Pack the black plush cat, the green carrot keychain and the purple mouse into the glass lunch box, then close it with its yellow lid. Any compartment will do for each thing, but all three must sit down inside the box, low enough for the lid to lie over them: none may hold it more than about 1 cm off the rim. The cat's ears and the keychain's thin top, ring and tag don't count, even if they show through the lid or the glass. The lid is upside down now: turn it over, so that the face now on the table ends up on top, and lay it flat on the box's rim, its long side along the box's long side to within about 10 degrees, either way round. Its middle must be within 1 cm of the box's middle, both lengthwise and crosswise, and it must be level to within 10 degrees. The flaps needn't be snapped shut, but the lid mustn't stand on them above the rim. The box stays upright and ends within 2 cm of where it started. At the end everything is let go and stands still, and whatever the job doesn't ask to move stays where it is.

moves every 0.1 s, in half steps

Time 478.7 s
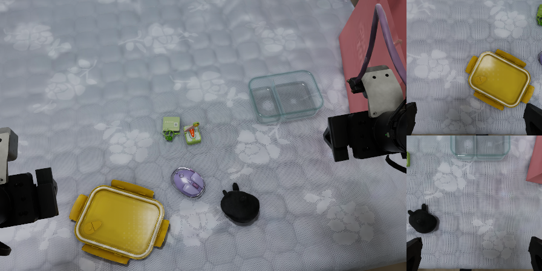C563 R562635316487589543597502523090 L433630291490587548598501518090

R476516501498492500500
R454532501498484498500
R434548501496478498500
R429548502498478496500
R431540506500480496500
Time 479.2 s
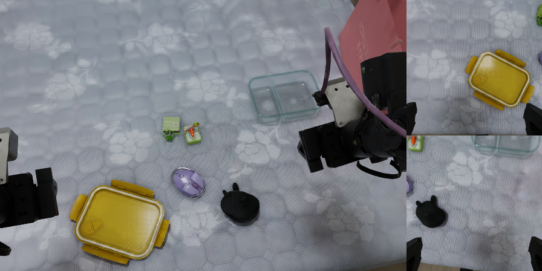C563 R551644316482592536593503537090 L433630291490587548598501518090

R451522507504488496500
R453526509504488496500
R447534508502486496500
R433546507498480496500
R449536508498486498500
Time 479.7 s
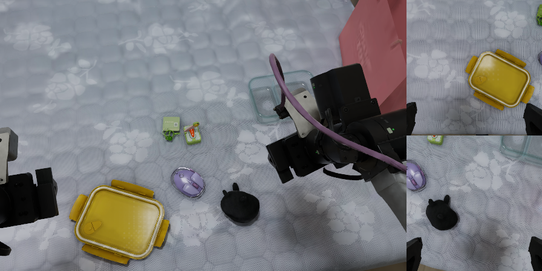C563 R539651315479592533587502550090 L433630291490587548598501518090

R450538513498488498494
R445540510500486496494
R431548508498480496500
R447540506498484496500
R449540510498486498500
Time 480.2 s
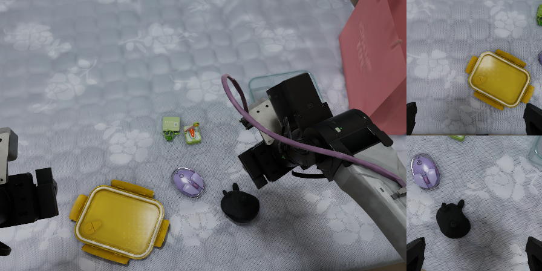C563 R528660316477593528580502560085 L433630291490587548598501518090

R443540508500484498500
R429550506498478496500
R445540504498484496500
R447542508498484496500
R445542508498482496500
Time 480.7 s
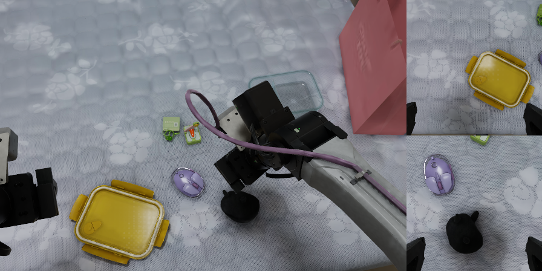C563 R516668316475594523572502569085 L433630291490587548598501518090

R433552507498476496500
R445542504498480496500
R445540506500480498500
R441542506500478498500
R433550507498474498500
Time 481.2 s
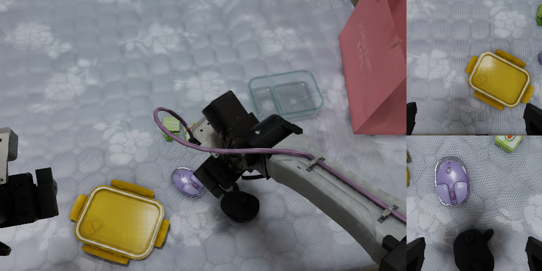C563 R506679316476595517563502578085 L433630291490587548598501518090

R441540506498478498500
R451530509500480500500
R456520511502482502500
R459520510502482504500
R463520506500484502500
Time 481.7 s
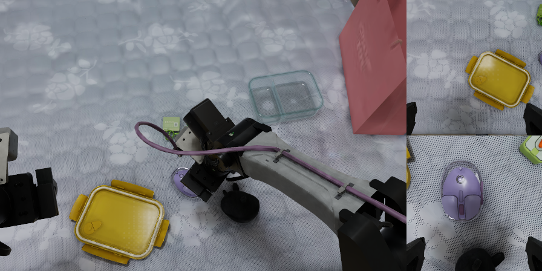C563 R499687317476596513555502584085 L433630291490587548598501518090

R468516502500486502500
R470512503500488502500
R472510503500488502500
R473508503500488502500
R473508503500488502500
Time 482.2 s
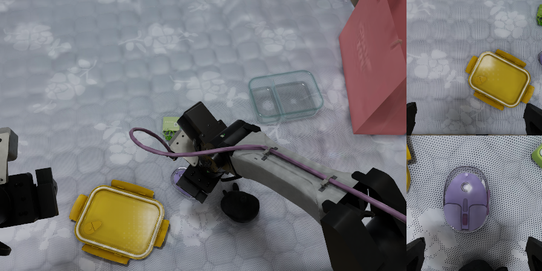C563 R496691317476596511550502586085 L433630291490587548598501518090

R474510501500490502500
R478506500500492502500
R480502500500492502500
R484498500500494502500
R486498498
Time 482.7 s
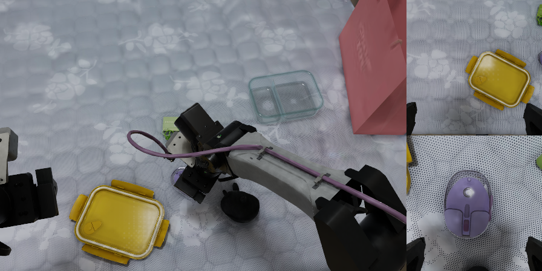C563 R495692317475596511548502588085 L433630291490587548598501518090

R486498498
R486498498
R488498499
R488498499
R488498497
R488498497
R488498497
R488498497
R488498497
R488498499
R492500497
hold
R502502496
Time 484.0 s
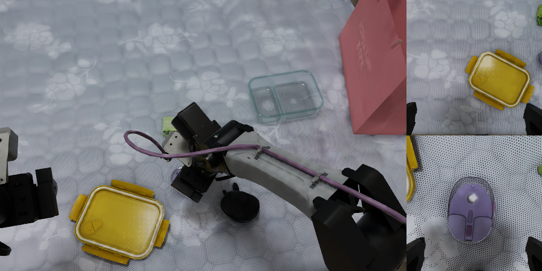C563 R493692317474596511547503588085 L433630291490587548598501518090

hold
hold
hold
hold
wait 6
R490522503498508502500
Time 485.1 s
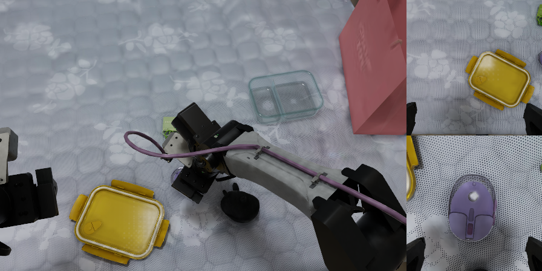C563 R493692317475596510547503588085 L433630291490587548598501518090

R481540504496514504500
R475552505496518504500
R479538504498514504500
R483530506501512506500
R489526507501510506500
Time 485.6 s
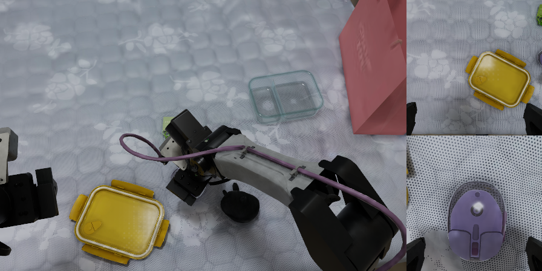C563 R490699318475596509551505586085 L433630291490587548598501518090

R491530505502510504500
R496536502500508502500
R498534500498508502500
R498530500500508502500
R496526500500506502500
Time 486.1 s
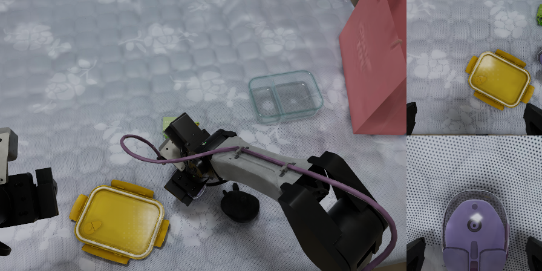C563 R489703319474596509553506584085 L433630291490587548598501518090

R498526498500506500500
R498524498
R500520496
R502514496
R502510496
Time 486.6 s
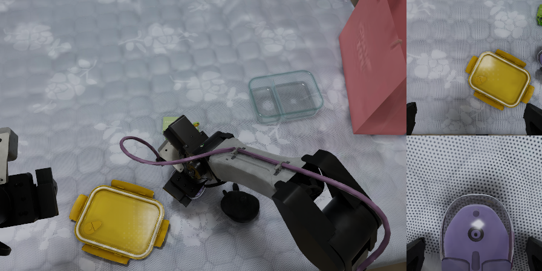C563 R488705319474596509554506584085 L433630291490587548598501518090

R504510496
R504512496
R504510496
R504510496
R506512497
R504510496
R504512496
R506512497
R506512497
R506512497
R506512497500504500495
R507512495500504500495
R504508496500504500490
R502504498500504500490
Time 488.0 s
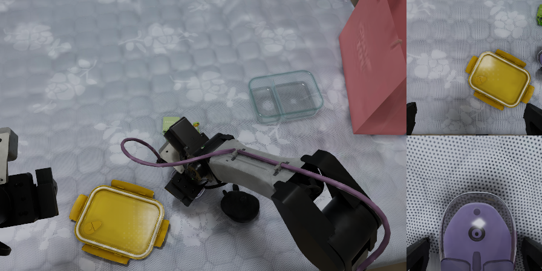C563 R488706318474596509554507584075 L433630291490587548598501518090

R502504500500504500490
R502504500500504500490
R502504500500504500490
R502504500500502500490
R502504500500502500490
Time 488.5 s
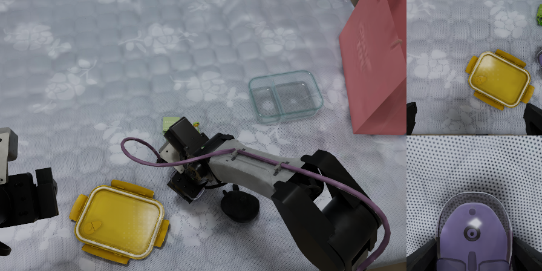C563 R488706318474596509555507583058 L433630291490587548598501518090

R502504500500502500490
R502504500500502500495
R502504500500502500495
R504474498500504500495
R506446497500506500505
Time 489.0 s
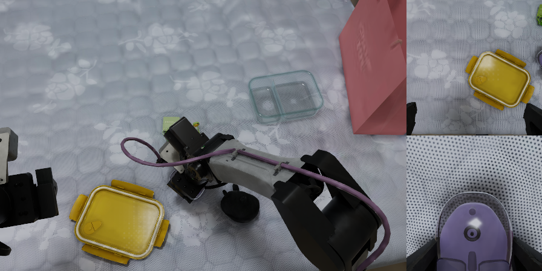C563 R489706318474596509555507583058 L433630291490587548598501518090

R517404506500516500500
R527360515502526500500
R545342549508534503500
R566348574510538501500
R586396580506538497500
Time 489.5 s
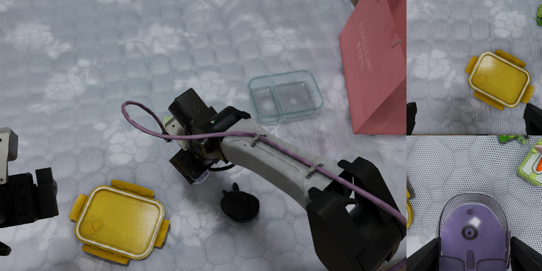C563 R493687326474596514567508574055 L433630291490587548598501518090

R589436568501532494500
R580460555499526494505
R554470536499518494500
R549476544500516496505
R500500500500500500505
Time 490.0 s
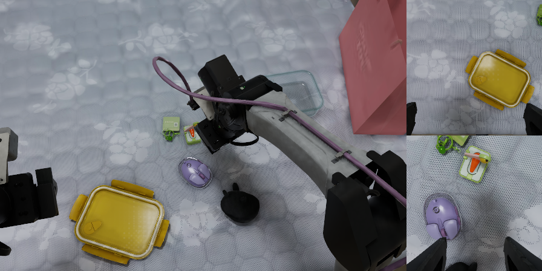C563 R505680337477596518578507563047 L433630291490587548598501518090

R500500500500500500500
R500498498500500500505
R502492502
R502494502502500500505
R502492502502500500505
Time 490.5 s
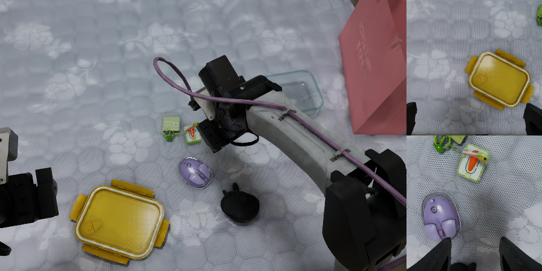C563 R505681337478596517578507563039 L433630291490587548598501518090

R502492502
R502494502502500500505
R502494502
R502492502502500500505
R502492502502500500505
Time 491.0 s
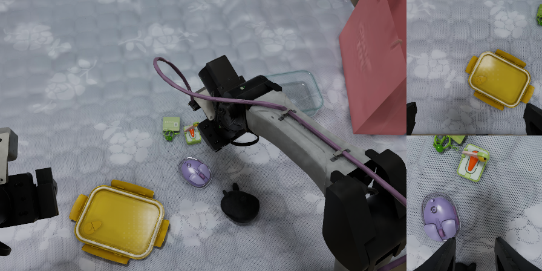C563 R505681337478596517578507563031 L433630291490587548598501518090

R502492502
R502492502502500500505
R502492502
R502494502502500500505
R502494502502500500505
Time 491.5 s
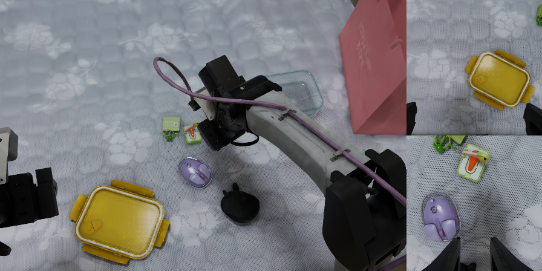C563 R505681337478596517578507563023 L433630291490587548598501518090

R502494502
R502494502502500500505
R502494502
R502494502502500500505
R502494502502500500505
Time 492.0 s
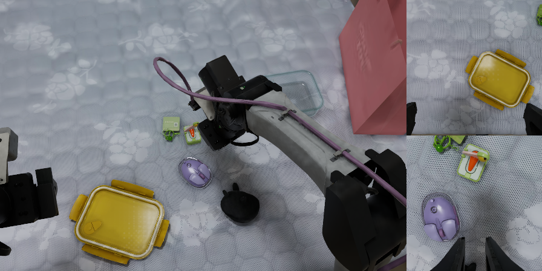C563 R505681337478596517578507563016 L433630291490587548598501518090

R502494502
R500494502502500500505
R500494500
R500494500502500500505
R500494500502500500505
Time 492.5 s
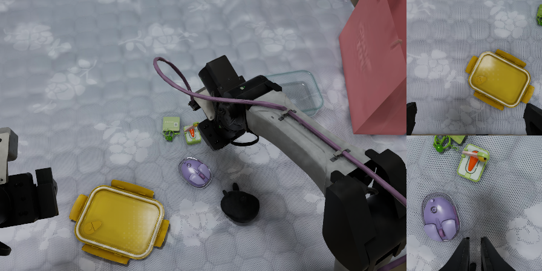C563 R505681337478596517578507563008 L433630291490587548598501518090

R500494500
R500494500502500500505
R500494500
R500494500502500500505
R500494500500500500505
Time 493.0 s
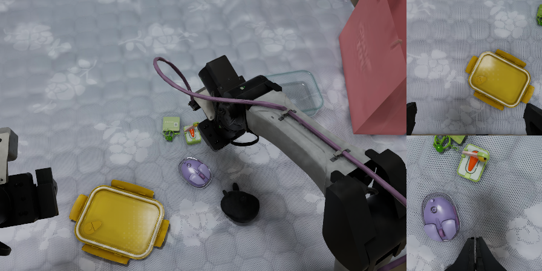C563 R505681337478596517578507563000 L433630291490587548598501518090

R500494502
R500494500502500500505
R500494500
R486500484500500498530
R473504469498500496530
R457514451495500493540
R454524443493502491540
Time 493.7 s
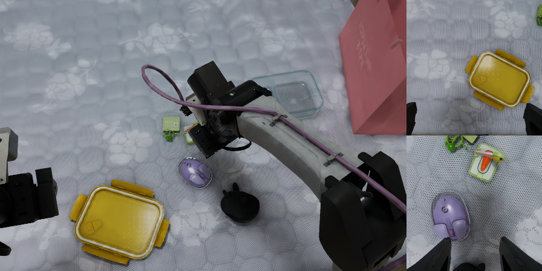C563 R500681333479596517576505564050 L433630291490587548598501518090

R464528446491504491540
R482528462493506491521
R495536475493508491508
R500542482491506489500
R498546484491504489500
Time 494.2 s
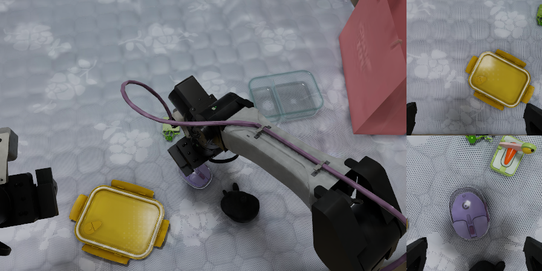C563 R495683327481597516577505564081 L433630291490587548598501518090

R496550485491504491500
R496550485491504491500
R495548487493504491500
R495548487493502491500
R495548487493502491500
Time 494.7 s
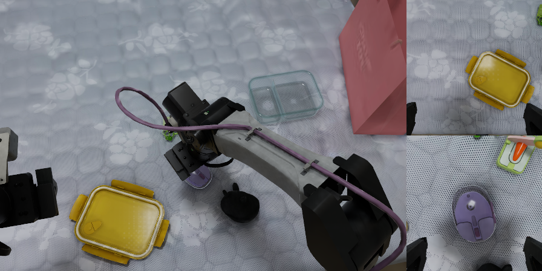C563 R494687326483597514577504563081 L433630291490587548598501518090

R497548488493502491500
R501542490493502491500
R503536490495502493500
R503534492495502493500
R503532492495502493500
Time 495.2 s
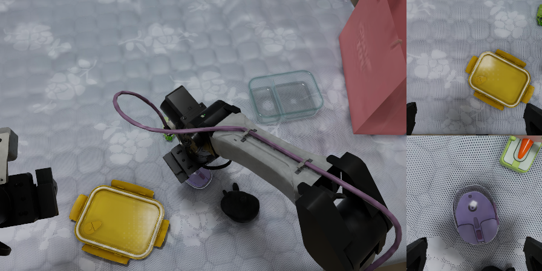C563 R493689326484598514577504563081 L433630291490587548598501518090

R503530492495502493500
R503530492495502493500
R503530492495502493500
R503530492495502493500
R503530492495502493500
R503526492494500495500
R503518494
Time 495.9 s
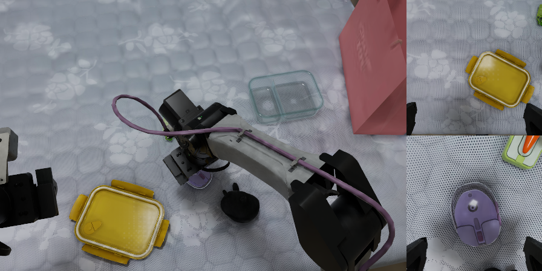C563 R493692325486598512578503563081 L433630291490587548598501518090

R502506496
hold
hold
R502524500500488498500
R502542502503476494500
R502546504503474494500
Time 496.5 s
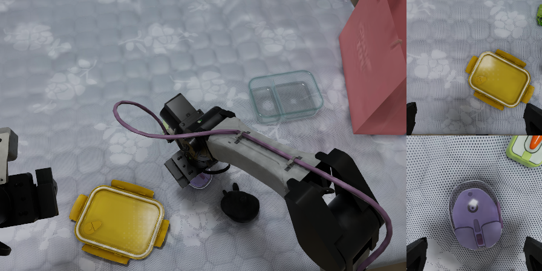C563 R494696324487599511575502566081 L433630291490587548598501518090

R499546508502476496500
R497536510504480498500
R495528511504484500500
R497524510504488500500
R497522510502490500500
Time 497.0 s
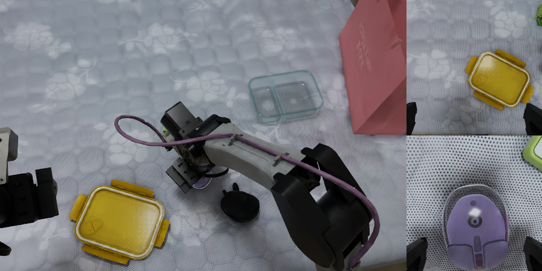C563 R494703325488599511569500573081 L433630291490587548598501518090

R499522508502490500500
R499522508502492498500
R501522506502492498500
R501518506500492498500
R502512504500494500500
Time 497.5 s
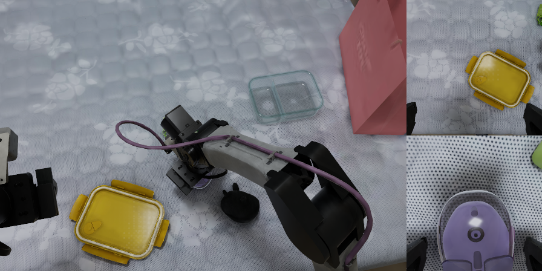C563 R493706325488599512566499575081 L433630291490587548598501518090

R502506504
R502502504
R504502502
R504502502
R504502502
R504502502
R504502502
R504502502
R504502502
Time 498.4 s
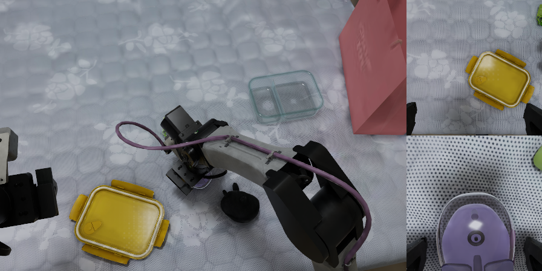C563 R493707326487598512566499575081 L433630291490587548598501518090

R504502500
hold
hold
R502502500498498500495
R502502500498498500495
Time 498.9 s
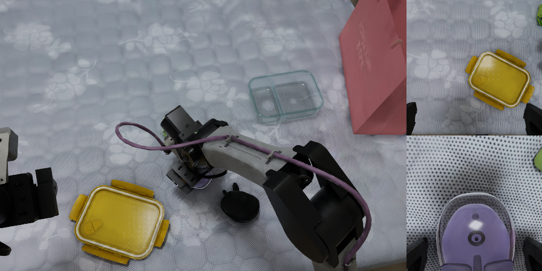C563 R493707325488598512565499576078 L433630291490587548598501518090

R500502498500498500490
R500502498500500500490
R502502500500500500490
R502500500500500500490
R500498502500500500490
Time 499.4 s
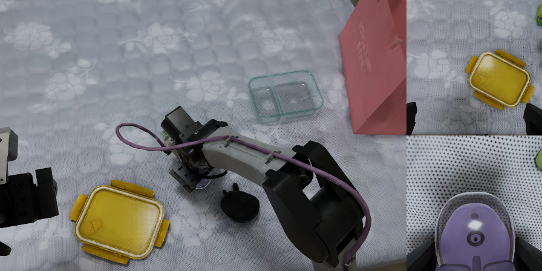C563 R493707325488599512564499576061 L433630291490587548598501518090

R500498500500500500490
R502500500498500500490
R502498500498500500495
R500498500498500500495
R500472498500502500495
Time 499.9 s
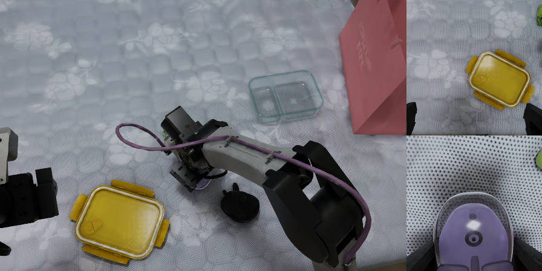C563 R493707325488599512564499576059 L433630291490587548598501518090

R502446496498502500505
R510406503500512502500
R515366514502520504500
R532346540505528507500
R552346560505534509500
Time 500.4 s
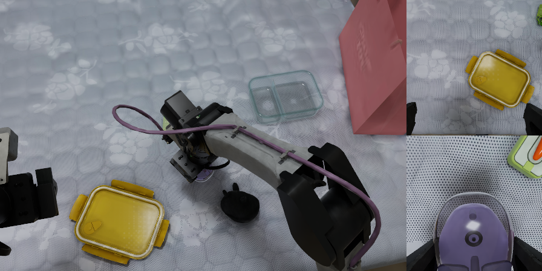C563 R495694329489599511570500572059 L433630291490587548598501518090

R569382564504534504500
R576420555500532502500
R568442544498526502500
R563454547498524502500
R556462557500522502500
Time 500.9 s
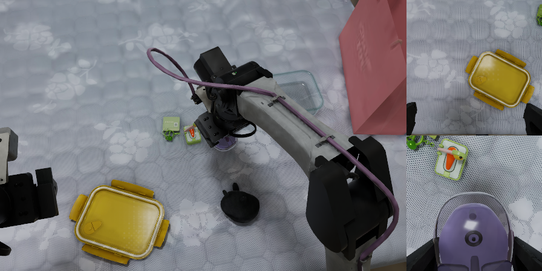C563 R510682342490598515582500557059 L433630291490587548598501518090

R554474558498522504500
R558486559496522502500
R560488559496522502500
R556486559498520504500
R554484558500520504500
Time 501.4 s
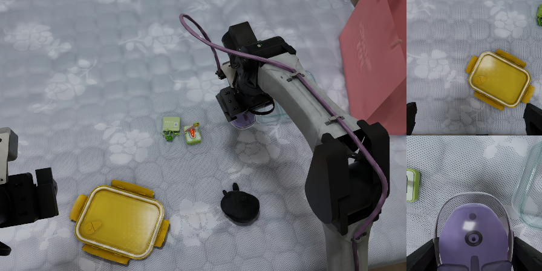C563 R522681356492599515590500544059 L433630291490587548598501518090

R554486558500520504500
R552488558500520504500
R554494556498520504500
R553500552497522506500
R549502548497520506500
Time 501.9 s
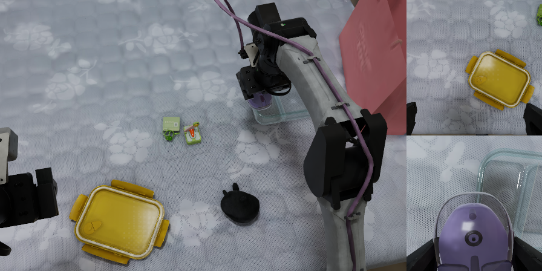C563 R534682370494598517595501532059 L433630291490587548598501518090

R535498530496516504500
R522504521498512504500
R515510512498510504500
R511514509498510504500
R511514513498510504500
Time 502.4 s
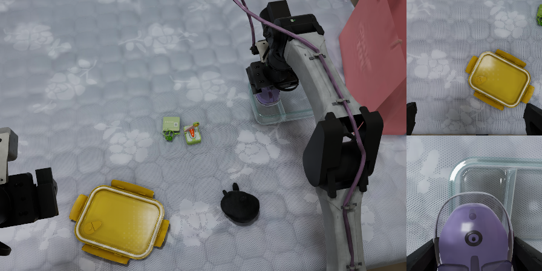C563 R539686375495599516597501526059 L433630291490587548598501518090

R506512515500508504500
R508502515502508504500
R509498511504508504500
R506496515504508504500
R506500515504508504500
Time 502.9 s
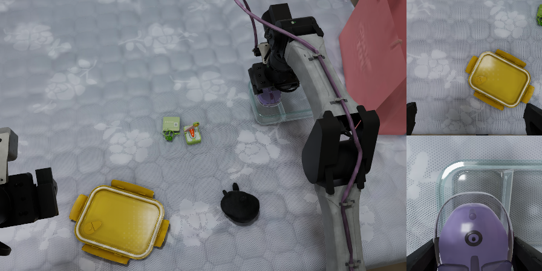C563 R541690376495599515597502523059 L433630291490587548598501518090

R504500515504506504500
R503496510504506504500
R499490512506504505500
R497488510506504505500
R497488508504504504500
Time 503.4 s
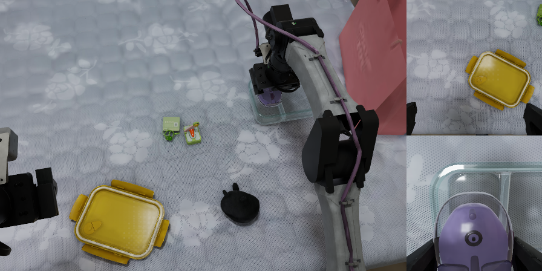C563 R542691377495599515597502522059 L433630291490587548598501518090

R497490508504504504500
R497490506504504504500
R497490506504504504500
R497490506504504504500
R498490504
R498490504
R500490504
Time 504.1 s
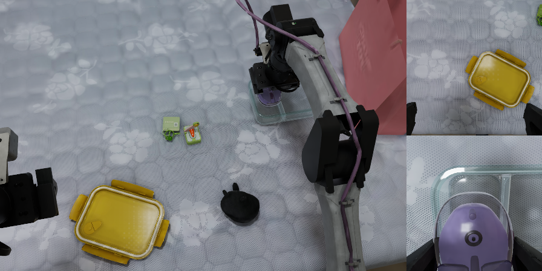C563 R542691377494599516598502522059 L433630291490587548598501518090

R500490504
R500490502
R500490502
R500490502
R500504504
R500514504
R502518504
R501510506
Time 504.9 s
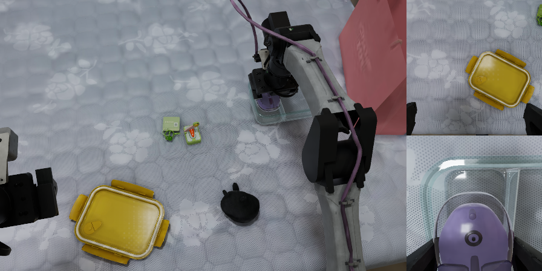C563 R542696376495599513598502522059 L433630291490587548598501518090

R499498512508502503500
R499494512508502503500
R497490512508502503500
R497492510508502503500
R497494508506502503500
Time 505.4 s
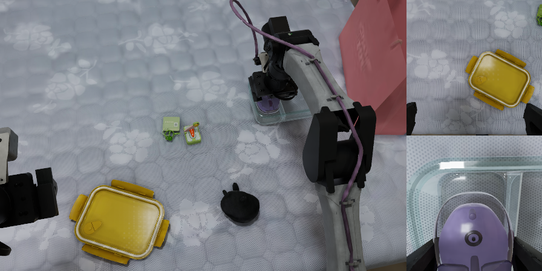C563 R542699377495599514598502521059 L433630291490587548598501518090

R497492506506502503500
R497492506
R497490506
R499490506
R499490506
R497490506
R497490506
R497490506
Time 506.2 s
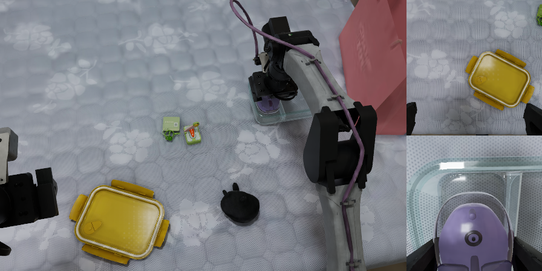C563 R542699377495599515598502521059 L433630291490587548598501518090

R497492506
R497492506
R497492506
R498492504
R498492502
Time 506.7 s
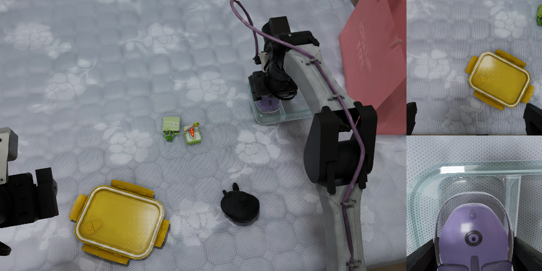C563 R542699378494599516598502520059 L433630291490587548598501518090

R498492502
R498492500
R498492500
R498492500
R498492500
R498492500
R498492500
R498492500500500502514
R498492500500500502506
R498492500
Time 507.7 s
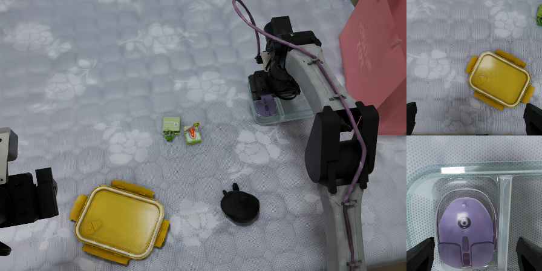C563 R543699378494598516598503520067 L433630291490587548598501518090

R496492500
R496492500
R498492500
R498492500
R498464496
R497436494500496498500
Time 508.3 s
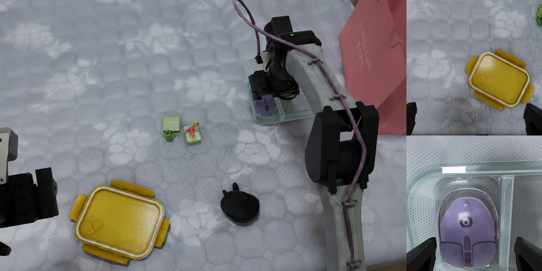C563 R543698378493598516598503520066 L433630291490587548598501518090

R478412483502482500500
R461404474502468500500
R446426458500452498500
R436434457502444498500
R436444461504440500500
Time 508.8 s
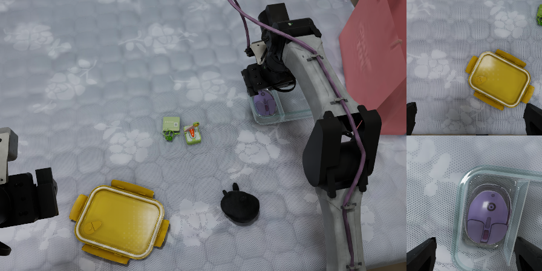C563 R535687375489598517592503538066 L433630291490587548598501518090

R442458461504438500500
R446474464502438498500
R446480464504438498500
R439478469506438501505
R437474471508438503505
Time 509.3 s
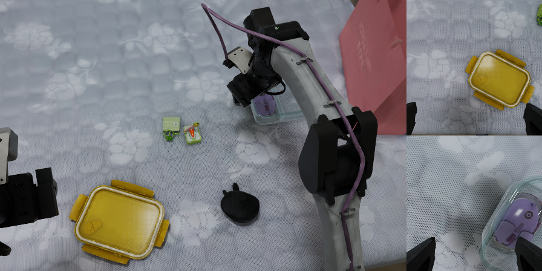C563 R525686369484598512574504567068 L433630291490587548598501518090

R436472475510436503500
R439474473510436503500
R439478471510436503500
R439480469510438503500
R439480469508438503500
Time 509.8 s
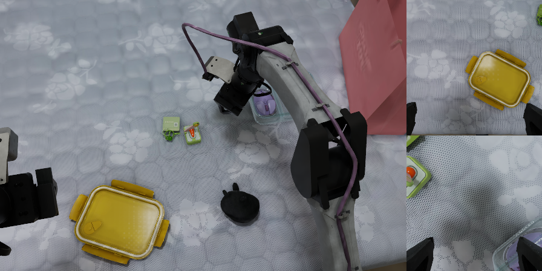C563 R515687364478597509546502589070 L433630291490587548598501518090

R437480471508436503500
R439482471508436503500
R439488471506436503500
R441504467504438502500
R441516465500438500500
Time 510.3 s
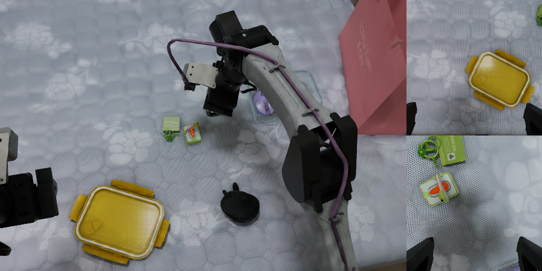C563 R504683361473596509512494599070 L433630291490587548598501518090

R444532464498438500500
R449536466496442498500
R461534468494452497500
R471530473494462499500
R479528474494468499500
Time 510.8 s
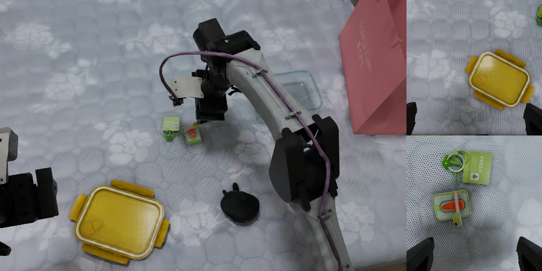C563 R496687358471596503485492598070 L433630291490587548598501518090

R483528476494472499500
R482532478492476497500
R480536478492478497500
R480534478492478497500
R483530476492478499500
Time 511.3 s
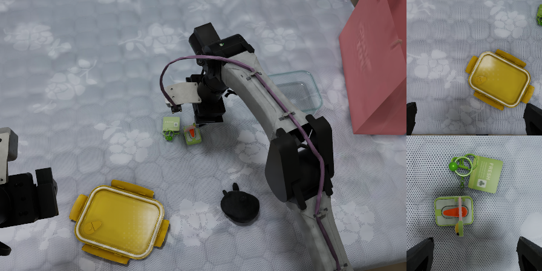C563 R494690357471596501474491596070 L433630291490587548598501518090

R486524478492482499500
R490520481492486499500
R492516483492490499500
R492514483492492499500
R492514483492494499500
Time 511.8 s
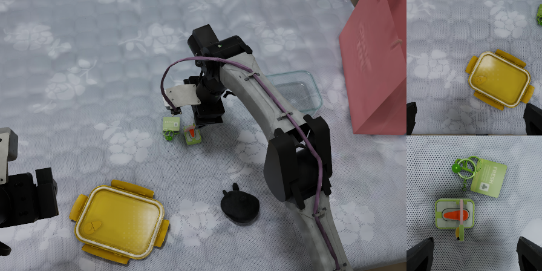C563 R494691357471596500470491595070 L433630291490587548598501518090

R492514483492494499500
R494514483492494499500
R492514483492494499500
R494514483492494497500
R494514483492494497500
R494514483492494497500
R494514483492494497500
R494514483492494497500
R494514483492494499500
R498512486494496499500
R501506490
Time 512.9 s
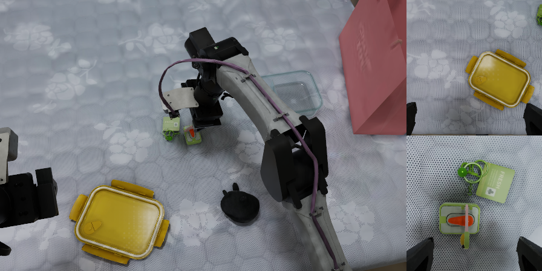C563 R493693355472596497468493595070 L433630291490587548598501518090

R503502494
R501502494
hold
hold
hold
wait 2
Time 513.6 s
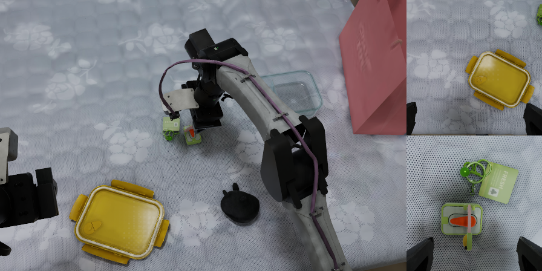C563 R493693354472596496468494595070 L433630291490587548598501518090

hold
R500494502
R500492502
R500492504
R501514494500502500500
R503530488500504500500
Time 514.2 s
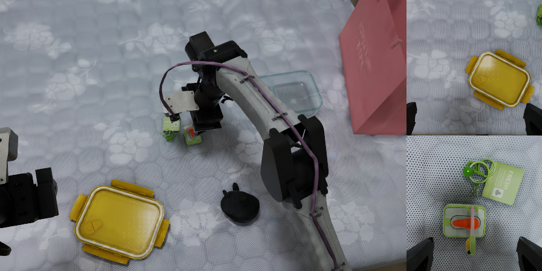C563 R494697353473596494468497595070 L433630291490587548598501518090

R504538484
R496506500508506505500
R486484519513506508500
R483482522513506508500
R486492515509506505500
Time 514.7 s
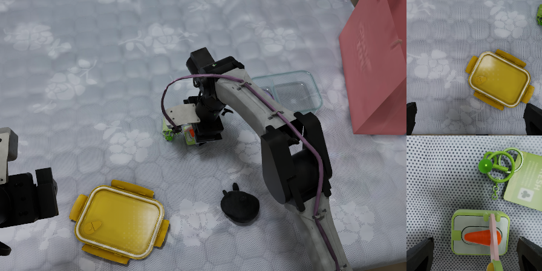C563 R494705350473596493468498595070 L433630291490587548598501518090

R489498509506506503500
R491498507506506503500
R491496511506504503500
R495500508504504502500
R495500509504504502500
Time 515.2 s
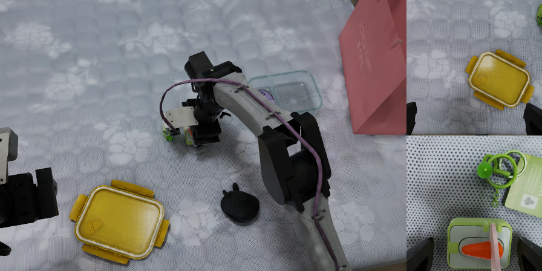C563 R493707350472596494468497595070 L433630291490587548598501518090

R495500508504504502500
R495498506
R498496504
R498494504
R498494504
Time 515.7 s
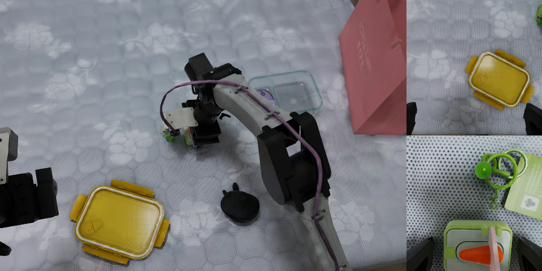C563 R492708351472596495468496595070 L433630291490587548598501518090

R498492504
R498490504
R498490504
R498490504
R498490504
R498490504
R498490504
R498490504
R498490504
R498490504502504500495
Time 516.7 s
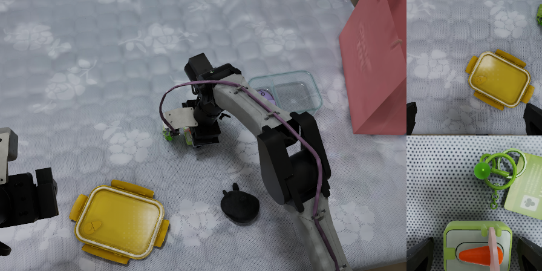C563 R492708351472596495470496595069 L433630291490587548598501518090

R500490504502502500495
R500492504502502500492
R500492504502500500492
R500490504502500500492
R500492504502500500492
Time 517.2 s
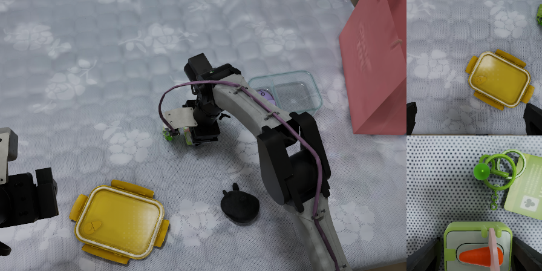C563 R492708351472596495471496596056 L433630291490587548598501518090

R500492504502500500492
R500490504502500500492
R500490504502500500492
R500492504502500500495
R500490504502500500495
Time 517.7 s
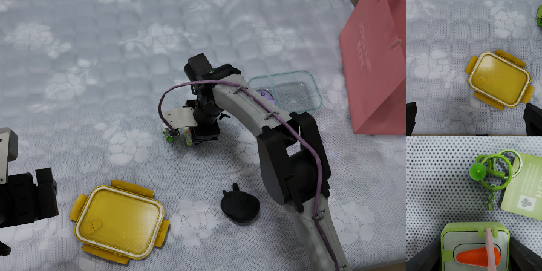C563 R492708351472596495471496596052 L433630291490587548598501518090

R502464504502502500506
R504436504502506500500
R511408505502522500500
R517386508502536502500
R535382512502546502500
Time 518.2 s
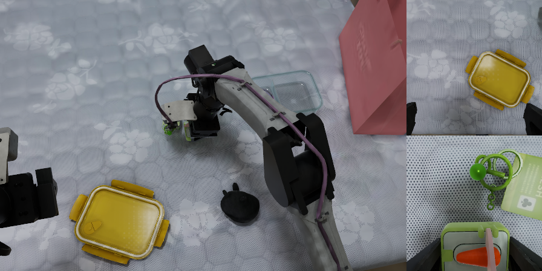C563 R492698350471595497480497598052 L433630291490587548598501518090

R550390518502552500500
R568414522500556498500
R586436526498560496500
R598458525496560496500
R600468525496558496500
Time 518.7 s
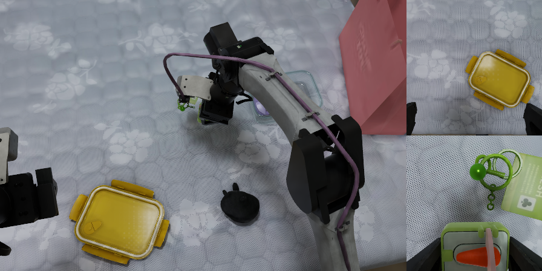C563 R503684354469595506513498599052 L433630291490587548598501518090

R598474527496558496500
R595474531500556498500
R595478531500556498500
R597480533502556498500
R597480537504558498500
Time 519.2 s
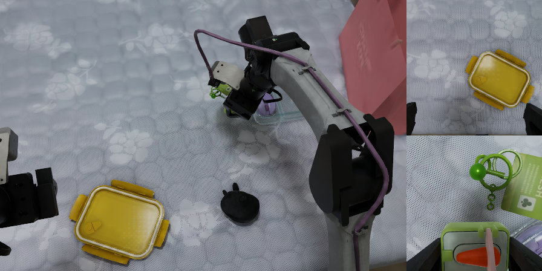C563 R519682358473596510546503589052 L433630291490587548598501518090

R597484537506558497500
R597484537506556497500
R596484539506556497500
R596484539506556497500
R599484537506556497500
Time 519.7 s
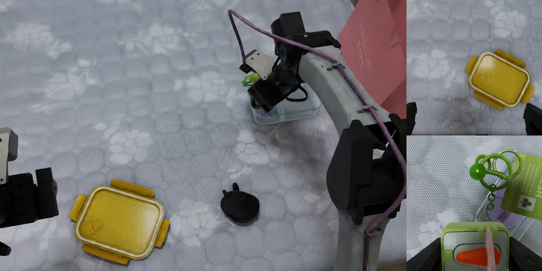C563 R536682364478596517573505568052 L433630291490587548598501518090

R599488535504556496500
R601490535504556496500
R597494535504556496500
R589496536506550497500
R573498534507542495500
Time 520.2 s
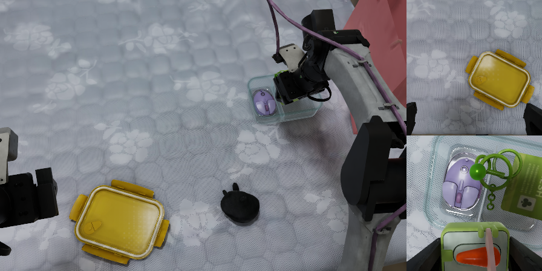C563 R552682367484596522591506541052 L433630291490587548598501518090

R559508533507532495500
R549516532507526495500
R543522529505522494500
R537528526503518494500
R534534522501516494500
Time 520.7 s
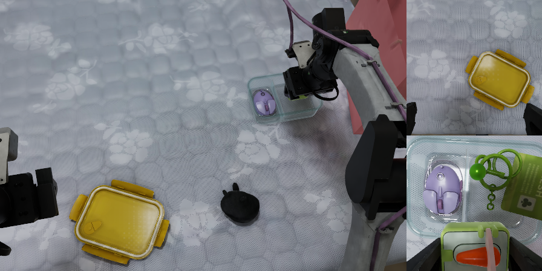C563 R557682370486596525595506529052 L433630291490587548598501518090

R534534520501514494500
R538534518501514492500
R538534516501512492500
R537536514501512492500
R531536511499510494500
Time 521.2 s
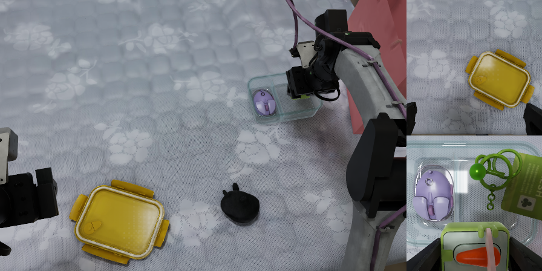C563 R559684372487596527597506524052 L433630291490587548598501518090

R527532511499508494500
R523528511499506494500
R523526511499504494500
R523526509499504492500
R523526509499504492500
R523524511499504492500
R523524509499504494500
R523524509499504494500
R521524508499504494500
R523524509499504494500
R523524509499504494500
R521524508499504494500
R523524509499504494500
R521550510499504494500
R519572510499504494500
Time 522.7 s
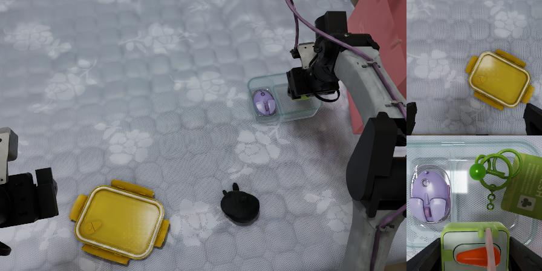C563 R560686372488596527597506523052 L433630291490587548598501518090

R519586510499504492500
R519572512499504492500
R520558516503504492500
R522548519505504492500
R520548516505504494500
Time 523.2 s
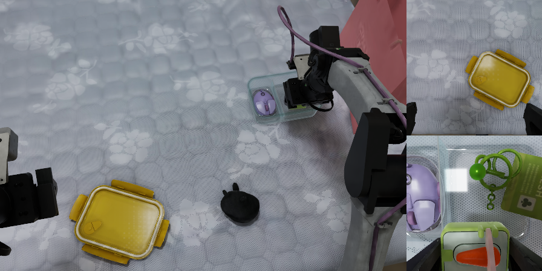C563 R560695372488596526597506522052 L433630291490587548598501518090

R521548514503504494500
R521548512501504494500
R521546510501504494500
R521546508499504494500
R519546508499504494500
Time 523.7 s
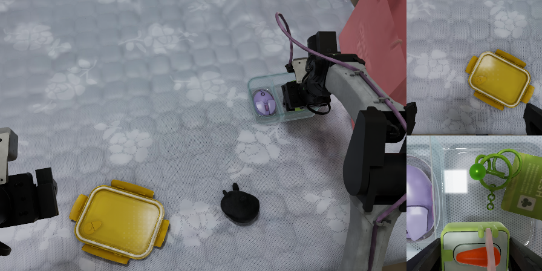C563 R560699373488596527597506522052 L433630291490587548598501518090

R519544508499504492500
R519538506499504492500
R522532504499504494500
R522528504501502494500
R522528504499502494500
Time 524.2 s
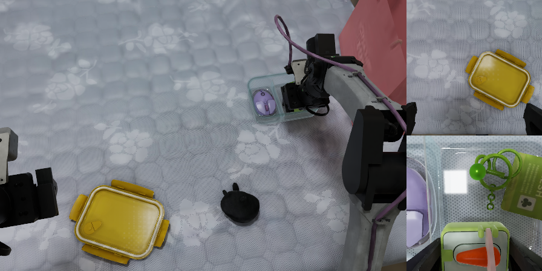C563 R560701373488596527597506522052 L433630291490587548598501518090

R520526504499502494500
R520524504499502494500
R520524504499502492500
R520524504499502492500
R520524504499502492500
R522524504499502494500
R522524504499502494500
R516522504499502494500
R514518504
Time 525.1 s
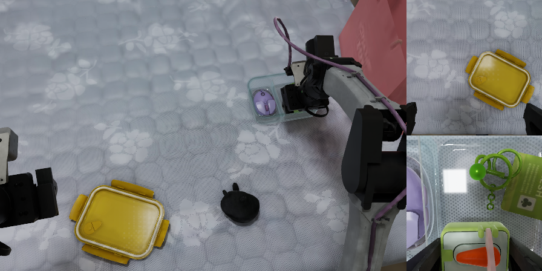C563 R560702373489596526597506522052 L433630291490587548598501518090

R514516504
R516516504
R514516504
R514516504
R514516504
R514516504
R514516504
R512514503
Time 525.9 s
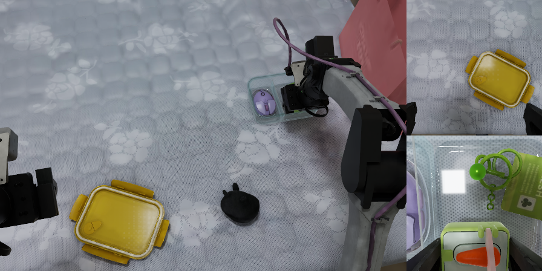C563 R561703374490596527598504522052 L433630291490587548598501518090

R510510499
R508508497
R507506495
R507506495
R507506495
R507506495
R507506495
R505506494
R505506492
R505504492
R505504492
R505506492496500500514
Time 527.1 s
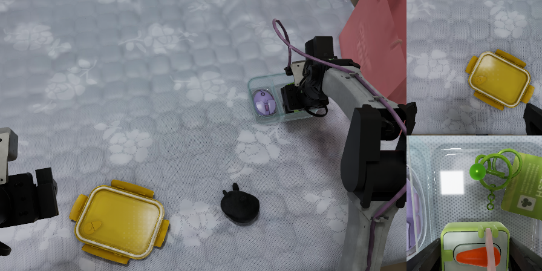C563 R561704374491596528598503522054 L433630291490587548598501518090

R505504492496500500507
R505506492
R503506490
R501506490
R501506490
R501506490
R502476486
R502448482
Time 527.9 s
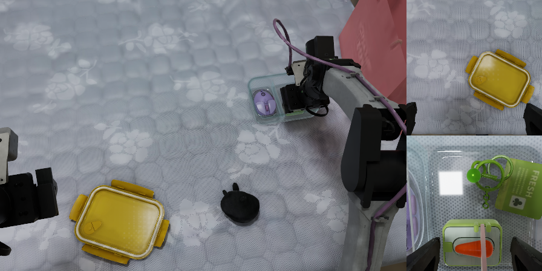C563 R562703374491596528598503522059 L433630291490587548598501518090

R492406465494490495504
R481368450495480491505
R469364434497470488510
R458372427499466488507
R446398424499462488500
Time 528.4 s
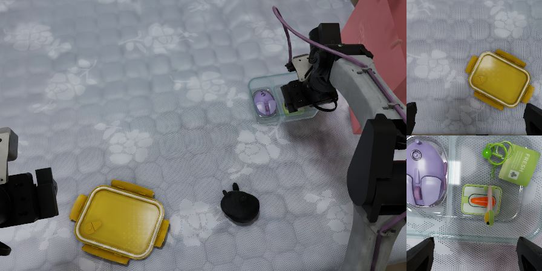C563 R560688365494597522595499532069 L433630291490587548598501518090

R457438437497470490500
R459462433495472489507
R458468429495470487507
R449462418497466488500
R456452441503474492500
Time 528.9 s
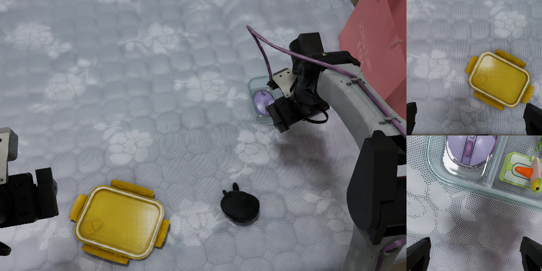C563 R551686351497599514587495550075 L433630291490587548598501518090

R458454443505474492508
R458464439503472490508
R450474424499468488500
R456472443503474492500
R460470443503474492507
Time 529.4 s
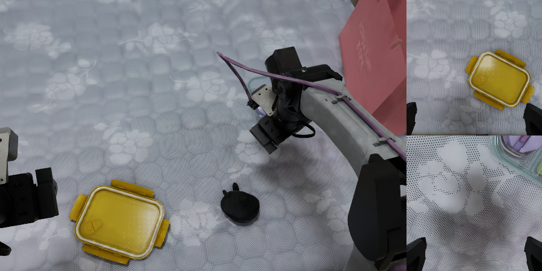C563 R542684340501599512576492564084 L433630291490587548598501518090

R463470438503474490507
R454474424501468488500
R458472439501474492500
R462474439501474492500
R465478436501474490500
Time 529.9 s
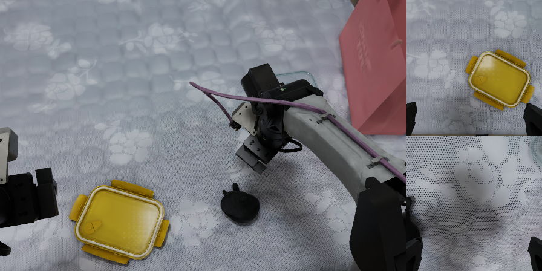C563 R535684328506599510564489576089 L433630291490587548598501518090

R458480421497470488500
R463478436499476492500
R467480438499476492500
R469486432499476492500
R466488424497474490500
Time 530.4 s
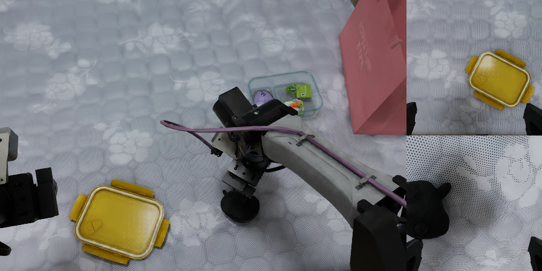C563 R526685316511599508549487586089 L433630291490587548598501518090

R469486434499476492500
R479492449501482494500
R490498459501486494500
R490502463500488496500
R487500468502488498500
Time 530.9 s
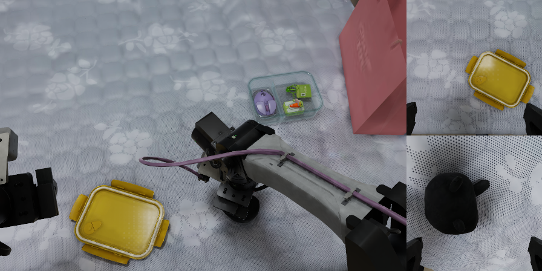C563 R522688307516599506537488592089 L433630291490587548598501518090

R489498477504490500500
R490496481504492500500
R490494485504492500500
R488494485504492500500
R490498483504492500500
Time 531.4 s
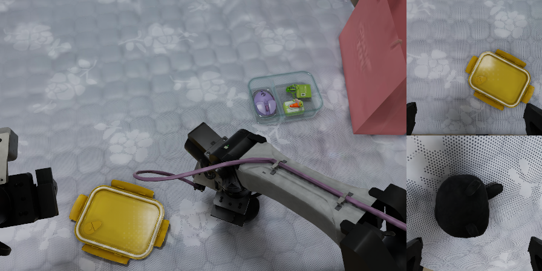C563 R520690304517598507532488594089 L433630291490587548598501518090

R492500483502494500500
R496496485
R495492491
R497492492
R497492492
R497492492
R499492492
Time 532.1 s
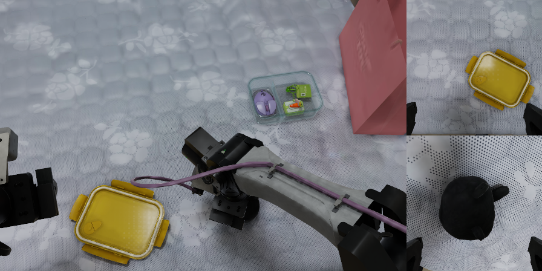C563 R520691303517598507530488595089 L433630291490587548598501518090

R499492492
R499492494
R498490496
R498490496
R498490496
R498490496
R498490496
R500490496
R500490498
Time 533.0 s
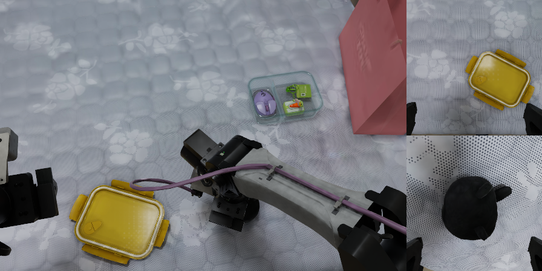C563 R519690302517598507530488595089 L433630291490587548598501518090

R502492498
R502494498
R500496498
R500494498
R506518501502496500500
R512536501500494500500
R514546504500492500500
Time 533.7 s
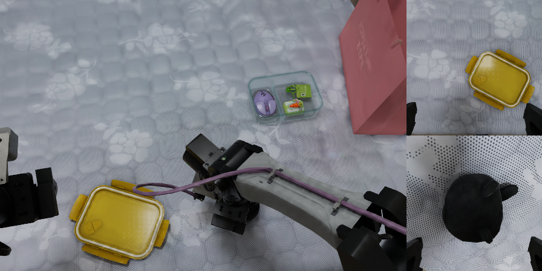C563 R521694301518598507529488595089 L433630291490587548598501518090

R505530509502494502500
R498528514504494502500
R500528514
R505532513
R505532511
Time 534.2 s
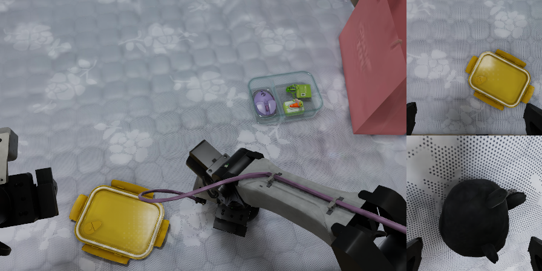C563 R521698301516598509527487595089 L433630291490587548598501518090

R505532511
R505530507
R505530507
R505528507
R505524507
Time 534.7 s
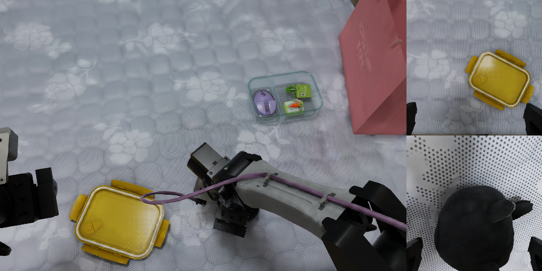C563 R521702302516598510527486595089 L433630291490587548598501518090

R506518505
R506514505
R506512503
R508512503496496498500
R508512501496496498500
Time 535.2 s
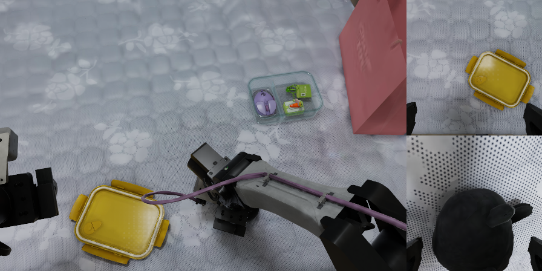C563 R521702302515598510526486595089 L433630291490587548598501518090

R508512501496498498500
R506512501
R506510503
R506510503
R506510501
R506510501
R506510501
R506510501
R506510501
R504510500
R504508500
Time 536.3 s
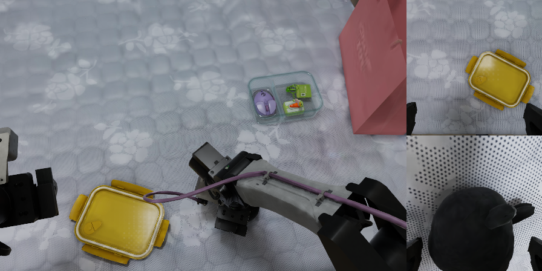C563 R522703303516598509526487596089 L433630291490587548598501518090

R502506500
R500502500
hold
hold
R500502498498498500495
R500502498498498500495
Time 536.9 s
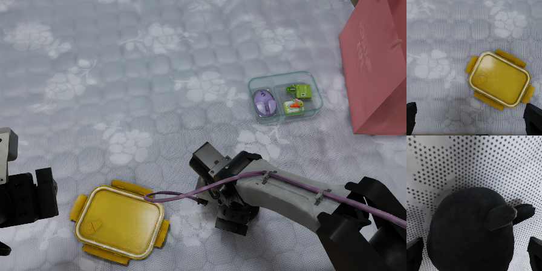C563 R522704303516598509525487596087 L433630291490587548598501518090

R500502498498500500494
R500502498498500500494
R500502498498500500494
R500502498498500500494
R498502498498500500494
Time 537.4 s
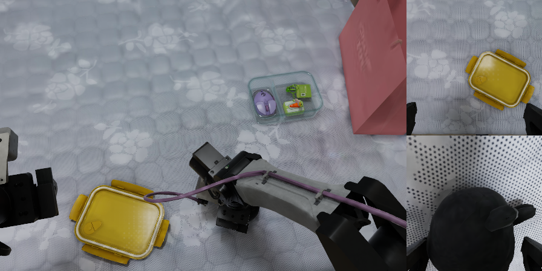C563 R522704303517598509525487596076 L433630291490587548598501518090

R500502498498500500494
R498500498500500500494
R498498500500500500494
R498498500500500500494
R500498500500500500494
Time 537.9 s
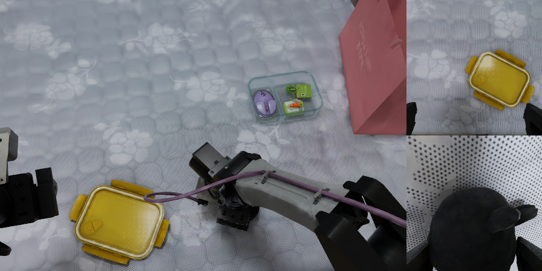C563 R522704303517598509525487596065 L433630291490587548598501518090

R500498500500500500494
R500498500500500500494
R498498500500500500494
R498498500500500500494
R498498500500500500494
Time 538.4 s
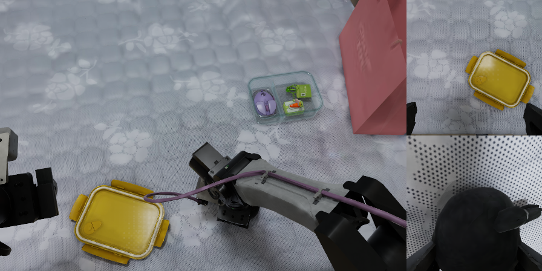C563 R522704303517598509525487596055 L433630291490587548598501518090

R500498500500500500494
R500498500500500500494
R500498500500500500494
R500498500500500500494
R500498500500500500494
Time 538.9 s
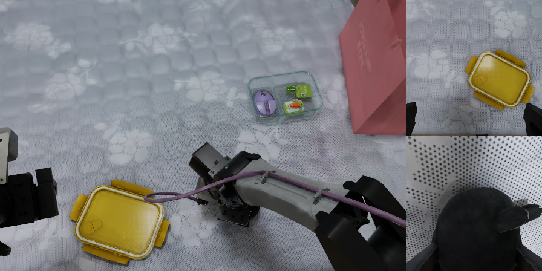C563 R522704303517598509525487596051 L433630291490587548598501518090

R500498500500500500495
R500498500500500500507
R498470500
R496442498
R499400510502494500500
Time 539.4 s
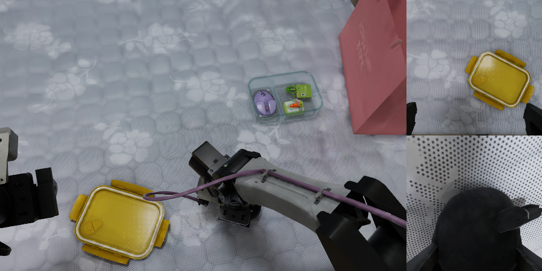C563 R522701302518598507525488596050 L433630291490587548598501518090

R504364523506490501500
R523362551508484499500
R546378572507482495500
R562420579503482490500
R558450575501480488500
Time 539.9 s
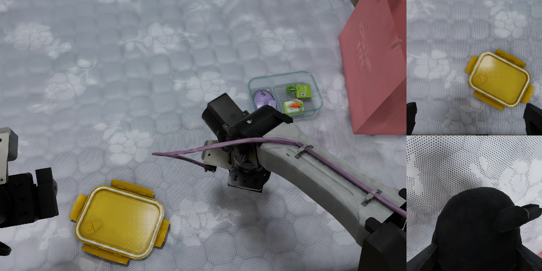C563 R527679316516598515520482596050 L433630291490587548598501518090

R549472570499478490500
R529486549497482492500
R526490555499482494500
R529488564503482494500
R536490578504482496500
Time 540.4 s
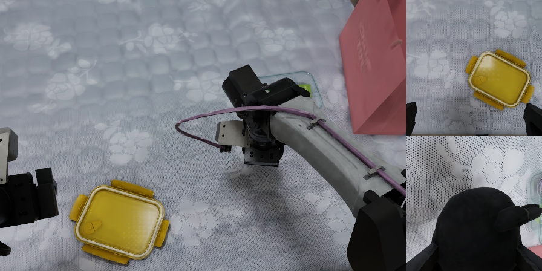C563 R535678328518597514510483598050 L433630291490587548598501518090

R527490563504486496500
R525490569506486497500
R524490577508484497500
R528490590508484499500
R524492571508488499500
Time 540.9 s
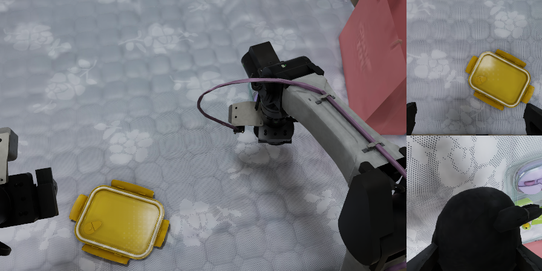C563 R542678341520597517504482598050 L433630291490587548598501518090

R524492571506486499500
R524490575506484499500
R529490588508484499500
R523494565504488498500
R527496563504488500500
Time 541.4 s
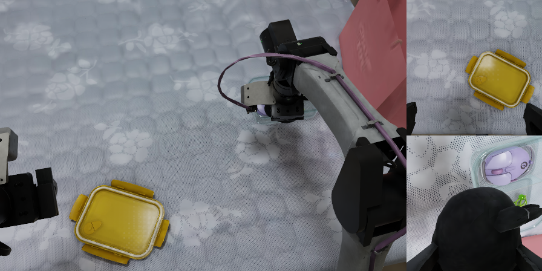C563 R549677355520596521498479598050 L433630291490587548598501518090

R524494571504486500500
R527494581504484500500
R519498562504486500500
R524504557502486500500
R525506561500486498500
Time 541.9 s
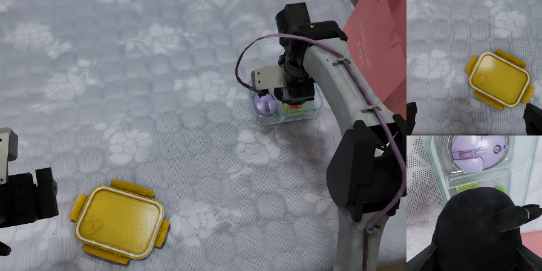C563 R556677368521595524491478597050 L433630291490587548598501518090

R526504575504486500500
R517508560502486500500
R518518540500488500500
R511520529498490500500
R507522529500492502500
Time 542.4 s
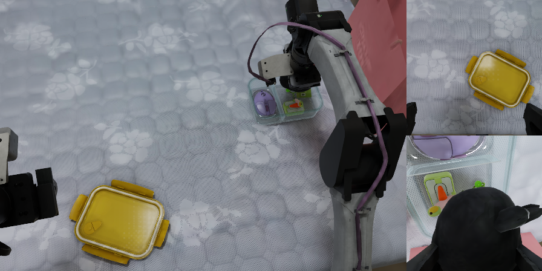C563 R561680378521594526485477596050 L433630291490587548598501518090

R505520529502492502500
R503518525502494502500
R501512524504494502500
R503508528506496503500
R501508526504496502500
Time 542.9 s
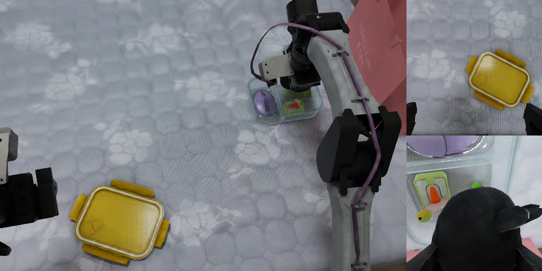C563 R562684381521594526482478596050 L433630291490587548598501518090

R501510526506496505500
R502510522
R500508514
R498506514
R495504511
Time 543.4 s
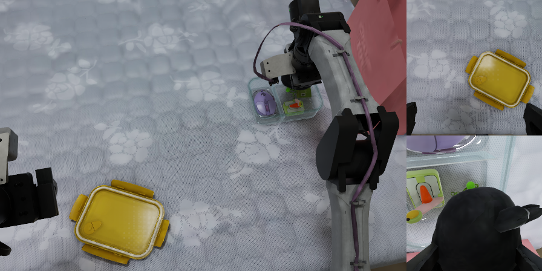C563 R563685383520594526481477596050 L433630291490587548598501518090

R493502511
R495502511
R495502511
R495502511
R495502511
R495502511
R495502511
R495502511
R495502511
R495502511
R494528513
R494548513
R494562513
R496536516506500503500
R495516526512500503500
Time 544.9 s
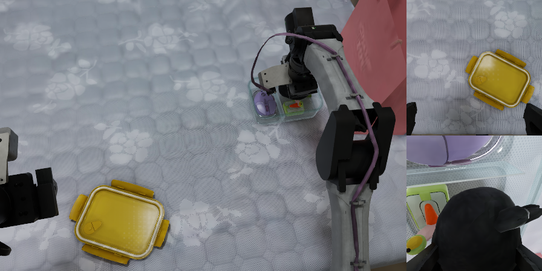C563 R563694382520595523481480596050 L433630291490587548598501518090

R495514526512500503500
R496522518508500503500
R496522514506500503500
R496520514506500503500
R496520514506500503500
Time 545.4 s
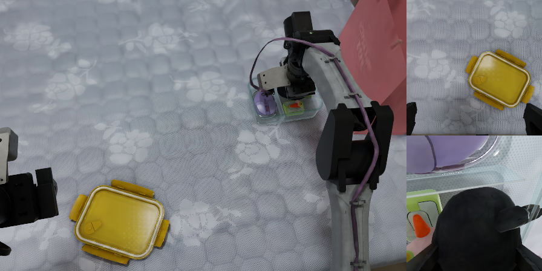C563 R563698383520595525481478596050 L433630291490587548598501518090

R497522512506500503500
R497522512506500503500
R497518512
R496508514506500503500
R496502514506500503500
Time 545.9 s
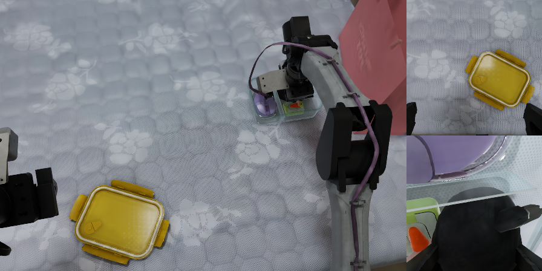C563 R563700383520595526481478596050 L433630291490587548598501518090

R497504510
R497504510
R497504510
R497504508
R497504508
R497504508
R497504508
R497504508
R497504508
R497504508
R497504508
R497504506
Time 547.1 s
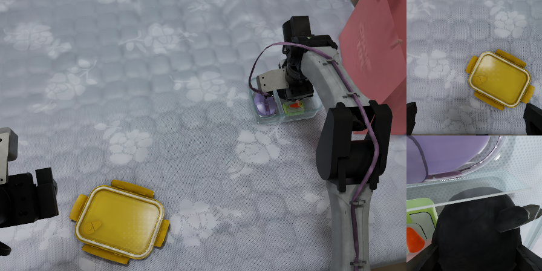C563 R563700384520594527481477595050 L433630291490587548598501518090

R498504504
R498504504
R498506502
R498506502
R498504502
R498506502
R498506502
R498506502
R498504502
R498506502
R498506502500500502514
R498504502500500502510
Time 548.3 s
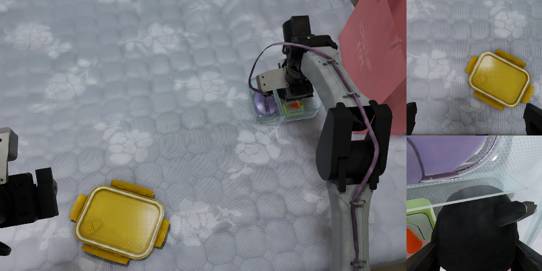C563 R563700385519594528481476595058 L433630291490587548598501518090

R500504502500500502505
R500504502
R500504502
R500504502
R496480500510500501500 L516516500498492498500
R494456495518500502500 L532532498496482496500
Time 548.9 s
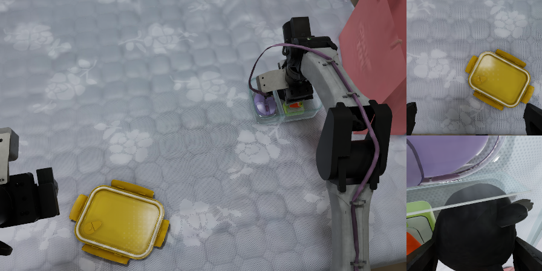C563 R563701384519594528481475595061 L435632291490588547598501518090

R487430494521508512500 L551550496494472495500
R480404500522516521500 L555554494494462495500
R476400513523520525500 L541544496496458496500
R473410509517524530500 L534544498498452496500
R471422505512528536500 L536548500498448496500
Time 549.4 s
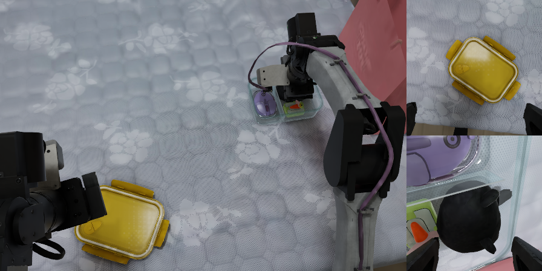C563 R560694383512594533492468594061 L448643291488591539595498532090

R472432503508526533500 L532546498498452498500
R470434499504526537506 L539546496498452496500
R472436499502526538506 L538550498496450496500
R474440499502524536500 L534550498496452498500
R472452495498526536500 L538556498494452497495
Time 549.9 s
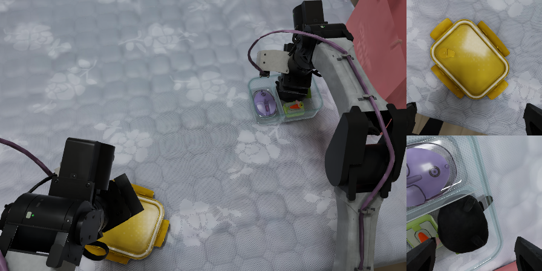C563 R555687384499594533512468594066 L458652291484593532586497551089

R469462491494526538500 L541558496494450497495
R469466492494522536500 L537554496494454499500
R467472492492522537505 L539558494494452499500
R467480490488524539505 L539560494494452499500
R469484491488522537500 L535556494494456499500
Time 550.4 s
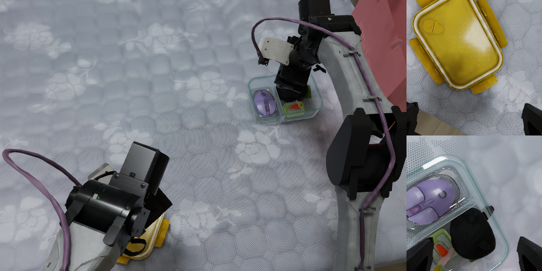C563 R550681383485594531530475592070 L469663292482595524572497569087

R467488490486522539500 L537558494494454499500
R465488488483522540500 L539562492494452497500
R467488492486520539500 L535558490494458499500
R467486490484520538505 L535566490492456499500
R467486488484518538505 L533564492492458497500
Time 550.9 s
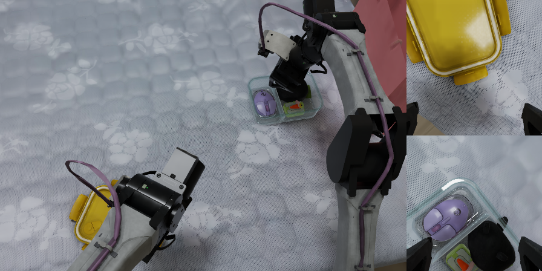C563 R545679382470592526544489589074 L477674292480597517555497584087

R467486490486518537500 L533564490490460497500
R473488491489514529500 L519548488492470499500
R475490493489512525500 L509542489492474499500
R477492491489510523500 L501538488492476501500
R479492492489508523500 L498542486492480501500
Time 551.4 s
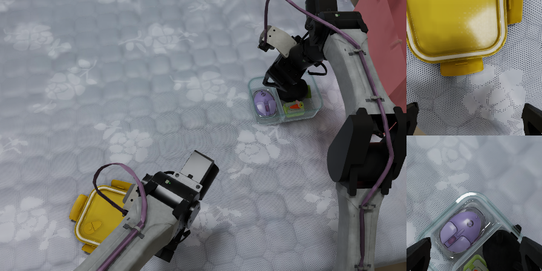C563 R542678381459588524551500586075 L481683293482598512541497591087

R483494494490508521500 L496540485490482503500
R485494494490508517500 L496534483492484503500
R484494496492506515500 L496530485492486503500
R484492496494506515500 L494530485492488503500
R484490498494506515500 L494530483490488503500
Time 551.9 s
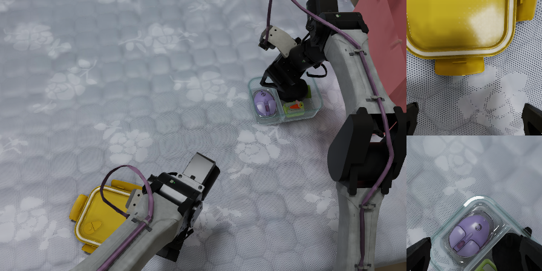C563 R540678380454586522554508584075 L482687293483598509534497594086

R484490498494506515500 L492530483489490505500
R488492499497504512500 L490524481489492505500
R490492499497502510500 L490518481491494505500
R492494499497502508500 L488514481491496505500
R492494499497502508500 L488512481491496507500
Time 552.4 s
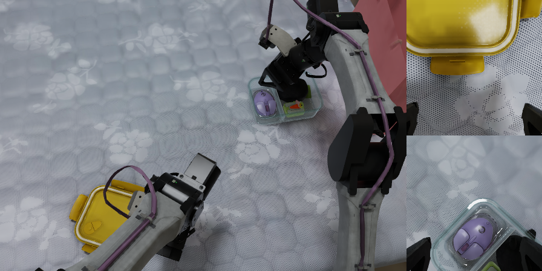C563 R539677380452585521555510583075 L483689294484598509531497595086

R492494499497502508500 L486512480491496507500
R492494499497502508500 L486512480489496507500
R494494499499502506500 L486512480489496507500
R494494499499500506500 L486512480489498507500
R494494499499500506500 L486510480491498507500
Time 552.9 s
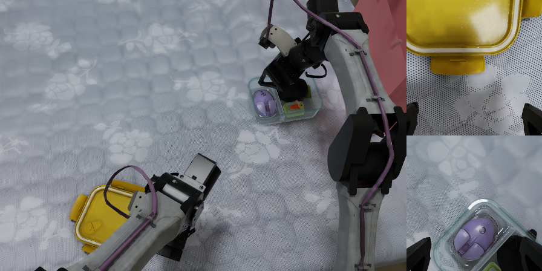C563 R539677380452585521555511583075 L483690294484598508531497595086

R494494499499500506500 L486510480491498507500
R494494499499500506500 L486510480491498507500
R494494499499500506500 L486510480491498507500
R494496499 L486510480491498507500
R496496500 L486510480491498507500
R498498500 L486508480491498507500
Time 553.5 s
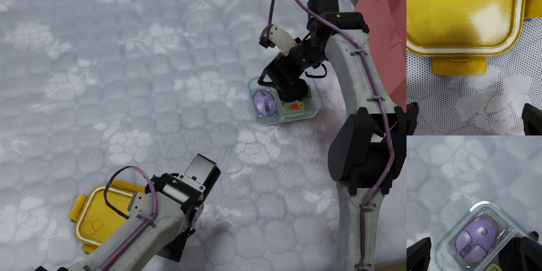C563 R539677380450584521555512583075 L483690293483598507530498595086

R498498500 L488506483491498507500
L489502489495498506500
L493502493
L493500493
L493500493
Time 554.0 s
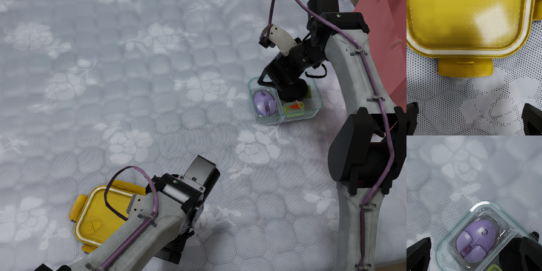C563 R538677380450584521555512583075 L482691292482598505530500596086

L492500495
L492500495
L492500495
L492500495
L492500495
L494500495
L494500495
L494500497
L494500497
L496500498
L496500498
L496498500
L496498500
L496498500
L496498500
hold
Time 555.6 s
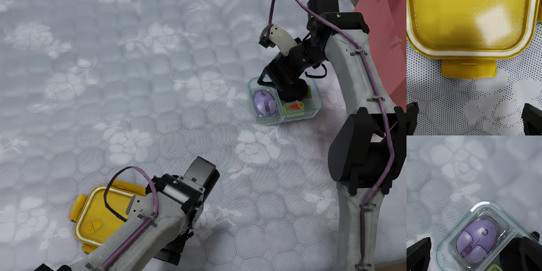C563 R538677380450584521555512582075 L481691291481598504529501596086

hold
hold
hold
hold
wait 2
L494522503
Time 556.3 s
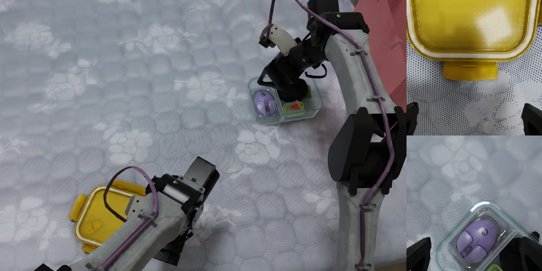C563 R538677380450584521555512582075 L481691291480598504529502596086

L487538505
L483550504
L489540509
L492532515
L496526518504504496500
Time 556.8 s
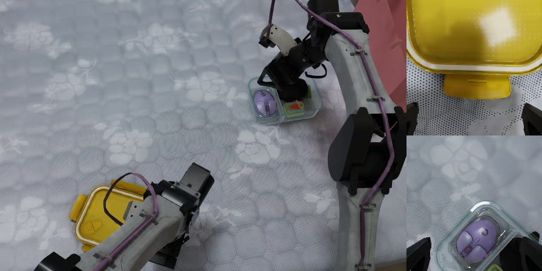C563 R538677380450584521555512582075 L478698290480598503528503596086

L494528515504504496500
L492528513
L495524511
L495522511
L495522511
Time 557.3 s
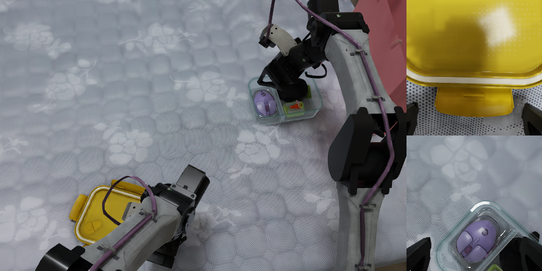C563 R538677380450584521555512582075 L477702291480598503529502596086

L495522511
L497516510
L497512508
L499506508
L497506506
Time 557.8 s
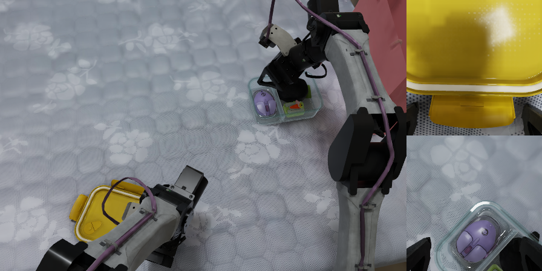C563 R538677380450584521555512582075 L477704292480598504529502596086

L497506506
L497506506
L497506506
L498506504
L498506504
L500504504
L500504502
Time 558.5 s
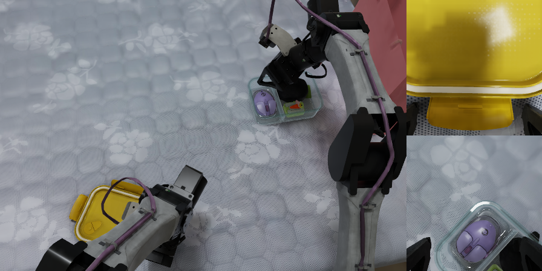C563 R538677380450584521555512582075 L477704292481598504529501596086

L500504502
L500504502
L500504502
L500504502
hold
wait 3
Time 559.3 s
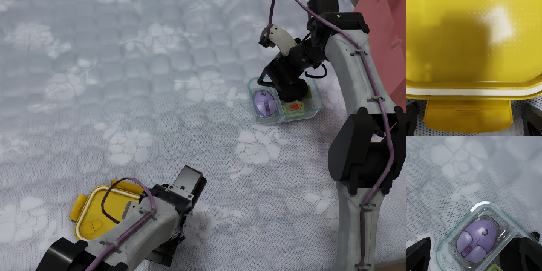C563 R538677380450584521555512582075 L477704292481598505530501595086

hold
hold
L500500500498500500460
L500500500498500500460
L500498500498500500460
L500498500500500500460
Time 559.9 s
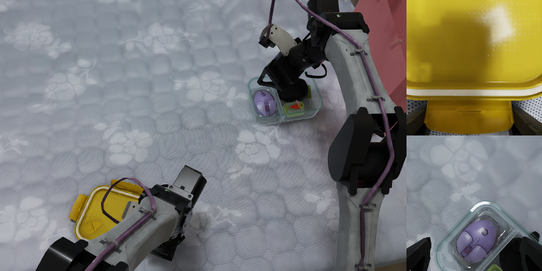C563 R538677380450584521555512582075 L476704292481598505530501595062

L500498500500500500460
L500498500500500500460
L496470502
L492442503
L489412505
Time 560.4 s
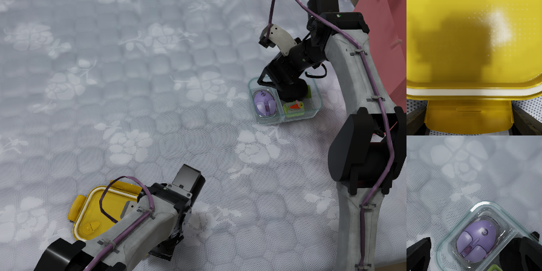C563 R538677380450584521555512582075 L476702292480598503530503595062

L489390507
L489384505
L490412497
R496498498496502504500 L487416492
R492498495491506509500 L487412491498502500490
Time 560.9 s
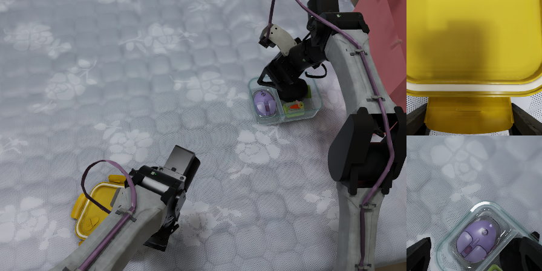C563 R538676380449584521555513582075 L474686294481598504530502595062

R489496491489508513500 L485396494
R489498493489506511500 L488408497
R481496486482510518505 L492410495513506487490
R472496477473514525505 L495412493523510478490
R465496472466518532500 L498412496532514469490
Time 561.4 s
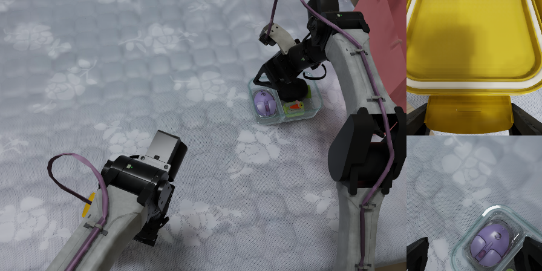C563 R535674378443580518558524578079 L471670295487598512531493595062

R461498470462520536500 L506420499538516464490
R459500467460520538500 L514440502538518462490
R460502463455520539500 L521448508540520462490
R460498463455522539505 L528444517545520461490
R458488465459522540505 L534438524549522459490
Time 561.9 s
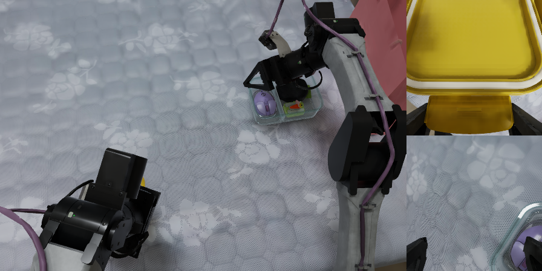C563 R529676372428569508558554560082 L470661292508595531533468589062

R457480469461522540500 L539434526551522457490
R458460475469522541500 L541432527553522458490
R456446481475522542500 L549432528555522458490
R454444481475520542500 L553430530557522458490
R452448483475520542500 L557430532557522456490
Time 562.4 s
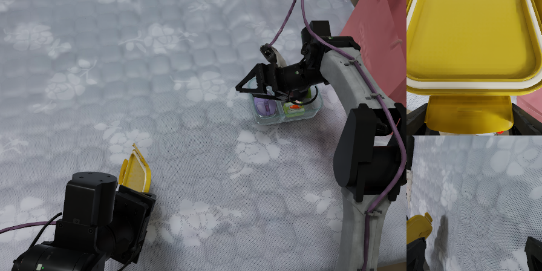C563 R523675366415553504551579535084 L474655291531581550530442576062

R449452484475520542500 L559428533559522456490
R450456482473520541505 L563428533561522454490
R451452487475518542505 L565424531563522455490
R453448491477518542500 L567422532566520453490
R453448493477520542500 L569418532568520451490
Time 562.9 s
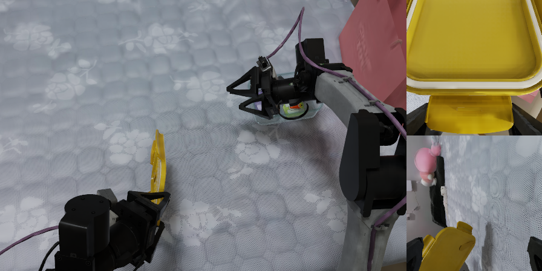C563 R515674360406534507534594508088 L481656292551559562520421558062

R453448493477520540500 L573418530568520451490
R456444497482518538500 L576412526568520453490
R465442508492512531500 L564404523561516460490
R469442511495512530500 L544400521552512470490
R471444507495512528500 L526400519543508477490
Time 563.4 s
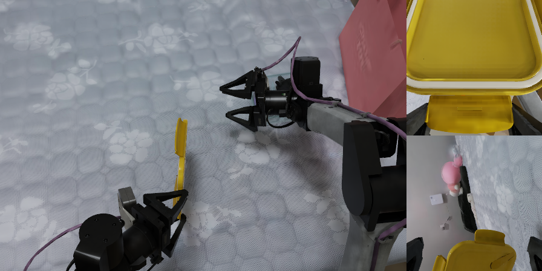C563 R510672357403517514516598487088 L489655294563537568509409541062

R470448501495512526500 L519412512536506482490
R475448503502508520500 L517428506530508485490
R479446508504508517500 L516438502525508489490
R481452508504510517500 L516440502523508490490
R480460502500512516500 L516442500521508490490
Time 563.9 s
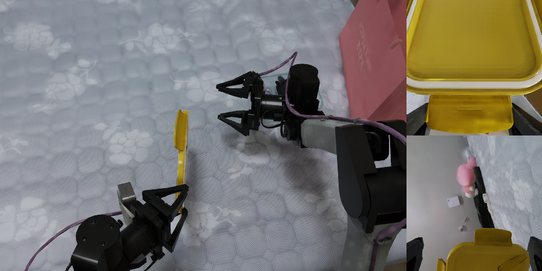C563 R506669356402508517504597478088 L489653295564532570506407537062

R478464502498512516500 L514442502521508490490
R481466506498512514500 L514442502521506490490
R489468511505512511500 L514442502521508490490
R492476513507510507500 L516442502521508490490
R494482513508508505500 L514442502521506490490
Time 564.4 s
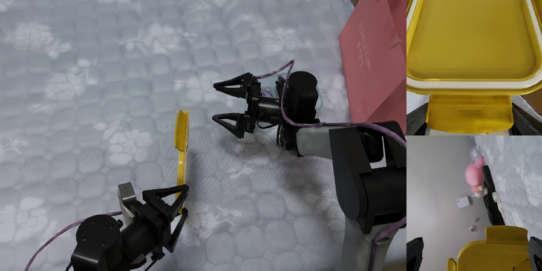C563 R504666355402502519497596474088 L489653295564533570506407537062

R495486511508508503500 L516442500523508490490
R495490511508508501500 L514442502523506490490
R495492511506508501500 L514442502523506490490
R495494511506506501500 L514442502523506490490
R495492509506506501500 L514442502523506490490
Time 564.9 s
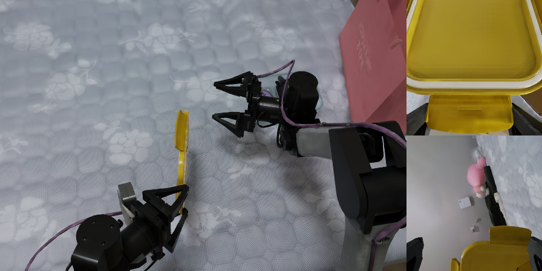C563 R504665355402501520496596474088 L489652295564532570506407537062

R495492509508506501500 L514442502523506490490
R495494509508506499500 L512444501521506490490
R495494509508506499500 L508452503519504492490
R495494509508506499500 L506466503513504495490
R495494509508506499500 L504474502510502497490
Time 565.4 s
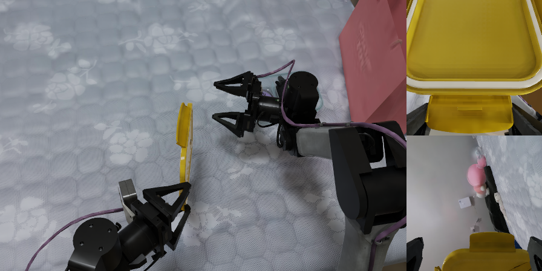C563 R504665355402501520496596474088 L490648295566526570504405532062

R495494509508506499500 L504476502508502497490
R495494509508506499500 L504476502508502497490
R495494508506504501500 L504476502508502497490
R497494506506504501500 L504476502508502497490
R499494506 L504476502508502497490
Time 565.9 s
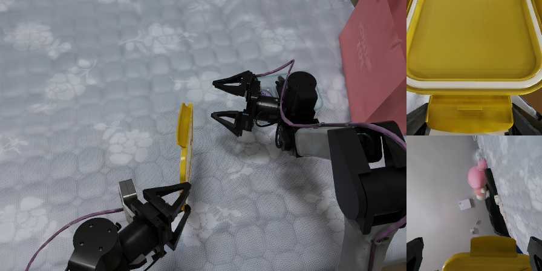C563 R504665356402501522496597475088 L491648295566526570504405532062

R500496504 L504476502508502497490
R500496502 L504478502508502497490
L502482502506502499490
L502484502
L500488502
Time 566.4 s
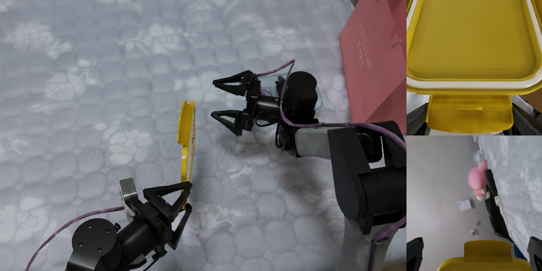C563 R504665356403501522496597476088 L491647295567524570503405530062

L500488504
L500488504
L500488504
L500488504
L500488504
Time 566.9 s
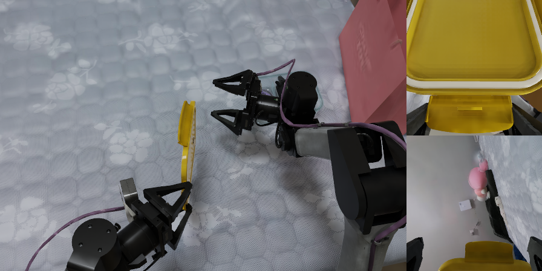C563 R504664356403501523495597477088 L491647295567524570503405530062

L500488504
L500488504
L500488504
L500488504
R481502490 L498488504
R464502480496498500500 L498488504
R453500475 L500490504
R456492477 L500492502
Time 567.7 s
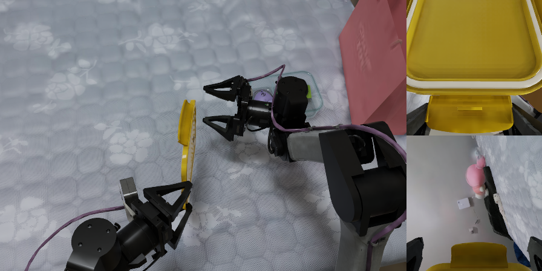C563 R497667352402502520497597474088 L491646295568524570503404529062

R470484485500500502500 L500494502
R485480494 L500494502
R489476495 L500494502
R489478493 L498494504
R487478491 L498494504
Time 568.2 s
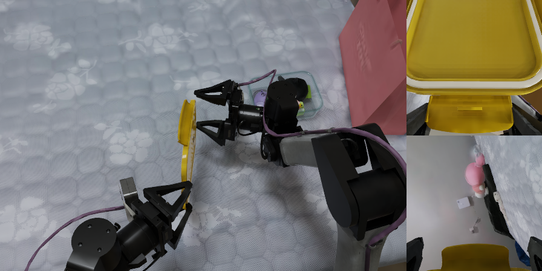C563 R493666350402502520496596473088 L491646295568524570503404529062

R487478492 L500494502
R487480492 L500494502
R489480493 L500494502
R491482493 L498494504
R494480497 L500494502
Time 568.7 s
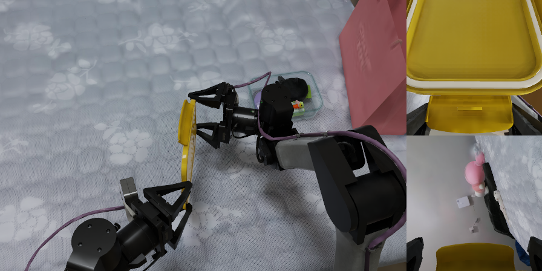C563 R490666348402502520496596473088 L491646295568524570503404529062

R500482500 L500494502
R502482502 L500494502
R502482500 L498494504
R502482500 L498494504
R502482500 L500494502
R502482500 L500494502
R502482500 L500494502
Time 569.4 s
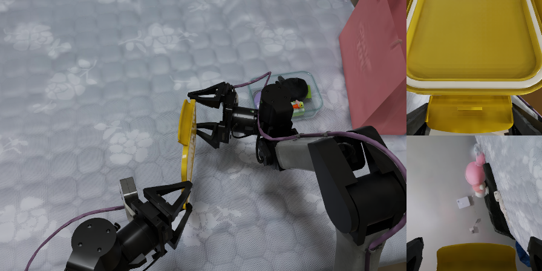C563 R490665348402502521496596473088 L491646295568524570503404529062

R502486500 L498494502
R500492502 L500494502
L500496502
L500496502
L500496502
L500496502
L500496502
L498496502
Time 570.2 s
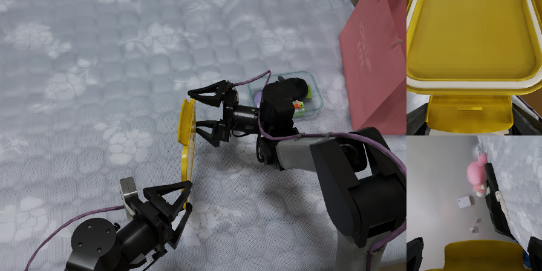C563 R490663348402501521496597475088 L491646295568523570503404529062

R500500502500500500460 L498496504
R500500502500500500460 L498496502
R500500500500500500460
R500500500500500500460
R500500500500500500460
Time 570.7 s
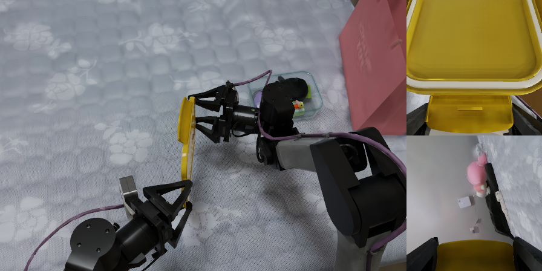C563 R490663348402501521496597474062 L491645295568522570503404528062

R500500500500500500460
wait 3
L500504500
L500504500
L500504500
L500504500
L500504500
L500504500
L500504500
L500504500
L498504500
L498504502
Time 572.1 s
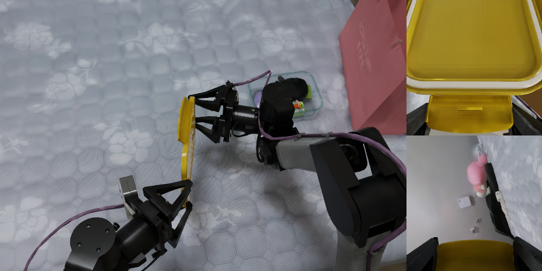C563 R490663348402501521496597474062 L491645295568523570503404528062

L498504502500498500521
L500504500500498500521
L500504500500498500519
L498504502
L498504500
L498506500
L480500484500500502500
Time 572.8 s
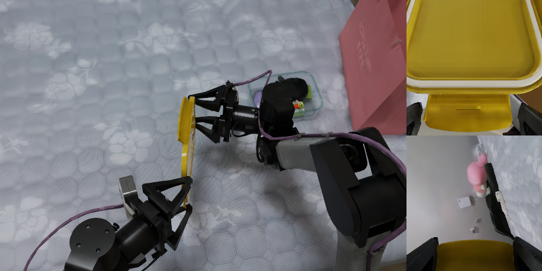C563 R490663348402501521496597474062 L491644295568522570503404527080

L460496465497500506500
R500492502509504495490 L440494457496504522500
R500482502515508490490 L434500457490508535500
R502468502528512481490 L442504463485516545500
R502456500535516476490 L448522464480520550500
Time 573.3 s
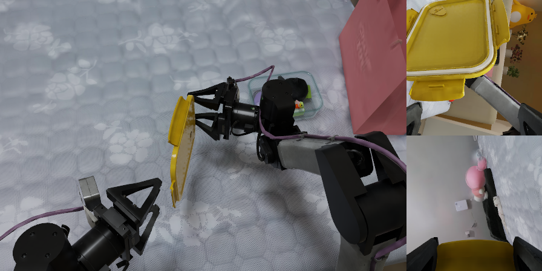C563 R490660348403503525499599484062 L478633290561528574518404521080

R508458503538516470490 L452542464474522551500
R513470508536518466490 L454548465472522551500
R521486514532516461490 L451540466474522549500
R524490521531516459490 L451532468478522550500
R527484525533512457490 L449526470480520550500
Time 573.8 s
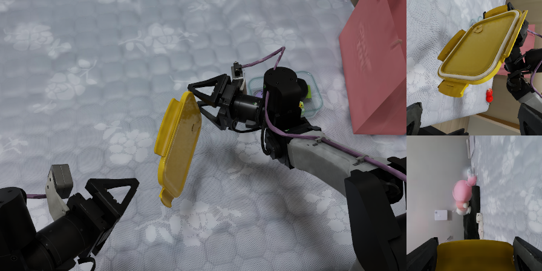C563 R493652350408515536519598507062 L467633290552553567549417527080

R531480528535510456490 L447526472480520550500
R535480528535508454490 L442526475480516552500
R539484528533506453490 L438522477480516552500
R541488527532504451490 L438520479480514552500
R545488527530502451490 L436520481480514552500
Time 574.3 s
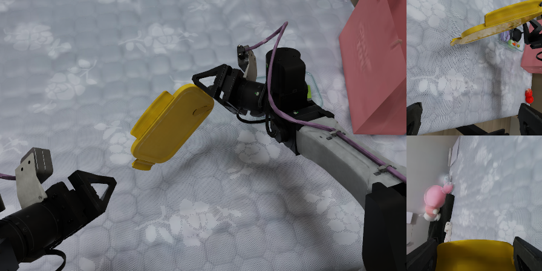C563 R497649355416530544544585527062 L457631291537570561575439525080

R544488525528500451490 L434520483480512552500
R544486523528498451490 L432518482478512552500
R544486521528494451490 L452522483480508536500
R544488521526492449490 L472526481482504520500
R544490521524490448490 L488530479483502508500
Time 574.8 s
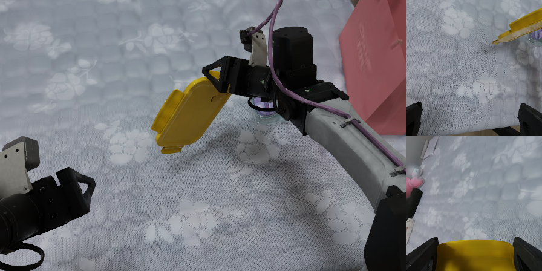C563 R504646360426544550566562542062 L450630291521580557589461523080

R542496523522490448490 L494526481486500502500
R542508523518488446490 L496522485488500501500
R542520523514486445490 L497522488488498499500
R544530525508484445490 L497520488488498499500
R544534523506484444490 L497520488488498497500
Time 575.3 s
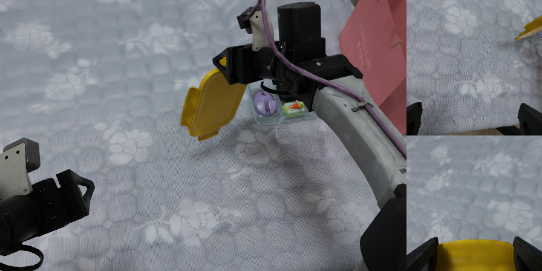C563 R511642365437557553577532556062 L449631291519581556590463523080

R544534521506482444490 L499520488488498497500
R542534519506480446490 L499520488490498497500
R542536519504478446490 L499520488490498497500
R544538519502478446490 L499520488490498497500
R542540517500476446490 L499520490490498497500
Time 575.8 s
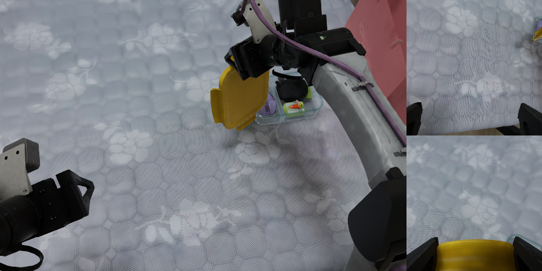C563 R517643369451570552574502567062 L449631291519581556590463523080

R543542515500476448490 L499520488490498497500
R542546517500474446490 L499520488490498497500
R550546524502474442490 L499520488490498497500
R551546526505472440490 L499520488490498497500
R551544526505470440490 L499520490490498497500
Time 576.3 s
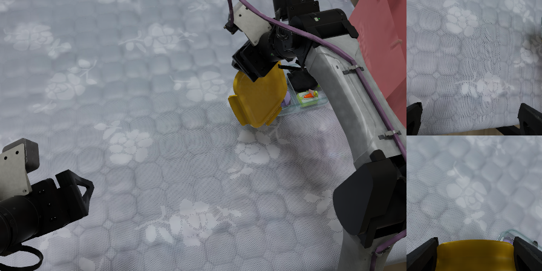C563 R521649371463581546560483578062 L449631290519581555590463523080

R550544524505468440490 L501520490490500497500
R544546519502468444490 L501518490490500497500
R535556508494468447490 L501518492490500497500
R530562501488468448490 L501516492492500497500
R528564501485466450490 L501516494492500497500
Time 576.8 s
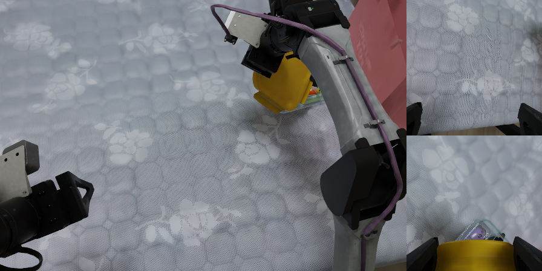C563 R528654376482587546535462586062 L449631290519582554590463524080

R523564496485466452490 L501514494492500497500
R517564490483464452490 L503514494492500497500
R513564489481462452490 L502514496492500497500
R511562489481462454490 L500514496494500497500
R513564487479462453490 L500514496494500497500
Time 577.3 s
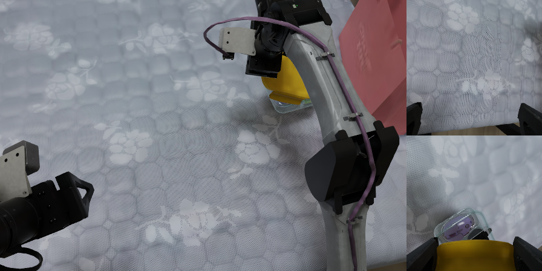C563 R531661378496591541505459591062 L449631290519582554590463524080

R514556483480474464490 L502514496494500497500
R512552483481480472490 L502514496494500497500
R510548483482486478490 L502514496494500497500
R510546485484488482490 L502514496494500497500
R508548487486490484490 L502514496494500497500
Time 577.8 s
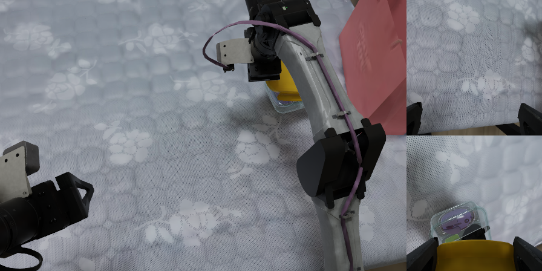C563 R532665377504593537489463592062 L449632290520582554590463524080

R506550487486490484490 L502512496
R506554487486492484490 L502508498
R503548490487492487490 L500504498
R505540492489496491490 L500504500
R505536492489498493490
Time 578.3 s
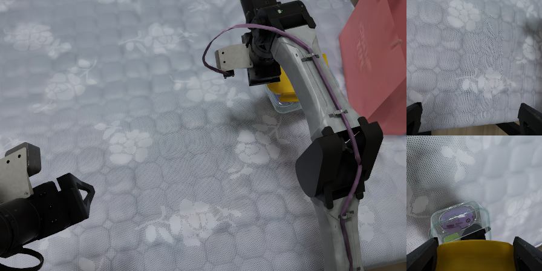C563 R532668376507593536483466592062 L449633289520583553590463524080

R505536492489500493490
R505536491489500495490
R505536491489500495490
R503534490489500495490
R505534491489500495490
R505534491489500495490
R505534491489500495490
R503534490489500495490
R505534491489500495490
R503532490491500495490
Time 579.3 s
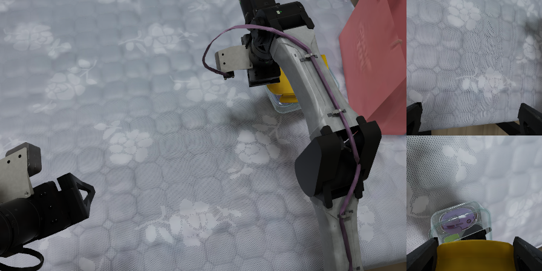C563 R532669376507593535482467593062 L449633289520583552589463525080

R503526490491500495490
R503524490490500497490
R503522490492500497490
R503520490492500497490
R503522490492500497490
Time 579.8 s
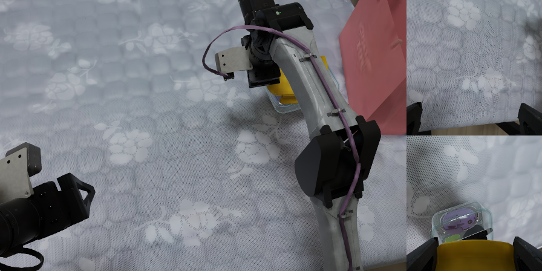C563 R533670376508594534482467593062 L449633289520583552589463525080

R503518492492502497490
R503520492492502497490
R503518492492502497490
R503518492492502497490
R503518492492502497490
R503518490492502497490
R503518490492500497490
R503516492492500497490
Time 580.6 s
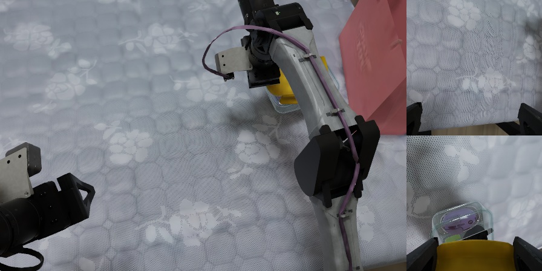C563 R533670376508594534482468593062 L449633289520583552589463525080

R503516492494500497490
R503514492494502497490
R503514492494502497490
R503514492494500497490
R503514492494500497490
R501514492494500497490
R503514492494500497490
R503514492494500497490
R503514492494500497490
R503514492494500497490
R502514462490500499490
R504514432484500498490
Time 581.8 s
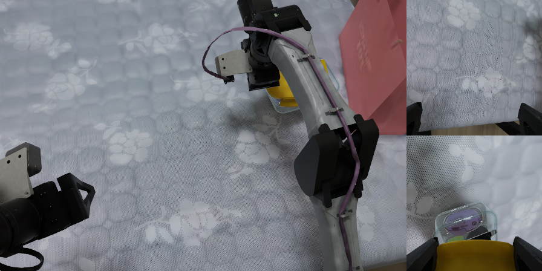C563 R533675373510595529481473594062 L449633289520583552589463525080

R502500424486500498490
R498458427498498504490
R501446418497502506490
R505456420495504508490
R503468416491504507490
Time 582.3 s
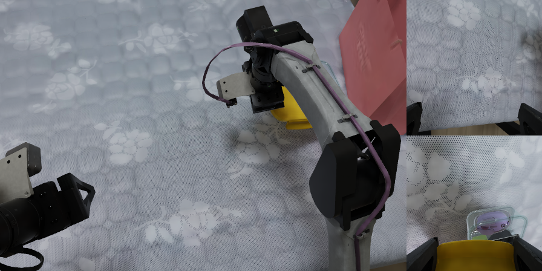C563 R534674358511597522478481596062 L449633289520583552589463525080

R500478411489502507490
R497482417489502507490
R495480417491502507490
R496480413491502507490
R497482419491502507490
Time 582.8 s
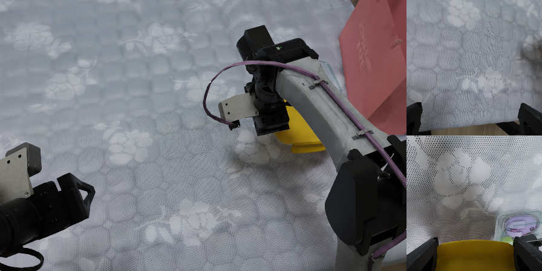C563 R535675343512598513477490597062 L449633289520583552589463525080

R495490417491502507490
R495500415489504507490
R497506419489504507490
R492526441489504507490
R490546459489504507490
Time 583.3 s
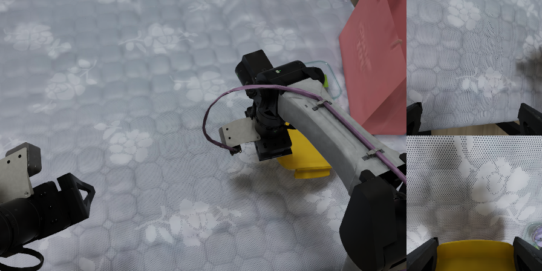C563 R535679329512599505476498597062 L449633289520583552589463525080

R489546471491502507490
R482556480491502507490
R475566489491502507490
R475566491489502507490
R473574487489504505490
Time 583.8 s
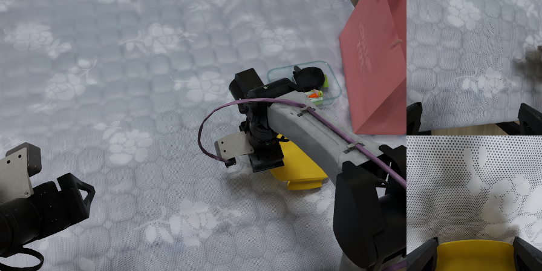C563 R533691327511599501475502597062 L449633289520583552589463525080

R473568487493504505490
R473562485495504506490
R475554487495504506490
R481544490495506506490
R485538490495506506490
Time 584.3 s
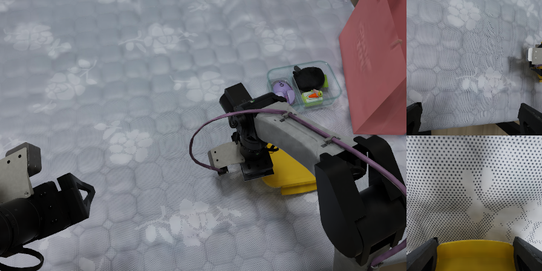C563 R529700326511599500475502597062 L449633289520583552589463525080

R489532489495506506490
R491528487495504506490
R493526487493504505490
R495526487494504503490
R496528485494504503490
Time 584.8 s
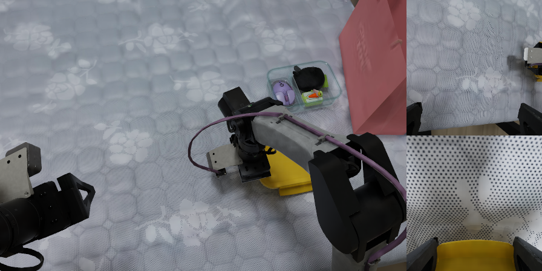C563 R529704327510599501476501597062 L449633289520583552589463525080

R498530484494504503490
R498524484494504503490
R498518484492502503490
R498512484492502503490
R498510484492502503490
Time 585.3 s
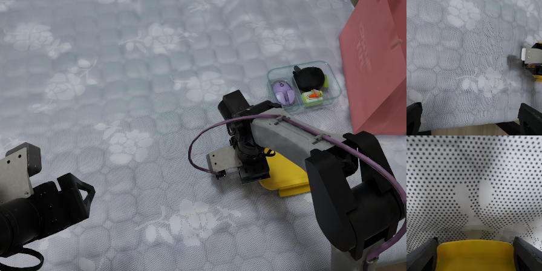C563 R529706326510599501476501597062 L449633289520583552589463525080

R498510484492502503490
R498510484492502503490
R498510484492504503490
R498510484492504503490
R498508484492502503490
R498508484492502503490
R498508484492502503490
R498508484492504503490
R498508484492504503490
R500508486494502503490
R500508486494502503490
R500506486494502503490
R500506486494502503490
R500506486494502503490
R500506486494502503490
R500506486494502503490
R501506488494502501490
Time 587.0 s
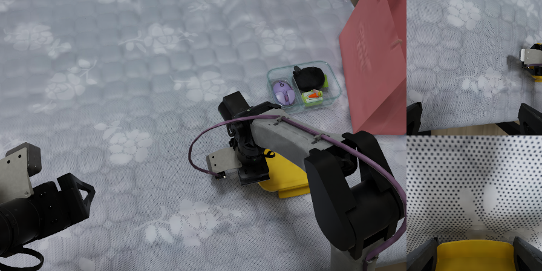C563 R528707325509600500476502597062 L449633289520583552589463525080

R501504492
R503502494
R503502494
R503502494
R503502494
R503502494
R503502494
R502500496
R502500496
hold
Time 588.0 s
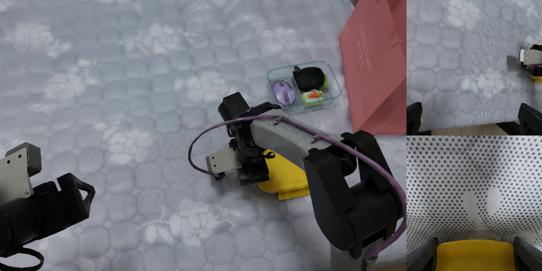C563 R528707325508600498477503597062 L449633289520583552589463525080

hold
hold
hold
hold
hold
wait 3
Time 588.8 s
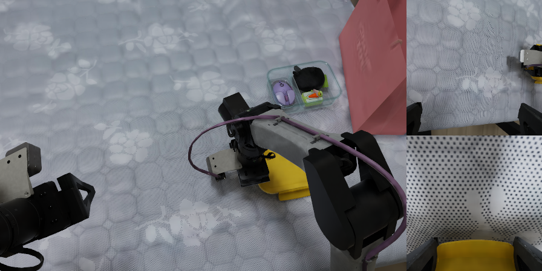C563 R528707324509600498477504597062 L449633289520583552589463525080

hold
hold
R500498502502500500517
R500498502502500500517
R500498502502500500516
hold
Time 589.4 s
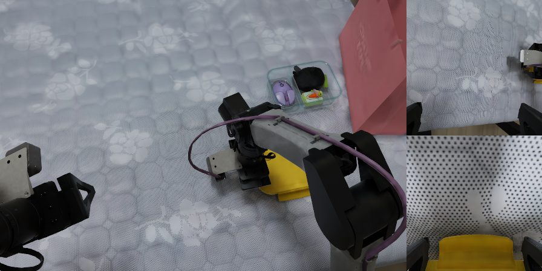C563 R528707324509600497477505597078 L449633289520583552589463525080

hold
hold
R500470504
R499442506
R506400519506498503492
R512362534509498505492
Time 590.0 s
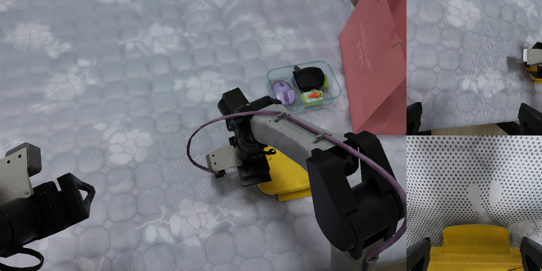C563 R528702325509600497477505597073 L449633289520583552589463525080

R538356557515494508483
R563370569515492508487
R573414564509490505481
R568446558506486505487
R556466555506484505493
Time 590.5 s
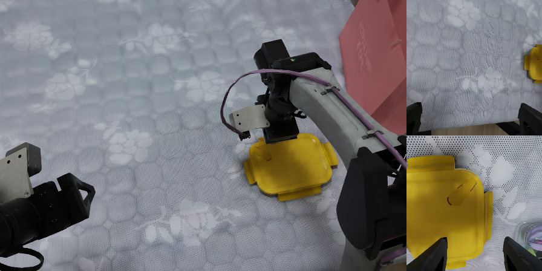C563 R541682340505600507479494597047 L449633289520583552589463525080

R532484540502484504500
R533496544504484504490
R538498553504484504490
R547496566508486505495
R540494555508488505500
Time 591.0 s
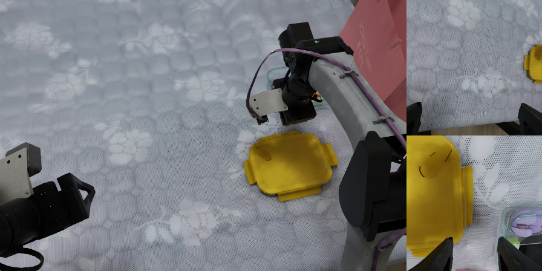C563 R550681350503599510474491596037 L449633289520583552589463525080

R538498553508488505500
R540500559509488505500
R539500569511486507500
R534502556509488505500
R529510549508490505500
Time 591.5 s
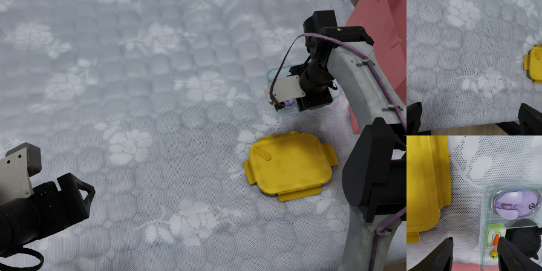C563 R559682360500599514472487595037 L449633289520583552589463525080

R520514540508490505500
R512516540508490505500
R510516535508490503500
R508510537510492503500
R510506537510494503500
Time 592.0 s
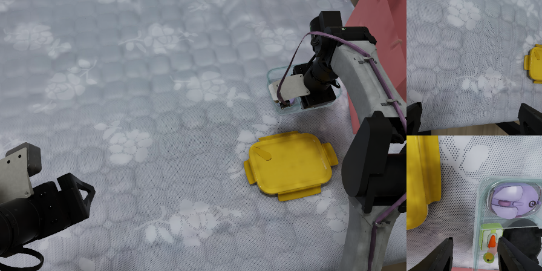C563 R562685364498599514469486594037 L449633289520583552589463525080

R510504535510494503500
R508504535510494503500
R507506531510494503500
R507506531510494503500
R505502527508496503500
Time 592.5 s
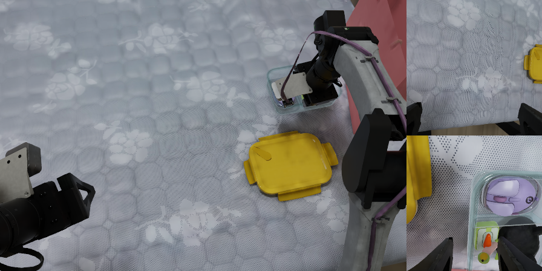C563 R564687367497599515468485594037 L449633289520583552589463525080

R504500523508496501500
R500498520508496501500
R500496518506496501500
R500496516506496501500
R500496516506496501500
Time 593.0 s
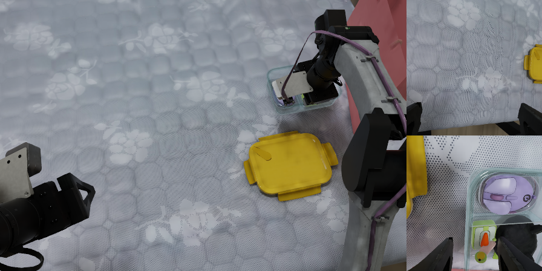C563 R564687368497599516468484593037 L449633289520583552589463525080

R498498514506496501500
R500498514506496501500
R500498514506496501500
R500498514506496501500
R498498514506496501500
R498498514506496501500
R499498512
R501500510
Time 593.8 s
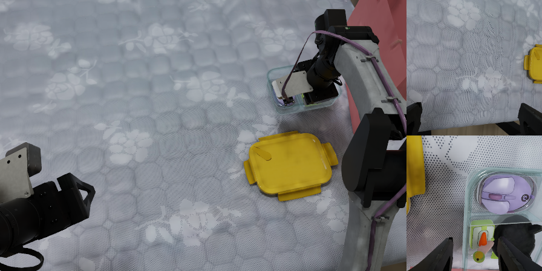C563 R564687369497598517468483593037 L449633289520583552589463525080

R501500510
R499500510
R499500508
R499500508
R499500508
R499500508
R499500508
R499500508
R499500508
R499500506
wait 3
R500520502500504502500
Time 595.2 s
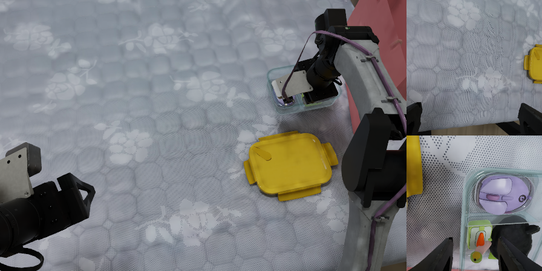C563 R564687369497598518467482592037 L449633289520583552589463525081

R500536502500506502500
R500548498498508502500
R498550496496510502500
R498542498498510502500
R500534500500510502500
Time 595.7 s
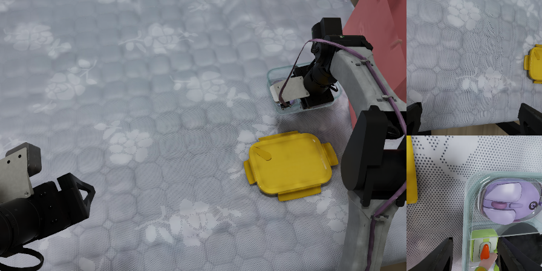C563 R564693369496598518469482593037 L449633289520583552589463525081

R500530498500510502500
R498528496500510502500
R498526496498508502500
R498526496498508502500
R498520498498508502500
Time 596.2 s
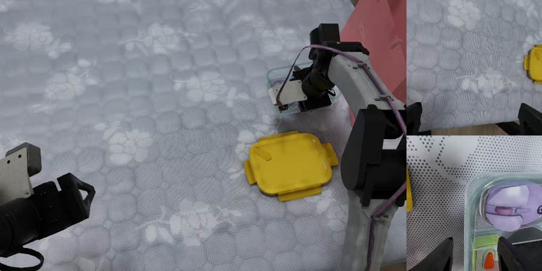C563 R564697370496598519472481594037 L449633289520583552589463525081

R499518494498506502500
R499516492496506502500
R499514490496504502500
R499510492
R499510492
R499510492
R499510492
R499510492
R499512492
R499510492
R499510492
R499510492
R499510492
R499510492496504500494
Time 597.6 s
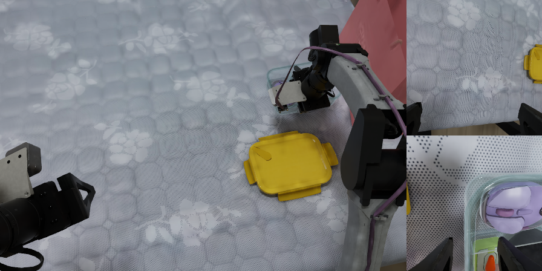C563 R563698370496598519473481594036 L449633289520583552589463525081

R499510494498504500494
R500506496498502500488
R502504498498502500488
R502500500500502500488
R500500500500500500488
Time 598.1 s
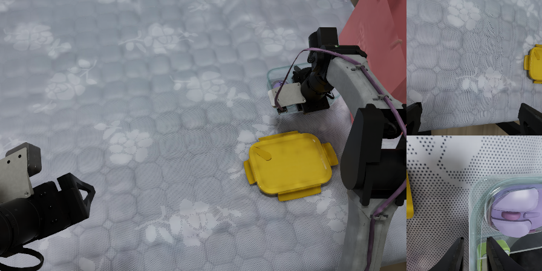C563 R563699369496598518474482595016 L449633289520583552589463525081

R500498502502500500490
R500498502500500500493
R500498500500500500495
R500498500500500500495
R500498500500498498495
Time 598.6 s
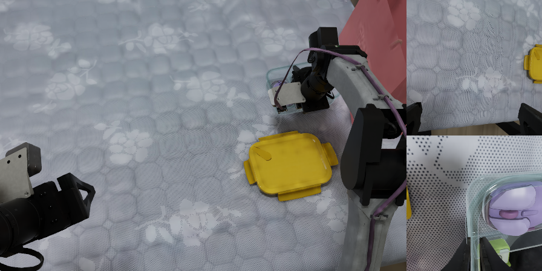C563 R563699369496598518476481595007 L449633289520583552589463525081

R500498500500498498495
R500498500500498498495
R494498495500498498504
R487498491
R476498483500500498500
R463498474500502498500
R451498468
R441498465498500500500
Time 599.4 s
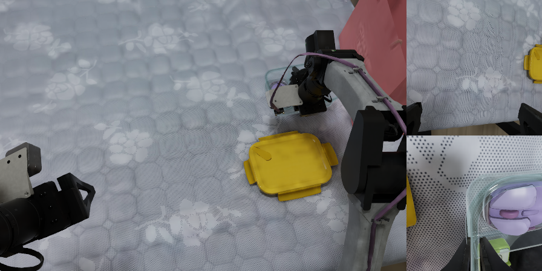C563 R561699368497598520477480595007 L449633289520583552589463525081

R449498470
R453496473496500502500
R454496475
R455496473
R458496475
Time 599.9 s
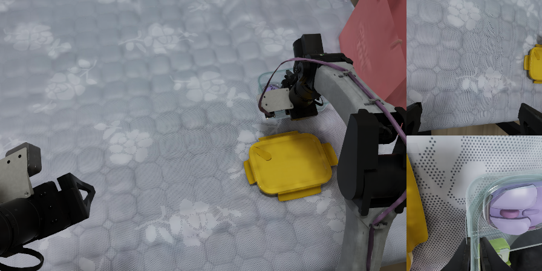C563 R556699365499598520478481596007 L449633289520583552589463525081

R460496475
R462496476498500504500
R460496475
R457496473
R457496473497498506500
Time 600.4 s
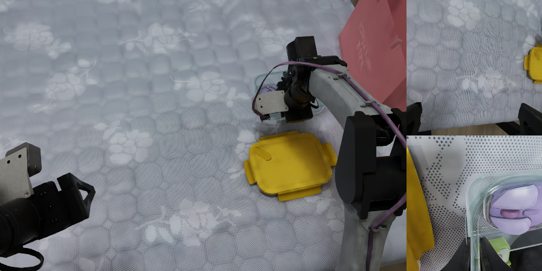C563 R554699363500598520480480596007 L449633289520583552589463525081

R462496476497498506500
R468496480497498506500
R470496483495498506500
R472496483495496506500
R472496483495496506500
R472496483495496506500
R472496483495496506500
R472494483495496506500
R473496485497496506500
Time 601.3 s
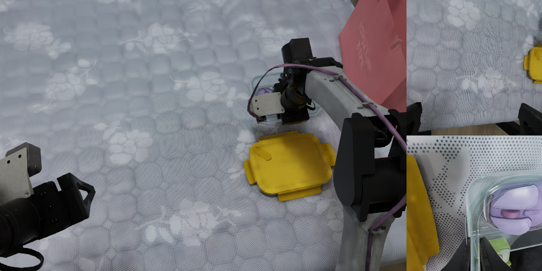C563 R551699362500598519480481596007 L449633289520583552589463525081

R479496488497498506500
R487496491
R489496493
R489496493
R489496493
R489496493
R489496493
R489496493
R491496493
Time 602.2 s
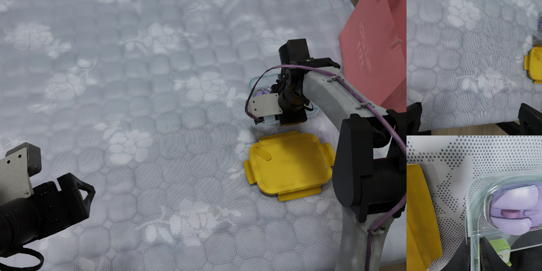C563 R550699361499598519479481596007 L449633289520583552589463525081

R492496495
R494496497
R496496498
R496496500
R496496498
R496496498
R496496498
R498496500
R498496500
R498496500
R498496500
R498496500
R498496500500498502520
R498496500500498502520
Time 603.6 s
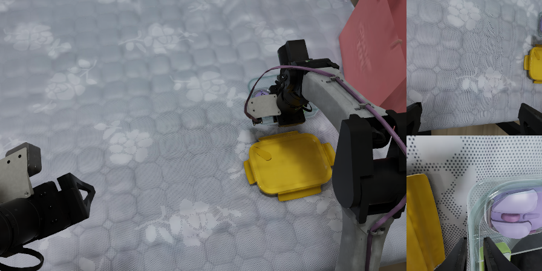C563 R547700360495598517479482596020 L449633289520583552589463525081

R506494503502500498513
R519492512505502492500
R526490517507504491500
R530488519509504489500
R530462517509504487500
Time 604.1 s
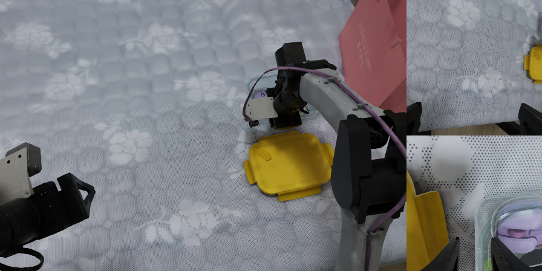C563 R545700358492599514478484596026 L449633289520583552589463525081

R532436516509504487500
R515404494506504485513
R499376476506504485513
R480392460504504482529
R475424451502504480522
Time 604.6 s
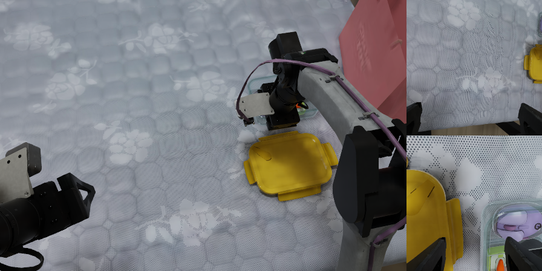C563 R538687351491599512476487596054 L449633289520583552589463525081

R479460449498506478512
R484488448495508475522
R486500448495510475522
R485500454499510476512
R485500458502508478505
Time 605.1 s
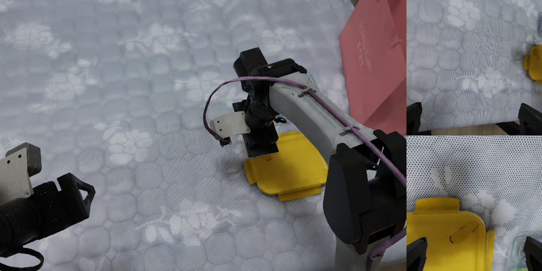C563 R526688335496600501474499597083 L449633289520583552589463525081

R486500462504508478505
R489502471506508479500
R500498486508508481500
R512504499510508483500
R521508506512508483500
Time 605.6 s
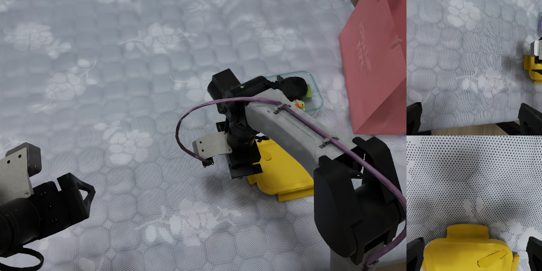C563 R519691324501600494475506597086 L449633289520583552589463525081

R525510511512506483500
R520506518516504486500
R515502528517502488500
R517502530517502488500
R517502530517502488500
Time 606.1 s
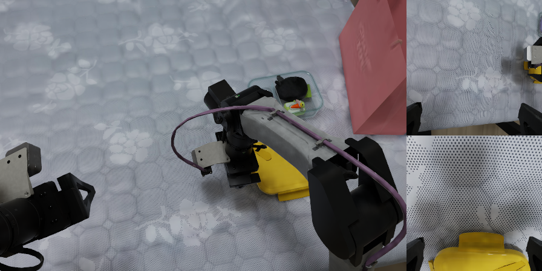C563 R519695320503600491477509597086 L449633289520583552589463525081

R519504528517500488500
R519506526515500488500
R519502530517500488500
R518496536517500488500
R520494536517500488500
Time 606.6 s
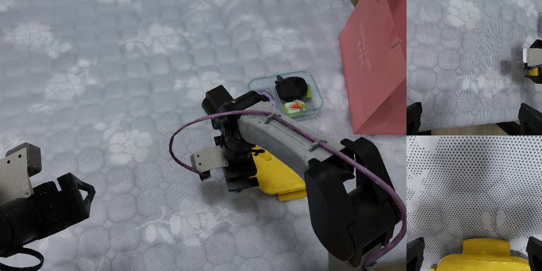C563 R518697319504599490476510597086 L449633289520583552589463525081

R522492539517502488500
R522492539517502488500
R522492539517500488500
R522492539517500488500
R522492539517500488500
R522492539517500488500
R522492539517500490500
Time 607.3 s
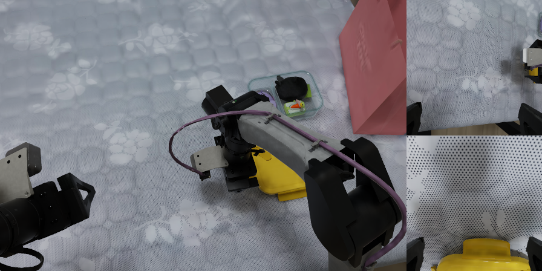C563 R519697319504599491477510597086 L449633289520583552589463525081

R522492539517500490500
R520492534515500490500
R521492532515500490500
R521492532515500490500
R519492532513500491500
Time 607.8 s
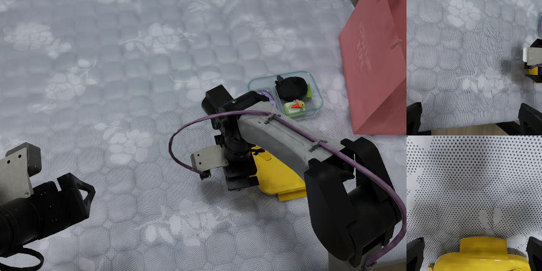C563 R519697320505600492477509597086 L449633289520583552589463525081

R519492530513500491500
R519492530513500491500
R519492530513500491500
R519492530513500491500
R519492530513500491500
R515492526511500491500
R512492521509500495500
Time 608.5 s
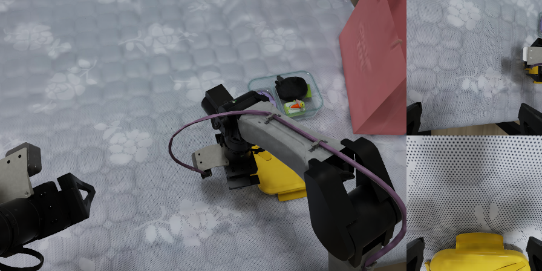C563 R520697321507600495477507597086 L449633289520583552589463525081

R506492517506500497500
R505494513
R503494512
R501494510
R501494510
R501494510
R501494510
R501494510
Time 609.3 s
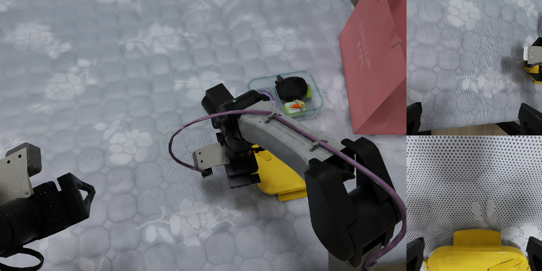C563 R520697322508600496477506597086 L449633289520583552589463525081

R501496510
R501498506
hold
hold
hold
R512514501
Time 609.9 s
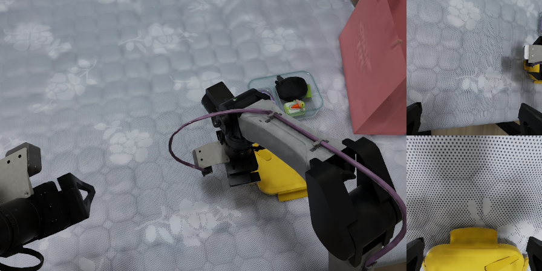C563 R520696323508600497477504597086 L449633289520583552589463525081

R522530502
R530542501
R531546495
R525540495
R515530496
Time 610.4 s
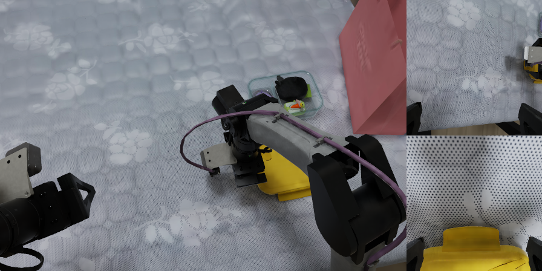C563 R525701325508600498478503597086 L449633289520583552589463525081

R513528493
R511528493
R515532490
R515532490
R517534490
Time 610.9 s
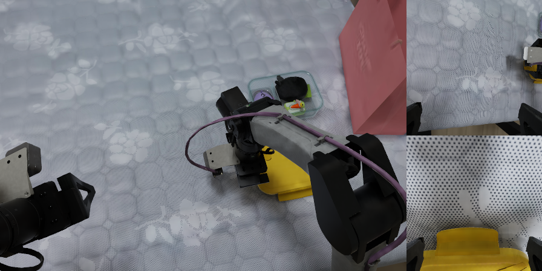C563 R526703326507600500477501597086 L449633289520583552589463525081

R515534488
R514532485494498497500
R510530485494498497500
R508526485492498497500
R508524485492500497500
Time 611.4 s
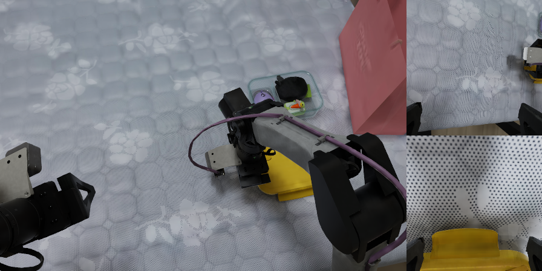C563 R527705326506600501477500597086 L449633289520583552589463525081

R508522483492500497500
R508522483492500497500
R508524483492500497500
R508522483492500495500
R508524483492500495500
R508524483492500495500
R508524483492500497500
R508524483492500497500
R508524481492500497500
R508524481490500497500
R508524481490500497500
R508522481490500497500
R508522481491500495500
R508522481492500495500
R508524483491500495500
R508524483490500497500
R508524483490500497500
R506522483490500497500
R506522483490500497500
R506522483492500495500
R508522483492500495500
R508522483491500495500
R508522483490500497500
R506522483490500497500
R506522483490500497500
R506522483492500497500
R506522483492500495500
R508522483491500495500
R506522483490500497500
R506522483490500497500
R506522481490500497500
R506522483492500497500
R506522483492500495500
R506522483492500495500
R506522483490500497500
R508524483490500497500
R508522483490500497500
R506522483492500497500
R506522483492500495500
R506522483492500495500
R506522483490500497500
R508522483490500497500
R506522483490500497500
R506522483490500497500
R506522483492500497500
R506522483494500497500
R506522483496500498500
R506522483498500500500
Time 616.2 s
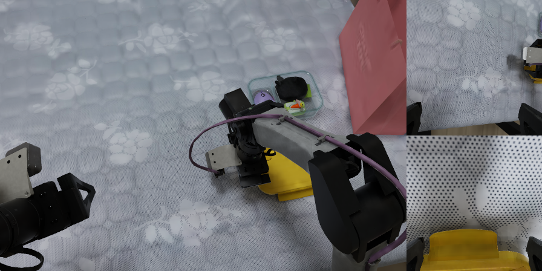C563 R527706326507600502477500597086 L449633289520583552589463525081

R506520483
R504514486
R503508490
R503508490
R503508488
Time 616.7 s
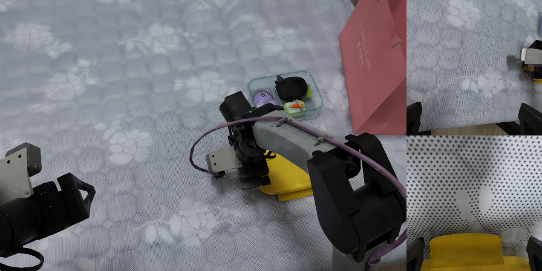C563 R528707326506600502477499597086 L449633289520583552589463525081

R504508486
R504508486
R504508486
R504508486
R506508487
R506508487
R505506489
R503504490
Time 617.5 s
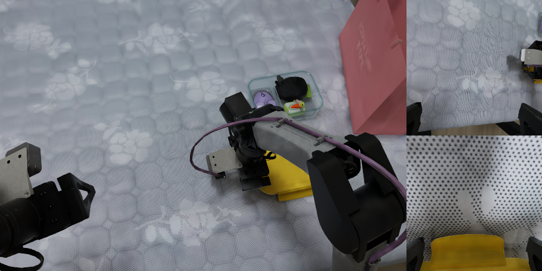C563 R528707326507600502477500597086 L449633289520583552589463525081

R503504490
R501502492
R500500496
hold
hold
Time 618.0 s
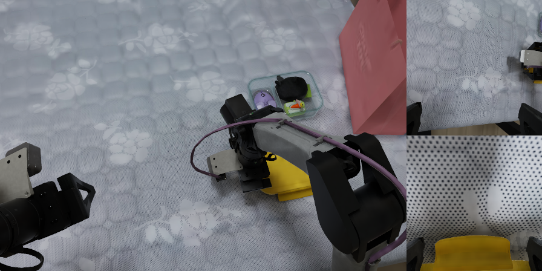C563 R528708325507600501477501597086 L449633289520583552589463525081

R500498498500500500460
R500498498500500500460
R500498498500500500460
R500498500500500500460
R500498500500500500460
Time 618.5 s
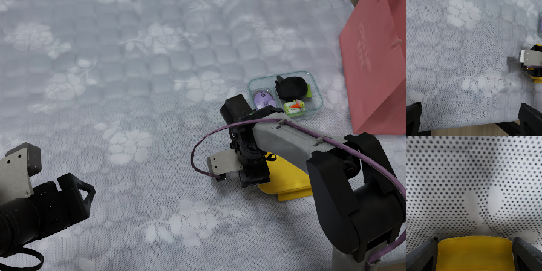C563 R528708325507600501477501597062 L449633289520583552589463525081

R500498500500500500460
R500480498
R500462500
R502438500
R502418502
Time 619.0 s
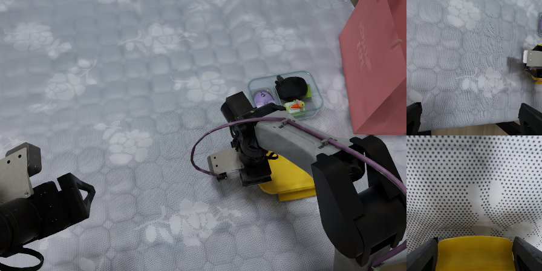C563 R529703324507600501477501597062 L449633289520583552589463525081

R501392506508502499490
R502374504514502498490
R507370525517504496490
R511376547519506494490
R511414568517506492490
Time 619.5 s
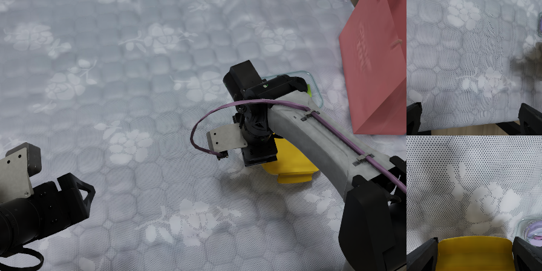C563 R527680331505599513477488597062 L449633289520583552589463525081

R518450574513506491490
R521480579509506489490
R521504583507504489490
R516512588509502489490
R514510590511502489490
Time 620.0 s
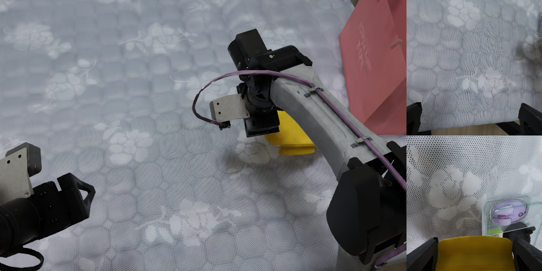C563 R530674346508597521481481596062 L449633289520583552589463525081

R509512598515502492490
R507514599515502492490
R506518593515502492490
R504516575513500493490
R503516565511500495490
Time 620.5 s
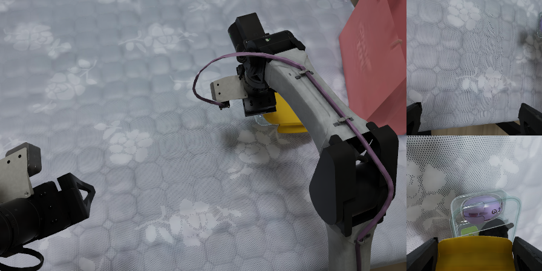C563 R531676360511596527481475595062 L449633289520583552589463525081

R500516558509500495490
R497516560509500495490
R498520552507500495490
R501520542505502494490
R504518537
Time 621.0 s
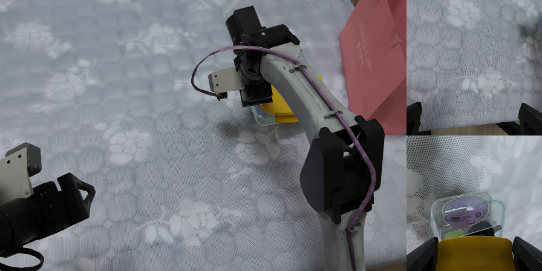C563 R530678368511594531481472594062 L449633289520583552589463525081

R502518534
R502518532
R503520530
R505522527
R506520521
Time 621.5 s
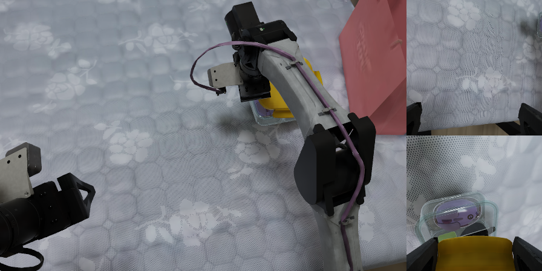C563 R529678372511594531482471594062 L449633289520583552589463525081

R504518519
R502516516
R502514516
R502514516
R502516516
R502516516
R502516516
R502514516
R502514516
R502516516
R502516516
R502514516
R507494509
R514472504
R527458495496500496490
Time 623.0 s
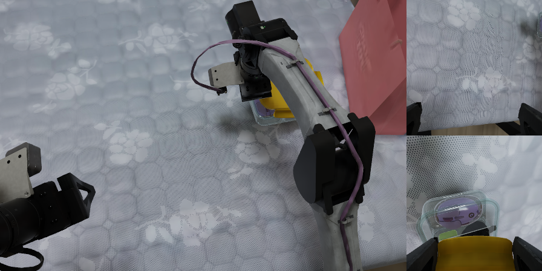C563 R530677371512595530481472594062 L449633289520583552589463525081

R540446488492500495490
R542460487491500495490
R534486484489500495490
R524510481486498496490
R518512486488498497490
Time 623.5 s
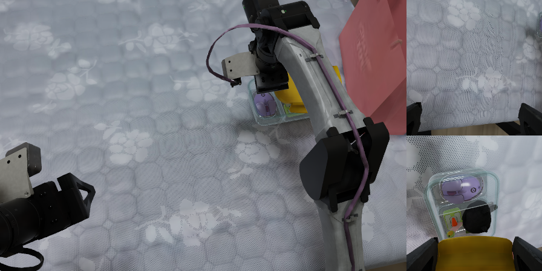C563 R538669369514595527483475595062 L449633289520583552589463525081

R513506491492498499490
R513502493494498499490
R513498495
R510498499
R508498501
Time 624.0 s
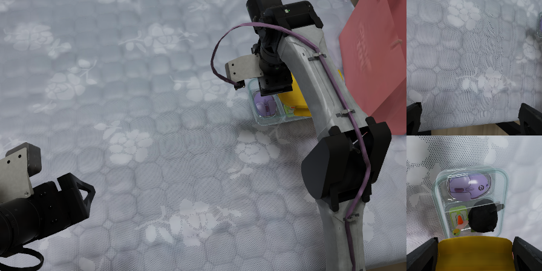C563 R540670367514596523482479596062 L449633289520583552589463525081

R502494500
R500492502
R500490502
R500490502
R500490502
R500492502
R500490502
R500490502
R500490504
R500490504
R500490504
R491512505
R481532508
R473552511
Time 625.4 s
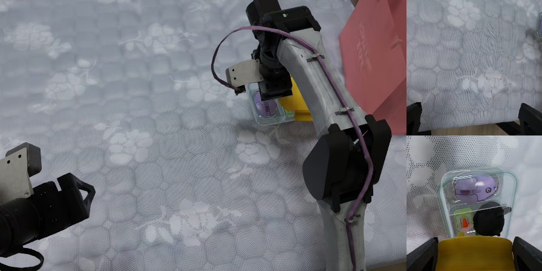C563 R540674366515597520481483597062 L449633289520583552589463525081

R463554522506500501490
R455550529510500503490
R452550535510502503490
R467552527506502501490
R475562523
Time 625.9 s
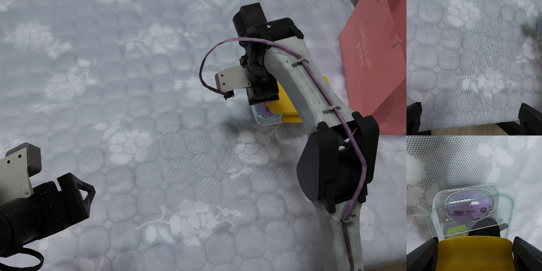C563 R534680369513596524480479596062 L449633289520583552589463525081

R477566522
R478562520
R478564518
R480560516
R484556516
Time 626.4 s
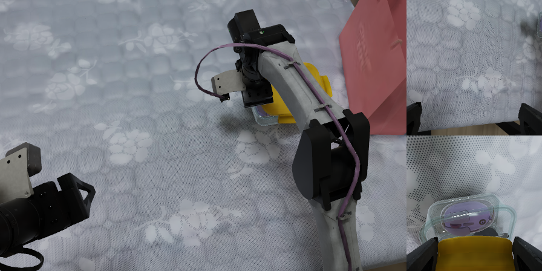C563 R532685371514596524480479596062 L449633289520583552589463525081

R487552513
R489552513
R489554511
R491556513
R491558511
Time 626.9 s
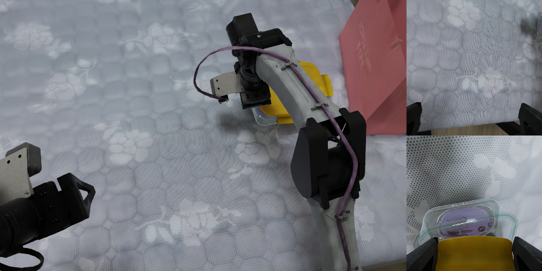C563 R531689372513596525480478596062 L449633289520583552589463525081

R491550511
R491544507
R493540507
R493536507
R491536507
R491538505
R491536505
R491536505
R493536505
R493536505
R491536505
R491536505
R493536505
R489534505
R487530505502502498490
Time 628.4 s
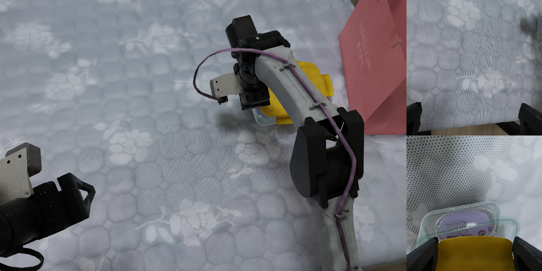C563 R531690372513596525480478596062 L449633289520583552589463525081

R487530505
R487530505504502498490
R489520509
R491514509506502501490
R491506511506502501490
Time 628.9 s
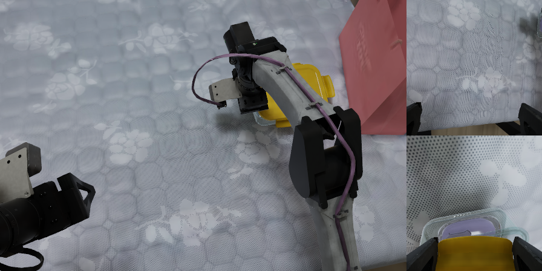C563 R531694371514596524480479596062 L449633289520583552589463525081

R491502511506502501490
R491500509506502501490
R491500509506502501490
R491500509506502501490
R491498509506502501490
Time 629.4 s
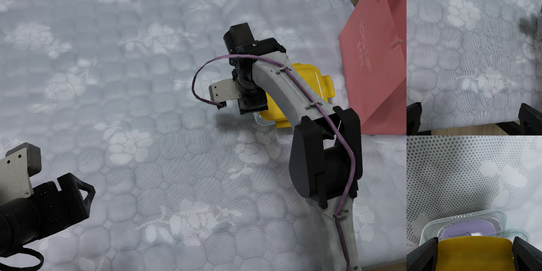C563 R531695372514596524480479596062 L449633289520583552589463525081

R491498509506502501490
R491498507
R493498505
R496498504
R498498504
R498498504
R498498504
R496498504
R496498504
R498498504
R496498504
R496498504
R496498504
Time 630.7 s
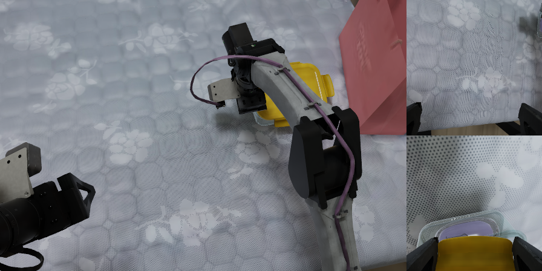C563 R530695372514596526481477595062 L449633289520583552589463525081

R496498504502500500519
R498498504502500500519
R498498504502500500517
hold
hold
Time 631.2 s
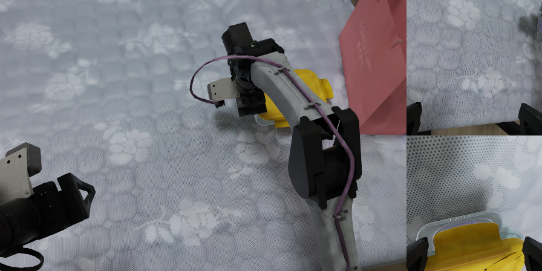C563 R530694373514595527481476595079 L449633289520583552589463525081

hold
R498472498
R496446496
R497404494510500503500
R497376488515500506500
R500360482519502506500
R500350480521502506500
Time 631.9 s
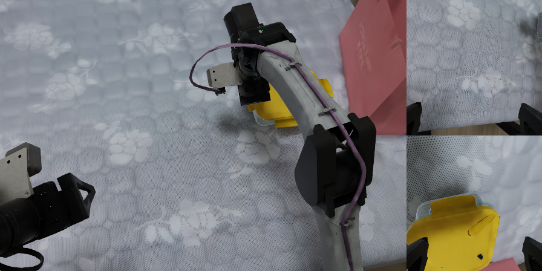C563 R529675372511593535481467592079 L449633289520583552589463525081

R500398486514502504500
R501448492
R503492492
R505510492494502497500
R502508496
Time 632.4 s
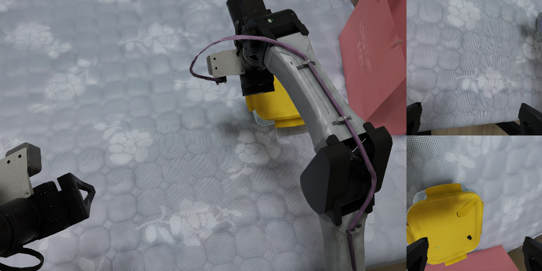C563 R528664372510591541482461590079 L449633289520583552589463525081

R502508498
R502508498
R500506500
R500506500
R500506500
R500506500
R500506502
R500506502
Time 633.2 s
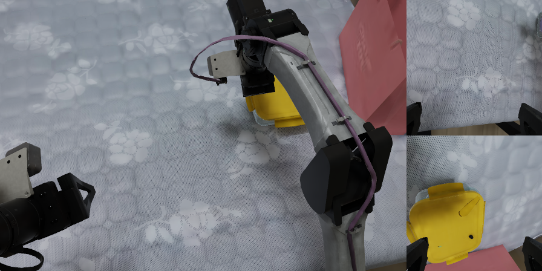C563 R529665371510591540482462591079 L449633289520583552589463525081

R500506502
R500508502
R500508502
R500508502
R500508502
R500506502
R500508502
R500508502
R500510502
R500510502
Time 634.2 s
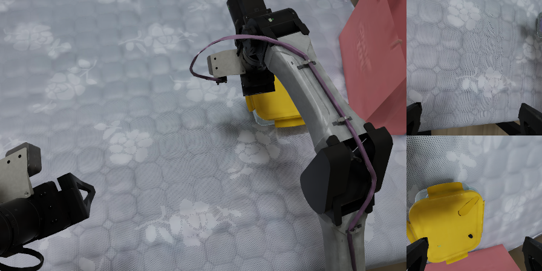C563 R529664371510591540482462591079 L449633289520583552589463525081

R500510502
R500510502
R500510502
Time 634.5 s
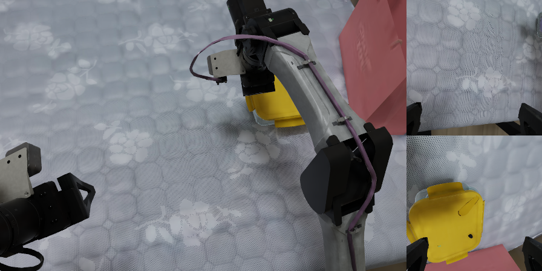C563 R529664371510591540482462591079 L449633289520583552589463525081

done
